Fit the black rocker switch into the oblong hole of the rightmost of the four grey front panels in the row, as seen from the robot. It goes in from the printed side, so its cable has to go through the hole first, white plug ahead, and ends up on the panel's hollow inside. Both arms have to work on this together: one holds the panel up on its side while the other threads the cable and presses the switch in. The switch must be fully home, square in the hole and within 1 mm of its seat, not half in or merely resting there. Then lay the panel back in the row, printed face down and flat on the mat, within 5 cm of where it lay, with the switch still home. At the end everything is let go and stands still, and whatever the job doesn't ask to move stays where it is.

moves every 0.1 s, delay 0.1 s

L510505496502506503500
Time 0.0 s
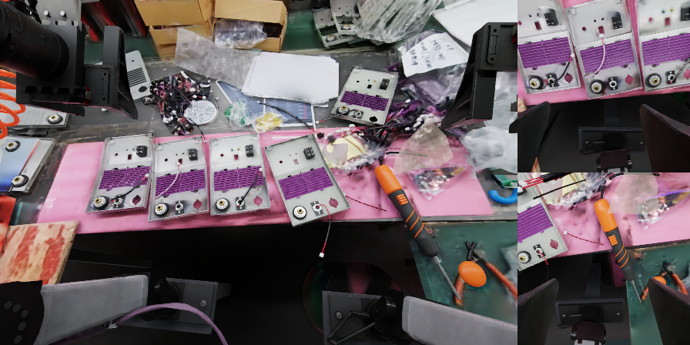C564 R574564299506587548599499489087 L438565311501589545600504491087

L520510492505513507500
L527509487508518509492
L526504483510519511492
L524503484511519512491
L523507486510519513495
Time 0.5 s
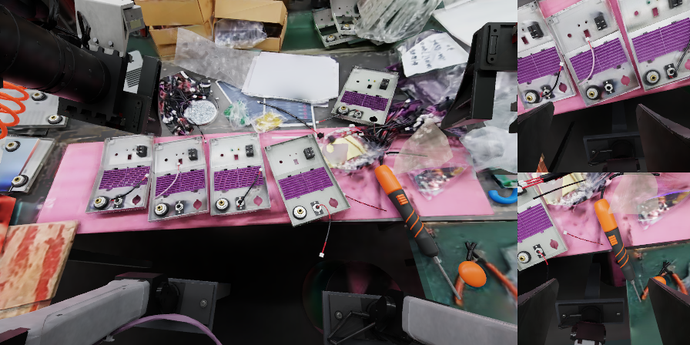C564 R574564299506587548599499489087 L450572307505586551594513470078

L522509487510519513493
L521508487510519513495
L521507487510518513493
L521507488511518513500
L521507488511518513494
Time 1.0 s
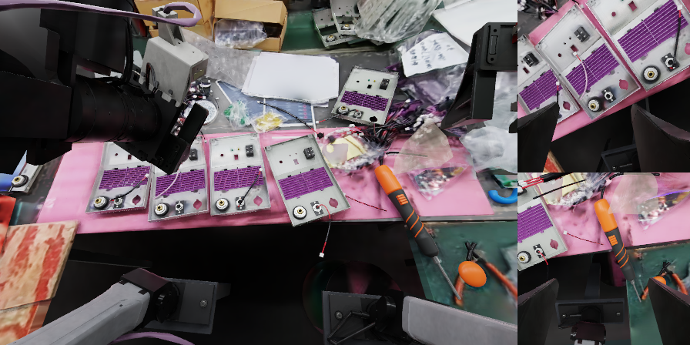C564 R574564299506587548599499489087 L462578301509581558579529446068

L520507489511518513500
L520506490511517512493
L520507490512517512495
L521507490512517512493
L520506491512517512495
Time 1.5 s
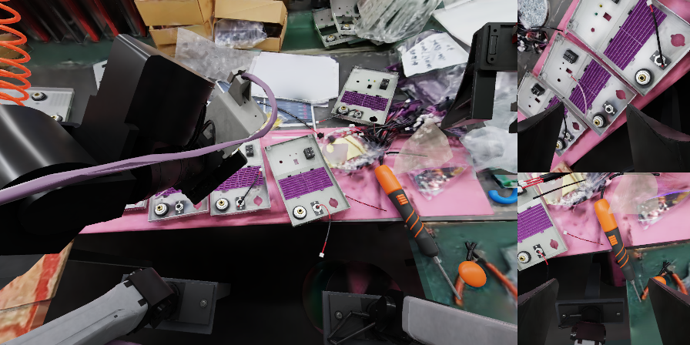C564 R574564299506587548599499489087 L474585295516576563556546431058

L520506492512517512493
L521506492512517512495
L521506491512518511493
L522506492512518511500
L522507492512518511494
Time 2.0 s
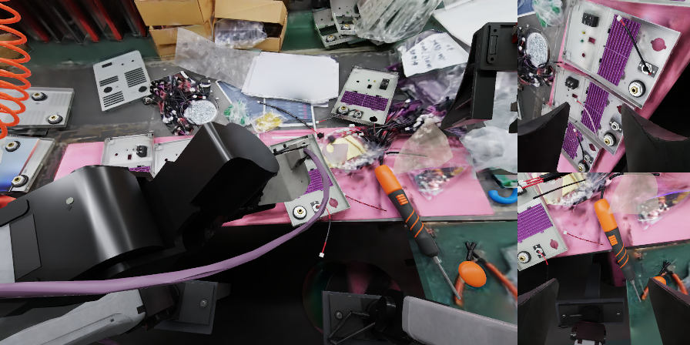C564 R574564299506587548599499489087 L486591290524571566528560425048

L523508491513518511500
L523512490513517511493
L522515489514516512495
L521518487516516511495
L521519486517515510500
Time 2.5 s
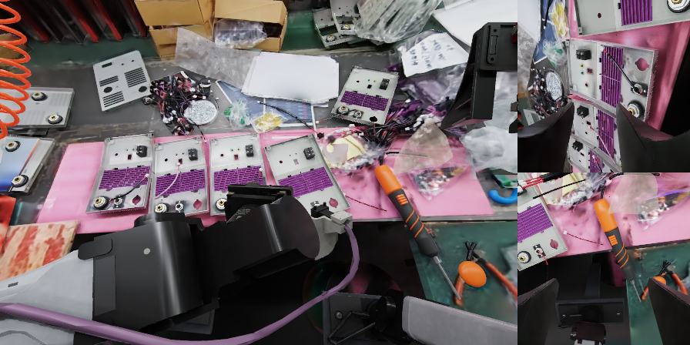C564 R574564299506587548599499489087 L498598283535564568502572431040

L519521485518514509500
L518522485519513508500
L508514491515508507500
L507514491515508507494
L513515488517509504494
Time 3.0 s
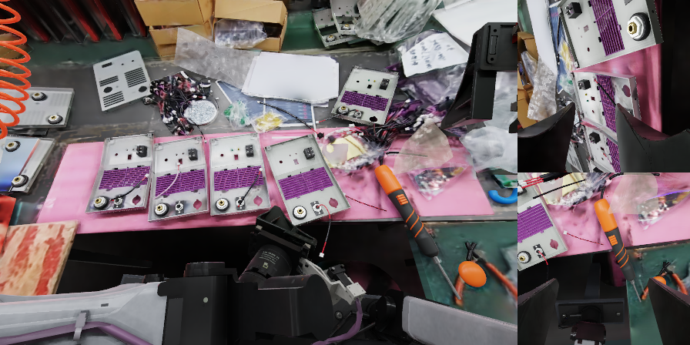C564 R574564299506587548599499489087 L506609276544554571485583446036

L510514489515508505500
L506519491516506506500
L509520492517506502500
L504516494514504504500
L497518498513502506500
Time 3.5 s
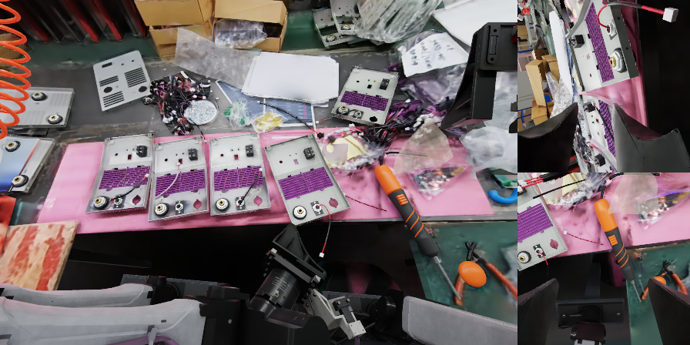C564 R574564299506587548599499489087 L512620271553543573478590463033

L499515500512501500500
L499518500512501500500
L494513501510500504500
L495509502509499504500
L497506501507499500500
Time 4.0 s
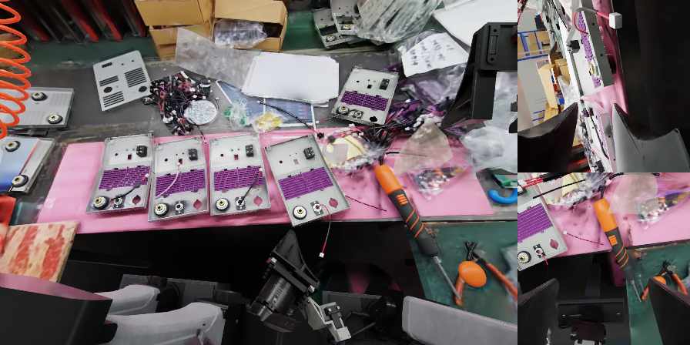C564 R574564299506587548599499489087 L513626270556533576480594473033

L497508501507499500500
L496508501506499501500
L496506501506498501500
L497505501505498500500
L497506501505499500500
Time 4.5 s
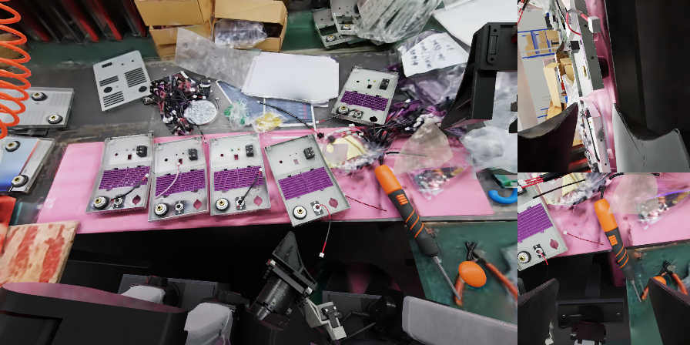C564 R574564299506587548599499489087 L513630270557528577483596478033

L497506501505499500500
L497503501504499502500
L497500501504499502500
L498497500
L498498500
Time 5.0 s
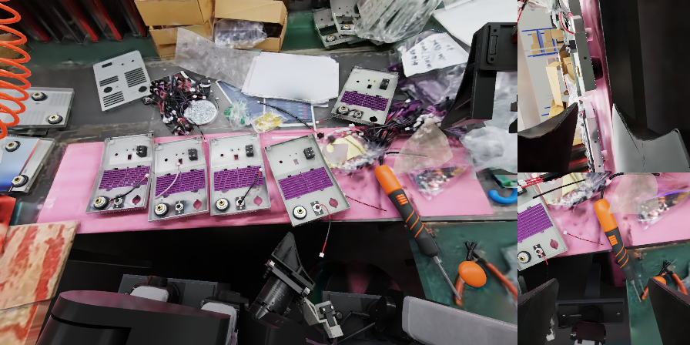C564 R574564299506587548599499489087 L513632271557526578484597480033

L498498500
L499498500
L499497500
L499497500
L499497500
L499497500
L499497500
L499498500
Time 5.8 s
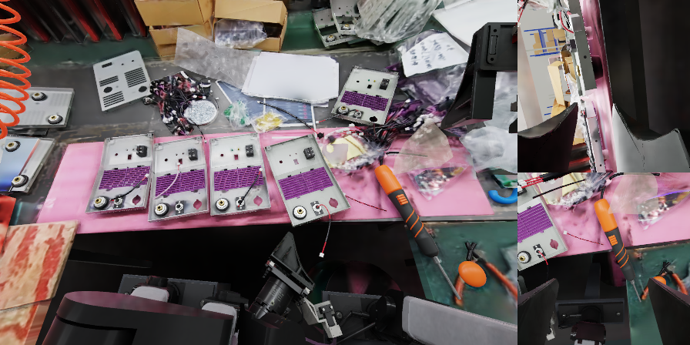C564 R574564299506587548599499489087 L512632271557525579483597481033

hold
hold
hold
hold
L500500505
L501499511
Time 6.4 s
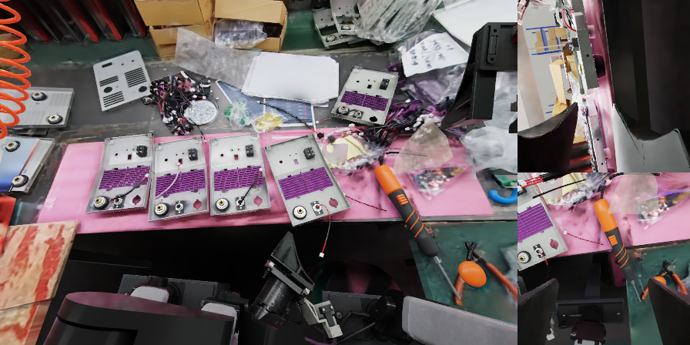C564 R574564299506587548599499489087 L512632271557524579484597482033

L502499515
L503501518
L508503515499502503500
L510504513499503503500
L513503510498504501500
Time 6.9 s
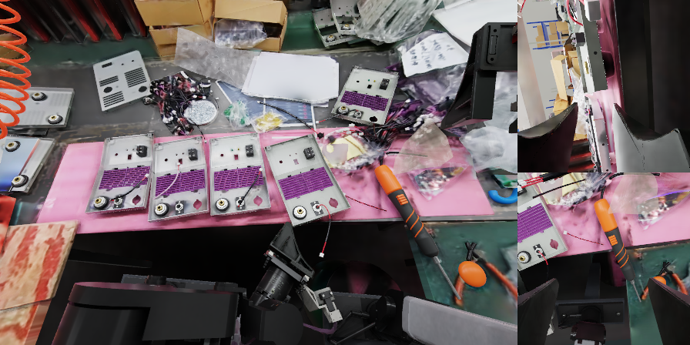C564 R574564299506587548599499489087 L512631277554524581483597483033

L514501506498504500500
L515500505498504499500
L516500505498503498500
L517499507499502498500
L517499507499502497500
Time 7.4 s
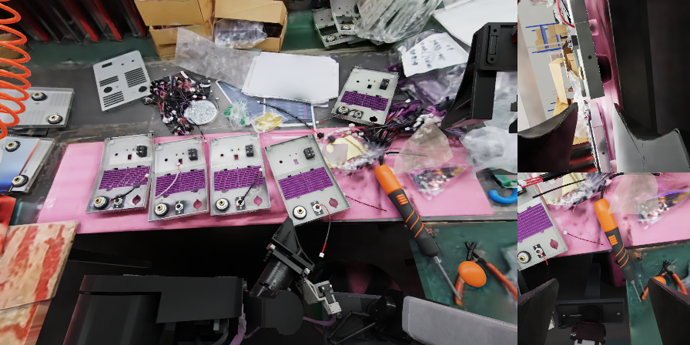C564 R574564299506587548599499489087 L513632280554525580481597482033

L516498506499502497500
L513499504498502498500
L512498502498503498500
L512498502498502498500
L511497501499502498500
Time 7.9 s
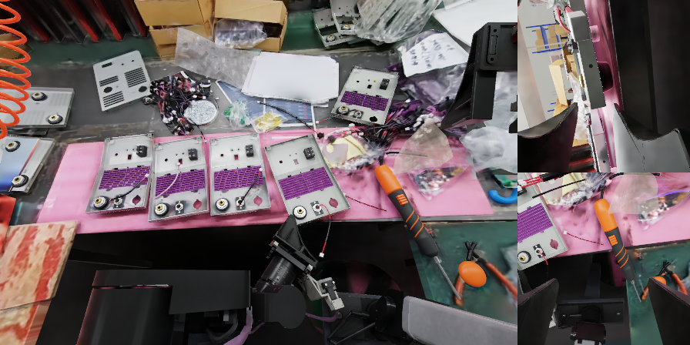C564 R574564299506587548599499489087 L514633281555525580481597482033

L511497501499502497500
L510497502499502497467
L510497502498502497467
L510498502498501498485
L509498502498501498491
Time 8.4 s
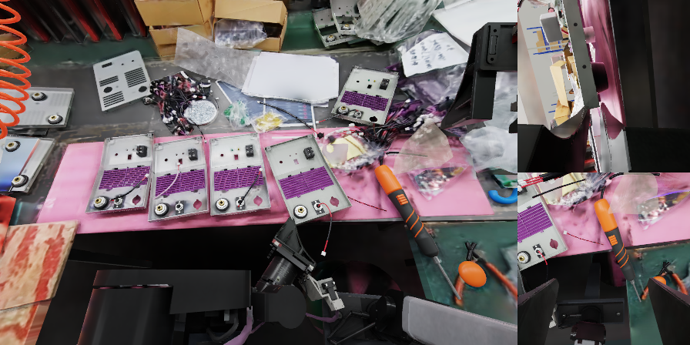C564 R574564299506587548599499489087 L515632281555525580481597483010

L509498502498501497491
L509498502498501497491
L510498502498501497491
L509498501498501497491
L510498502498501497491
L510498502498501497491
L509498502498501497491
L509498502498501497491
L510498501498501497491
L509498502498501497491
L509498502498501497491
L510498502498501497491
L510498502498501497491
L509498502498501497491
L509498502498501497491
L510498502498501497491
L510498502498501497491
L510498502498501497491
L510498502498501497491
L510498501498501497491
L508498501498501497491
L506498501498501497491
L506498500499501498491
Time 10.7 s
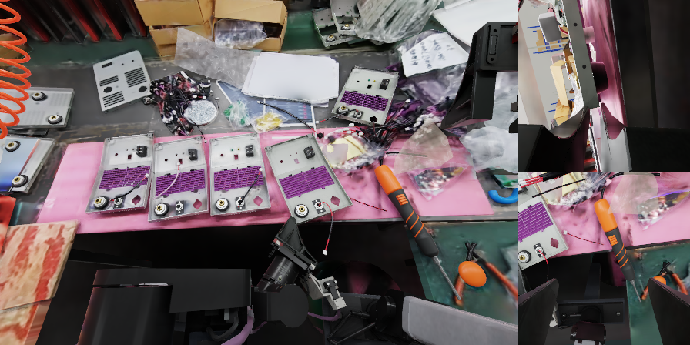C564 R574564299506587548599499489087 L515632281555525580481597483010

L506498500499501498491
L506498501499501498491
L506498501499501498491
L506498500499501498491
L505499500499501498514
L503500500499501498508
L501501500499501498522
L499501500499501498515
L499502500499501498510
L498503500
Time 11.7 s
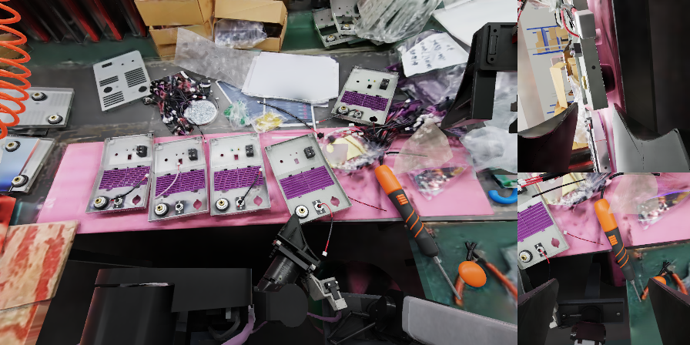C564 R574564299506587548599499489087 L516632281556524579484597483033

L497504500
L497503500
L497503500
L497503500
L497503500
L497503500
L497503500
L497503500
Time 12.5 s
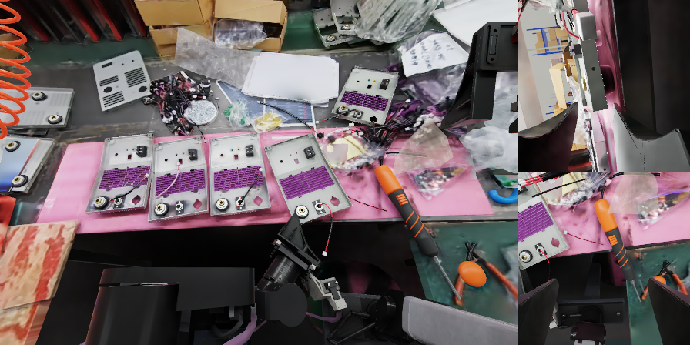C564 R574564299506587548599499489087 L516632281557524579483597482033

L498502500
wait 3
L502500501
L505499502
L506499501
L509498501
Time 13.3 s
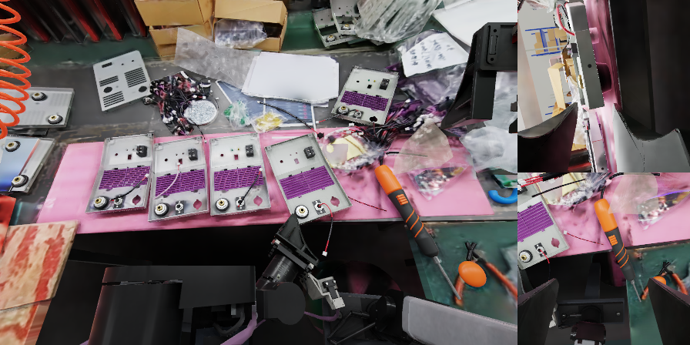C564 R574564299506587548599499489087 L516633282556525579483597482033

L512498501
L513497502
L511497501
L509498500
L508498500
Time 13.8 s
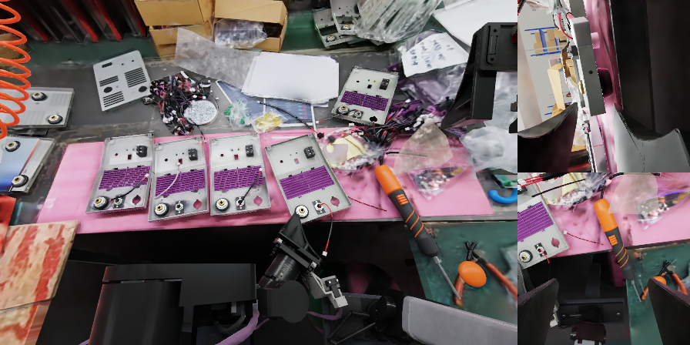C564 R574564299506587548599499489087 L517633282556525579483597481033

L508498500
L508497500
L507497500
L507497500
L507497500
L507497500
L507497500
L507497500
L506497500
L504498500
L502498500
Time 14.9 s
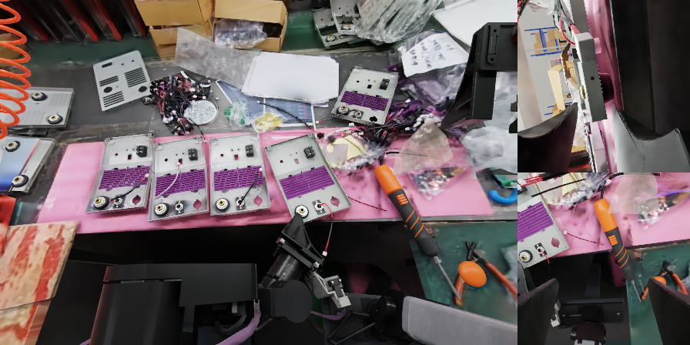C564 R574564299506587548599499489087 L518633282557525579483597481033

L502499500
L502499500
L502499500
L502499500
L502499500
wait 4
L500500500500500501466
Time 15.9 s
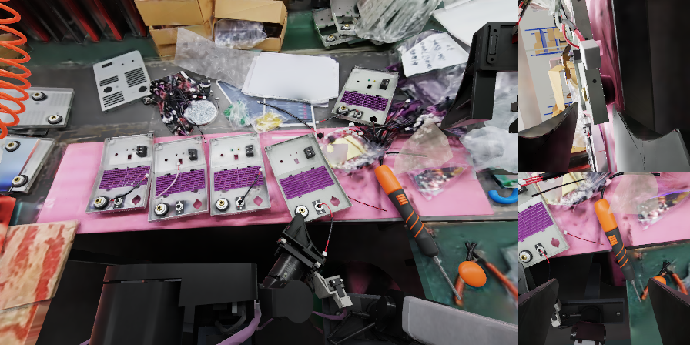C564 R574564299506587548599499489087 L519632282557524579484597482033

L500500500500500501466
L500498500500500499485
L500498500500500499488
L500498500500500499488
L500498500500500499488
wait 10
L499486500503500497490
L499474500505500495490
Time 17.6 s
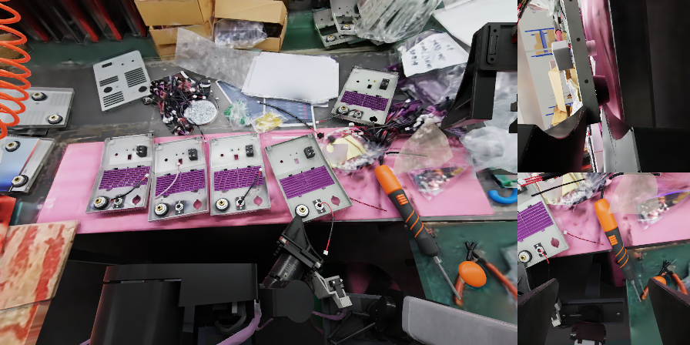C564 R574564299506587548599499489087 L519632282557524579484597482012

L497463501508500495490
L493459501511499496490
L489457503512499496492
L487452506514497494492
L487453507513497494492
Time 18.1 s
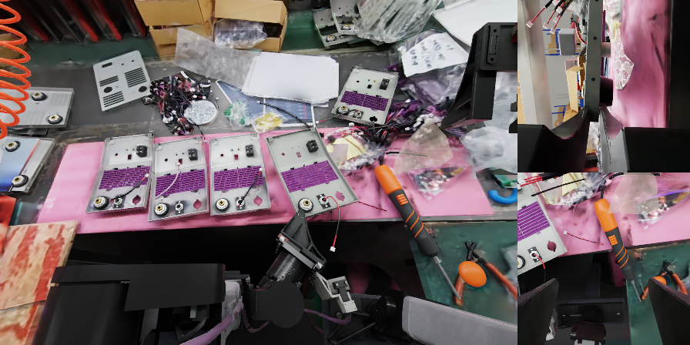C564 R574564299506587548599499489087 L519617282561509579497600491009

L481457512509496494492
L476460517504495492492
L480467514501496491492
L481470514498498488492
L481472515495500486492
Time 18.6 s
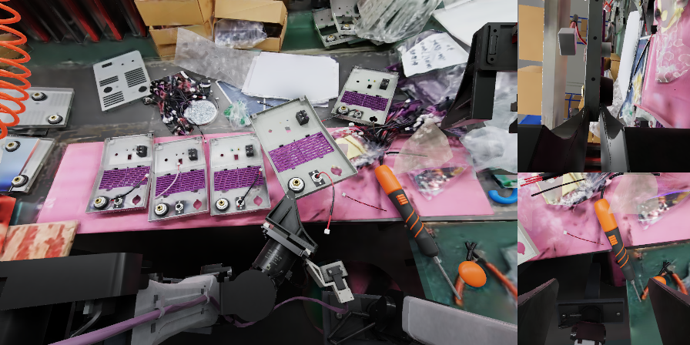C564 R574564299506587548599499489087 L512603288556498583510599496009

L484476512495501486492
L484472512494501482492
L485472513493502482492
L488476511494502484492
R491505511501495501495 L487471510494502480492
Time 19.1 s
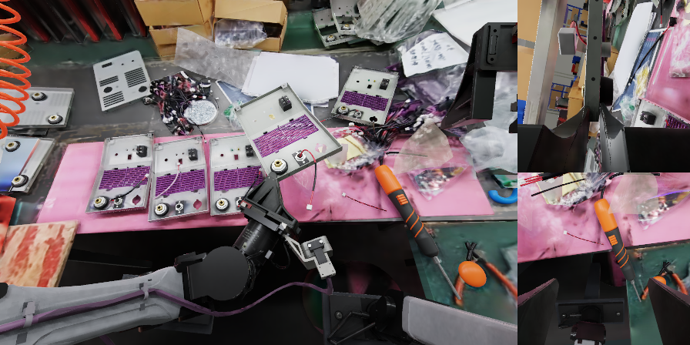C564 R574564299506587548599499489087 L503594295552496585528595487009

R483509521503490501495 L487471511493503480492
R476515530504487502489 L486469511493502478492
R471518532503484503491 L490465508494502476492
R471519531502484503495 L495466506495503477492
R470519531501483503491 L496465505496503477492
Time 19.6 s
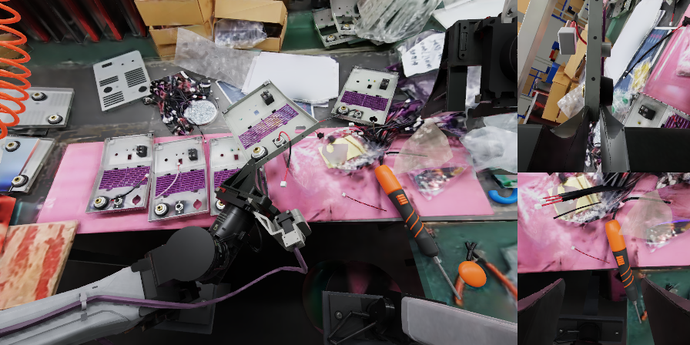C564 R567568310499584554600500503074 L494591299550498587545586476009

R470519531502483503492 L495462505497502477492
R470519531502483503495 L494461504497501478492
R469519530502482503491 L493461504497501477492
R469519531503482503492 L493460505497501477492
R469519530503482503500 L493460505498501477492
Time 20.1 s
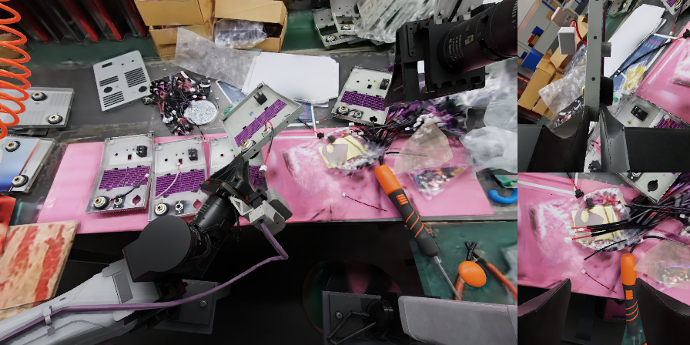C564 R557574324486580558597501523058 L489587301547497588562572469009

R469520529502482503492 L493460504498501477492
R468520530502481503492 L492460504498502477492
R468519530502482503495 L492459504498502478492
R467517531504481503491 L492458503498502477492
R467513533505481503491 L492456502498502477492
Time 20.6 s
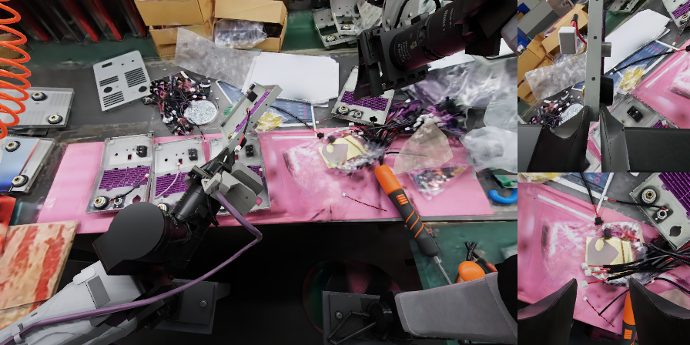C564 R547583336472579555591503542046 L483584304543498590576555466009

R468508532506481503495 L492456502499502477492
R469511532506482502492 L490455503499502476492
R469514532505482501492 L489455503499502476492
R473513527504485501495 L491457501500502478492
R478521521501487499500 L490456500500503478492
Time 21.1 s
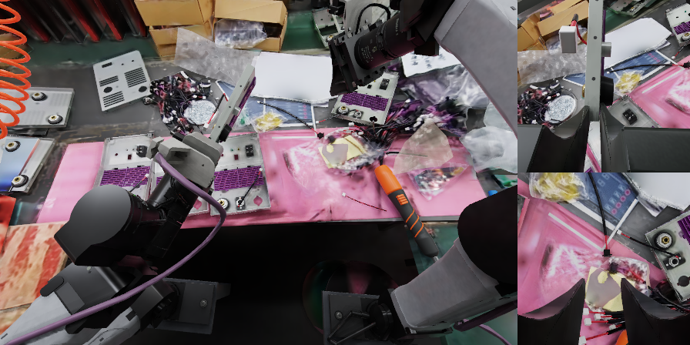C564 R538591347461577550581502559034 L477579307538498593588533465009

R483526517499489497500 L486455500499503477492
R485524515499491497500 L487456500501503479492
R490529511497494495500 L487455499502504479492
R494532508496496493500 L486456498502505480492
R497535507495497492500 L484457498501505480492
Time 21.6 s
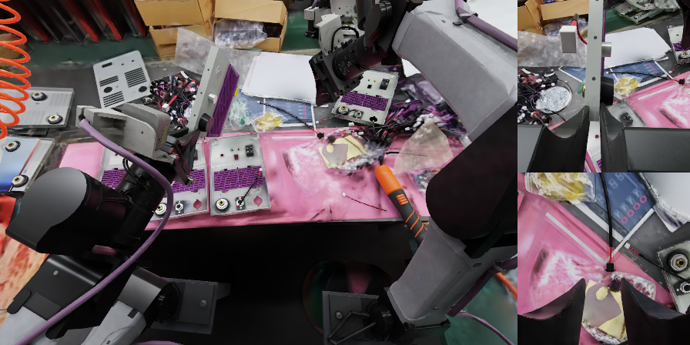C564 R534604350460582541575504566034 L467575309532500595594510468009

R501539503496498492500 L482455498501505479492
R504541500496498493500 L480454498500506478492
R505533497497499494500 L488459497501507482492
R506535492497499496500 L491461496501508483492
R507534491498499497500 L492466497500509484492
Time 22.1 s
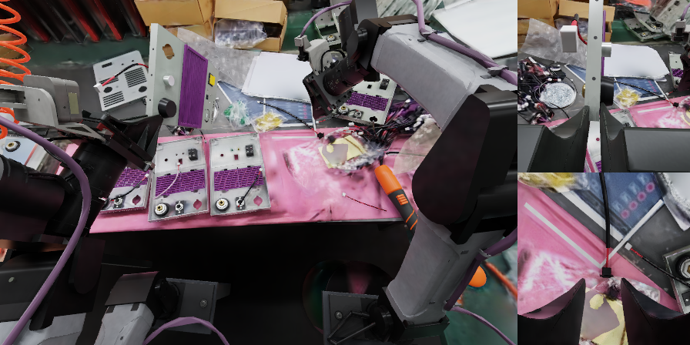C564 R535617350466586537575501566034 L454569311528498596595486472009

R508531488498499498500 L489465499500507484492
R506516493 L496466498502507489492
R503504497 L499467497503507491492
R502496501 L499467497504506493492
R502495502 L496468498504504494492
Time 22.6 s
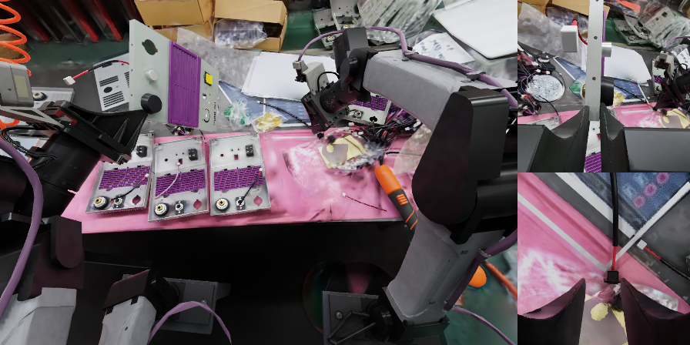C564 R535626347466588534574503567034 L447566312529500596590468472009

R502495501 L496470499504503495492
R502495501 L496472499504503495492
R502495501 L496472500503503496492
R502495501 L496473500503502496492
R502494501 L496473500503502497492
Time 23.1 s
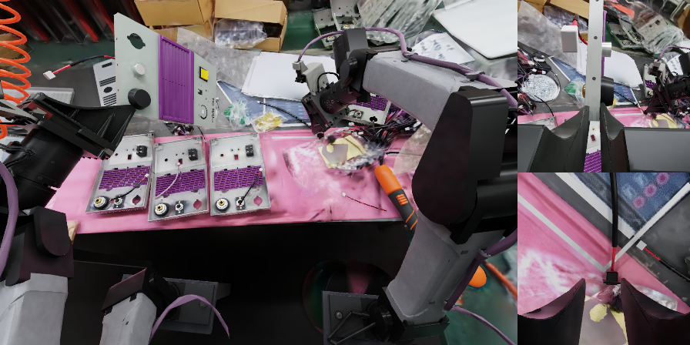C564 R536626347466588534574502568034 L444564312530500595587460472009

R502494501 L498475499504502498492
R501494501 L500476499504502499492
R501495501 L502477499505502500492
R501495501 L502477500505501501492
R501495501 L501477500505500501492
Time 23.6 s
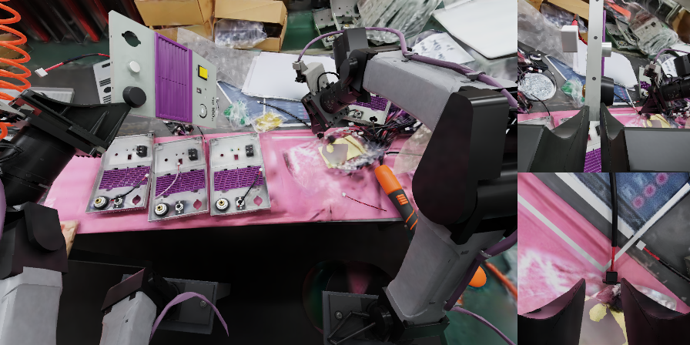C564 R536626347466588534574502568034 L443563312531500595586457472009

R501495501 L500478500505500501492
R501495501 L500478500505500501492
R501495501 L500478500505500501492
R501496501 L500478500505500501492
R501496500 L500478500505500502492
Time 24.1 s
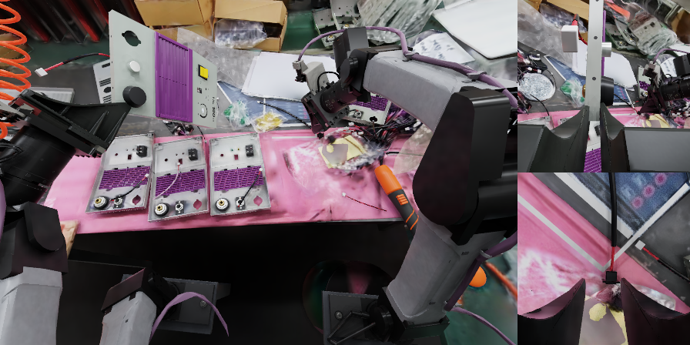C564 R536626347466588534574502568034 L443562312531499595586457471009

R501496500 L500481500504500501492
R501496501 L500486500503500501492
R501497501 L500487500503500501492
R501497501 L500487500503500501492
R501497501 L500487501503500501492
R501497501 L500487501503500501492
R501497501 L500487500503500501492
R501497501 L500487500503500501492
R501497501 L500487500503500501492
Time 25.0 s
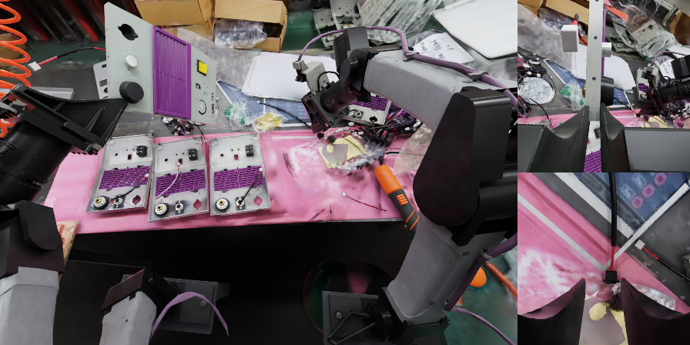C564 R536625347466588535574501568034 L443561312532498595586458471009

R501498500 L500487500503500501492
L500487500503500501492
L500487500503500501492
L500489500
L499493500
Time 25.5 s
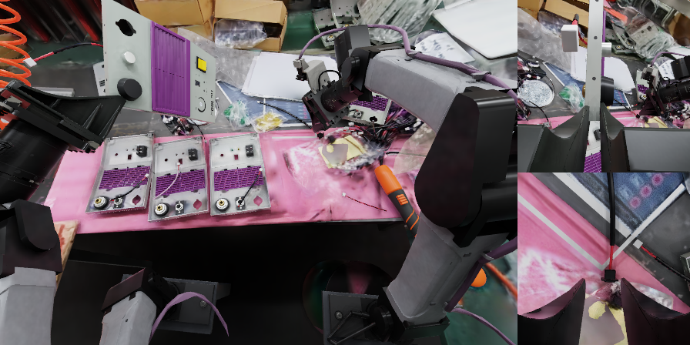C564 R536624347466587535574501567034 L443558312532496595586459470009

L499497501
hold
hold
hold
hold
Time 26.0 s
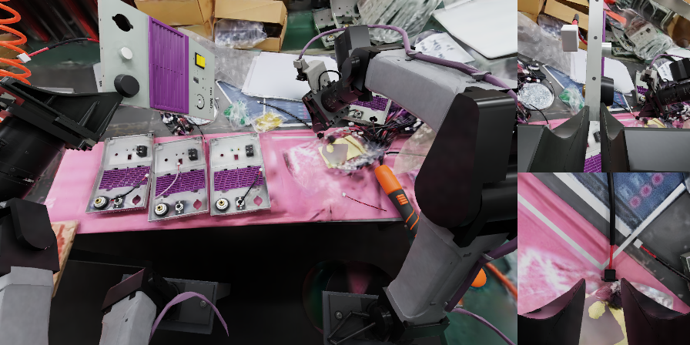C564 R536625347467587535574501567034 L443558312532496595586459469009

R503507500500501500500
R506512499500503500500
R508516498499504500500
R507516497498504500500
R505512498499504500500
R503511497498504500500
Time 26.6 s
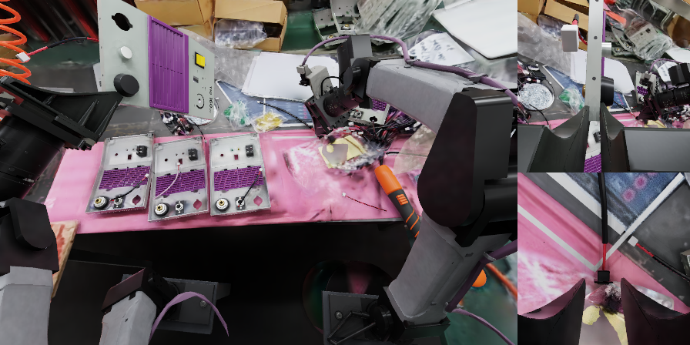C564 R539629347468587537575500566034 L443557312532496595586459469009

R503511496498503501500
R503510497498503501500
R503510496498503501500
R501510496
R500508496
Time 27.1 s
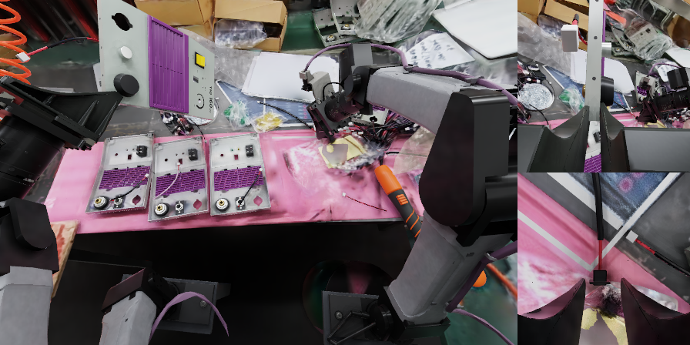C564 R540633346469587537576500564034 L443557312532496595586459469009

R500505497
R499502499
R499502499
R499502499
R500502499
R500502499
R499502499
R499502499
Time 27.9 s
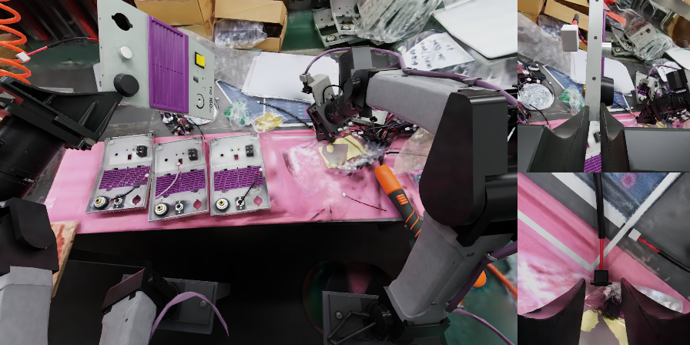C564 R540633345469587537577500564034 L443557312532496595586459469009

R499502499
R499502499
R499502499
R499502499
R499502499
R500502499
hold
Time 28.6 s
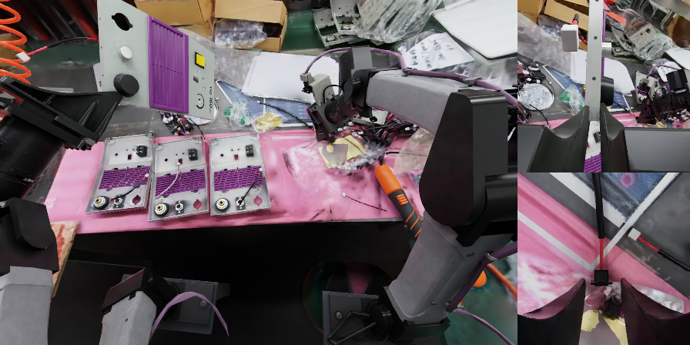C564 R540633345469587537578501563034 L443557312532496595586459469009

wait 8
R500503499
R500504499
R500505498
R500506497
R500506497
R500506497
R500506497
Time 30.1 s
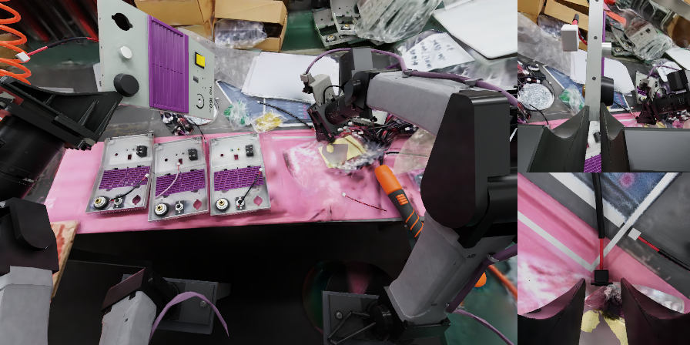C564 R540634345469587538578500563034 L443557312532496595586459469009

R500506497
R500506497
R500506497
R500506497
R500506497
R500503498
R499501500
R499501500499500500467
R499501500499500500467
R502501501499500498483
R502502501499500498483
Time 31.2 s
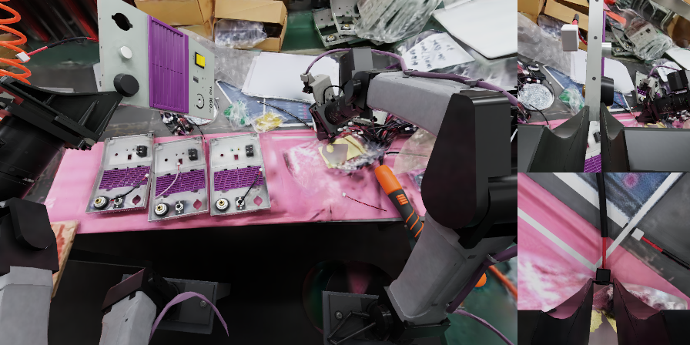C564 R540633345468587538578502563018 L443557312532496595586459469009

R502501502500500498483
R501501502
R502501502
R501501502
R501501502
R501501502
R501501502
R501501502
R501501502
R501501502
R501501502
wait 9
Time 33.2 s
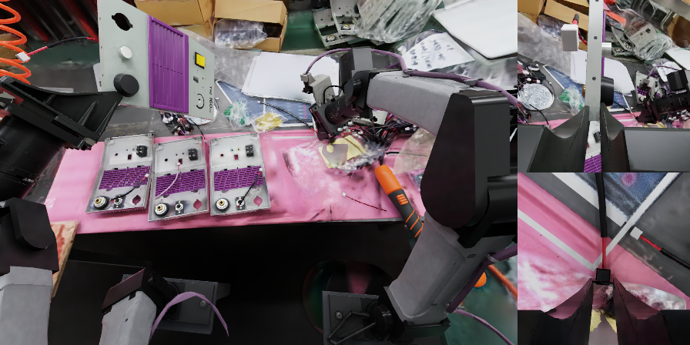C564 R540633345468587538578501563019 L443557312532496595586459469009

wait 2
R499500501500500500506
hold
R499500501500500500514
R499500500500500500509
hold
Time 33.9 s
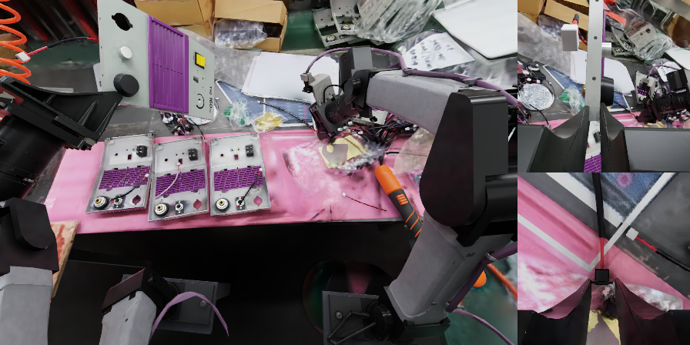C564 R541633346471588538578499562029 L443557312532496595586459469009

R497500498
R497500498
R497500498
R497500498
R497500498
R498500498
R498500498
R498500498
R498500498
R498500498
R498500498
R498500498
R498500498
R498500498
R498500498
R498500498
R498500499
R499501499
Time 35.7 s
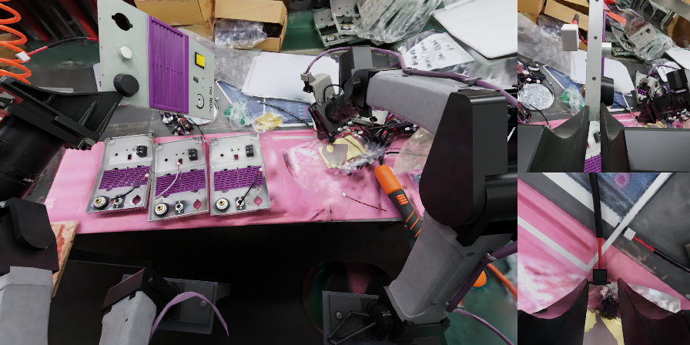C564 R541633346470587538578500562028 L443557312532496595586459469009

hold
hold
hold
hold
hold
R501501499499500500472
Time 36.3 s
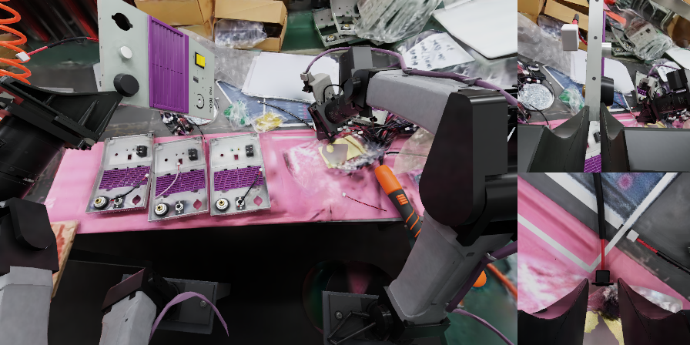C564 R540633346469587538578501563028 L443557312532496595586459469009

R501501499500500500472
R501500500500500500482
R500501499500500500482
R500500499500500500482
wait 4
R498487502
R496473505
R494458508502500501490
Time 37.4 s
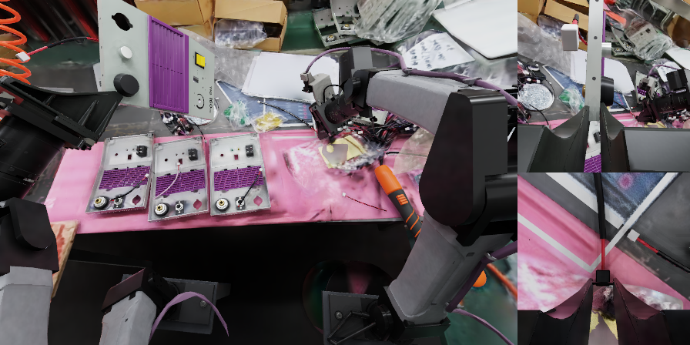C564 R540633343469589533578504563019 L443557312532496595586459469009

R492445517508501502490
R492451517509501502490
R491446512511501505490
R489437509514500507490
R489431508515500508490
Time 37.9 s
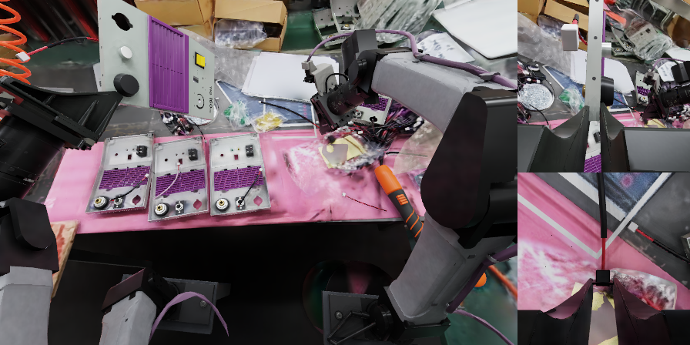C564 R539623345467587536578504562010 L443557312532496595586459469009

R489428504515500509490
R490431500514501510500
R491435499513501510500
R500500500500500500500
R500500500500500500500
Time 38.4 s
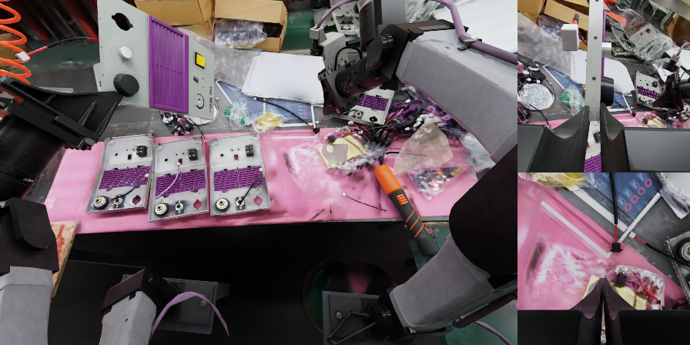C564 R536605344459579547577503563000 L443557312532496595586459469009

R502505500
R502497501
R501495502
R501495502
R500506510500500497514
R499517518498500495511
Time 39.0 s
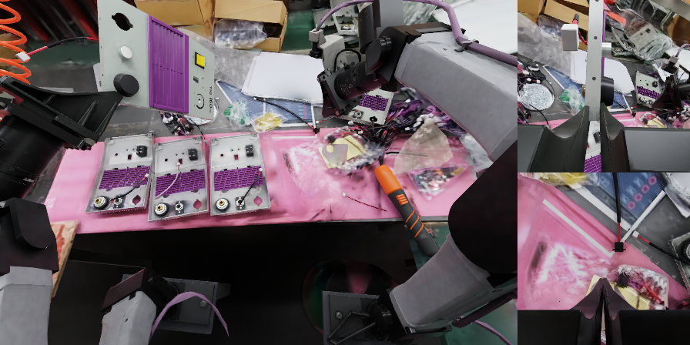C564 R536609344460580544578504563002 L443557312532496595586459469009

R499527525497500493520
R499528529497501491511
R498523528499500491516
R499516526501500491510
R501508520502500493505
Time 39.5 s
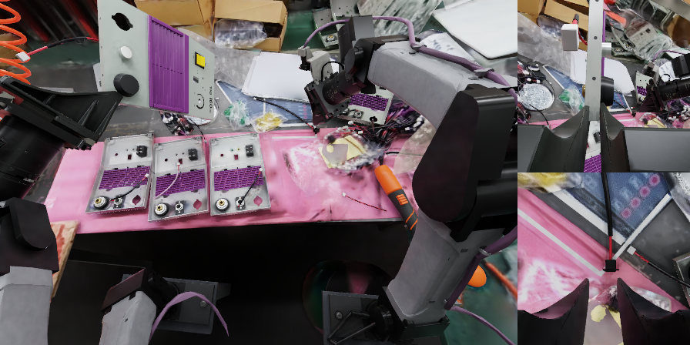C564 R535624351465586537578505562032 L443557312532496595586459469009

R503506513503500494500
R505504508503500496500
R505505506503500496500
R505509501502500497500
R506510499501500497500
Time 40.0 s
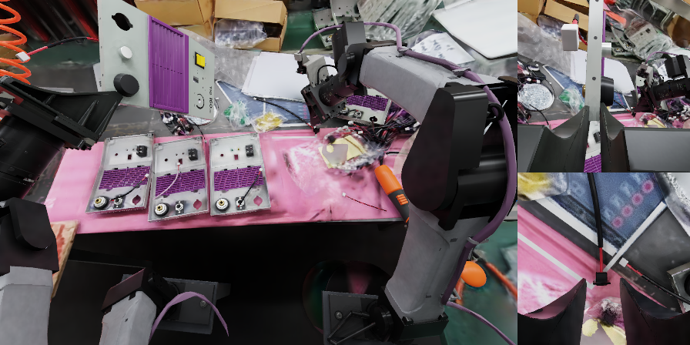C564 R535627353467587538578502562032 L443557312532496595586459469009

R506508499501500497500
R506502502502500497500
R506502502503500497500
R506502502503500497500
R506501501502500497500
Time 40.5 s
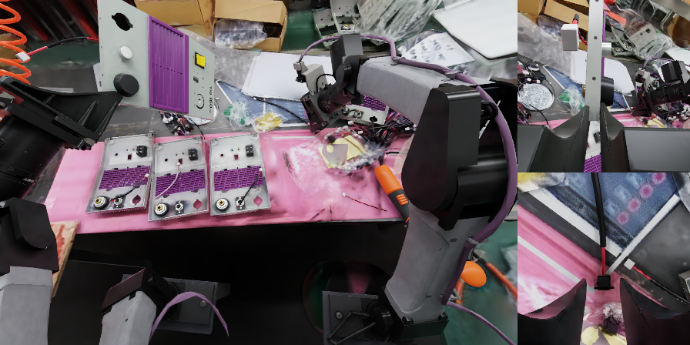C564 R536632351467587536578503563032 L443557312532496595586459469009

R505495504503500497500
R505493506504500497500
R504493506503500498500
R504493505503500498500
R504493505503500498500
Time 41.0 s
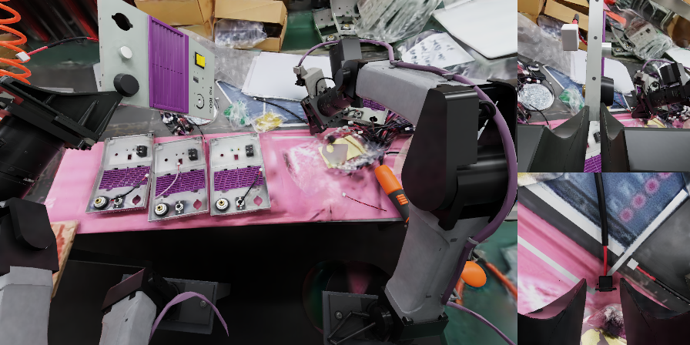C564 R536633351468588536577503563032 L443557312532496595586459469009

R504493505503500498500
R504493505503500498500
R504493505503500498500
R504493505503500498500
R503493504503501498500
R503493504
R502493503
R502493502
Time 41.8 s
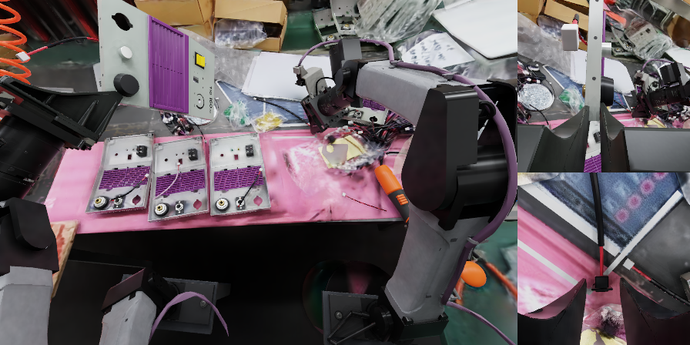C564 R537633351469588537577501563032 L443557312532496595586459469009

R501493502
R501493502
R501493502
R501493502
R500493502
R500493502
R500494502
R500494502
R500494502
R500494502
R500494502
R500494502
R500496501
R500498501
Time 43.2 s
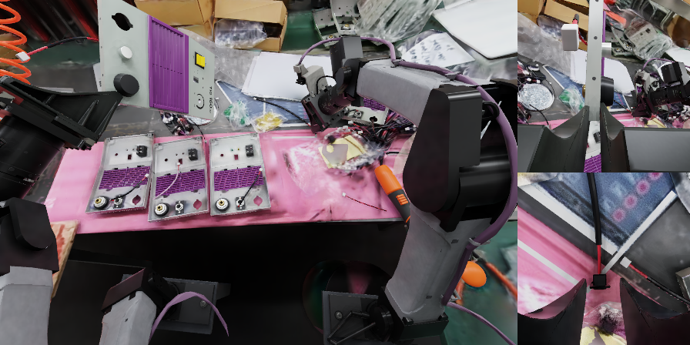C564 R537632352470587538578500563032 L443557312532496595586459469009

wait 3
R500501498500499500500
R499502496
R500505495
R501507494
R501509494
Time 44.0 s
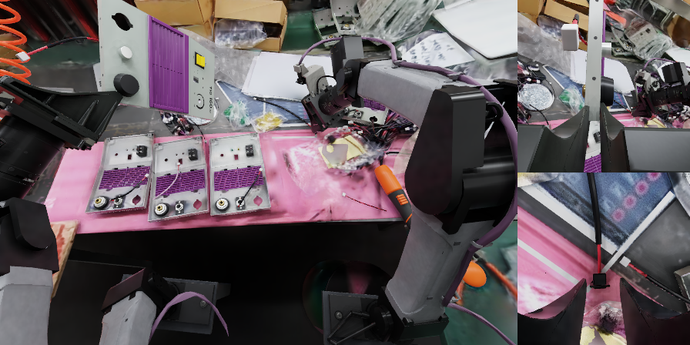C564 R537632351469587539578499563032 L443557312532496595586459469009

R502509495
R502506496
R502504497
R501503497
R501503497
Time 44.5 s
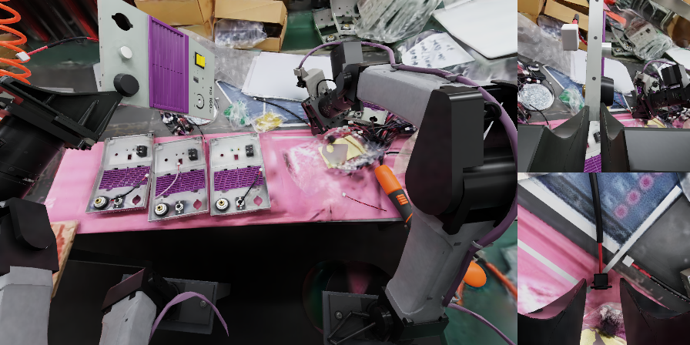C564 R537634351470587539577499563032 L443557312532496595586459469009

R501503497
R501503497
R501503497
R501502497
R500502498
R500502498
R501502498
R501502498
R501502498
R500502498
R501502498
R500502498
R500502498
R500502498
R500502498
R500502498
R500502498
R500502498
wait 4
R499501499499499501468
R498501499499499500468
R499501499500499500481
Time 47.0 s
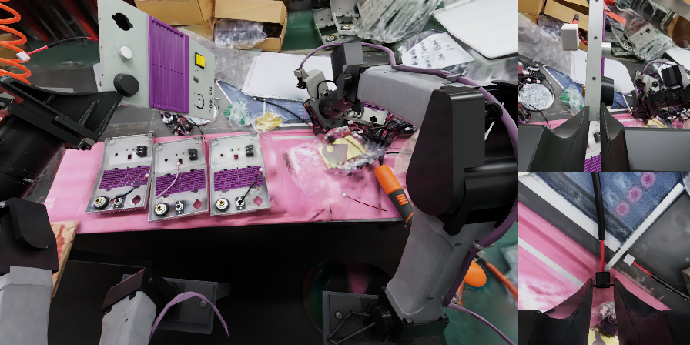C564 R537634350469587538577499564020 L443557312532496595586459469009

R498501499499500500481
R498501499499500500481
R498501499
R498501499
R498501499
R498501499
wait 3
R499497500
R500493500
R500489500
R499485503
R499485505
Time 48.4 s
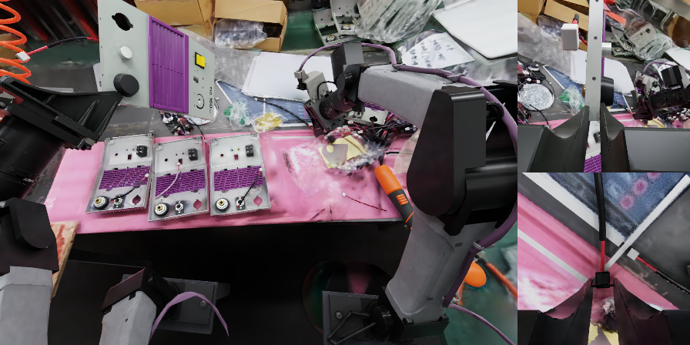C564 R538634348470589535577501564019 L443557312532496595586459469009

R499485509504500501490
R499486510504500501490
R498486510504500501490
R498486510505500501490
R498486509505500501490
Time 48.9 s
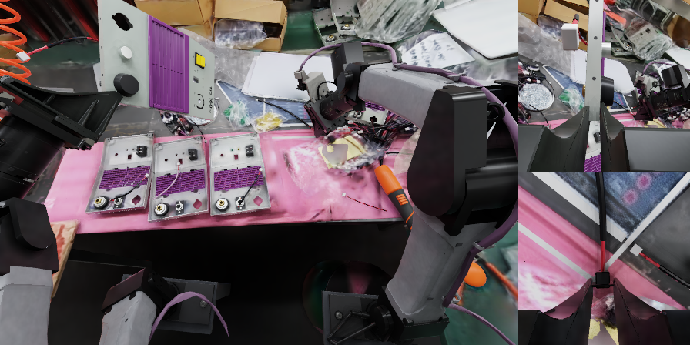C564 R538633348470589535577501564019 L443557312532496595586459469009

R498487509504500501490
R498487509504500501490
R498487509504500501490
R498487509504500501490
R498487509504500501490
R498487509504500501490
R498488509504500501490
R498489508504500501490
R498492505
R498494504
R498494504
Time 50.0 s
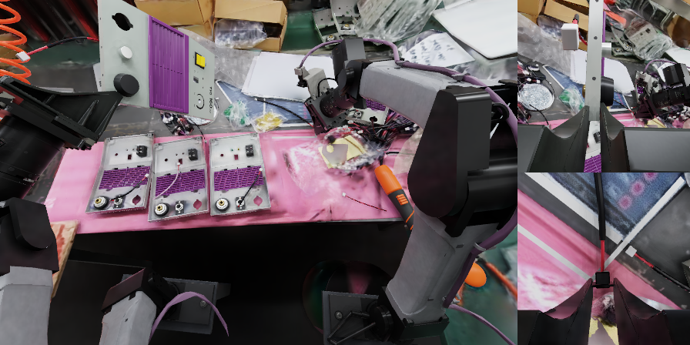C564 R538632349470588536577500564019 L443557312532496595586459469009

R499495504
R499495504
R499495504
R498495504
R498495504
R499495504
R499495504
R499496504
R498484504
R498473504
R497461504503500502490
R496455504505500503490
R495453501507500505490
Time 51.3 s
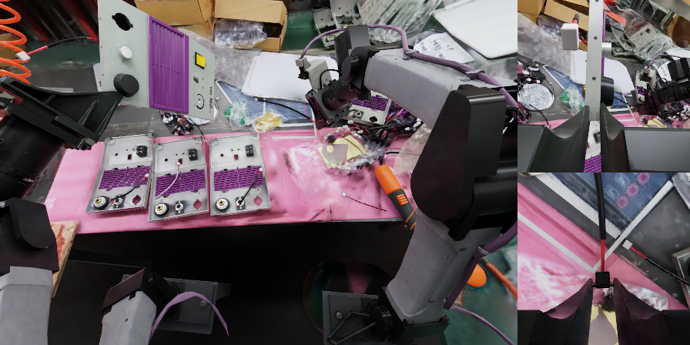C564 R537622349469587538577500564019 L443557312532496595586459469009

R493453499508500507490
R493460497507500508490
R493461494507500509490
R493461491507501510490
R494463489506501511490
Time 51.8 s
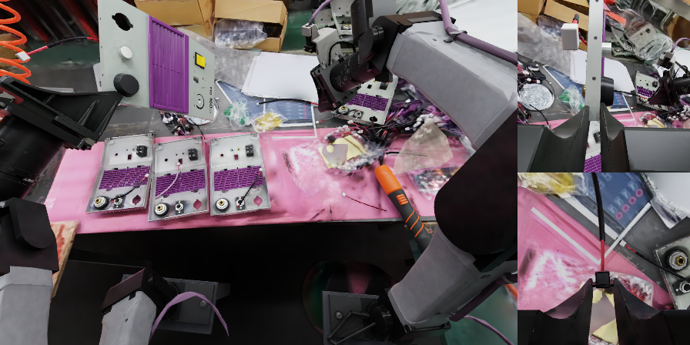C564 R535603349462579548576497565019 L443557312532496595586459469009

R494468482503501512490
R494474478500502514490
R494484479498502512490
R493488472495502514490
R493491465492502515490
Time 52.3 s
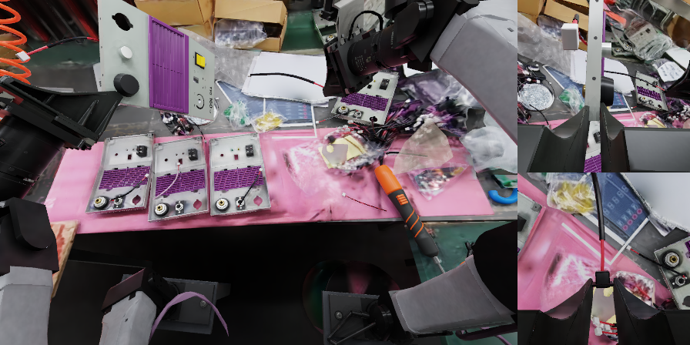C564 R533587342452568555577502563019 L443557312532496595586459469009

R494494467491502514490
R494495464489503515490
R493497460487503516490
R494500461486503515490
R493498461487502516490 L504502504500505500492
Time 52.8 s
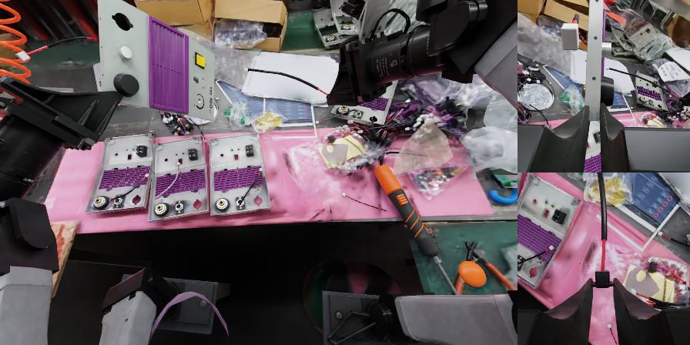C564 R532580327443564551578521560019 L443557312532496595586459469009

R493497459487502517490 L509503507500510500492
R493499461487502516490 L511505509499511499492
R492497460486502516490 L515507508498514498492
R492496458486502517490 L517506507499515499492
R493498462486502516490 L516506506498515499492
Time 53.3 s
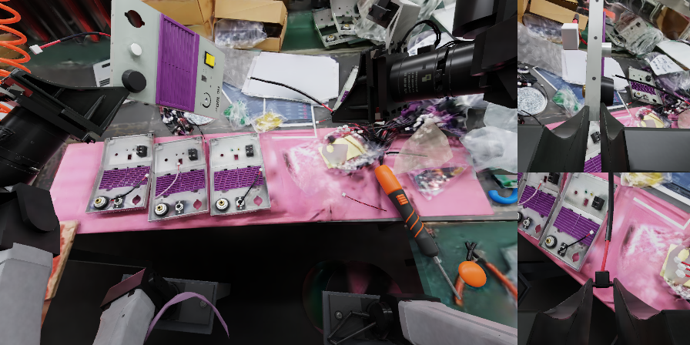C564 R531575312434559546574541553019 L446558316544495590582461458009

R492496462486502517490 L516506507498515498492
R492495460486502518490 L516504507499516499492
R493496463486502517490 L515502507499514499492
R492494462487502517490 L516502507498515498492
R492494461486502517490 L516500507499515499492
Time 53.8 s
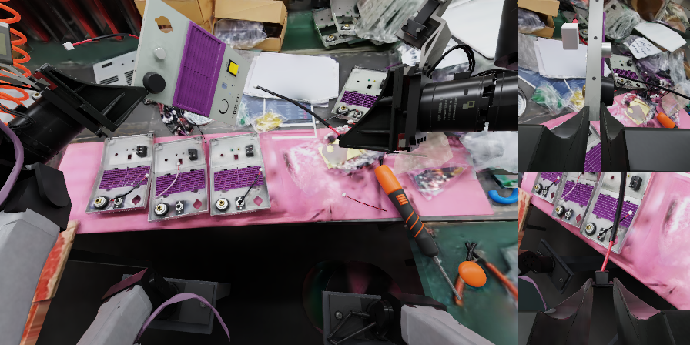C564 R530570296426552543567559545019 L451562320560496580572459444009

R493495464486502517490 L514499507499514499492
R493494469488501516490 L513500506498513499492
R494496474489501515490 L512499506499511499492
R495498477490500513490 L510499505499510499492
R495498482491500512490 L508499505499508499492
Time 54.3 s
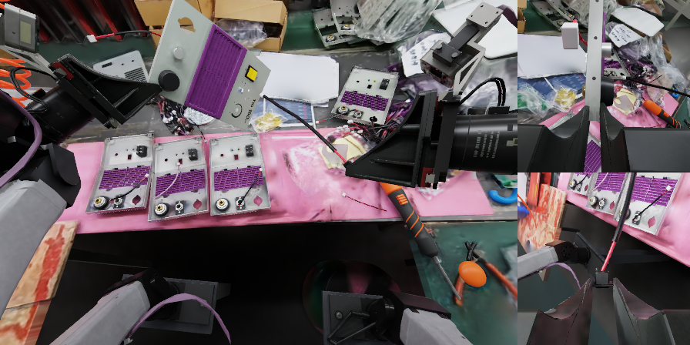C564 R529566282420545540558574534019 L455563322572495569562460432009

R496499486492500510490 L507499504498506498492
R497501490493500509490 L505499504498505499492
R498503495495499506490 L506498505498505499492
R499505499496499505490 L506499507499506499492
R499506501496499504490 L507500508499507499492
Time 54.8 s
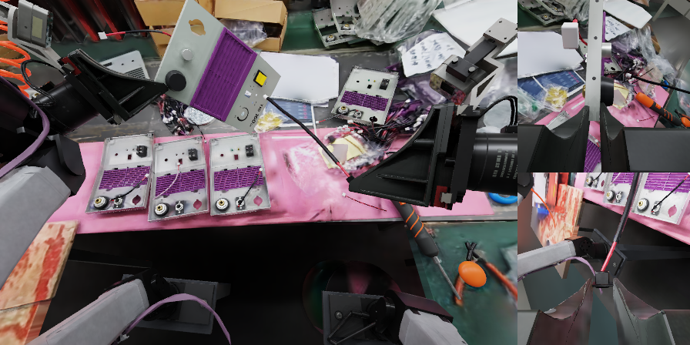C564 R528564277417541539553579531019 L457563323578495562555460427009

R499506502496499504490 L507501508498507498492
R499507502496499503490 L507501507497507498492
R499507502496499503490 L506500506497505498492
R500507502496499503490 L503499505497502498492
R500507502496499503490 L501499504
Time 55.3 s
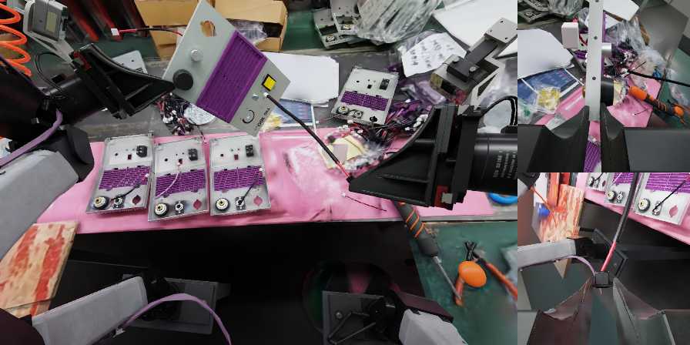C564 R528564277417540539553579531019 L459564325584496554548459423009

R500507502496499503490 L500498505
R500507502496499503490 L500498505
R499507502496499503490 L500498506
R499507502496499503490 L500498506
R500507502496499503490 L500498506
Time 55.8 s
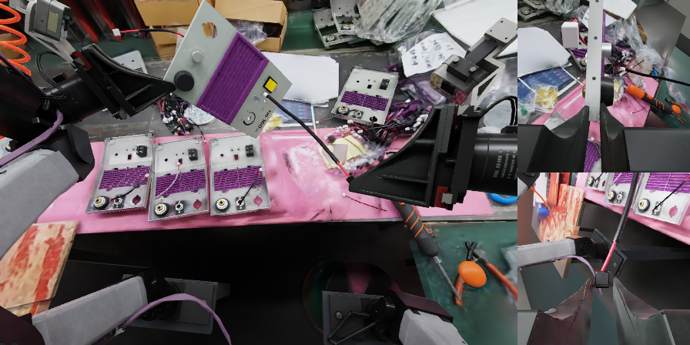C564 R528564277417540539553579531019 L460564324584496554548459422009

R500507502496499503490 L499498506
R500507502496499503490 L499498506
R499507502496499503490 L499498505
R499507502496499503490 L499498505
R500507502495499503490 L499498505
R499507502495499503490 L499498505
R500507502496499503490 L499499505
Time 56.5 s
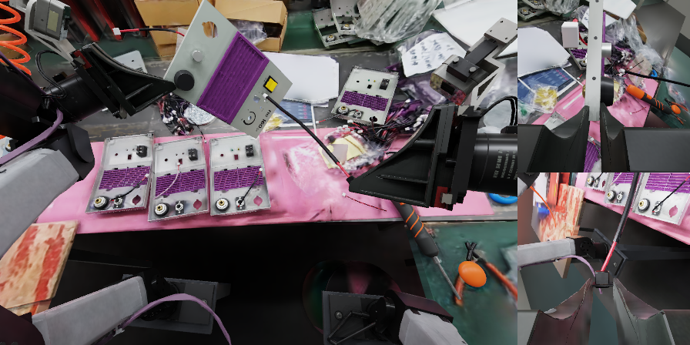C564 R528564277417540539553579531019 L460564325584496554548459422009

R500506502496499503490 L499499505
R500506502496499503490 L499499505
R500506503496500503490 L499499505
R500506503496500503490 L499499505
R500506503496500503490 L499499505
R500506503496500503490 L499499505
R500506503496499503490 L498499504
R500506503496499503490 L498499504
R500506503496500503490 L498500504
R500506503496500503490 L498500504
R500506503496500503490 L498499504
R500506503496500503490 L498499504
R500506503496500503490 L498499504
R500506503496499503490 L498500504
R500506503496500503490 L498500504
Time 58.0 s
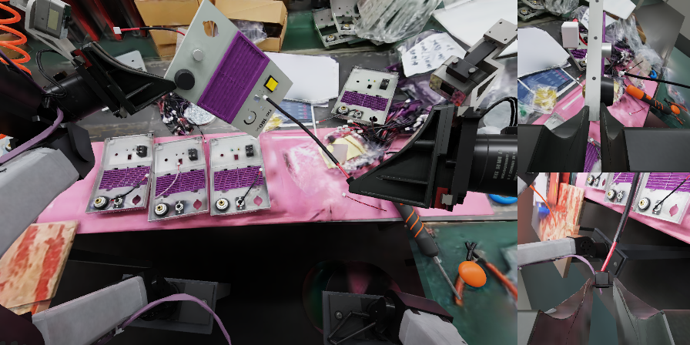C564 R528564277417540538553579531019 L460564325584496554547458422009

R500506503496500503490 L498500504
R500506503496500503490 L499499503
R500505503497500503490 L499500503
R500504503497500503490 L499499503
R500504503497500502490 L499499502
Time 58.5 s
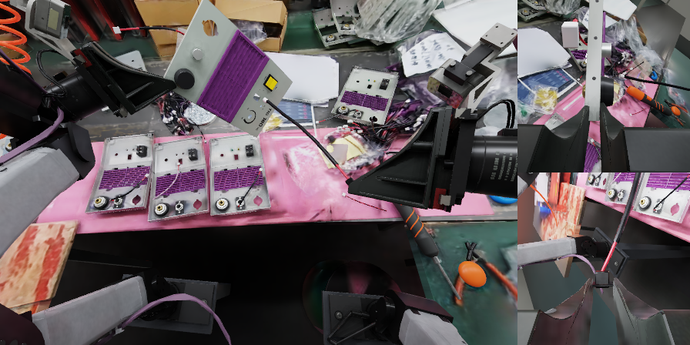C564 R528564277417540538552580531019 L460564325584496554548458423009

R500504503497499502490 L499499502
R500504503497500502490 L499500502
R500504503497500502490 L499500502
R500504503497500502490 L499500502
R500504503497500502490 L499500502
R500504503497499502490 L499500502
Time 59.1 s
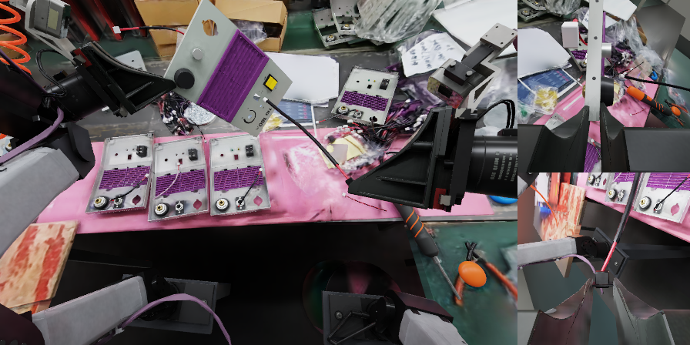C564 R528564277417540538552580531019 L460564325584495554548458423009

R500504503497500502490 L499500502
R500504503497500502490
R500504503497500502490
R500504503497500502490
R500504503497500502490
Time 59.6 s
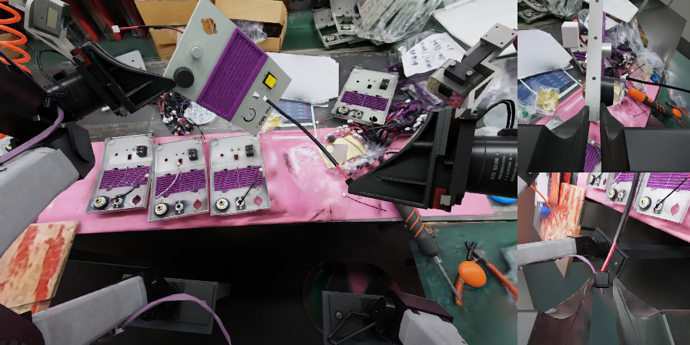C564 R528564277417540538552580531019 L460564326583495555549458423009

R500504503497500502490
R500504503497499502490
R500504503497499502490
R500504503497500502490
R500503502498500502490
R500503502498500502490
R500503502
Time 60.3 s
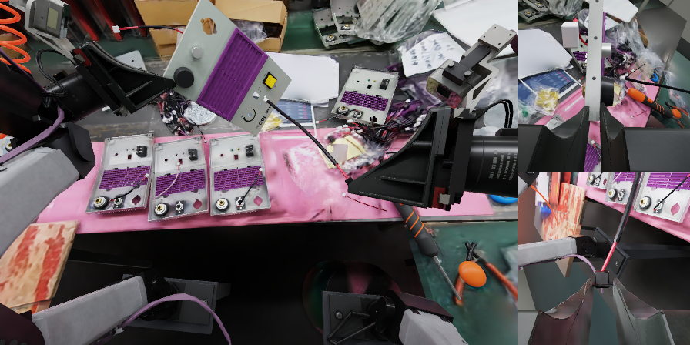C564 R528565277417540538552580530019 L459564326583495555549458424009

R500503502
R500503502
R500503502
R500503502
R500502502
R500502502
R500502501
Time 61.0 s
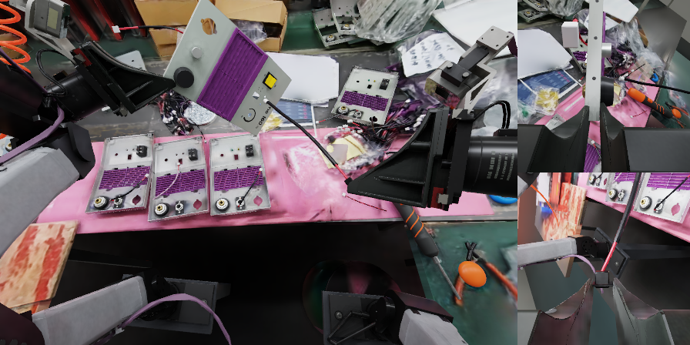C564 R528565277416540538552580530019 L459564326583495555549458424009

R500502501
hold
hold
hold
hold
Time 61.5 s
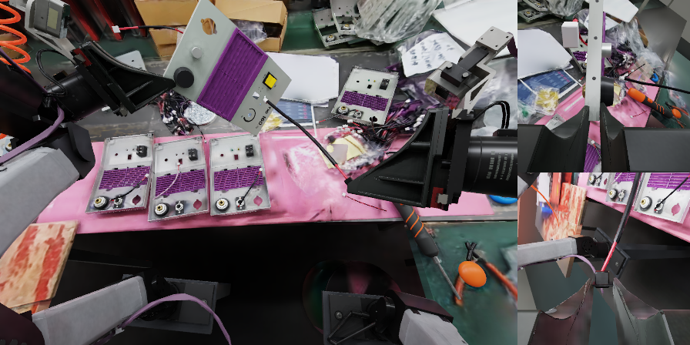C564 R528565277416539538551580530019 L459564326583495555549458424009

hold
hold
hold
hold
hold
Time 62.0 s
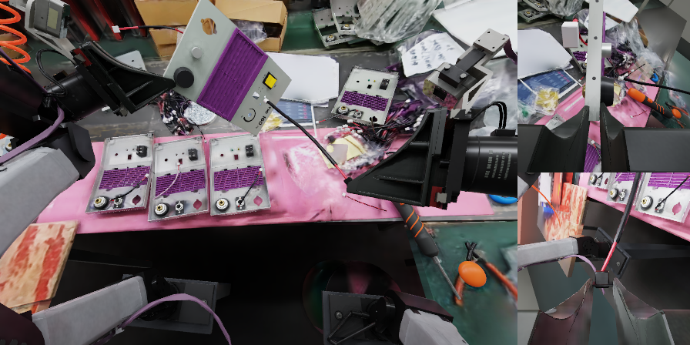C564 R528565277416539537551581529019 L459564326583495555549458424009

hold
hold
hold
hold
hold
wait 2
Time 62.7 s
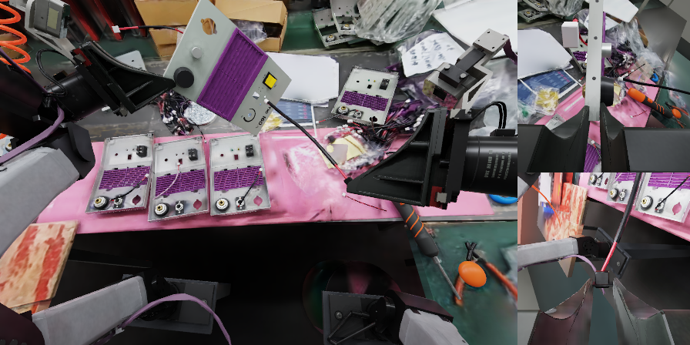C564 R528565277416539537551581529019 L459564326583495555549458424009

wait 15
L503497496
L505495493
L505493492
L506490490504500501492
L507490489504500501492
L507492489
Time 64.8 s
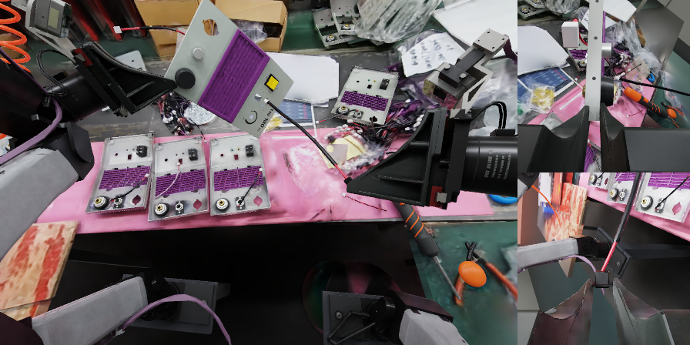C564 R528565277416539537551581529019 L461563324584496555548456424009

L507494489
L507495489
L507496489
L505498492
L502501495
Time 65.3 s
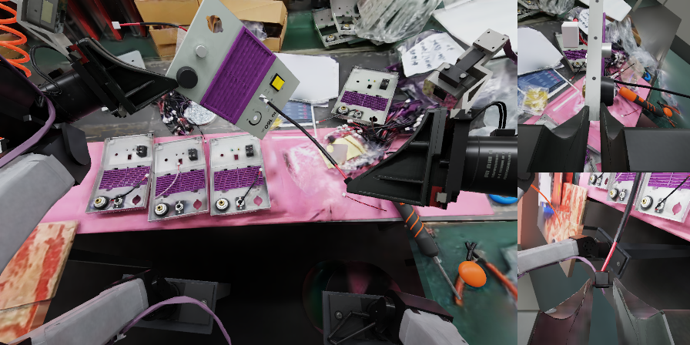C564 R528565277416539537551581529019 L463560321584495553547457423009

L501504497
L501504497
L501504497
L501504497
L501504497
L501504497
L501504498
L500504499
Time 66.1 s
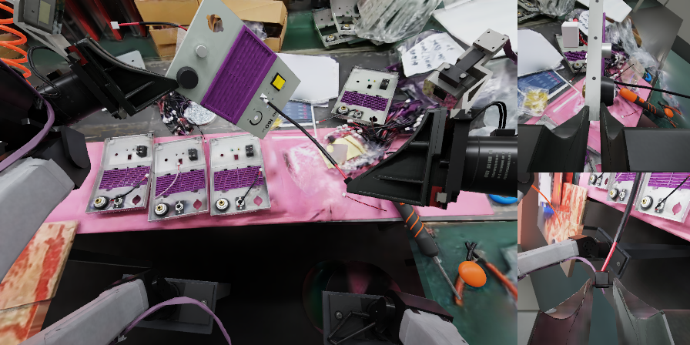C564 R528565277416539537551581529019 L463560321584495554548458423009

L500503500
L500502500
hold
L500502499
L500502499
L500502499
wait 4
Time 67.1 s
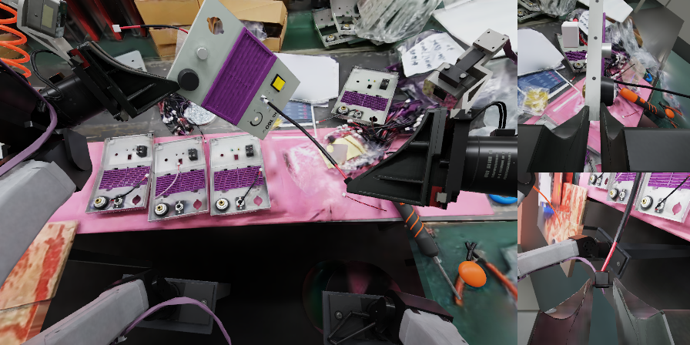C564 R528565277416539537551581529019 L463561321583495555548457423009

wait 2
L501500499
L502500497
L504499496
L505498495
L505498495
L505498495
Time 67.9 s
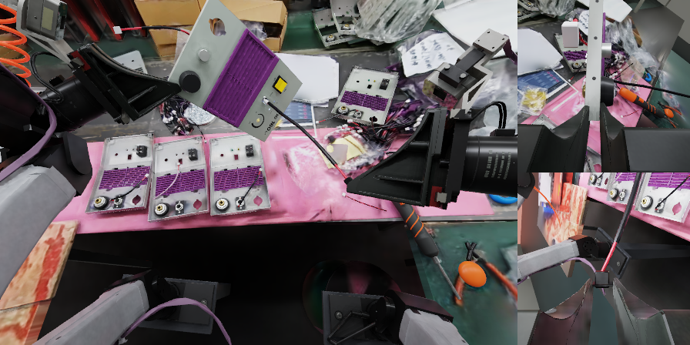C564 R528565277416539537551581529019 L465560319583495555548458423009

L506498493
L507498493
L506498493
L505498494
L505499495
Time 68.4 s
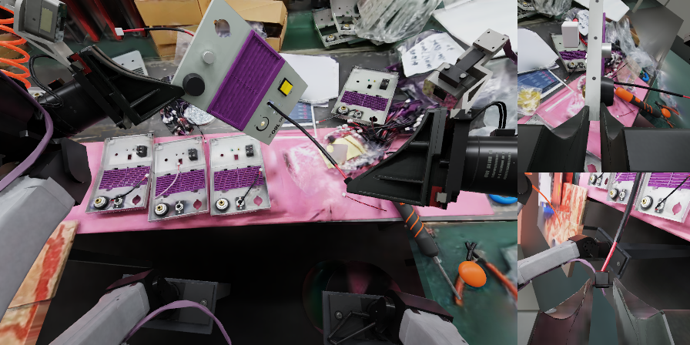C564 R528565277416539537551581529019 L467559315583495555548458423009

L506499495
L506499495
L504499497
hold
hold
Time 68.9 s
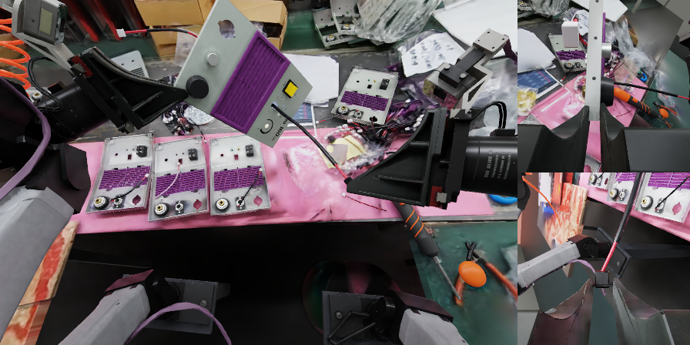C564 R528565277416539537551581529019 L469558313583495555548458423009

L500502501
hold
hold
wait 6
R496502509497500499490 L501502500
R493505517495500499490 L502502501498502501492
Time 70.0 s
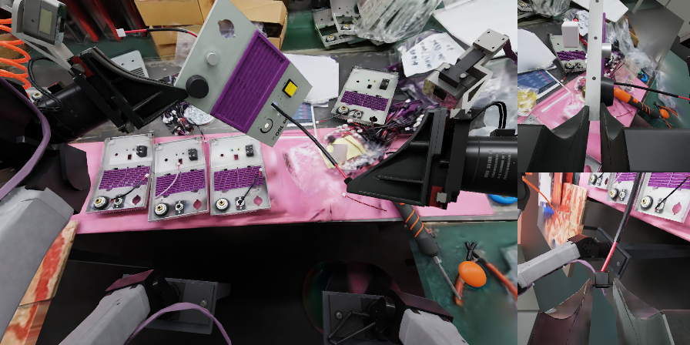C564 R528565279416539538551581530019 L469558313583495555548458423009

R490508521491500499490 L503502501497502501492
R489511521488501498490 L503498501499503502492
R490512520486503497490 L504493502501504503492
R491512519486504497490 L505490502501505504492
R493512517486506498490 L507487502501508505492
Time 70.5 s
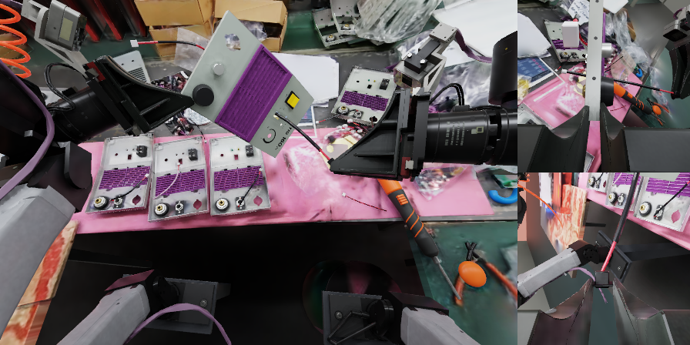C564 R524569288415543532550584520019 L470563314584501554546448428009

R494511516486507499490 L510485501502509506492
R495514512484508501490 L513486501501512508492
R496518510482508502490 L516487500501513509492
R497522508480509503490 L517486501504515509492
R498524507479509503490 L518486502506516508492
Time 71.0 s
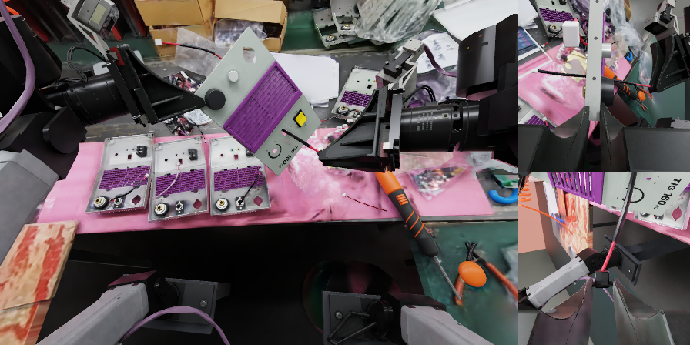C564 R522575293416545531548588501019 L475564315588516544544438435009

R500525506479509504490 L520487502506517507492
R501526507480508504490 L522488501504518506492
R504525500482510505490 L524492503503519504492
R507523492484512506490 L526495506503520502492
R509522489485514506490 L528501510501521499492
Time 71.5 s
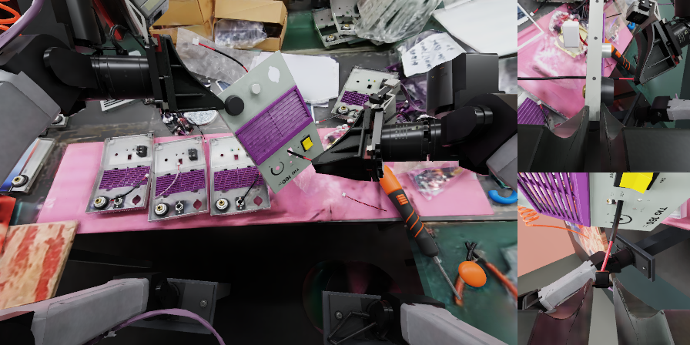C564 R523586294417547529540587473019 L483569317590534526543436436009

R508519489488515506490 L530505512499521497492
R505512492491511505490 L524499510501517495492
R504513494490511505490 L523500511501516493492
R504516497491511505490 L524500512499516492492
R505517497491511504490 L526501513498516491492
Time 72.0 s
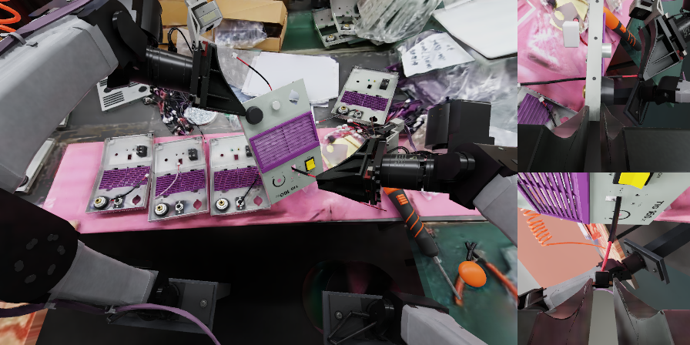C564 R526595291419546536529585456019 L491580323589544506537433436009

R504517498490510503490 L524506513496514489492
R503514501491509502490 L520504513497511488492
R502513502491508501490 L518500512497509487492
R502510502493507500490 L516492508498507486492
R502510503494505498490 L514489507498506486492
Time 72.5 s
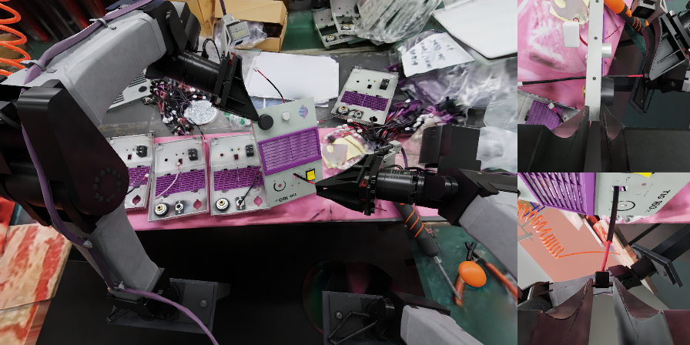C564 R526601291420546539519581444019 L496590328588547491532429438009

R502509504494505497490 L512490507498505485492
R502510505495504496490 L512493508497504485492
R502511504495503496490 L511494507498503486492
R502511504495503496490 L511492507498503486492
R501510504496503496490 L510490506498503486492
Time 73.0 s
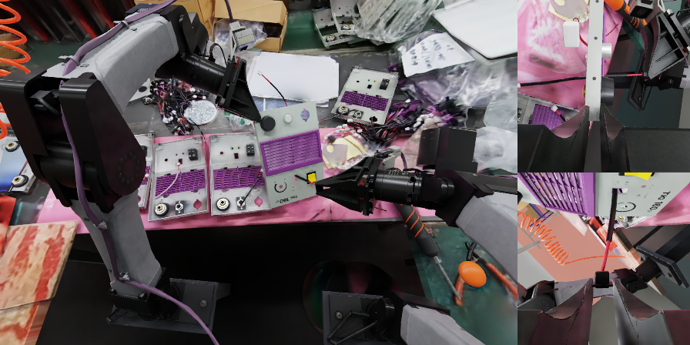C564 R527603292422548539517577439019 L496594330589545486528425440009

R501510504496502496490 L510491507498502487492
R500511503496502496490 L510493507498502487492
R500509502497501496490 L509491506499501487492
R500507501498501496490 L509490505500501487492
R500507501499501497490 L509489504500501488492
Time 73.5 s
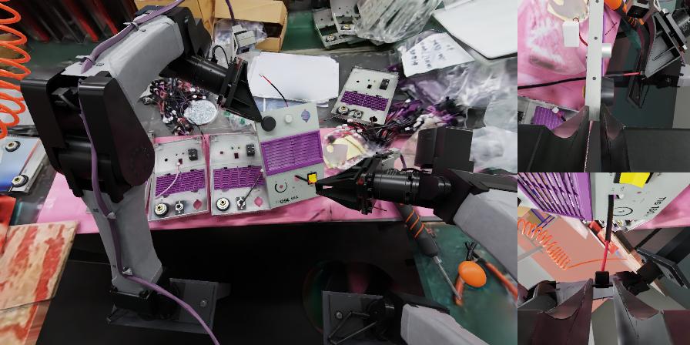C564 R527604293423550539517576437019 L497595331589543484526423441009

R500506501499501497490 L509489504500501488492
R500506501499501497490 L509489504500501488492
R500506501499500497490 L509488504500500488492
R500506500499500497490 L509488504500500488492
R500506500499500497490 L508488503499500488492
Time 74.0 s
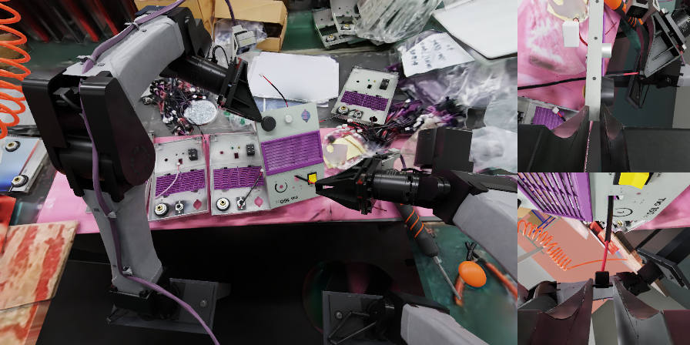C564 R527604293423550539516575436019 L497595331589543484526423441009

R500505500499500497490 L508488503499500488492
R500505500499500497490 L508488503499500488492
R500505500499500497490 L508488503499500488492
R500505500499500497490 L508488503499500488492
R500505501499500497490 L508488502499500488492
R500504500499500497490 L508487502500500489492
R500503500 L507486502500500490492
L507486501500500491492
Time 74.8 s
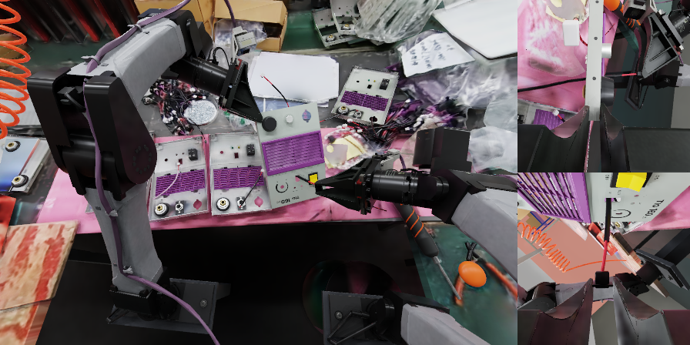C564 R527605293423551539517575436019 L497596331590541483524422442009

L507486501500500491492
L506485501500500491492
L506485501500500491492
L506486502501500491492
L506486502501500491492
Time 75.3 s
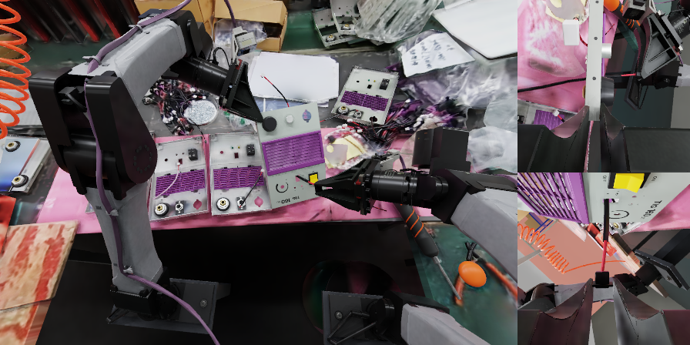C564 R527606293424552539518574435019 L497596331590540483524422442009

L506486502501500491492
L506486502501500491492
L506486502501500491492
L506486502501500491492
L506486502500499492492
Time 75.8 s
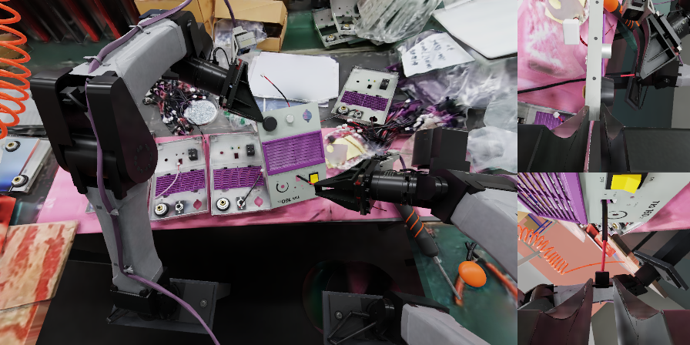C564 R527606293424553538518574435019 L498596332590539483522423440009

L505486500498499493492
L504487499497499495492
L504488500497499495492
L503490499496498496492
L503491498495498496492
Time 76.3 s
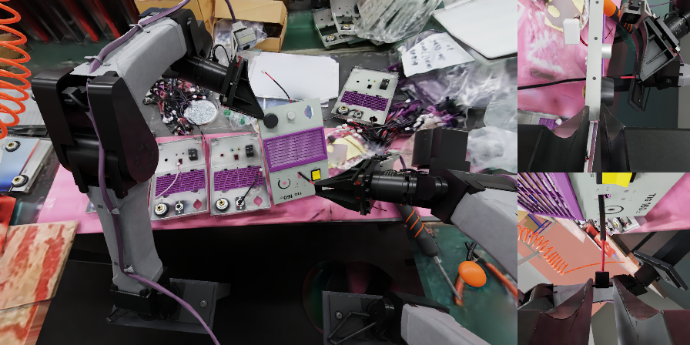C564 R527606293424553538518574435019 L498595332591537484520424438009

L503491497495498496492
L503491496495498496492
R500501501 L503493495495498496492
R500504501 L504496494494498497492
R500506501 L504498491493498497492
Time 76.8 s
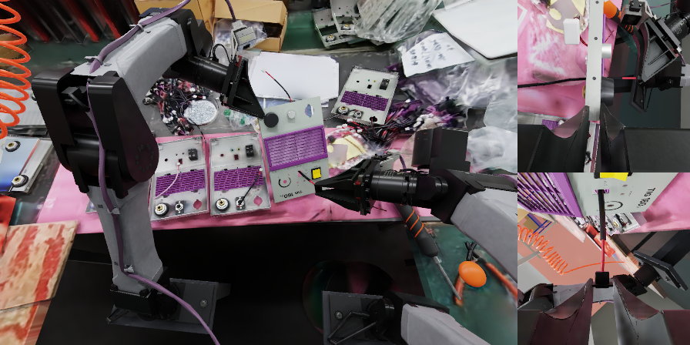C564 R527606293424553539518574435019 L498595333592537484519425436009

R500509501 L504498490492499497492
R499511499 L504497488493499497492
R499512497 L504497489494499498492
R499512496 L504499488494499498492
R499512495 L504500488495499499492
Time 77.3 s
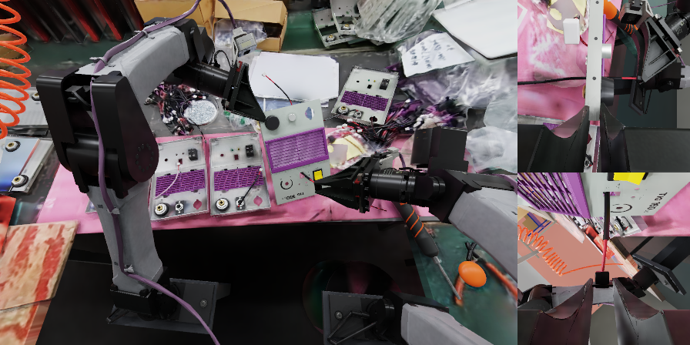C564 R527607294424552540519575437019 L499598333593534484518423439009

R499511495 L504500487495499500492
R499510495 L503501486496500501492
R500500500500500500490 L500500500500500500492
L500500500
hold
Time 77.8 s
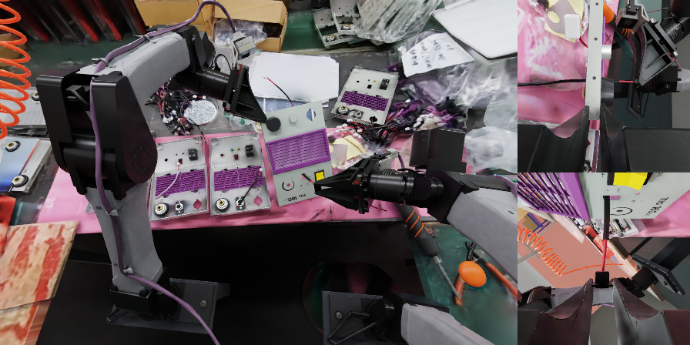C564 R527607294424552539519575437019 L500598333594531485516422440009

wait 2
R499503500 L500501499
R499506500 L501502498
R499506500 L501503498
R498510499 L501504497
R498513498 L501505496
R498514496496501501490 L501506496
R499513495495501501490 L500505495
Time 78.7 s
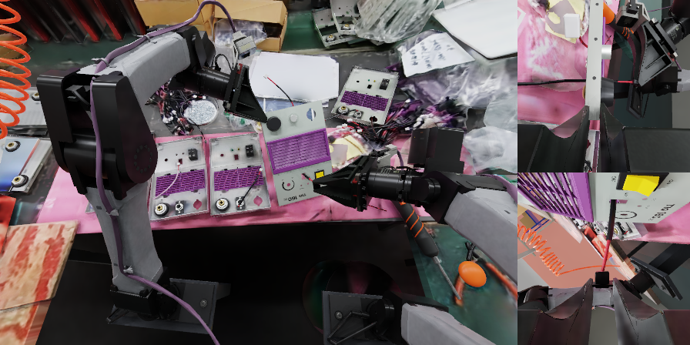C564 R527608295424551541520578440019 L500599333594531485517422440009

R499510496495501501490 L500505495
R499509496496501501490 L500505495
R500508496496501501490 L500505495
R500508496496502501490 L500505495
R500508496496502501490 L500505495
R500508496496502501490 L500505495
R500508496496501501490 L500505495
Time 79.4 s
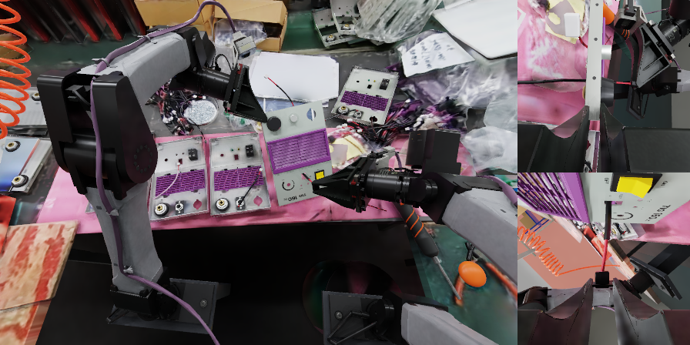C564 R526609295424551540520577440019 L500599333594530485516422440009

R500508496496501501490 L499505494
R500508496496501500490 L499505495
R500508497496501501490 L499505495
R500508497496502501490 L499505495500501503492
R500507496496502501490 L499505495500501503492
R500507496497501500490 L499505495
R500507496497501500490 L499505495
R500507496497501500490 L499505495500501503492
R500507496497501500490 L499505495
R500507496497501500490 L499505495
R500507496497501501490 L499505495500501503492
R500506497497501501490 L499505495500501503492
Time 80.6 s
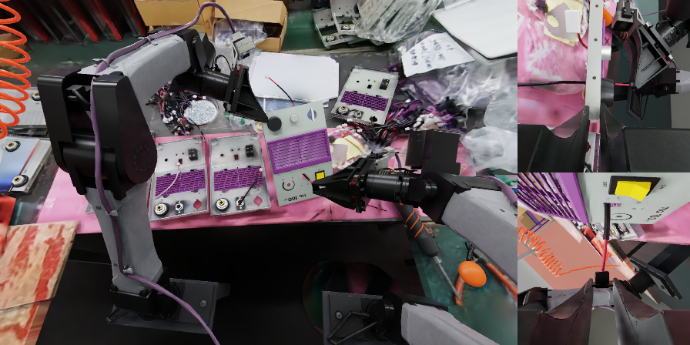C564 R526609295424552540520576439019 L500599333595529485515422440009

R500504498 L499505495
R500503499 L499505496
R500503499 L499505496
R500503499 L499505496500500503492
R500503499 L499505496500500503492
R500503499 L499505496499500503492
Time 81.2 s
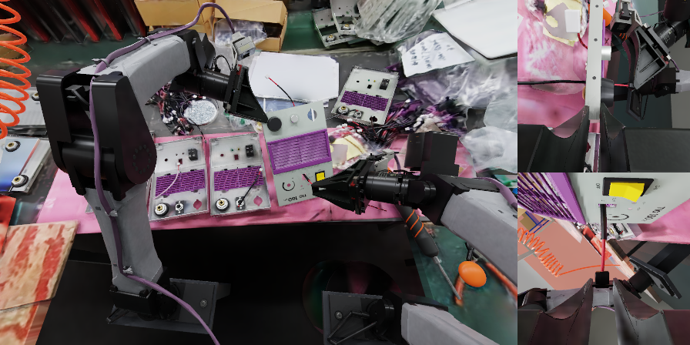C564 R526610294424552540520576438019 L500598333595528485514422439009

R500503499 L499506497499500504492
R500502500 L499506497499500504492
L499506497499500504492
L499506497499500504492
L499506497499500504492
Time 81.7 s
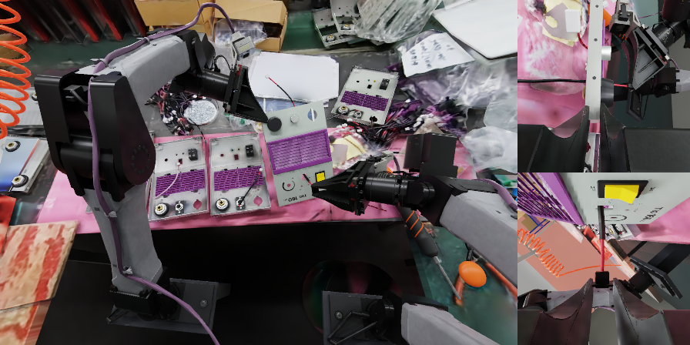C564 R526610294424552539519575437019 L500598333595528485514422439009

L499506497499500504492
L499506497499500504492
L499506497499500504492
R499504504500503498490 L499506497499500504492
R498508508501506496490 L499506497499500504492
R498511510500508494490 L499506497499500504492
R499511510499509494490 L499506497499500504492
R500507509499508495490 L499506497499500504492
R501505508500507496490 L499506497499500504492
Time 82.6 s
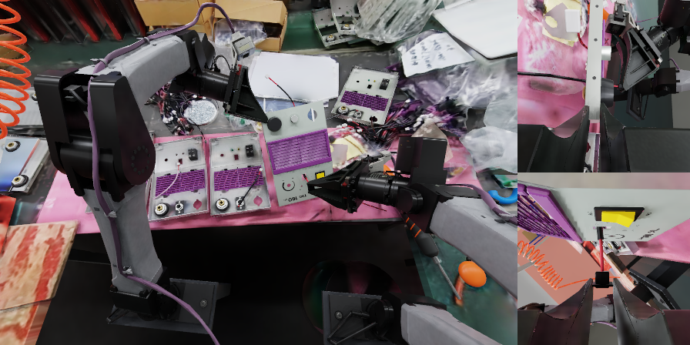C564 R525615298430555545519576438019 L500598333595528485514422439009

R501504508501506497490 L499506497499500504492
R501504507501505497490 L499506497499500504492
R500504507500505497490 L499506497499500504492
R500505508500504497490 L499506497499500504492
R501506507500504497490 L499506497499500504492
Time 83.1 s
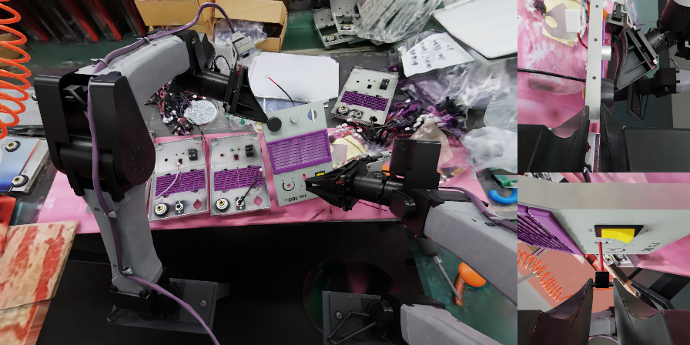C564 R524616300433556550518576438019 L500598333595528485514422439009

R502505505499503498490 L499506497499500504492
R502504503499503498490 L499506497499500504492
R502503502 L499506497499500504492
R501502502 L499506497499500504492
R501502501 L499506497499500504492
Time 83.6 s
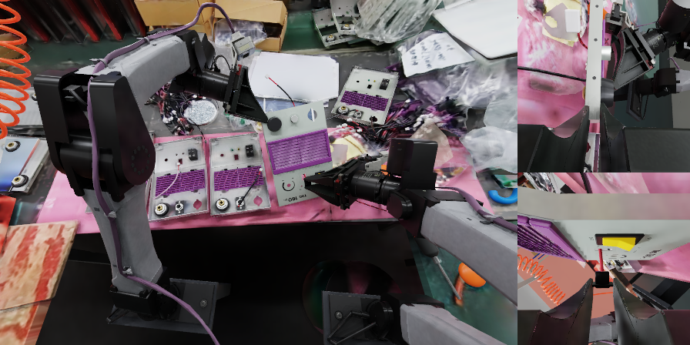C564 R524617301435557550517576437019 L500598333595528485514422439009

R502501501 L499506497499500504492
R502501501 L499506497499500504492
R502501502 L499506497499500504492
R502501502 L499506497499500504492
R502501501 L499506497499500504492
R502501501 L499506497499500504492
R502501501 L499506497499500504492
R502501501 L499506497499500504492
R502501501 L499506497499500504492
L499506497499500504492
L499506497499500504492
L499506497499500504492
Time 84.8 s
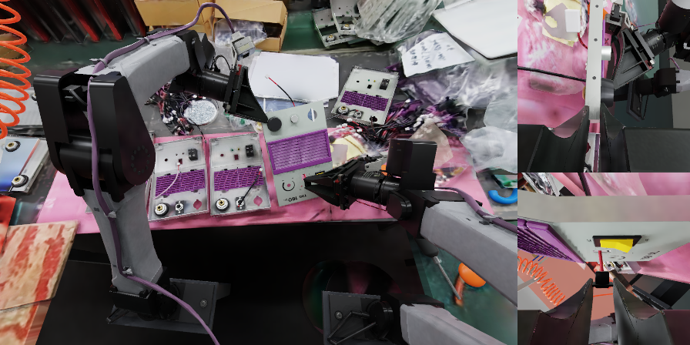C564 R524617301435557550517576437019 L500598333595528485514422439009

L499506497499500504492
L499506497499500504492
L499506497498500504492
L499506497498500504492
L499506497499500504492
L499506497499500504492
L499506497499500504492
L499506497498500504492
L499506497498500504492
L499506497499500504492
R499501503 L499506497499500504492
R499504505 L499506497498500504492
R499506507 L499506497498500504492
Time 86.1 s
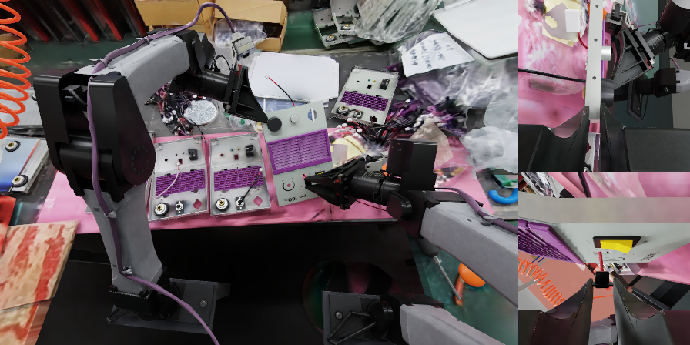C564 R525617302436557552518576438019 L500598333595528486514422439009

R499506505 L499506497499500504492
R499507505 L499506498499500504492
R499507507 L499506497499500504492
R499507506 L499506497499500504492
R500505505 L499506497498500504492
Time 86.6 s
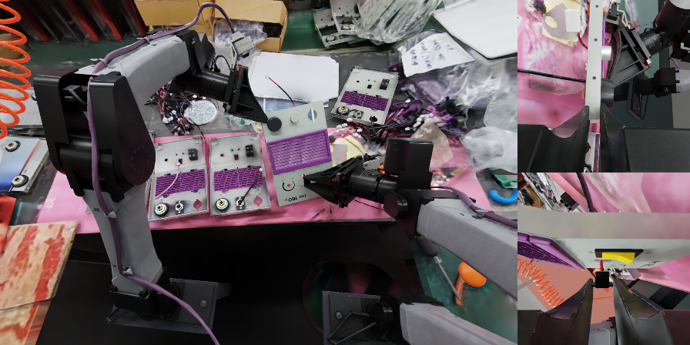C564 R524619303436557551518576438019 L500598333595528486514422439009

R500503505 L499506497498500504492
R500503505 L499506497499500504492
R500502505 L499506498499500504492
R500502504 L499506497498500504492
R500502504 L499506497499500504492
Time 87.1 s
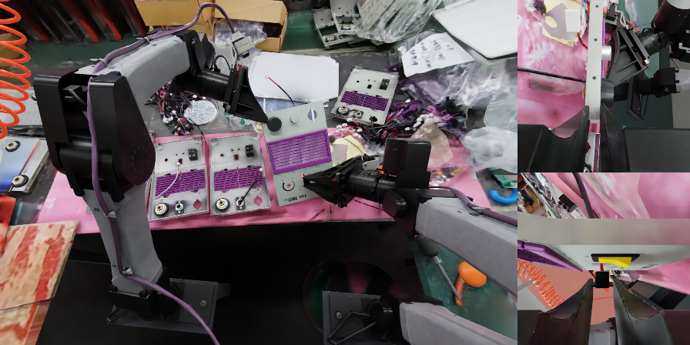C564 R524619303436557551518576438019 L500598333595528486514422439009

R500502504 L499506497499500504492
R500502504 L499506497499500504492
R500502504 L499506497499500504492
R500501504 L499506497499500504492
R500499504 L499506497498500504492
R500498504 L499506497498500504492
R500497504 L499506497499500504492
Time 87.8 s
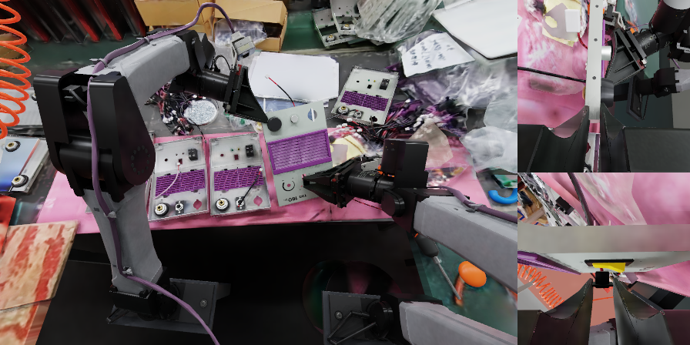C564 R524621303436558550518575436019 L500598333595528486514422439009

R500496504 L499506498499500504492
R500496503 L499506497498500504492
R500496503 L499506497499500504492
R500496503 L499506497499500504492
R500496503 L499506497498500504492
R500496503 L499506497499500504492
R500497503 L499506497499500504492
R500497503 L499506497498500504492
R500498502 L499506497498500504492
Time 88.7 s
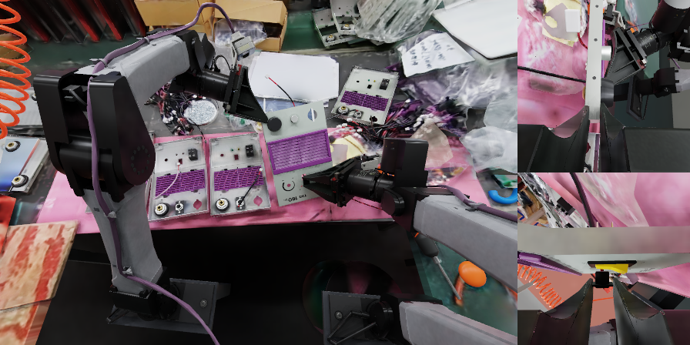C564 R524620304436558551518575437019 L500598333595528486514422439009

R500498502 L499506497499500504492
R500498501 L499506498499500504492
R500498501 L499506497499500504492
R500498501 L499506497499500504492
R500498502 L499506497498500504492
R500498502 L499506497498500504492
R500498502 L499506497499500504492
R500498502 L499506497499500504492
R500499502 L499506497498500504492
L499506497498500504492
L499506497499500504492
L499506498499500504492
L499506497498500504492
L499506497499500504492
L499506497499500504492
L499506497498500504492
L499506497498500504492
R500501502 L499506497499500504492
R499502502 L499506498499500504492
R499502502 L499506497498500504492
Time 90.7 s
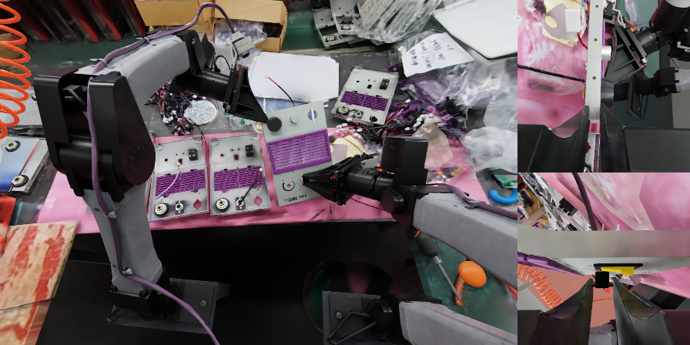C564 R524620305436557551518576437019 L500598333595528486514422439009

R499502502 L499506497498500504492
R498502501 L499506497499500504492
R498502501 L499506498499500504492
R497503501 L499506497498500504492
R497503501 L499506497499500504492
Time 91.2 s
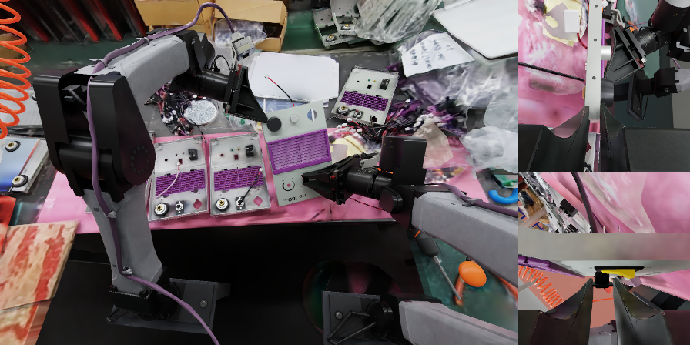C564 R524620305436557551517576437019 L500598333595529486514422439009

R498503501 L500506497499500504492
R500502500 L500506497498500504492
R500502500 L500506497498500504492
L499506497498500504492
L500506497498501504492
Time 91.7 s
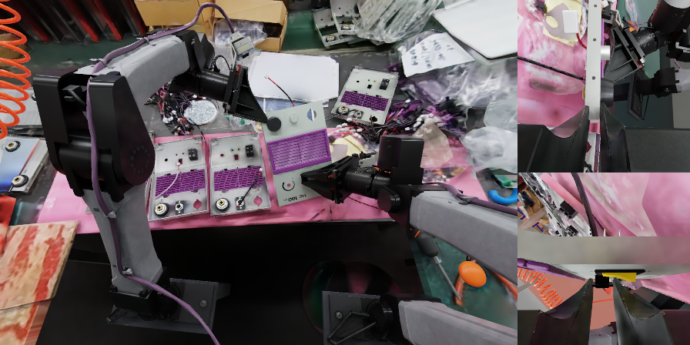C564 R523621306436557551517576437019 L500598333595529486514422439009

L500506497499501504492
L500506498499500503492
L500506498499500504492
L500506497499500504492
L500506497498500504492
L500506497498500504492
R500502501 L500506497498500504492
R500503501 L500506497498500504492
R500504502 L500506497498500504492
R500504502 L500506497498500504492
R501504502 L500506497498501504492
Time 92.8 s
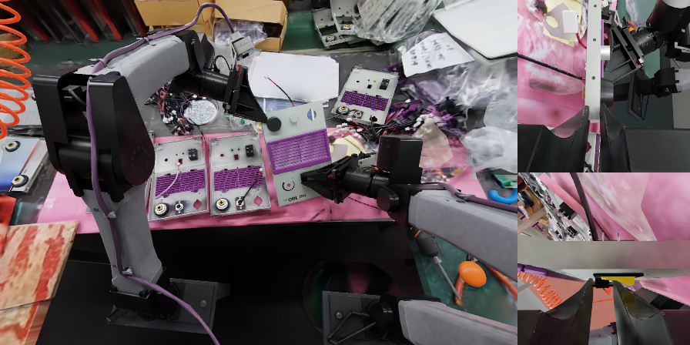C564 R523622306435557551517576437019 L500598333595529486515422439009

R501505503 L500505497498501503491
R501505503 L500505498499501503491
R501505503 L501505498499501503491
R501505502 L501505498499501503491
R501505502 L502505498499501503491
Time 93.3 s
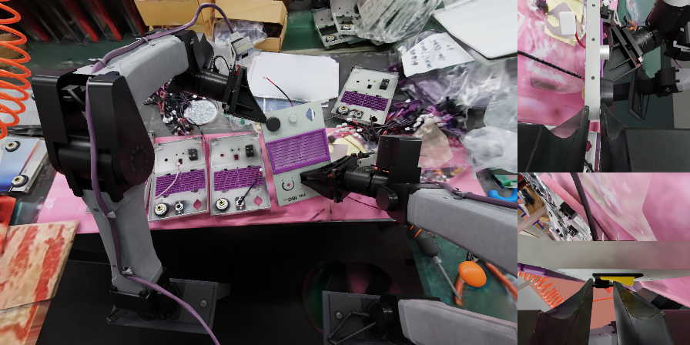C564 R523622307434556550517576437019 L499598333595529486515422439009

R501505502 L502505498499501503491
R501505502 L502505498499501503491
R501505502 L502505498499501503491
R501505502 L502505498499501503491
R501505502 L502505498499501503491
R501505502 L502505498499501503491
R502505502 L502505498499501503491
R503506503 L502505498499501503491
R503506504 L502505498499501503491
R504507504 L502505498499501503491
R504507505 L502505498499501503491
R504508505500501497490 L502505498499501503491
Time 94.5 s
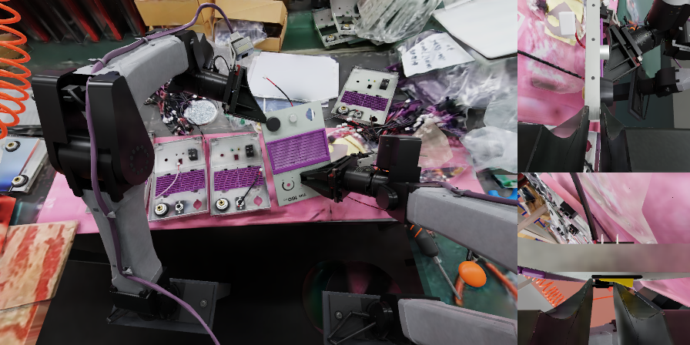C564 R523622307433555550516576437019 L499599333595529486515422439009

R504508505500501496490 L502505498499501503491
R504507505500502496490 L502505498499501503491
R504507505500502496490 L502505498499501503491
R504507505500502496490 L502505498499501503491
R504507505500502495490 L502505498499501503491
R504507505500502495490 L502505498499501503491
R504507505500502495490 L502505498499501503491
R504507505500502495490 L502505498499501503491
R503504503500502495490 L502505498499501503491
R502502501500502495490 L502505498499501503491
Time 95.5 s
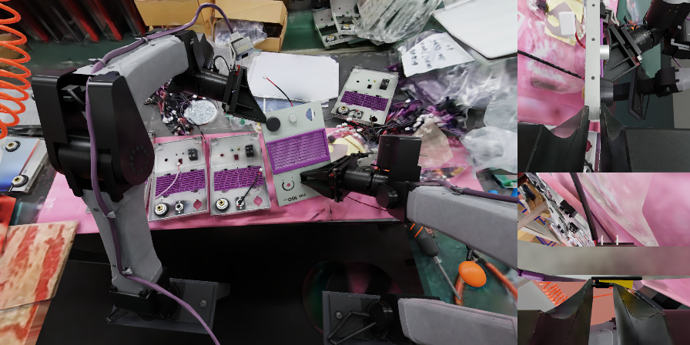C564 R523622307432555549516576437019 L499599333595529486515422439009

R502500500500502495490 L502505498499501503491
R501498499501502496490 L502505498499501503491
R501498499501502496514 L502505498499501503491
R501499499501502497511 L502505498499501503491
R501499499501502498509 L502505498499501503491
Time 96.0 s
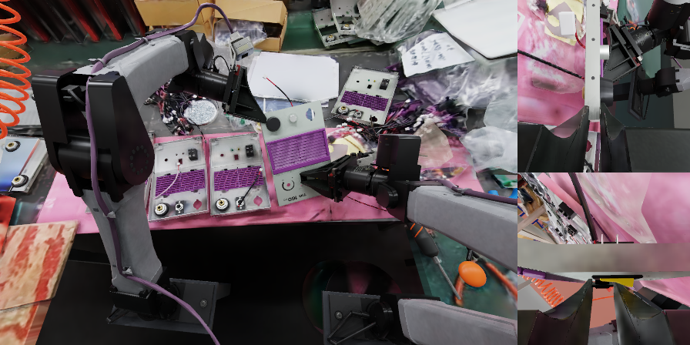C564 R523622307434557550517575437029 L499599333595529486515422439009

R500500497 L502505498499501503491
R501500497 L502505498499501503491
R501500497 L502505498499501503491
R502497494502506494500 L502505498499501503491
R503494491503512489500 L502505498499501503491
R505493488504516485500 L502505498499501503491
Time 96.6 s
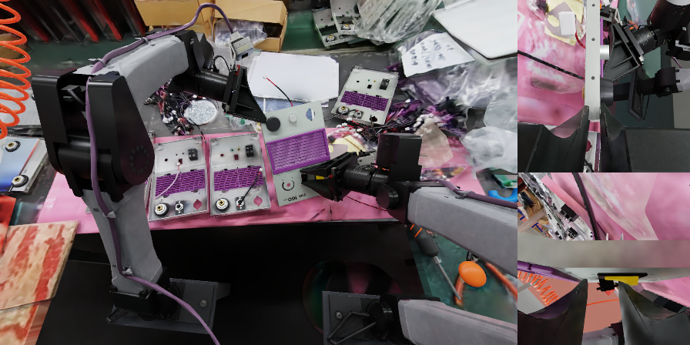C564 R523620307440559554519576438029 L499598333595529486515422439009

R506494487504517484500 L502505498499501503491
R508497488505517483500 L502505498499501503491
R510500488505516481500 L502505498499501503491
R512507489504512479500 L502505498499501503491
R513509491505508478500 L502505498499501503491
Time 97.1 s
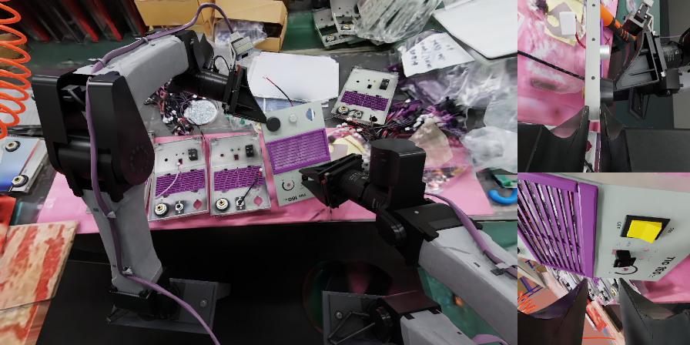C564 R522614303463563569527578444029 L499598333595529486515422439009

R512510493505501477493 L501505498499501503491
R510508495506495476493 L502505498499501503491
R507505496506490476489 L502505498499501503491
R504499498508487476493 L502505498499501503491
R502497499508486476490 L501505498499501503491
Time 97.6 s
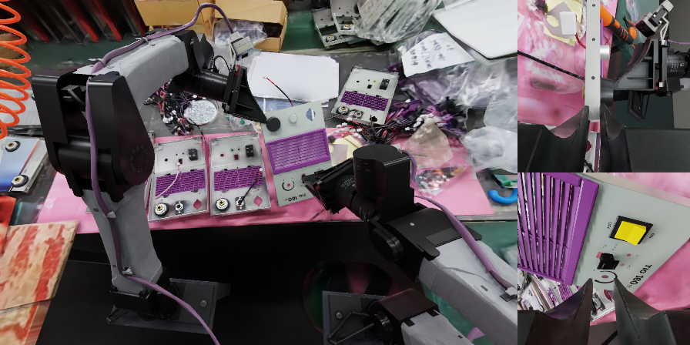C564 R524616302477566572550571451016 L499598333595529486514422439009

R502499498508485476494 L501505498499501503491
R503500498507485476493 L502505499499501503491
R503501497506485475500 L501506499499500504491
R503502497506485475493 L501506499499500504491
R503501498506484476500 L501506498498500504491
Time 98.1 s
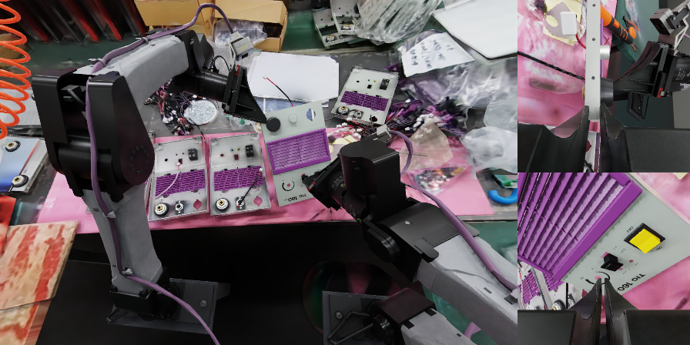C564 R523615302482564574576558469000 L499598333595529486514422438009

R503503498505483476500 L501506498498500504491
R502503499505483476500 L501505498498500504491
R501503498504482476500 L501505498498500504491
R501503498504482476500 L501506498498500504491
R501502499505482477500 L501506498498500504491
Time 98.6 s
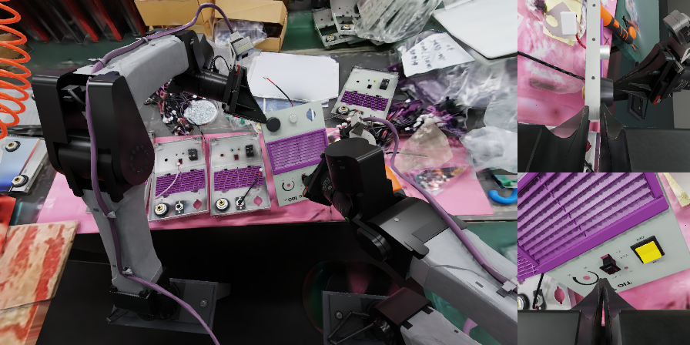C564 R522616302484564575593536489000 L499598333595529486514422438009

R501503498504482477500 L501506498498500504491
R501502499504482477500 L501506498498500504491
R501501500505481477500 L501505498498500504491
R501502499505481477500 L501505498498500503491
R501502499505481477500 L501505498498500503491
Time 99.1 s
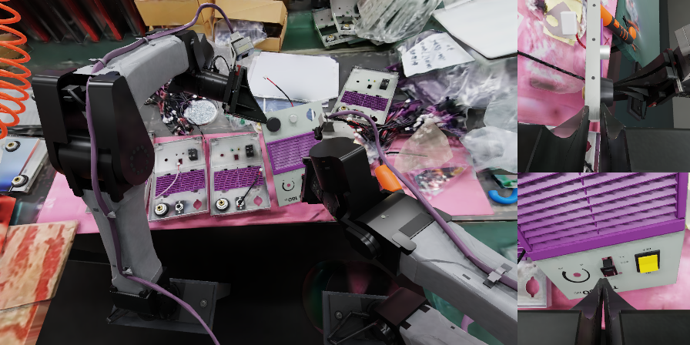C564 R522617302484564575599510512000 L499598333595529486514422439009

R501500500504487483500 L501505498498500503491
R501498501503492490500 L501505498498500503491
R501497501502496495500 L501505498499501503491
R500498500501497497500 L500505498499501503491
R499498499501498498500 L501505499499500503491
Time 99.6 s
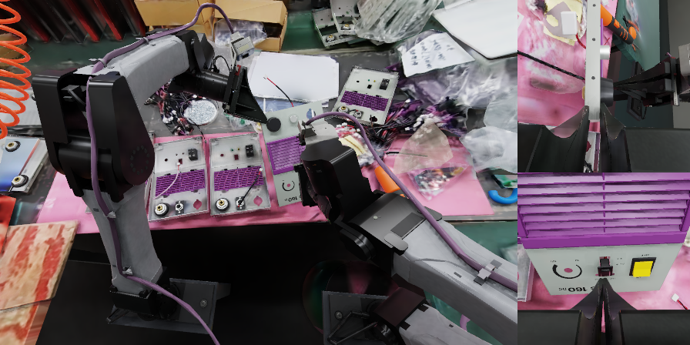C564 R522617302485564575597496522000 L500598333595529486515422439009

L501505499500500503491
L501505498499500503491
L500505497499501503491
L500505497499501503491
L500505498
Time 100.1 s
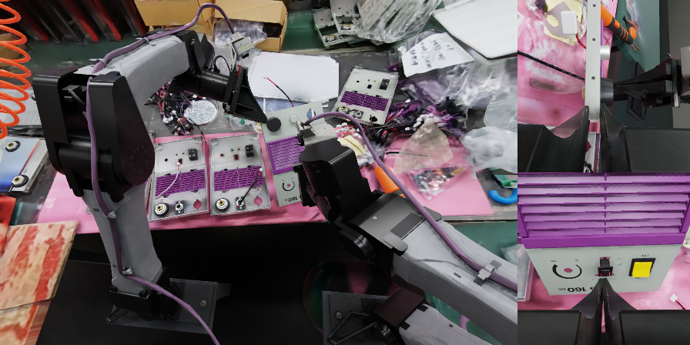C564 R522617302485564575597495523000 L500598333595529486515422439009

L500505499
L500505499
L500505499
R501500501499499503500 L500505499500501503491
R503502502498498505500 L500505499500500503491
R502502502498497505500 L500505499500500503491
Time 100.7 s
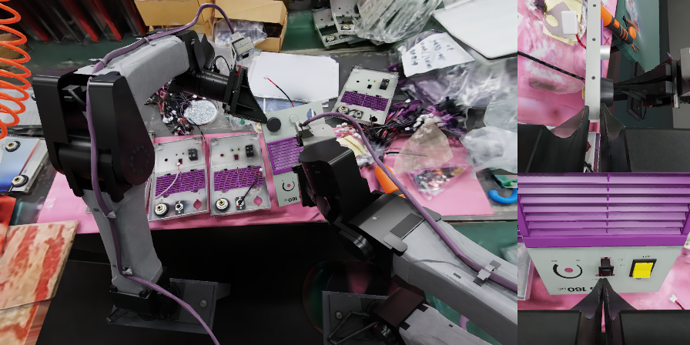C564 R522617302484564575597495524000 L500598333595529486514422439009

R501503501498497504500 L500505498499500503491
R499503499499497503500 L500505498499500503491
R499503499 L500505498499500503491
R500503498 L500505498499500503491
R501504497 L500505498499500503491
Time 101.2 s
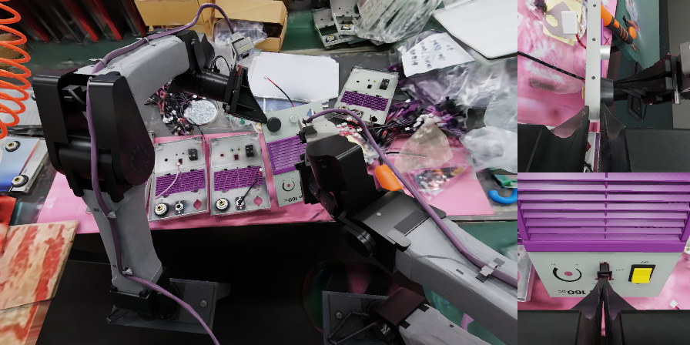C564 R522617303482564575597497526000 L500598333595529486515422439009

R501504498 L500505498499500503491
R501504498 L500505498499501503491
R501504498 L500504497499501503491
R501504498 L500505499
R501504498 L500505499
R501505497 L500505499
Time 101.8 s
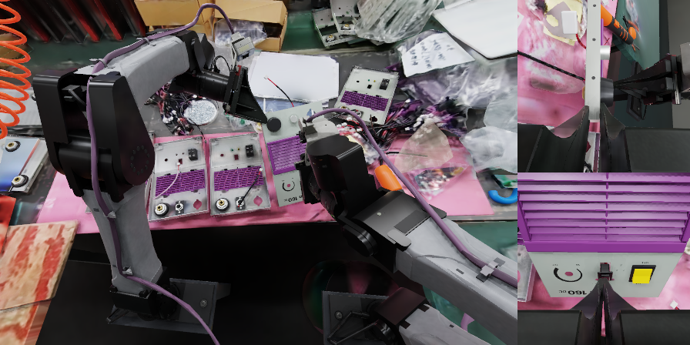C564 R522617303481564575596498526000 L500599333595529486515422439009

R501505496 L500505499
R502505496 L500505499
R503505496 L500505499
R503506496 L500505499
R503506496 L500505499
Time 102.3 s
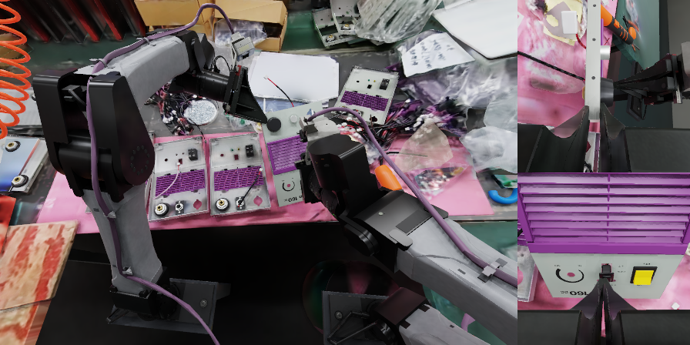C564 R522616303480563575596499527000 L500599333595529486515422439009

R503506496 L500505499
R503506496 L500504499
R503506496 L500505499
R503506496 L500505499
R502505497 L500505499
R501504498 L500505499
R501502499 L500505499
L500505499
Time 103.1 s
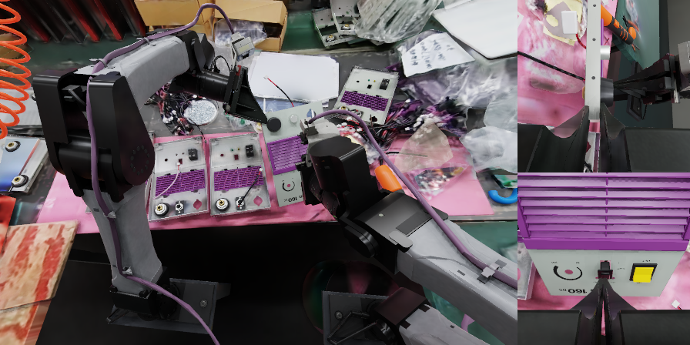C564 R522618302480564574596499527000 L500599333595529486515422439009

L500505499
L500505499
R501502500 L500505499
R502502501 L500505499
R502501501 L500505499
L500505499
L500505499
L500505499
L500505499
L500505499
L500505499
L500505499
L500505499
L500505499
R499502501 L500505499
R499502502 L500505499
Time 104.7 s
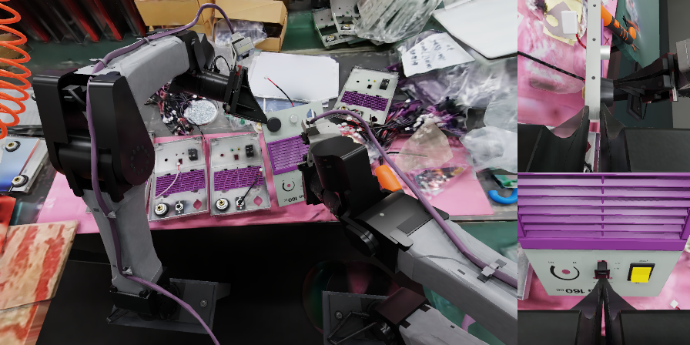C564 R523618303480564574596499527000 L500599333595529486515422439009

R499504503 L500505499
R500505503 L500505499
R500506502 L500505499
R500506502 L500505499
R499506503 L500505499
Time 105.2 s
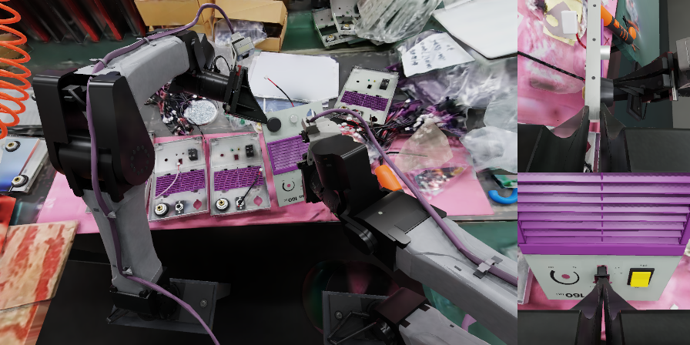C564 R523618304480563575596500526000 L500599333595529486515422439009

R499507503 L500505499
R500507501 L500505499
R500506500497500498500 L500505499
R500506500497500498500 L500505499
R500506500 L500505499
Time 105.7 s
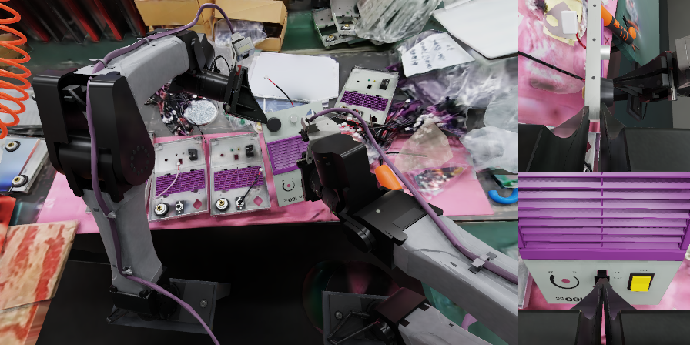C564 R522618305480563575596500526000 L500599333595529486515422439009

R500506500 L500505499
R500506500 L500505499
R500505500 L500505499
R500505500 L500505499
R500505500 L500505499
R500505500 L500505499
R500506500 L500505499
R500505500 L500505499
R500505499 L500505499
R500506501 L500505499
R500507503 L500505499
R500509504 L500505499
R500509505 L500504499
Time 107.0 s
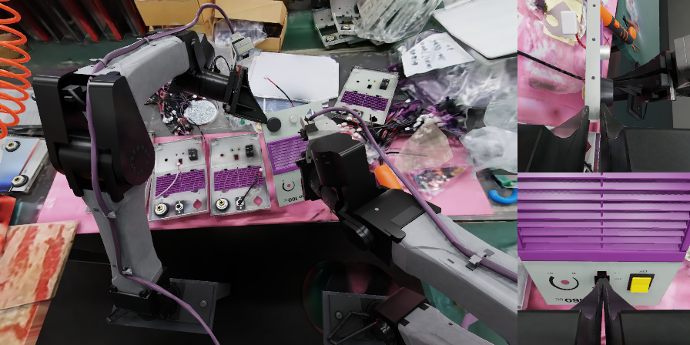C564 R522618306480563575596499526000 L500599333595529486515422439009

R500510504 L500505499
R500507505 L500505499
R500508506 L500505499
R500508508 L500504499
R500507507 L500504499
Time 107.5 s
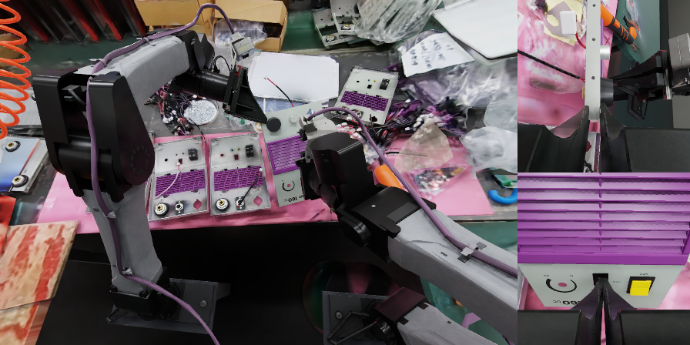C564 R522619306479564574596499527000 L500599333595529486515422439009

R500506507 L501504499
R500506507 L501504498
R500506506 L501504498
R500506506 L501504498
R500506506 L501504498
R500506507 L501504498
R500506506 L501504498
R500503503 L501504498
R501500500 L501504498
R501497497 L501504498
R502496494 L501504498
R502494492 L501504498
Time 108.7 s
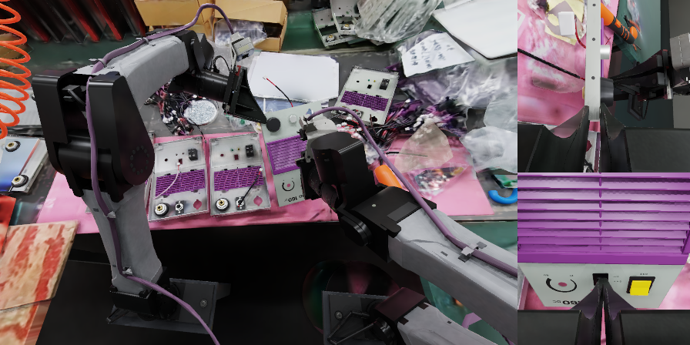C564 R523620305480566573596499528000 L499599333594530486515422439009

R501489493 L501504498
R500486495503503502500 L501504498
R500487495503503501500 L501504498
R500491497502503501500 L501504498
R500493499502502501500 L501504498
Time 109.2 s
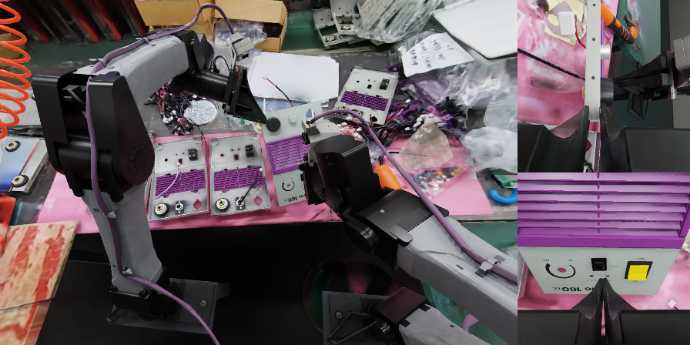C564 R524618303480566572596499528000 L499599333595530486515422439009

R500494500502502501500 L501504498
R500495500 L501504498
R500495500 L501504498
R500495499 L501504498
R500495500 L501504498
R500496500 L501504498
R500496500 L501504498
R500496499 L501504498
R500496500 L501504498
R500496499 L501504498
R500496499 L501504498
R500496500 L501504498
R500496500 L501504498
R500496499 L501504498
R500496500 L501504498
R500496500 L501504498
R500496499 L501504498
R500496500 L501504498
R500496500 L501504498
R500496499 L501504499
R500496499 L501504498
R500496500 L501504498
R500496500 L501504498
R510493499 L501504498
R521491498 L501504498
R529490499 L501504499
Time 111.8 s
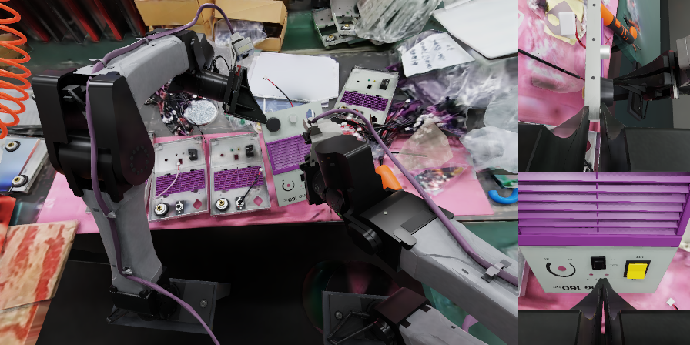C564 R526617303481565574597499526000 L499599333595529486515422439009

R531492499 L501504498
R529496500 L501504498
R524498501500496500500 L501504498
R518499501500495500500 L501504498
R509500498499495500500 L501504498
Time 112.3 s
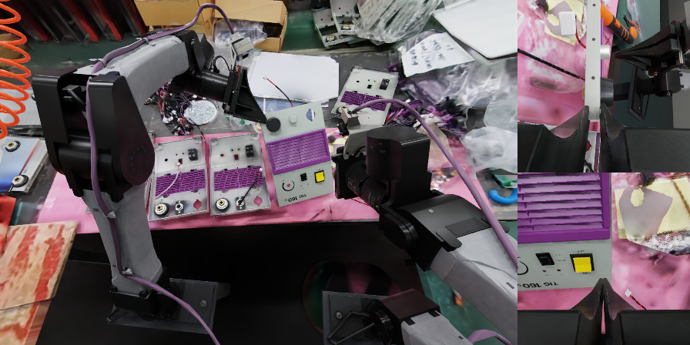C564 R540614305484564575598499522000 L499599333595529486515422439009

R506500498499495500500 L501504498
R506499499500496500500 L501504498
R508498500 L501504499
R507498500 L501504498
R506498500 L501504499
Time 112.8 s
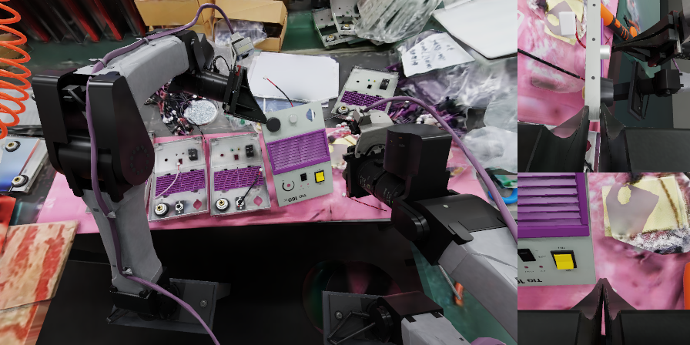C564 R545615305483565574597499524000 L499599333595529486515422439009

R505497500 L501504499
R505497500 L501504499
R504497501 L501504499
R501497501 L501504499
R499497501 L501504499
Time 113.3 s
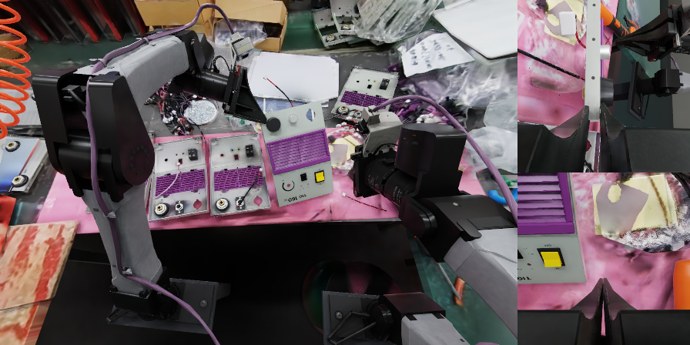C564 R548615305482565574597499524000 L499599333595529486515422439009

R498497501 L501504499
R498497501 L501504499
R498497501 L501504499
R498497501 L501504499
R498497501 L501504499
R498497501 L501504499
R498497501 L501504499
R499497501 L501504499
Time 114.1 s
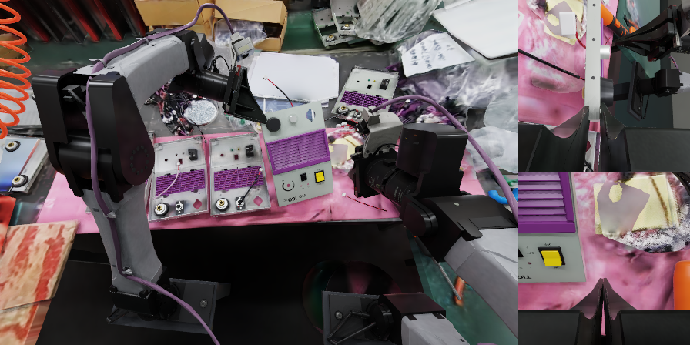C564 R548615305481565574597499525000 L499599333595529486515422439009

R499496502 L501504499
R499496502 L501504499
R499496502 L501504499
R499496502 L501504499
R499496502 L501504499
R500496502 L501504499
R500496502 L501504499
R499496502 L501504499
R500496502 L501504499
R500496502 L501504499
R500496502 L501504499
R500496502 L501504499
R500496502 L501504499
R500496502 L501504499
R500496502 L501504499
R500498501 L501504499
R500499501 L501504499
L501504499
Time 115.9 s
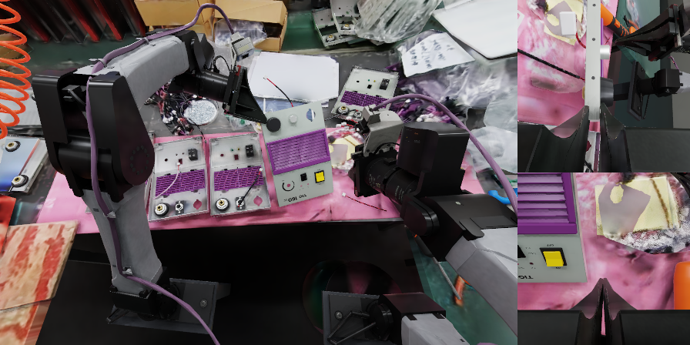C564 R547614305481565574597499526000 L499599333595529486515422439009

L501504499
R485501498 L501504499
R470502496 L501504499
R472502496 L501504499
R474504497500505500500 L501504499
R475506497500507500500 L501504499
R477507497500507500500 L501504499
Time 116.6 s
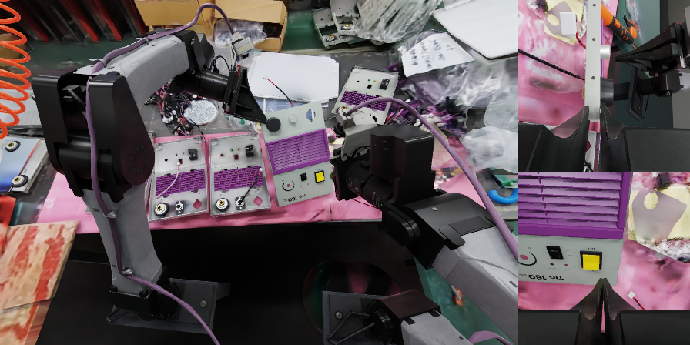C564 R533615303475565572595500533000 L499599333595529486515422439009

R483507499500508500500 L501504499
R486506501500508499500 L501504499
R488506502500508499500 L501504499
R494502504501507500500 L501504499
R495500506503507500500 L501504499
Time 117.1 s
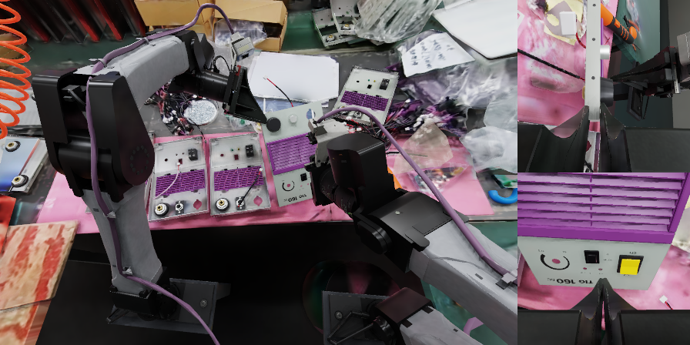C564 R526618302478567571595499530000 L499599333595529486515422439009

R494500506503506500500 L501504499
R493501505502505500500 L501504499
R494501505501505500500 L501504499
R496499505502504500500 L501504499
R498500506502504500500 L501504499
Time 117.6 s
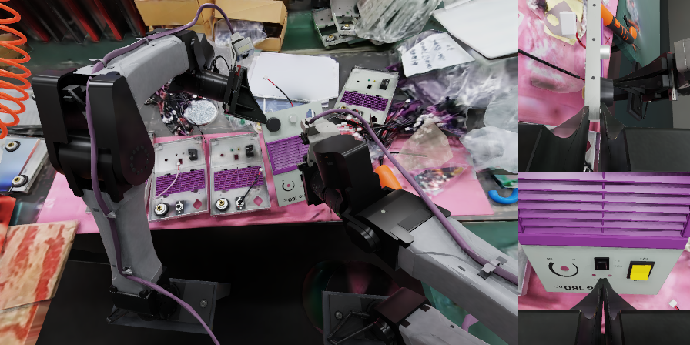C564 R523618303479566572596499529000 L499599333595529486515422439009

R499502508502504500500 L501504499
R499504508502504500500 L501504499
R500502506501503500500 L501504499
R501500503501503500500 L501504499
R502499503501503500500 L501504499
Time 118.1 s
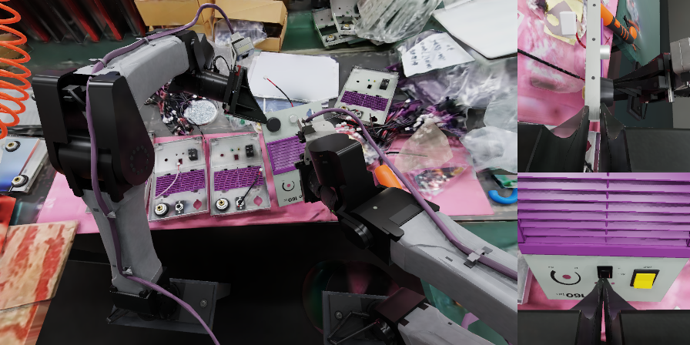C564 R522619304479566572596499529000 L499599333595529486515422439009

R502500503501503500500 L501504499
R502500503501503500500 L501504499
R502500503501503500500 L501504499
R501500502501503500500 L501504499
R501500502501503500500 L501504499
R502499503501503500500 L501504499
R502499502501503500500 L501504499
R502499502501503500500 L501504499
R502499503501503500500 L501504499
R502499503502503500500 L501504499
R502499502501503500500 L501504499
R502500502 L501504499
R502500502 L501504499
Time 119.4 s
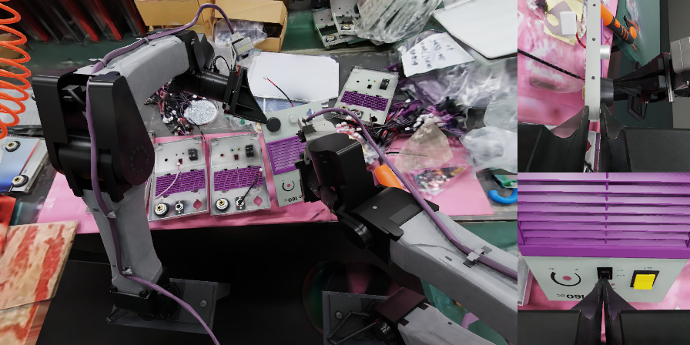C564 R522619304479565573596500528000 L500599333595529486515422439009

R502500502 L501504499
R502500502 L501504499
R502500502 L501504499
R502500502 L501504499
R502500501 L501504499
R501499501 L501504499
L501504499
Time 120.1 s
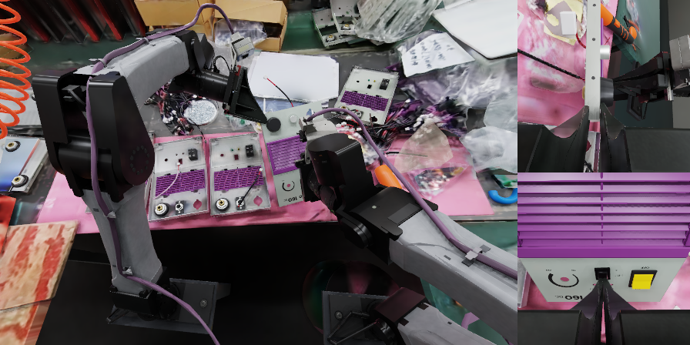C564 R522619305481565573597499526000 L500599333595529486515422439009

L501504499
L501504499
R499501502 L501504499
R498502504 L501504499
R498504504 L501504499
R499504505 L501504499
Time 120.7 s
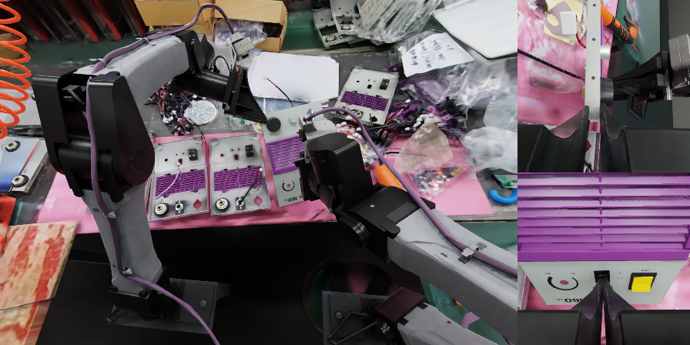C564 R522620306481565574597499525000 L500599333595529486515422439009

R499505505 L501504499
R499506506 L501504499
R499508507 L501504499
R498509508 L501504499
R498508509 L501504499
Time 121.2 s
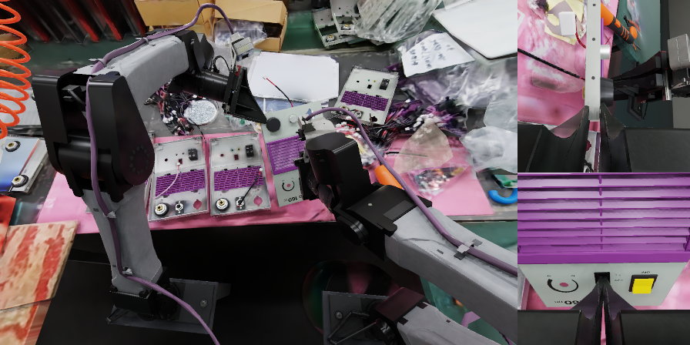C564 R522620306481565574597499525000 L499599333594530486516422439009

R498509509 L503503498
R499509508 L504502497
R499509507 L505501497
R500508507 L506501497
R500508506 L506500496
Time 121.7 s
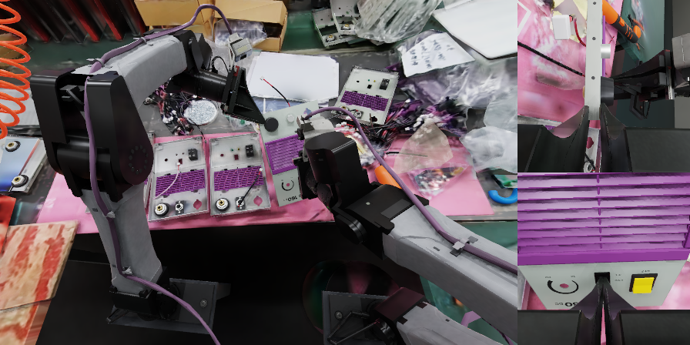C564 R521620307481565574597499526000 L498600333594532487518423439010

R500508506 L506500496
R500508507 L506500496
R500508507 L506500496
R500508506 L506500496
R500504502 L506500496
R501499498 L506500496
R502496494 L506500496
R503493490 L506500496
R510489486 L506500496
R516484486 L505501497
R525485492 L504502498
R533492496 L503503498
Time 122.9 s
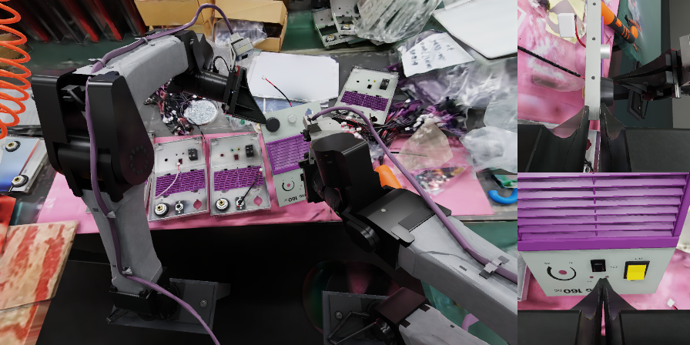C564 R526615304482564575597500523000 L499599333594530486516422440009

R536500498499497499500 L503503498
R531504496498494499500 L503503498
R524508494497492499500 L503503498
R512510492497491499500 L503503498
R509510491497492499500 L503503498
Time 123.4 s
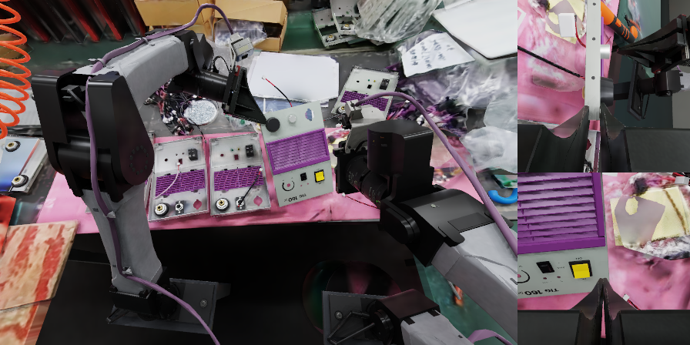C564 R540612307485563577598499520000 L499599333594530486516422440009

R509510491497493499500 L503503498
R511509492497494500500 L503503498
R508509492498494500500 L503503498
R506508492498494500500 L503503498
R505508492498494500500 L503503498
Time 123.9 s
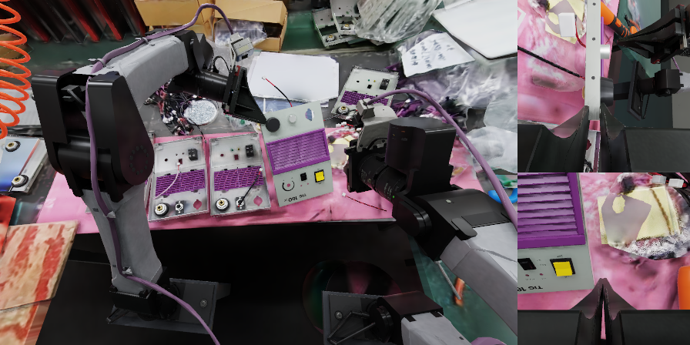C564 R545612307484563576598498521000 L499599333594530486516422440009

R505508492498495500500 L503503499
R505508492498495500500 L503503499
R503508492498495501500 L502503499
R500508492497495501500 L502503499
R498508491497495501500 L503503499
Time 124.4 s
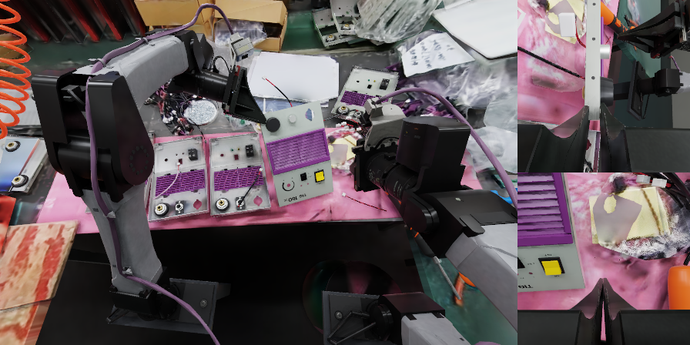C564 R548612307484563576597498522000 L499599333594530486516422440009

R497508492498496500500 L503503499
R498507493498496500500 L502503499
R498507492498497500500 L502503499
R498507493498497500500 L503503499
R498507493498497501500 L503503499
R498507493498497501500 L502503499
R498507493498497500500 L502503499
R498507493498497500500 L502503499
R498507493498497501500 L502503499
R498507493498497501500 L502503499
R498507493498497501500 L502503499
R498507493498497500500 L502503499
R498507493498497500500 L502503499
R498507493498497500500 L502503499
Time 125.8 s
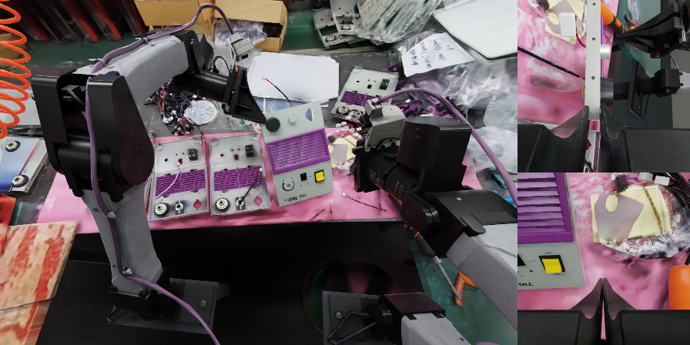C564 R548612307483563575597498523000 L499599333594530486516422440009

R498507493498497500500 L502503499
R498507493498497501500 L502503499
R498507493498497501500 L502503499
R498507493498498500500 L502503499
R499507493 L502503499
R499507493 L502503499
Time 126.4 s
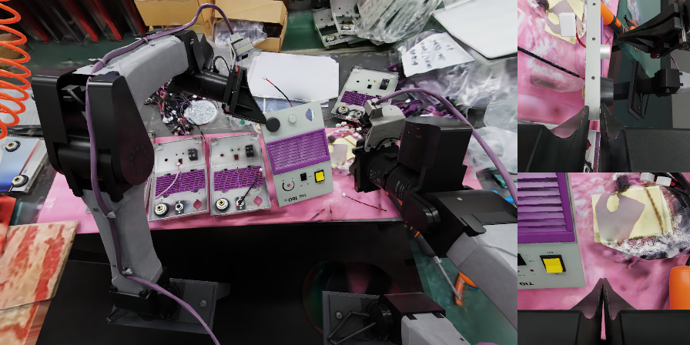C564 R548612307482563575597499524000 L499599333594530486516422440009

R499507493 L502503499
R499507493 L502503499
R499507493 L502503499
R505495483498498500514 L503494499503501503491
R512482474498497500509 L504484499506501503491
R516468474501497501513 L504473497510501505491
R515456480504496501505 L504463496512501505491
R514450483506495501512 L501447493517500506491
R514450483507494501509 L497434491521499506492
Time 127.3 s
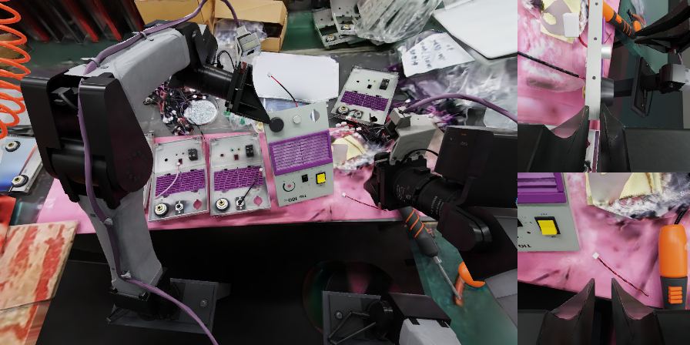C564 R555605293483569570597501522019 L502594330592537485518428432009

R514452481506494501513 L494420487525498505492
R513452481506493500509 L495411485527498503492
R505464491507492500513 L497428489519499498492
R506464491507492499508 L499436486518500497492
R508464484505493500500 L500443484518500498492
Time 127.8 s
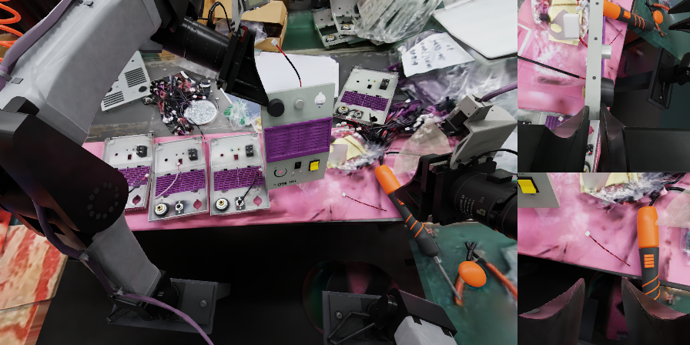C564 R562591284481569570597503523040 L500574325587550497524453415009

R507468491506494499500 L501449481522500500492
R502477502508492498500 L501449479526500500492
R497489505505493500500 L501457478527501499492
R497493504503495501500 L500471478523501501492
R498494504502497501500 L500482481522500502492
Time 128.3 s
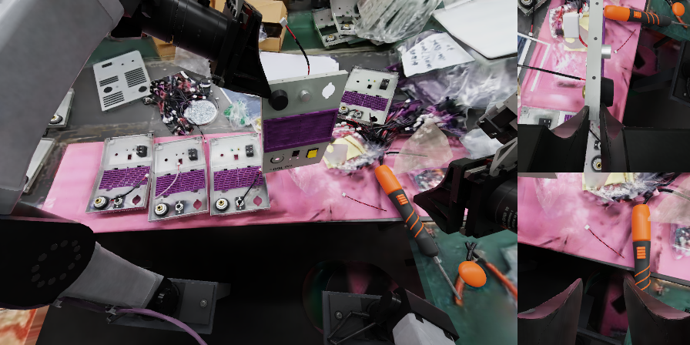C564 R564585281480566573596500527040 L502564317583555510524482404009

R498494503 L499486484523500503492
R499494503 L498487484524499503492
R499494503 L498486484525499503492
R499494503 L498489485526499503492
R499494503 L498492486526499504492
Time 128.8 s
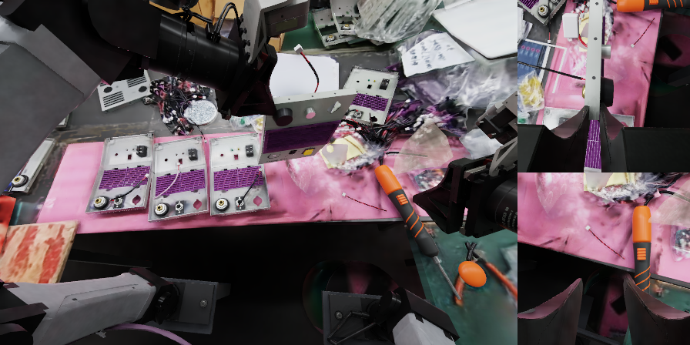C564 R564585281479566573596500527040 L504567308579557523520512403009

R499494503 L498497488526498504492
R499495503 L498500490527497505492
R499496502 L497502492528496505492
R499498501 L497503494528496505492
L496503496529495504492
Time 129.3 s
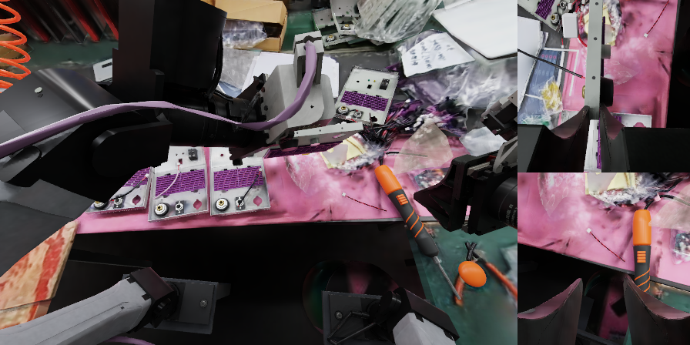C564 R563583281478565573596501528040 L507576299576555536512542410009

L495503498530494504492
L495503499530494504492
L495502501530493504492
L495503502530492504492
L495503502531492504492
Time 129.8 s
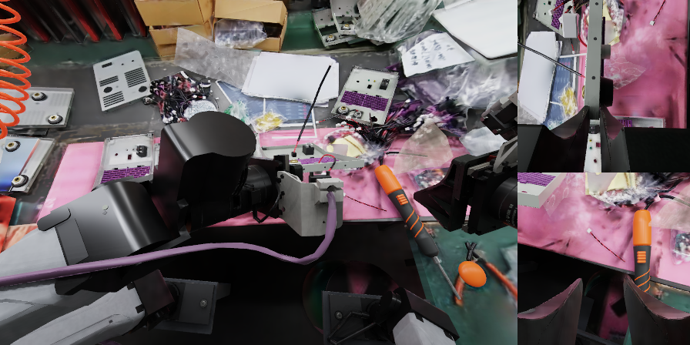C564 R563583281478565573596501528040 L510588290575547547503568427009

L495503503531491503492
L494503504531490503492
L494503504531490503492
L493504504531489504492
L494505504531489504492
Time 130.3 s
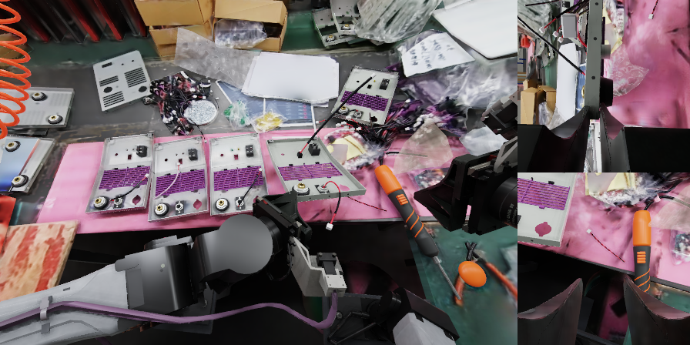C564 R563583281478565573596501528040 L514600283576532557497589454009

L494511504530488506492
L494515504528488508492
L494517505525488509492
L491507509518488507492
L492506511513489506492
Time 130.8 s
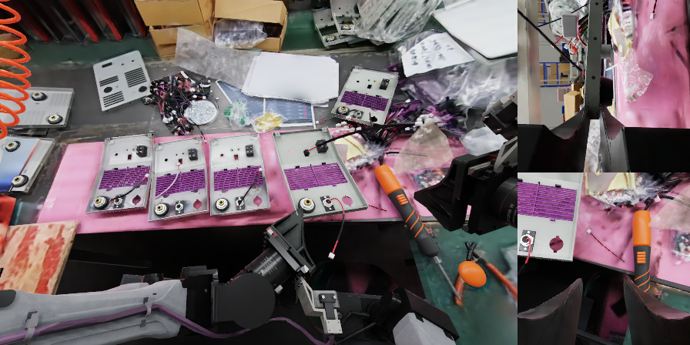C564 R563583281478565573596501528040 L517611278574518564490598484009

L495503512509490503492
L500505510507491502492
L498502509505492501492
L498499510504492499492
L498496511503492497492
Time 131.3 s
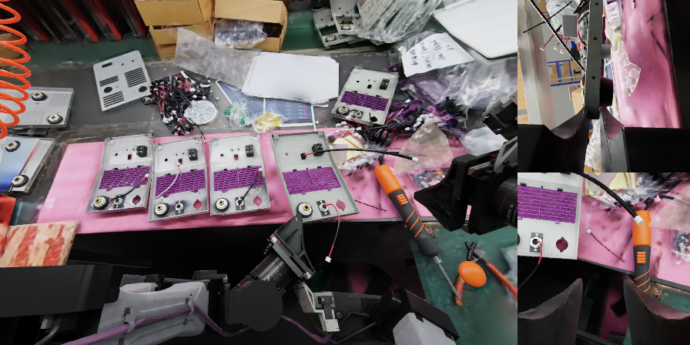C564 R563583281478565573596501528040 L517616278572519567484598489009

L499498512502492498492
L499498511502492498492
L500496511501492497492
L501495512501492496492
L502494512501492495492
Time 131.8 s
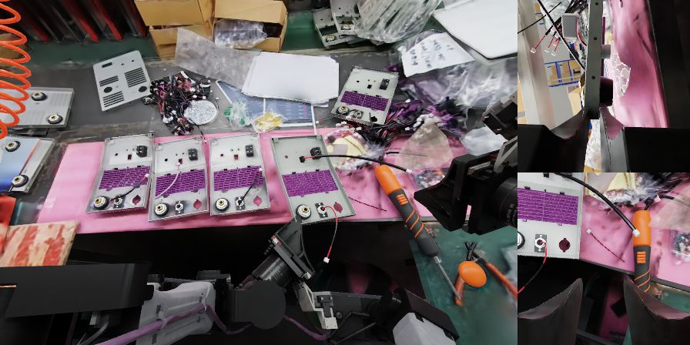C564 R563583281478565573596501528040 L517621278571522567480597489009

L503492512501492494492
L503488512501492493492
L503485512501492492492
L503484512501492492492
L503484512501492492492
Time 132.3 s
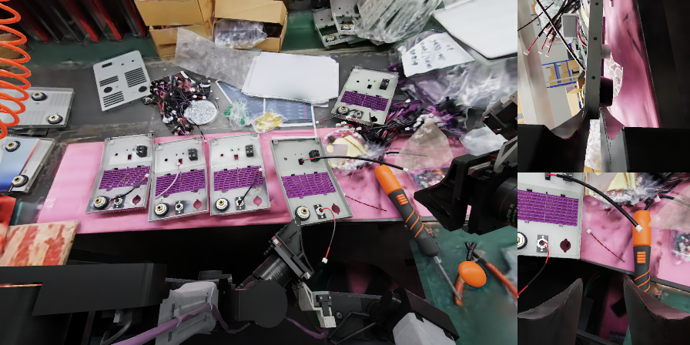C564 R563583281478565573596501528040 L517623278571524567478597489009

L503484512501492492492
L503484512501492492492
L503484512502492492492
L503484511502492492492
L503484512502492493492
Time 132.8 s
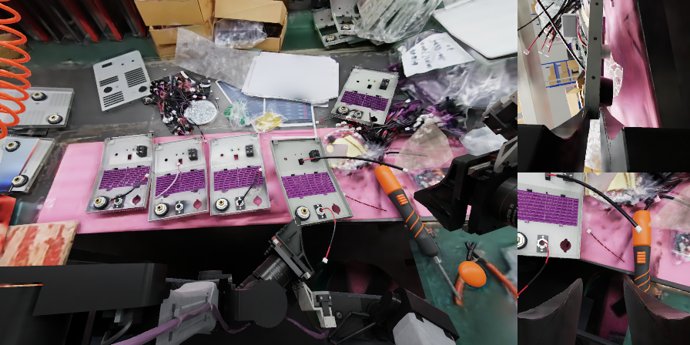C564 R563583281478565573596501528040 L517622278571523567479597489009

L502485512502492493492
L503485512502492493492
L503485512502492493492
L502485512502492493492
L502484512502492493492
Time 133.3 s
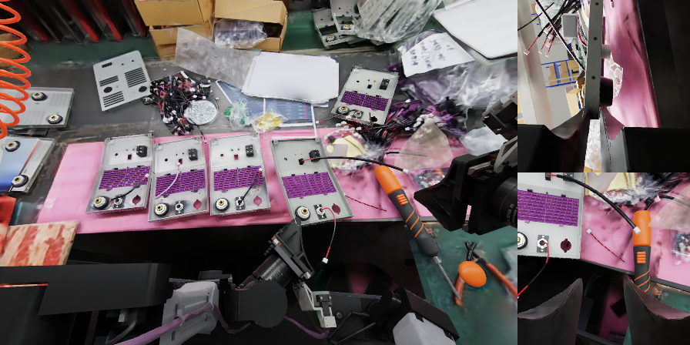C564 R563583281478565573596501528040 L517623278571523567479597489009

L503484512502492493492
L502484512502492493492
L502484512502492493492
L502484512502492493492
L502484512502492493492
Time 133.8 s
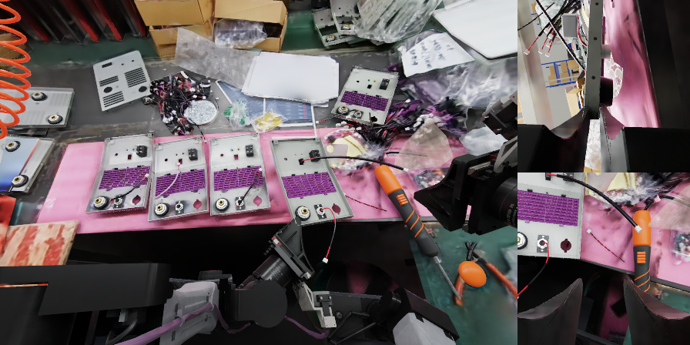C564 R563583281478565573596501528040 L517623278571523567479597489009

L502484512502492493492
L503485510501493494492
L502489508501494496492
L499494506500496498492
L499496504500497498492
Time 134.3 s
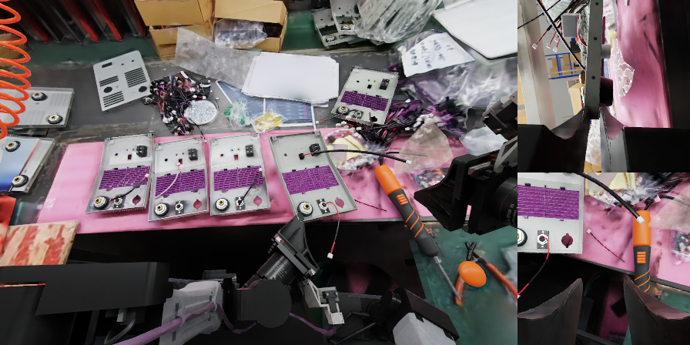C564 R563583281478565573596501528040 L518620280568519570484598489009

L499496504
L500496503
L500496503
L500496503
L500496503
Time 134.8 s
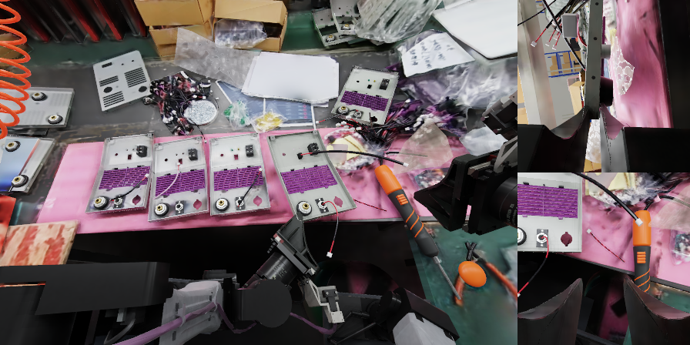C564 R563583281478565573596501528040 L518620280568519571483598489009

L501496503
L500496503
L500496503
L500496503
L500496503
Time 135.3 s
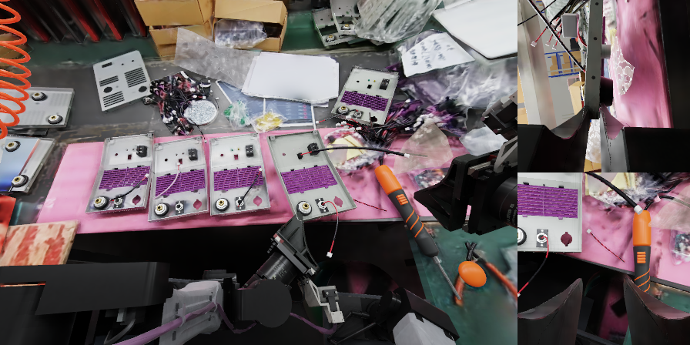C564 R563583281478565573596501528040 L518620280568519571483598489009

L500496503
L500497503
L501497502
L501497501
L501498500
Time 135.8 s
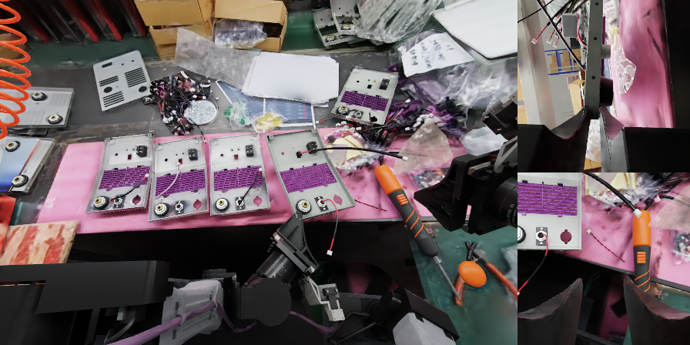C564 R563583281478565573596501528040 L518619281567518572485598489009

L501498500
L501498500
L502498500
L502498500
L501499500
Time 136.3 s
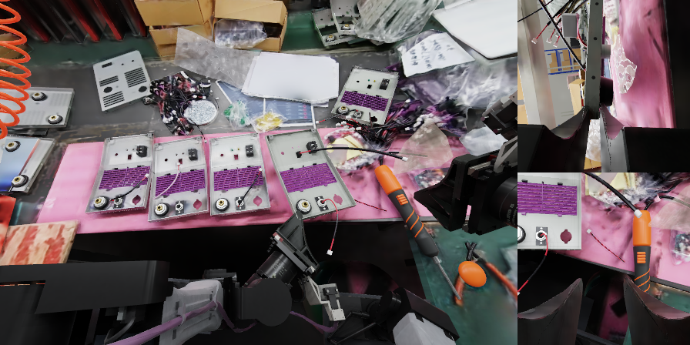C564 R563583281478565573596501528040 L518619281567518572485598489009

hold
hold
hold
hold
hold
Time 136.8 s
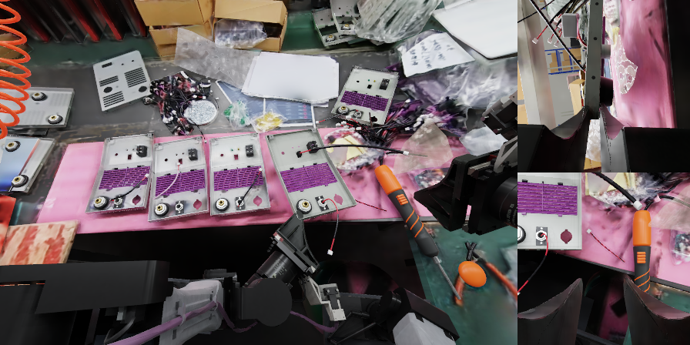C564 R563583281478565573596501528040 L518619281567518572485598489009

hold
hold
hold
hold
hold
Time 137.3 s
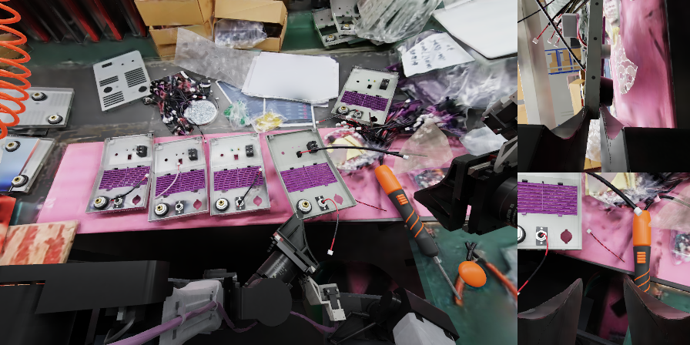C564 R563583281478565573596501528040 L518619281567518572486598489009

hold
hold
hold
hold
hold
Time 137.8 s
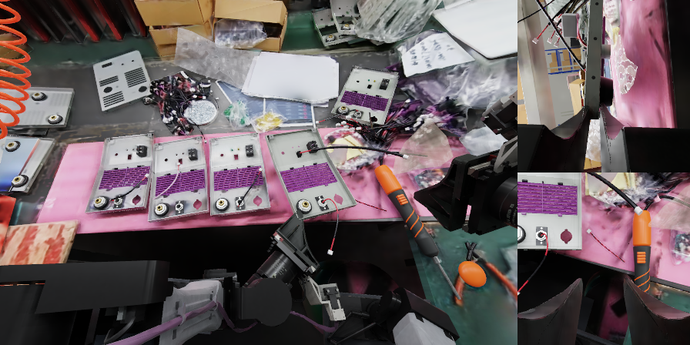C564 R563583281478565573596501528040 L518619281567518572486598489009

hold
hold
hold
hold
hold
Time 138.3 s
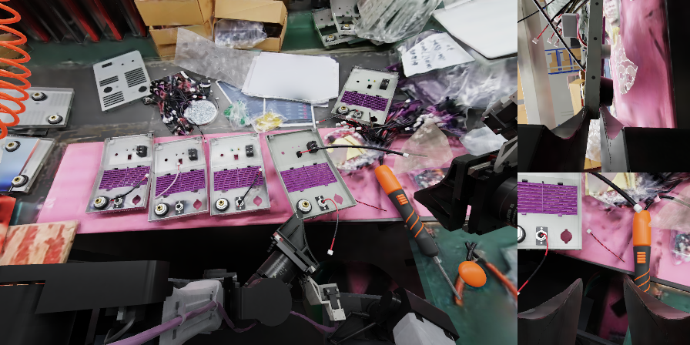C564 R563583281478565573596501528040 L518619281567518572486598489009

hold
hold
hold
hold
hold
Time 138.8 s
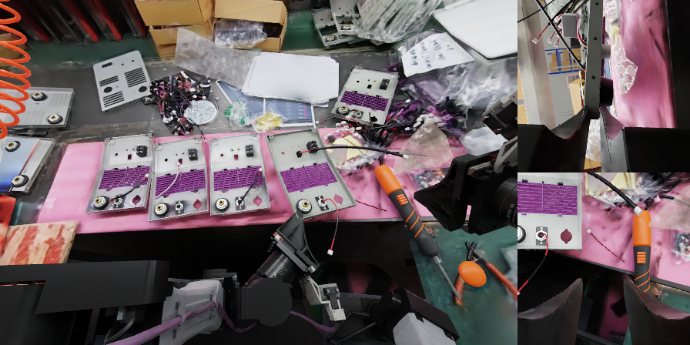C564 R563583281478565573596501528040 L518619281567518572486598489009

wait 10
L501507501
L501515502500498500492
L501524503500498502492
L499528504500497504492
L498519504501497503492
L497514503501497502492
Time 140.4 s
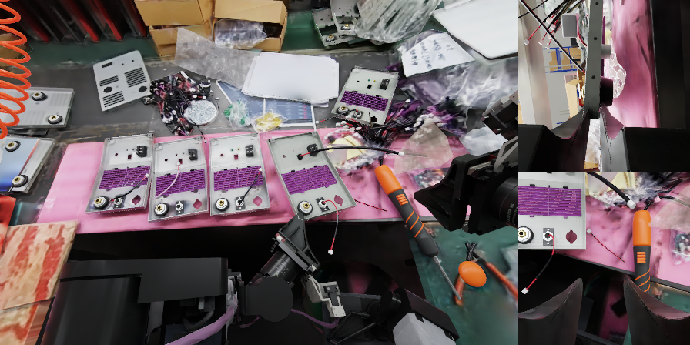C564 R563583281478565573596501528040 L519625282567517572487599489009

L496512502500497502492
L495514502500497503492
L495514502500498503492
L495511502500498503492
L495511501499498504514
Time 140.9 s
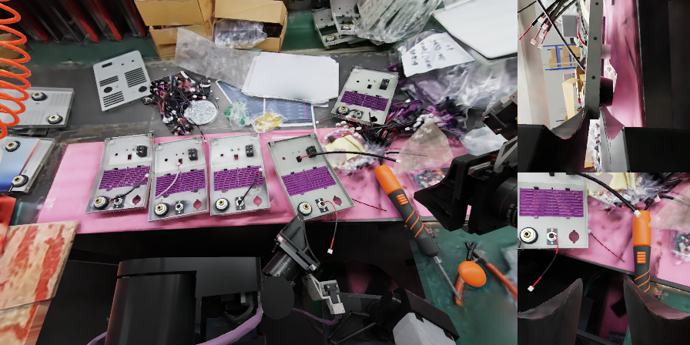C564 R563583281478565573596501528040 L520628282566516573489599489009

L494512501498499505500
L494514501497499506507
L494517500496500507500
L494515499496500506505
L495513499495500504507
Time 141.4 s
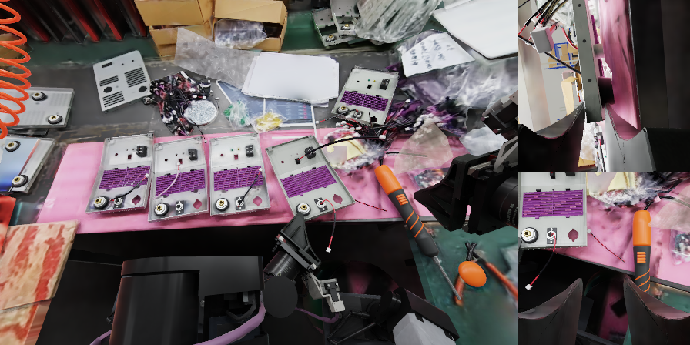C564 R563583281478565573596501528040 L519630282564519574485598488021

L495511499495500503513
L496509499495500502509
L496508499496500502505
L496508498496501502500
L496507498496501502500
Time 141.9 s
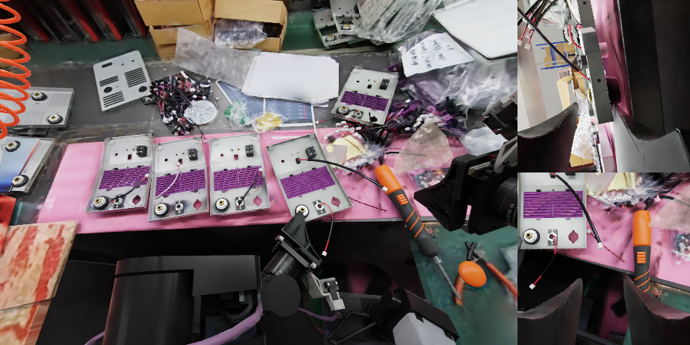C564 R563583281478565573596501528040 L519631283563522574483598486033

L497507498497501501500
L497507498497501501500
L497508498497501501500
L496508498497501502500
L496508498497501502500
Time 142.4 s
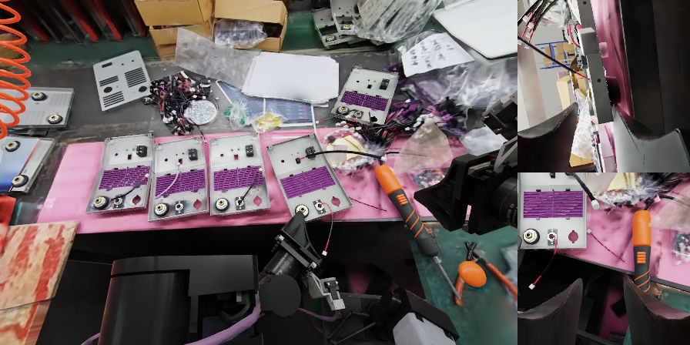C564 R563583281478565573596501528040 L519631283563522574483598486033

L496508498497501502500
L496508498497501502500
L496508498497501502500
L497508498497501502500
L497506498
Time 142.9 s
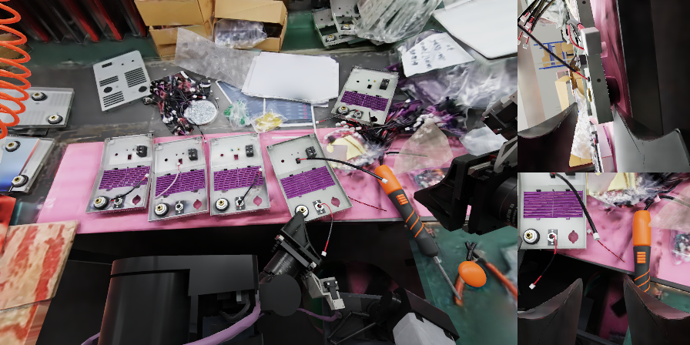C564 R563583281478565573596501528040 L519632283563523574482597485033

L497504498
L497504498
L497504499
L497504499
L497504499
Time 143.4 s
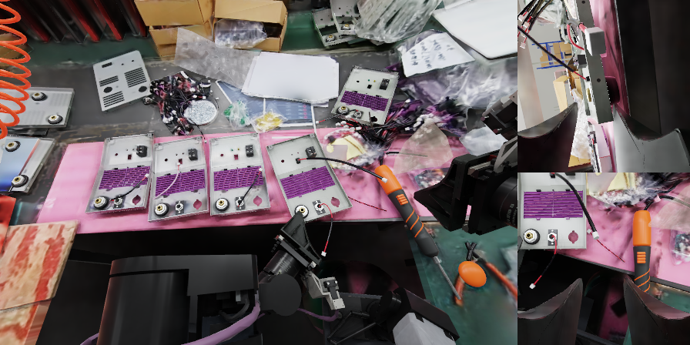C564 R563583281478565573596501528040 L519632283563523574483597484033

L497504498
L497504498
L497504498
L497504498
L497504498
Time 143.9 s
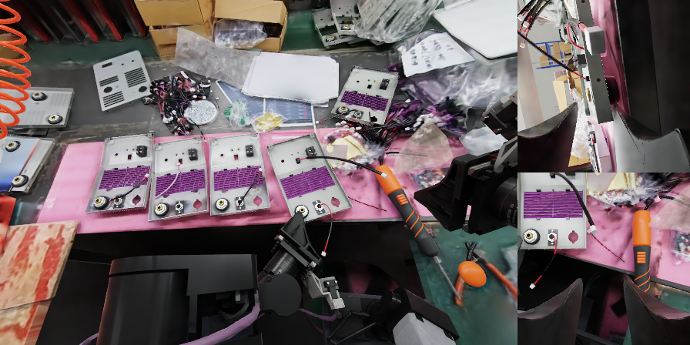C564 R563583281478565573596501528040 L519632283563523574483597484033

L497503498
L497503498
L499502499
hold
hold
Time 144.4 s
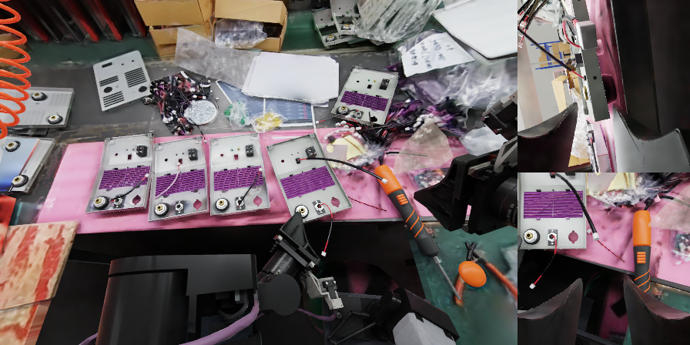C564 R563583281478565573596501528040 L518632283563524574482597484033

hold
hold
hold
hold
hold
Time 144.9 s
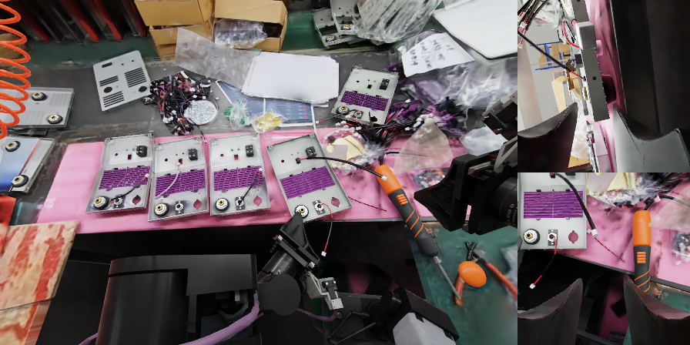C564 R563583281478565573596501528040 L518632282563524574482597484033

hold
hold
hold
hold
hold
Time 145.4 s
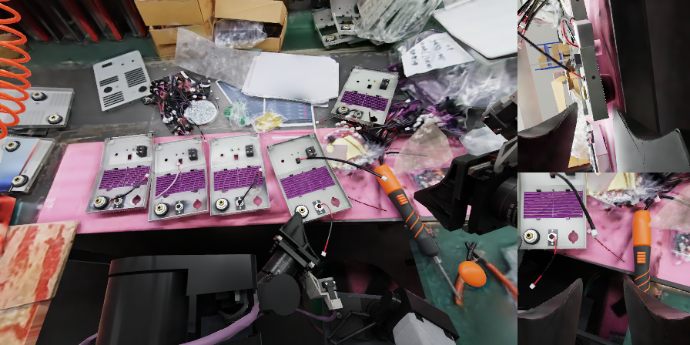C564 R563583281478565573596501528040 L518632282563524574482597484033

hold
hold
L495500494499498501500
L490500488499496501500
L487498483499494500500
L483498483498492499500
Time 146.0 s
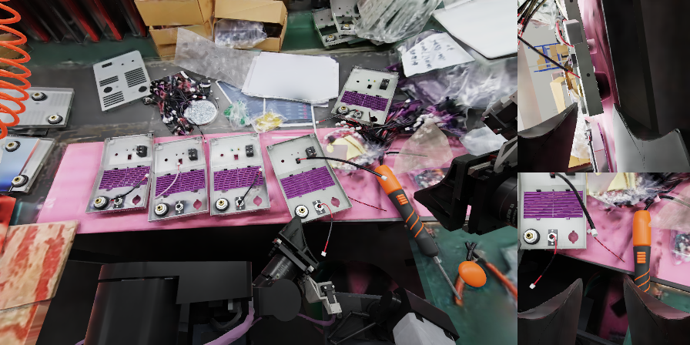C564 R563583281478565573596501528040 L517634279562528573478596483033

L479490488497490499500
L478479493496489498500
L475458502491488498507
L474444508487489499507
L482430510484489493509
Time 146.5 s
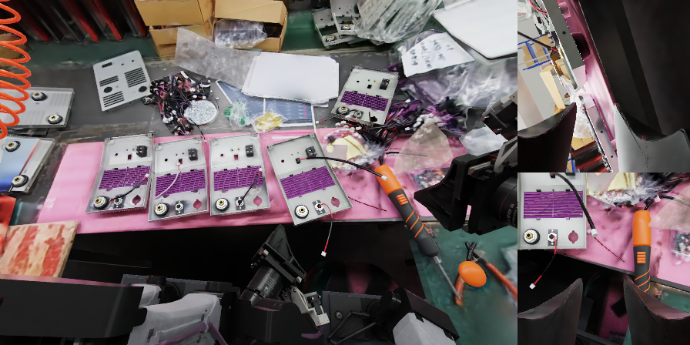C564 R563583281478565573596501528040 L502629276547545576459587473039

L491427510482491491505
L489432509481493495508
L487435508481494498506
L498455504487497496500
L507474500493500493500
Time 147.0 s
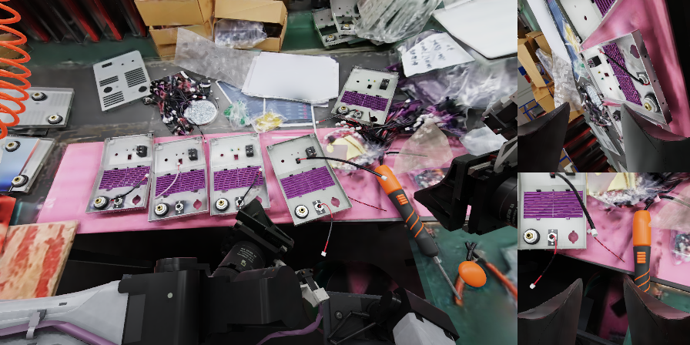C564 R563583281478565573596501528040 L493603280536562570462578450049

L507490498496501496500
L504492500498500497500
L504490501499499497500
L504489502500499497500
L504488502501499497500
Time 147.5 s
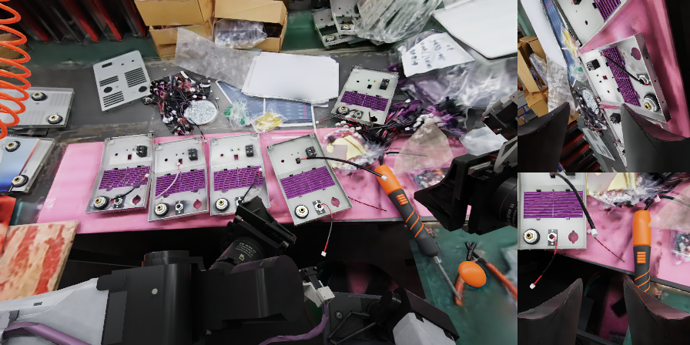C564 R563583281478565573596501528040 L494604279538565566462576447049

L504488502501499497500
L503488503501499497500
L503488503501499497500
L504488502501499497500
L503488502501499497500
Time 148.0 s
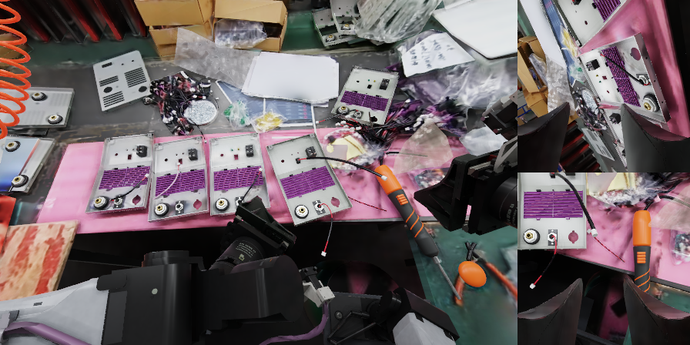C564 R563583281478565573596501528040 L494604279538565566462576447049

L503488503501499497500
L503488503501499497500
L504488502501499497500
L504488502501499497500
L503488503501499497500
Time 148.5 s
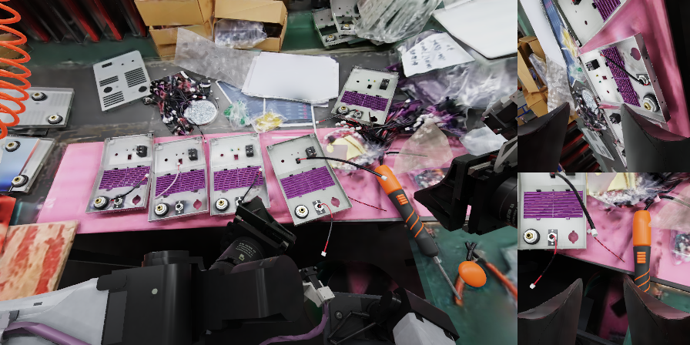C564 R563583281478565573596501528040 L494604279538565566463576447049

L504488503501499497500
L504488502501499497500
L503488503501499497500
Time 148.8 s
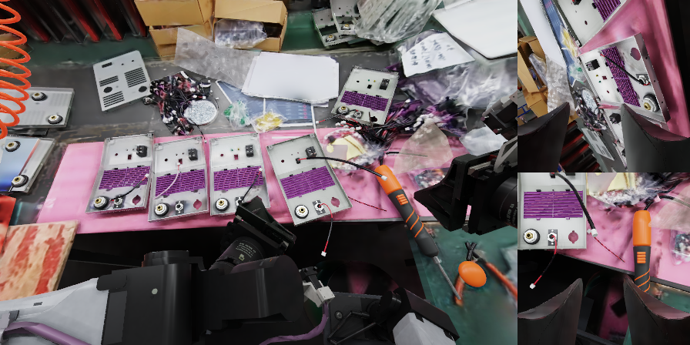C564 R563583281478565573596501528040 L494604279538565566463576447049

L504488503501499497500
L504488503501499497500
L503488502501499497500
L503488502
L504488502501499497500
L504488503501499497500
L504488503501499497500
L503488503501499497500
L503488503
L504488502
L504488502
L504488503501499497500
L504488502
L504488502
L504488503
done
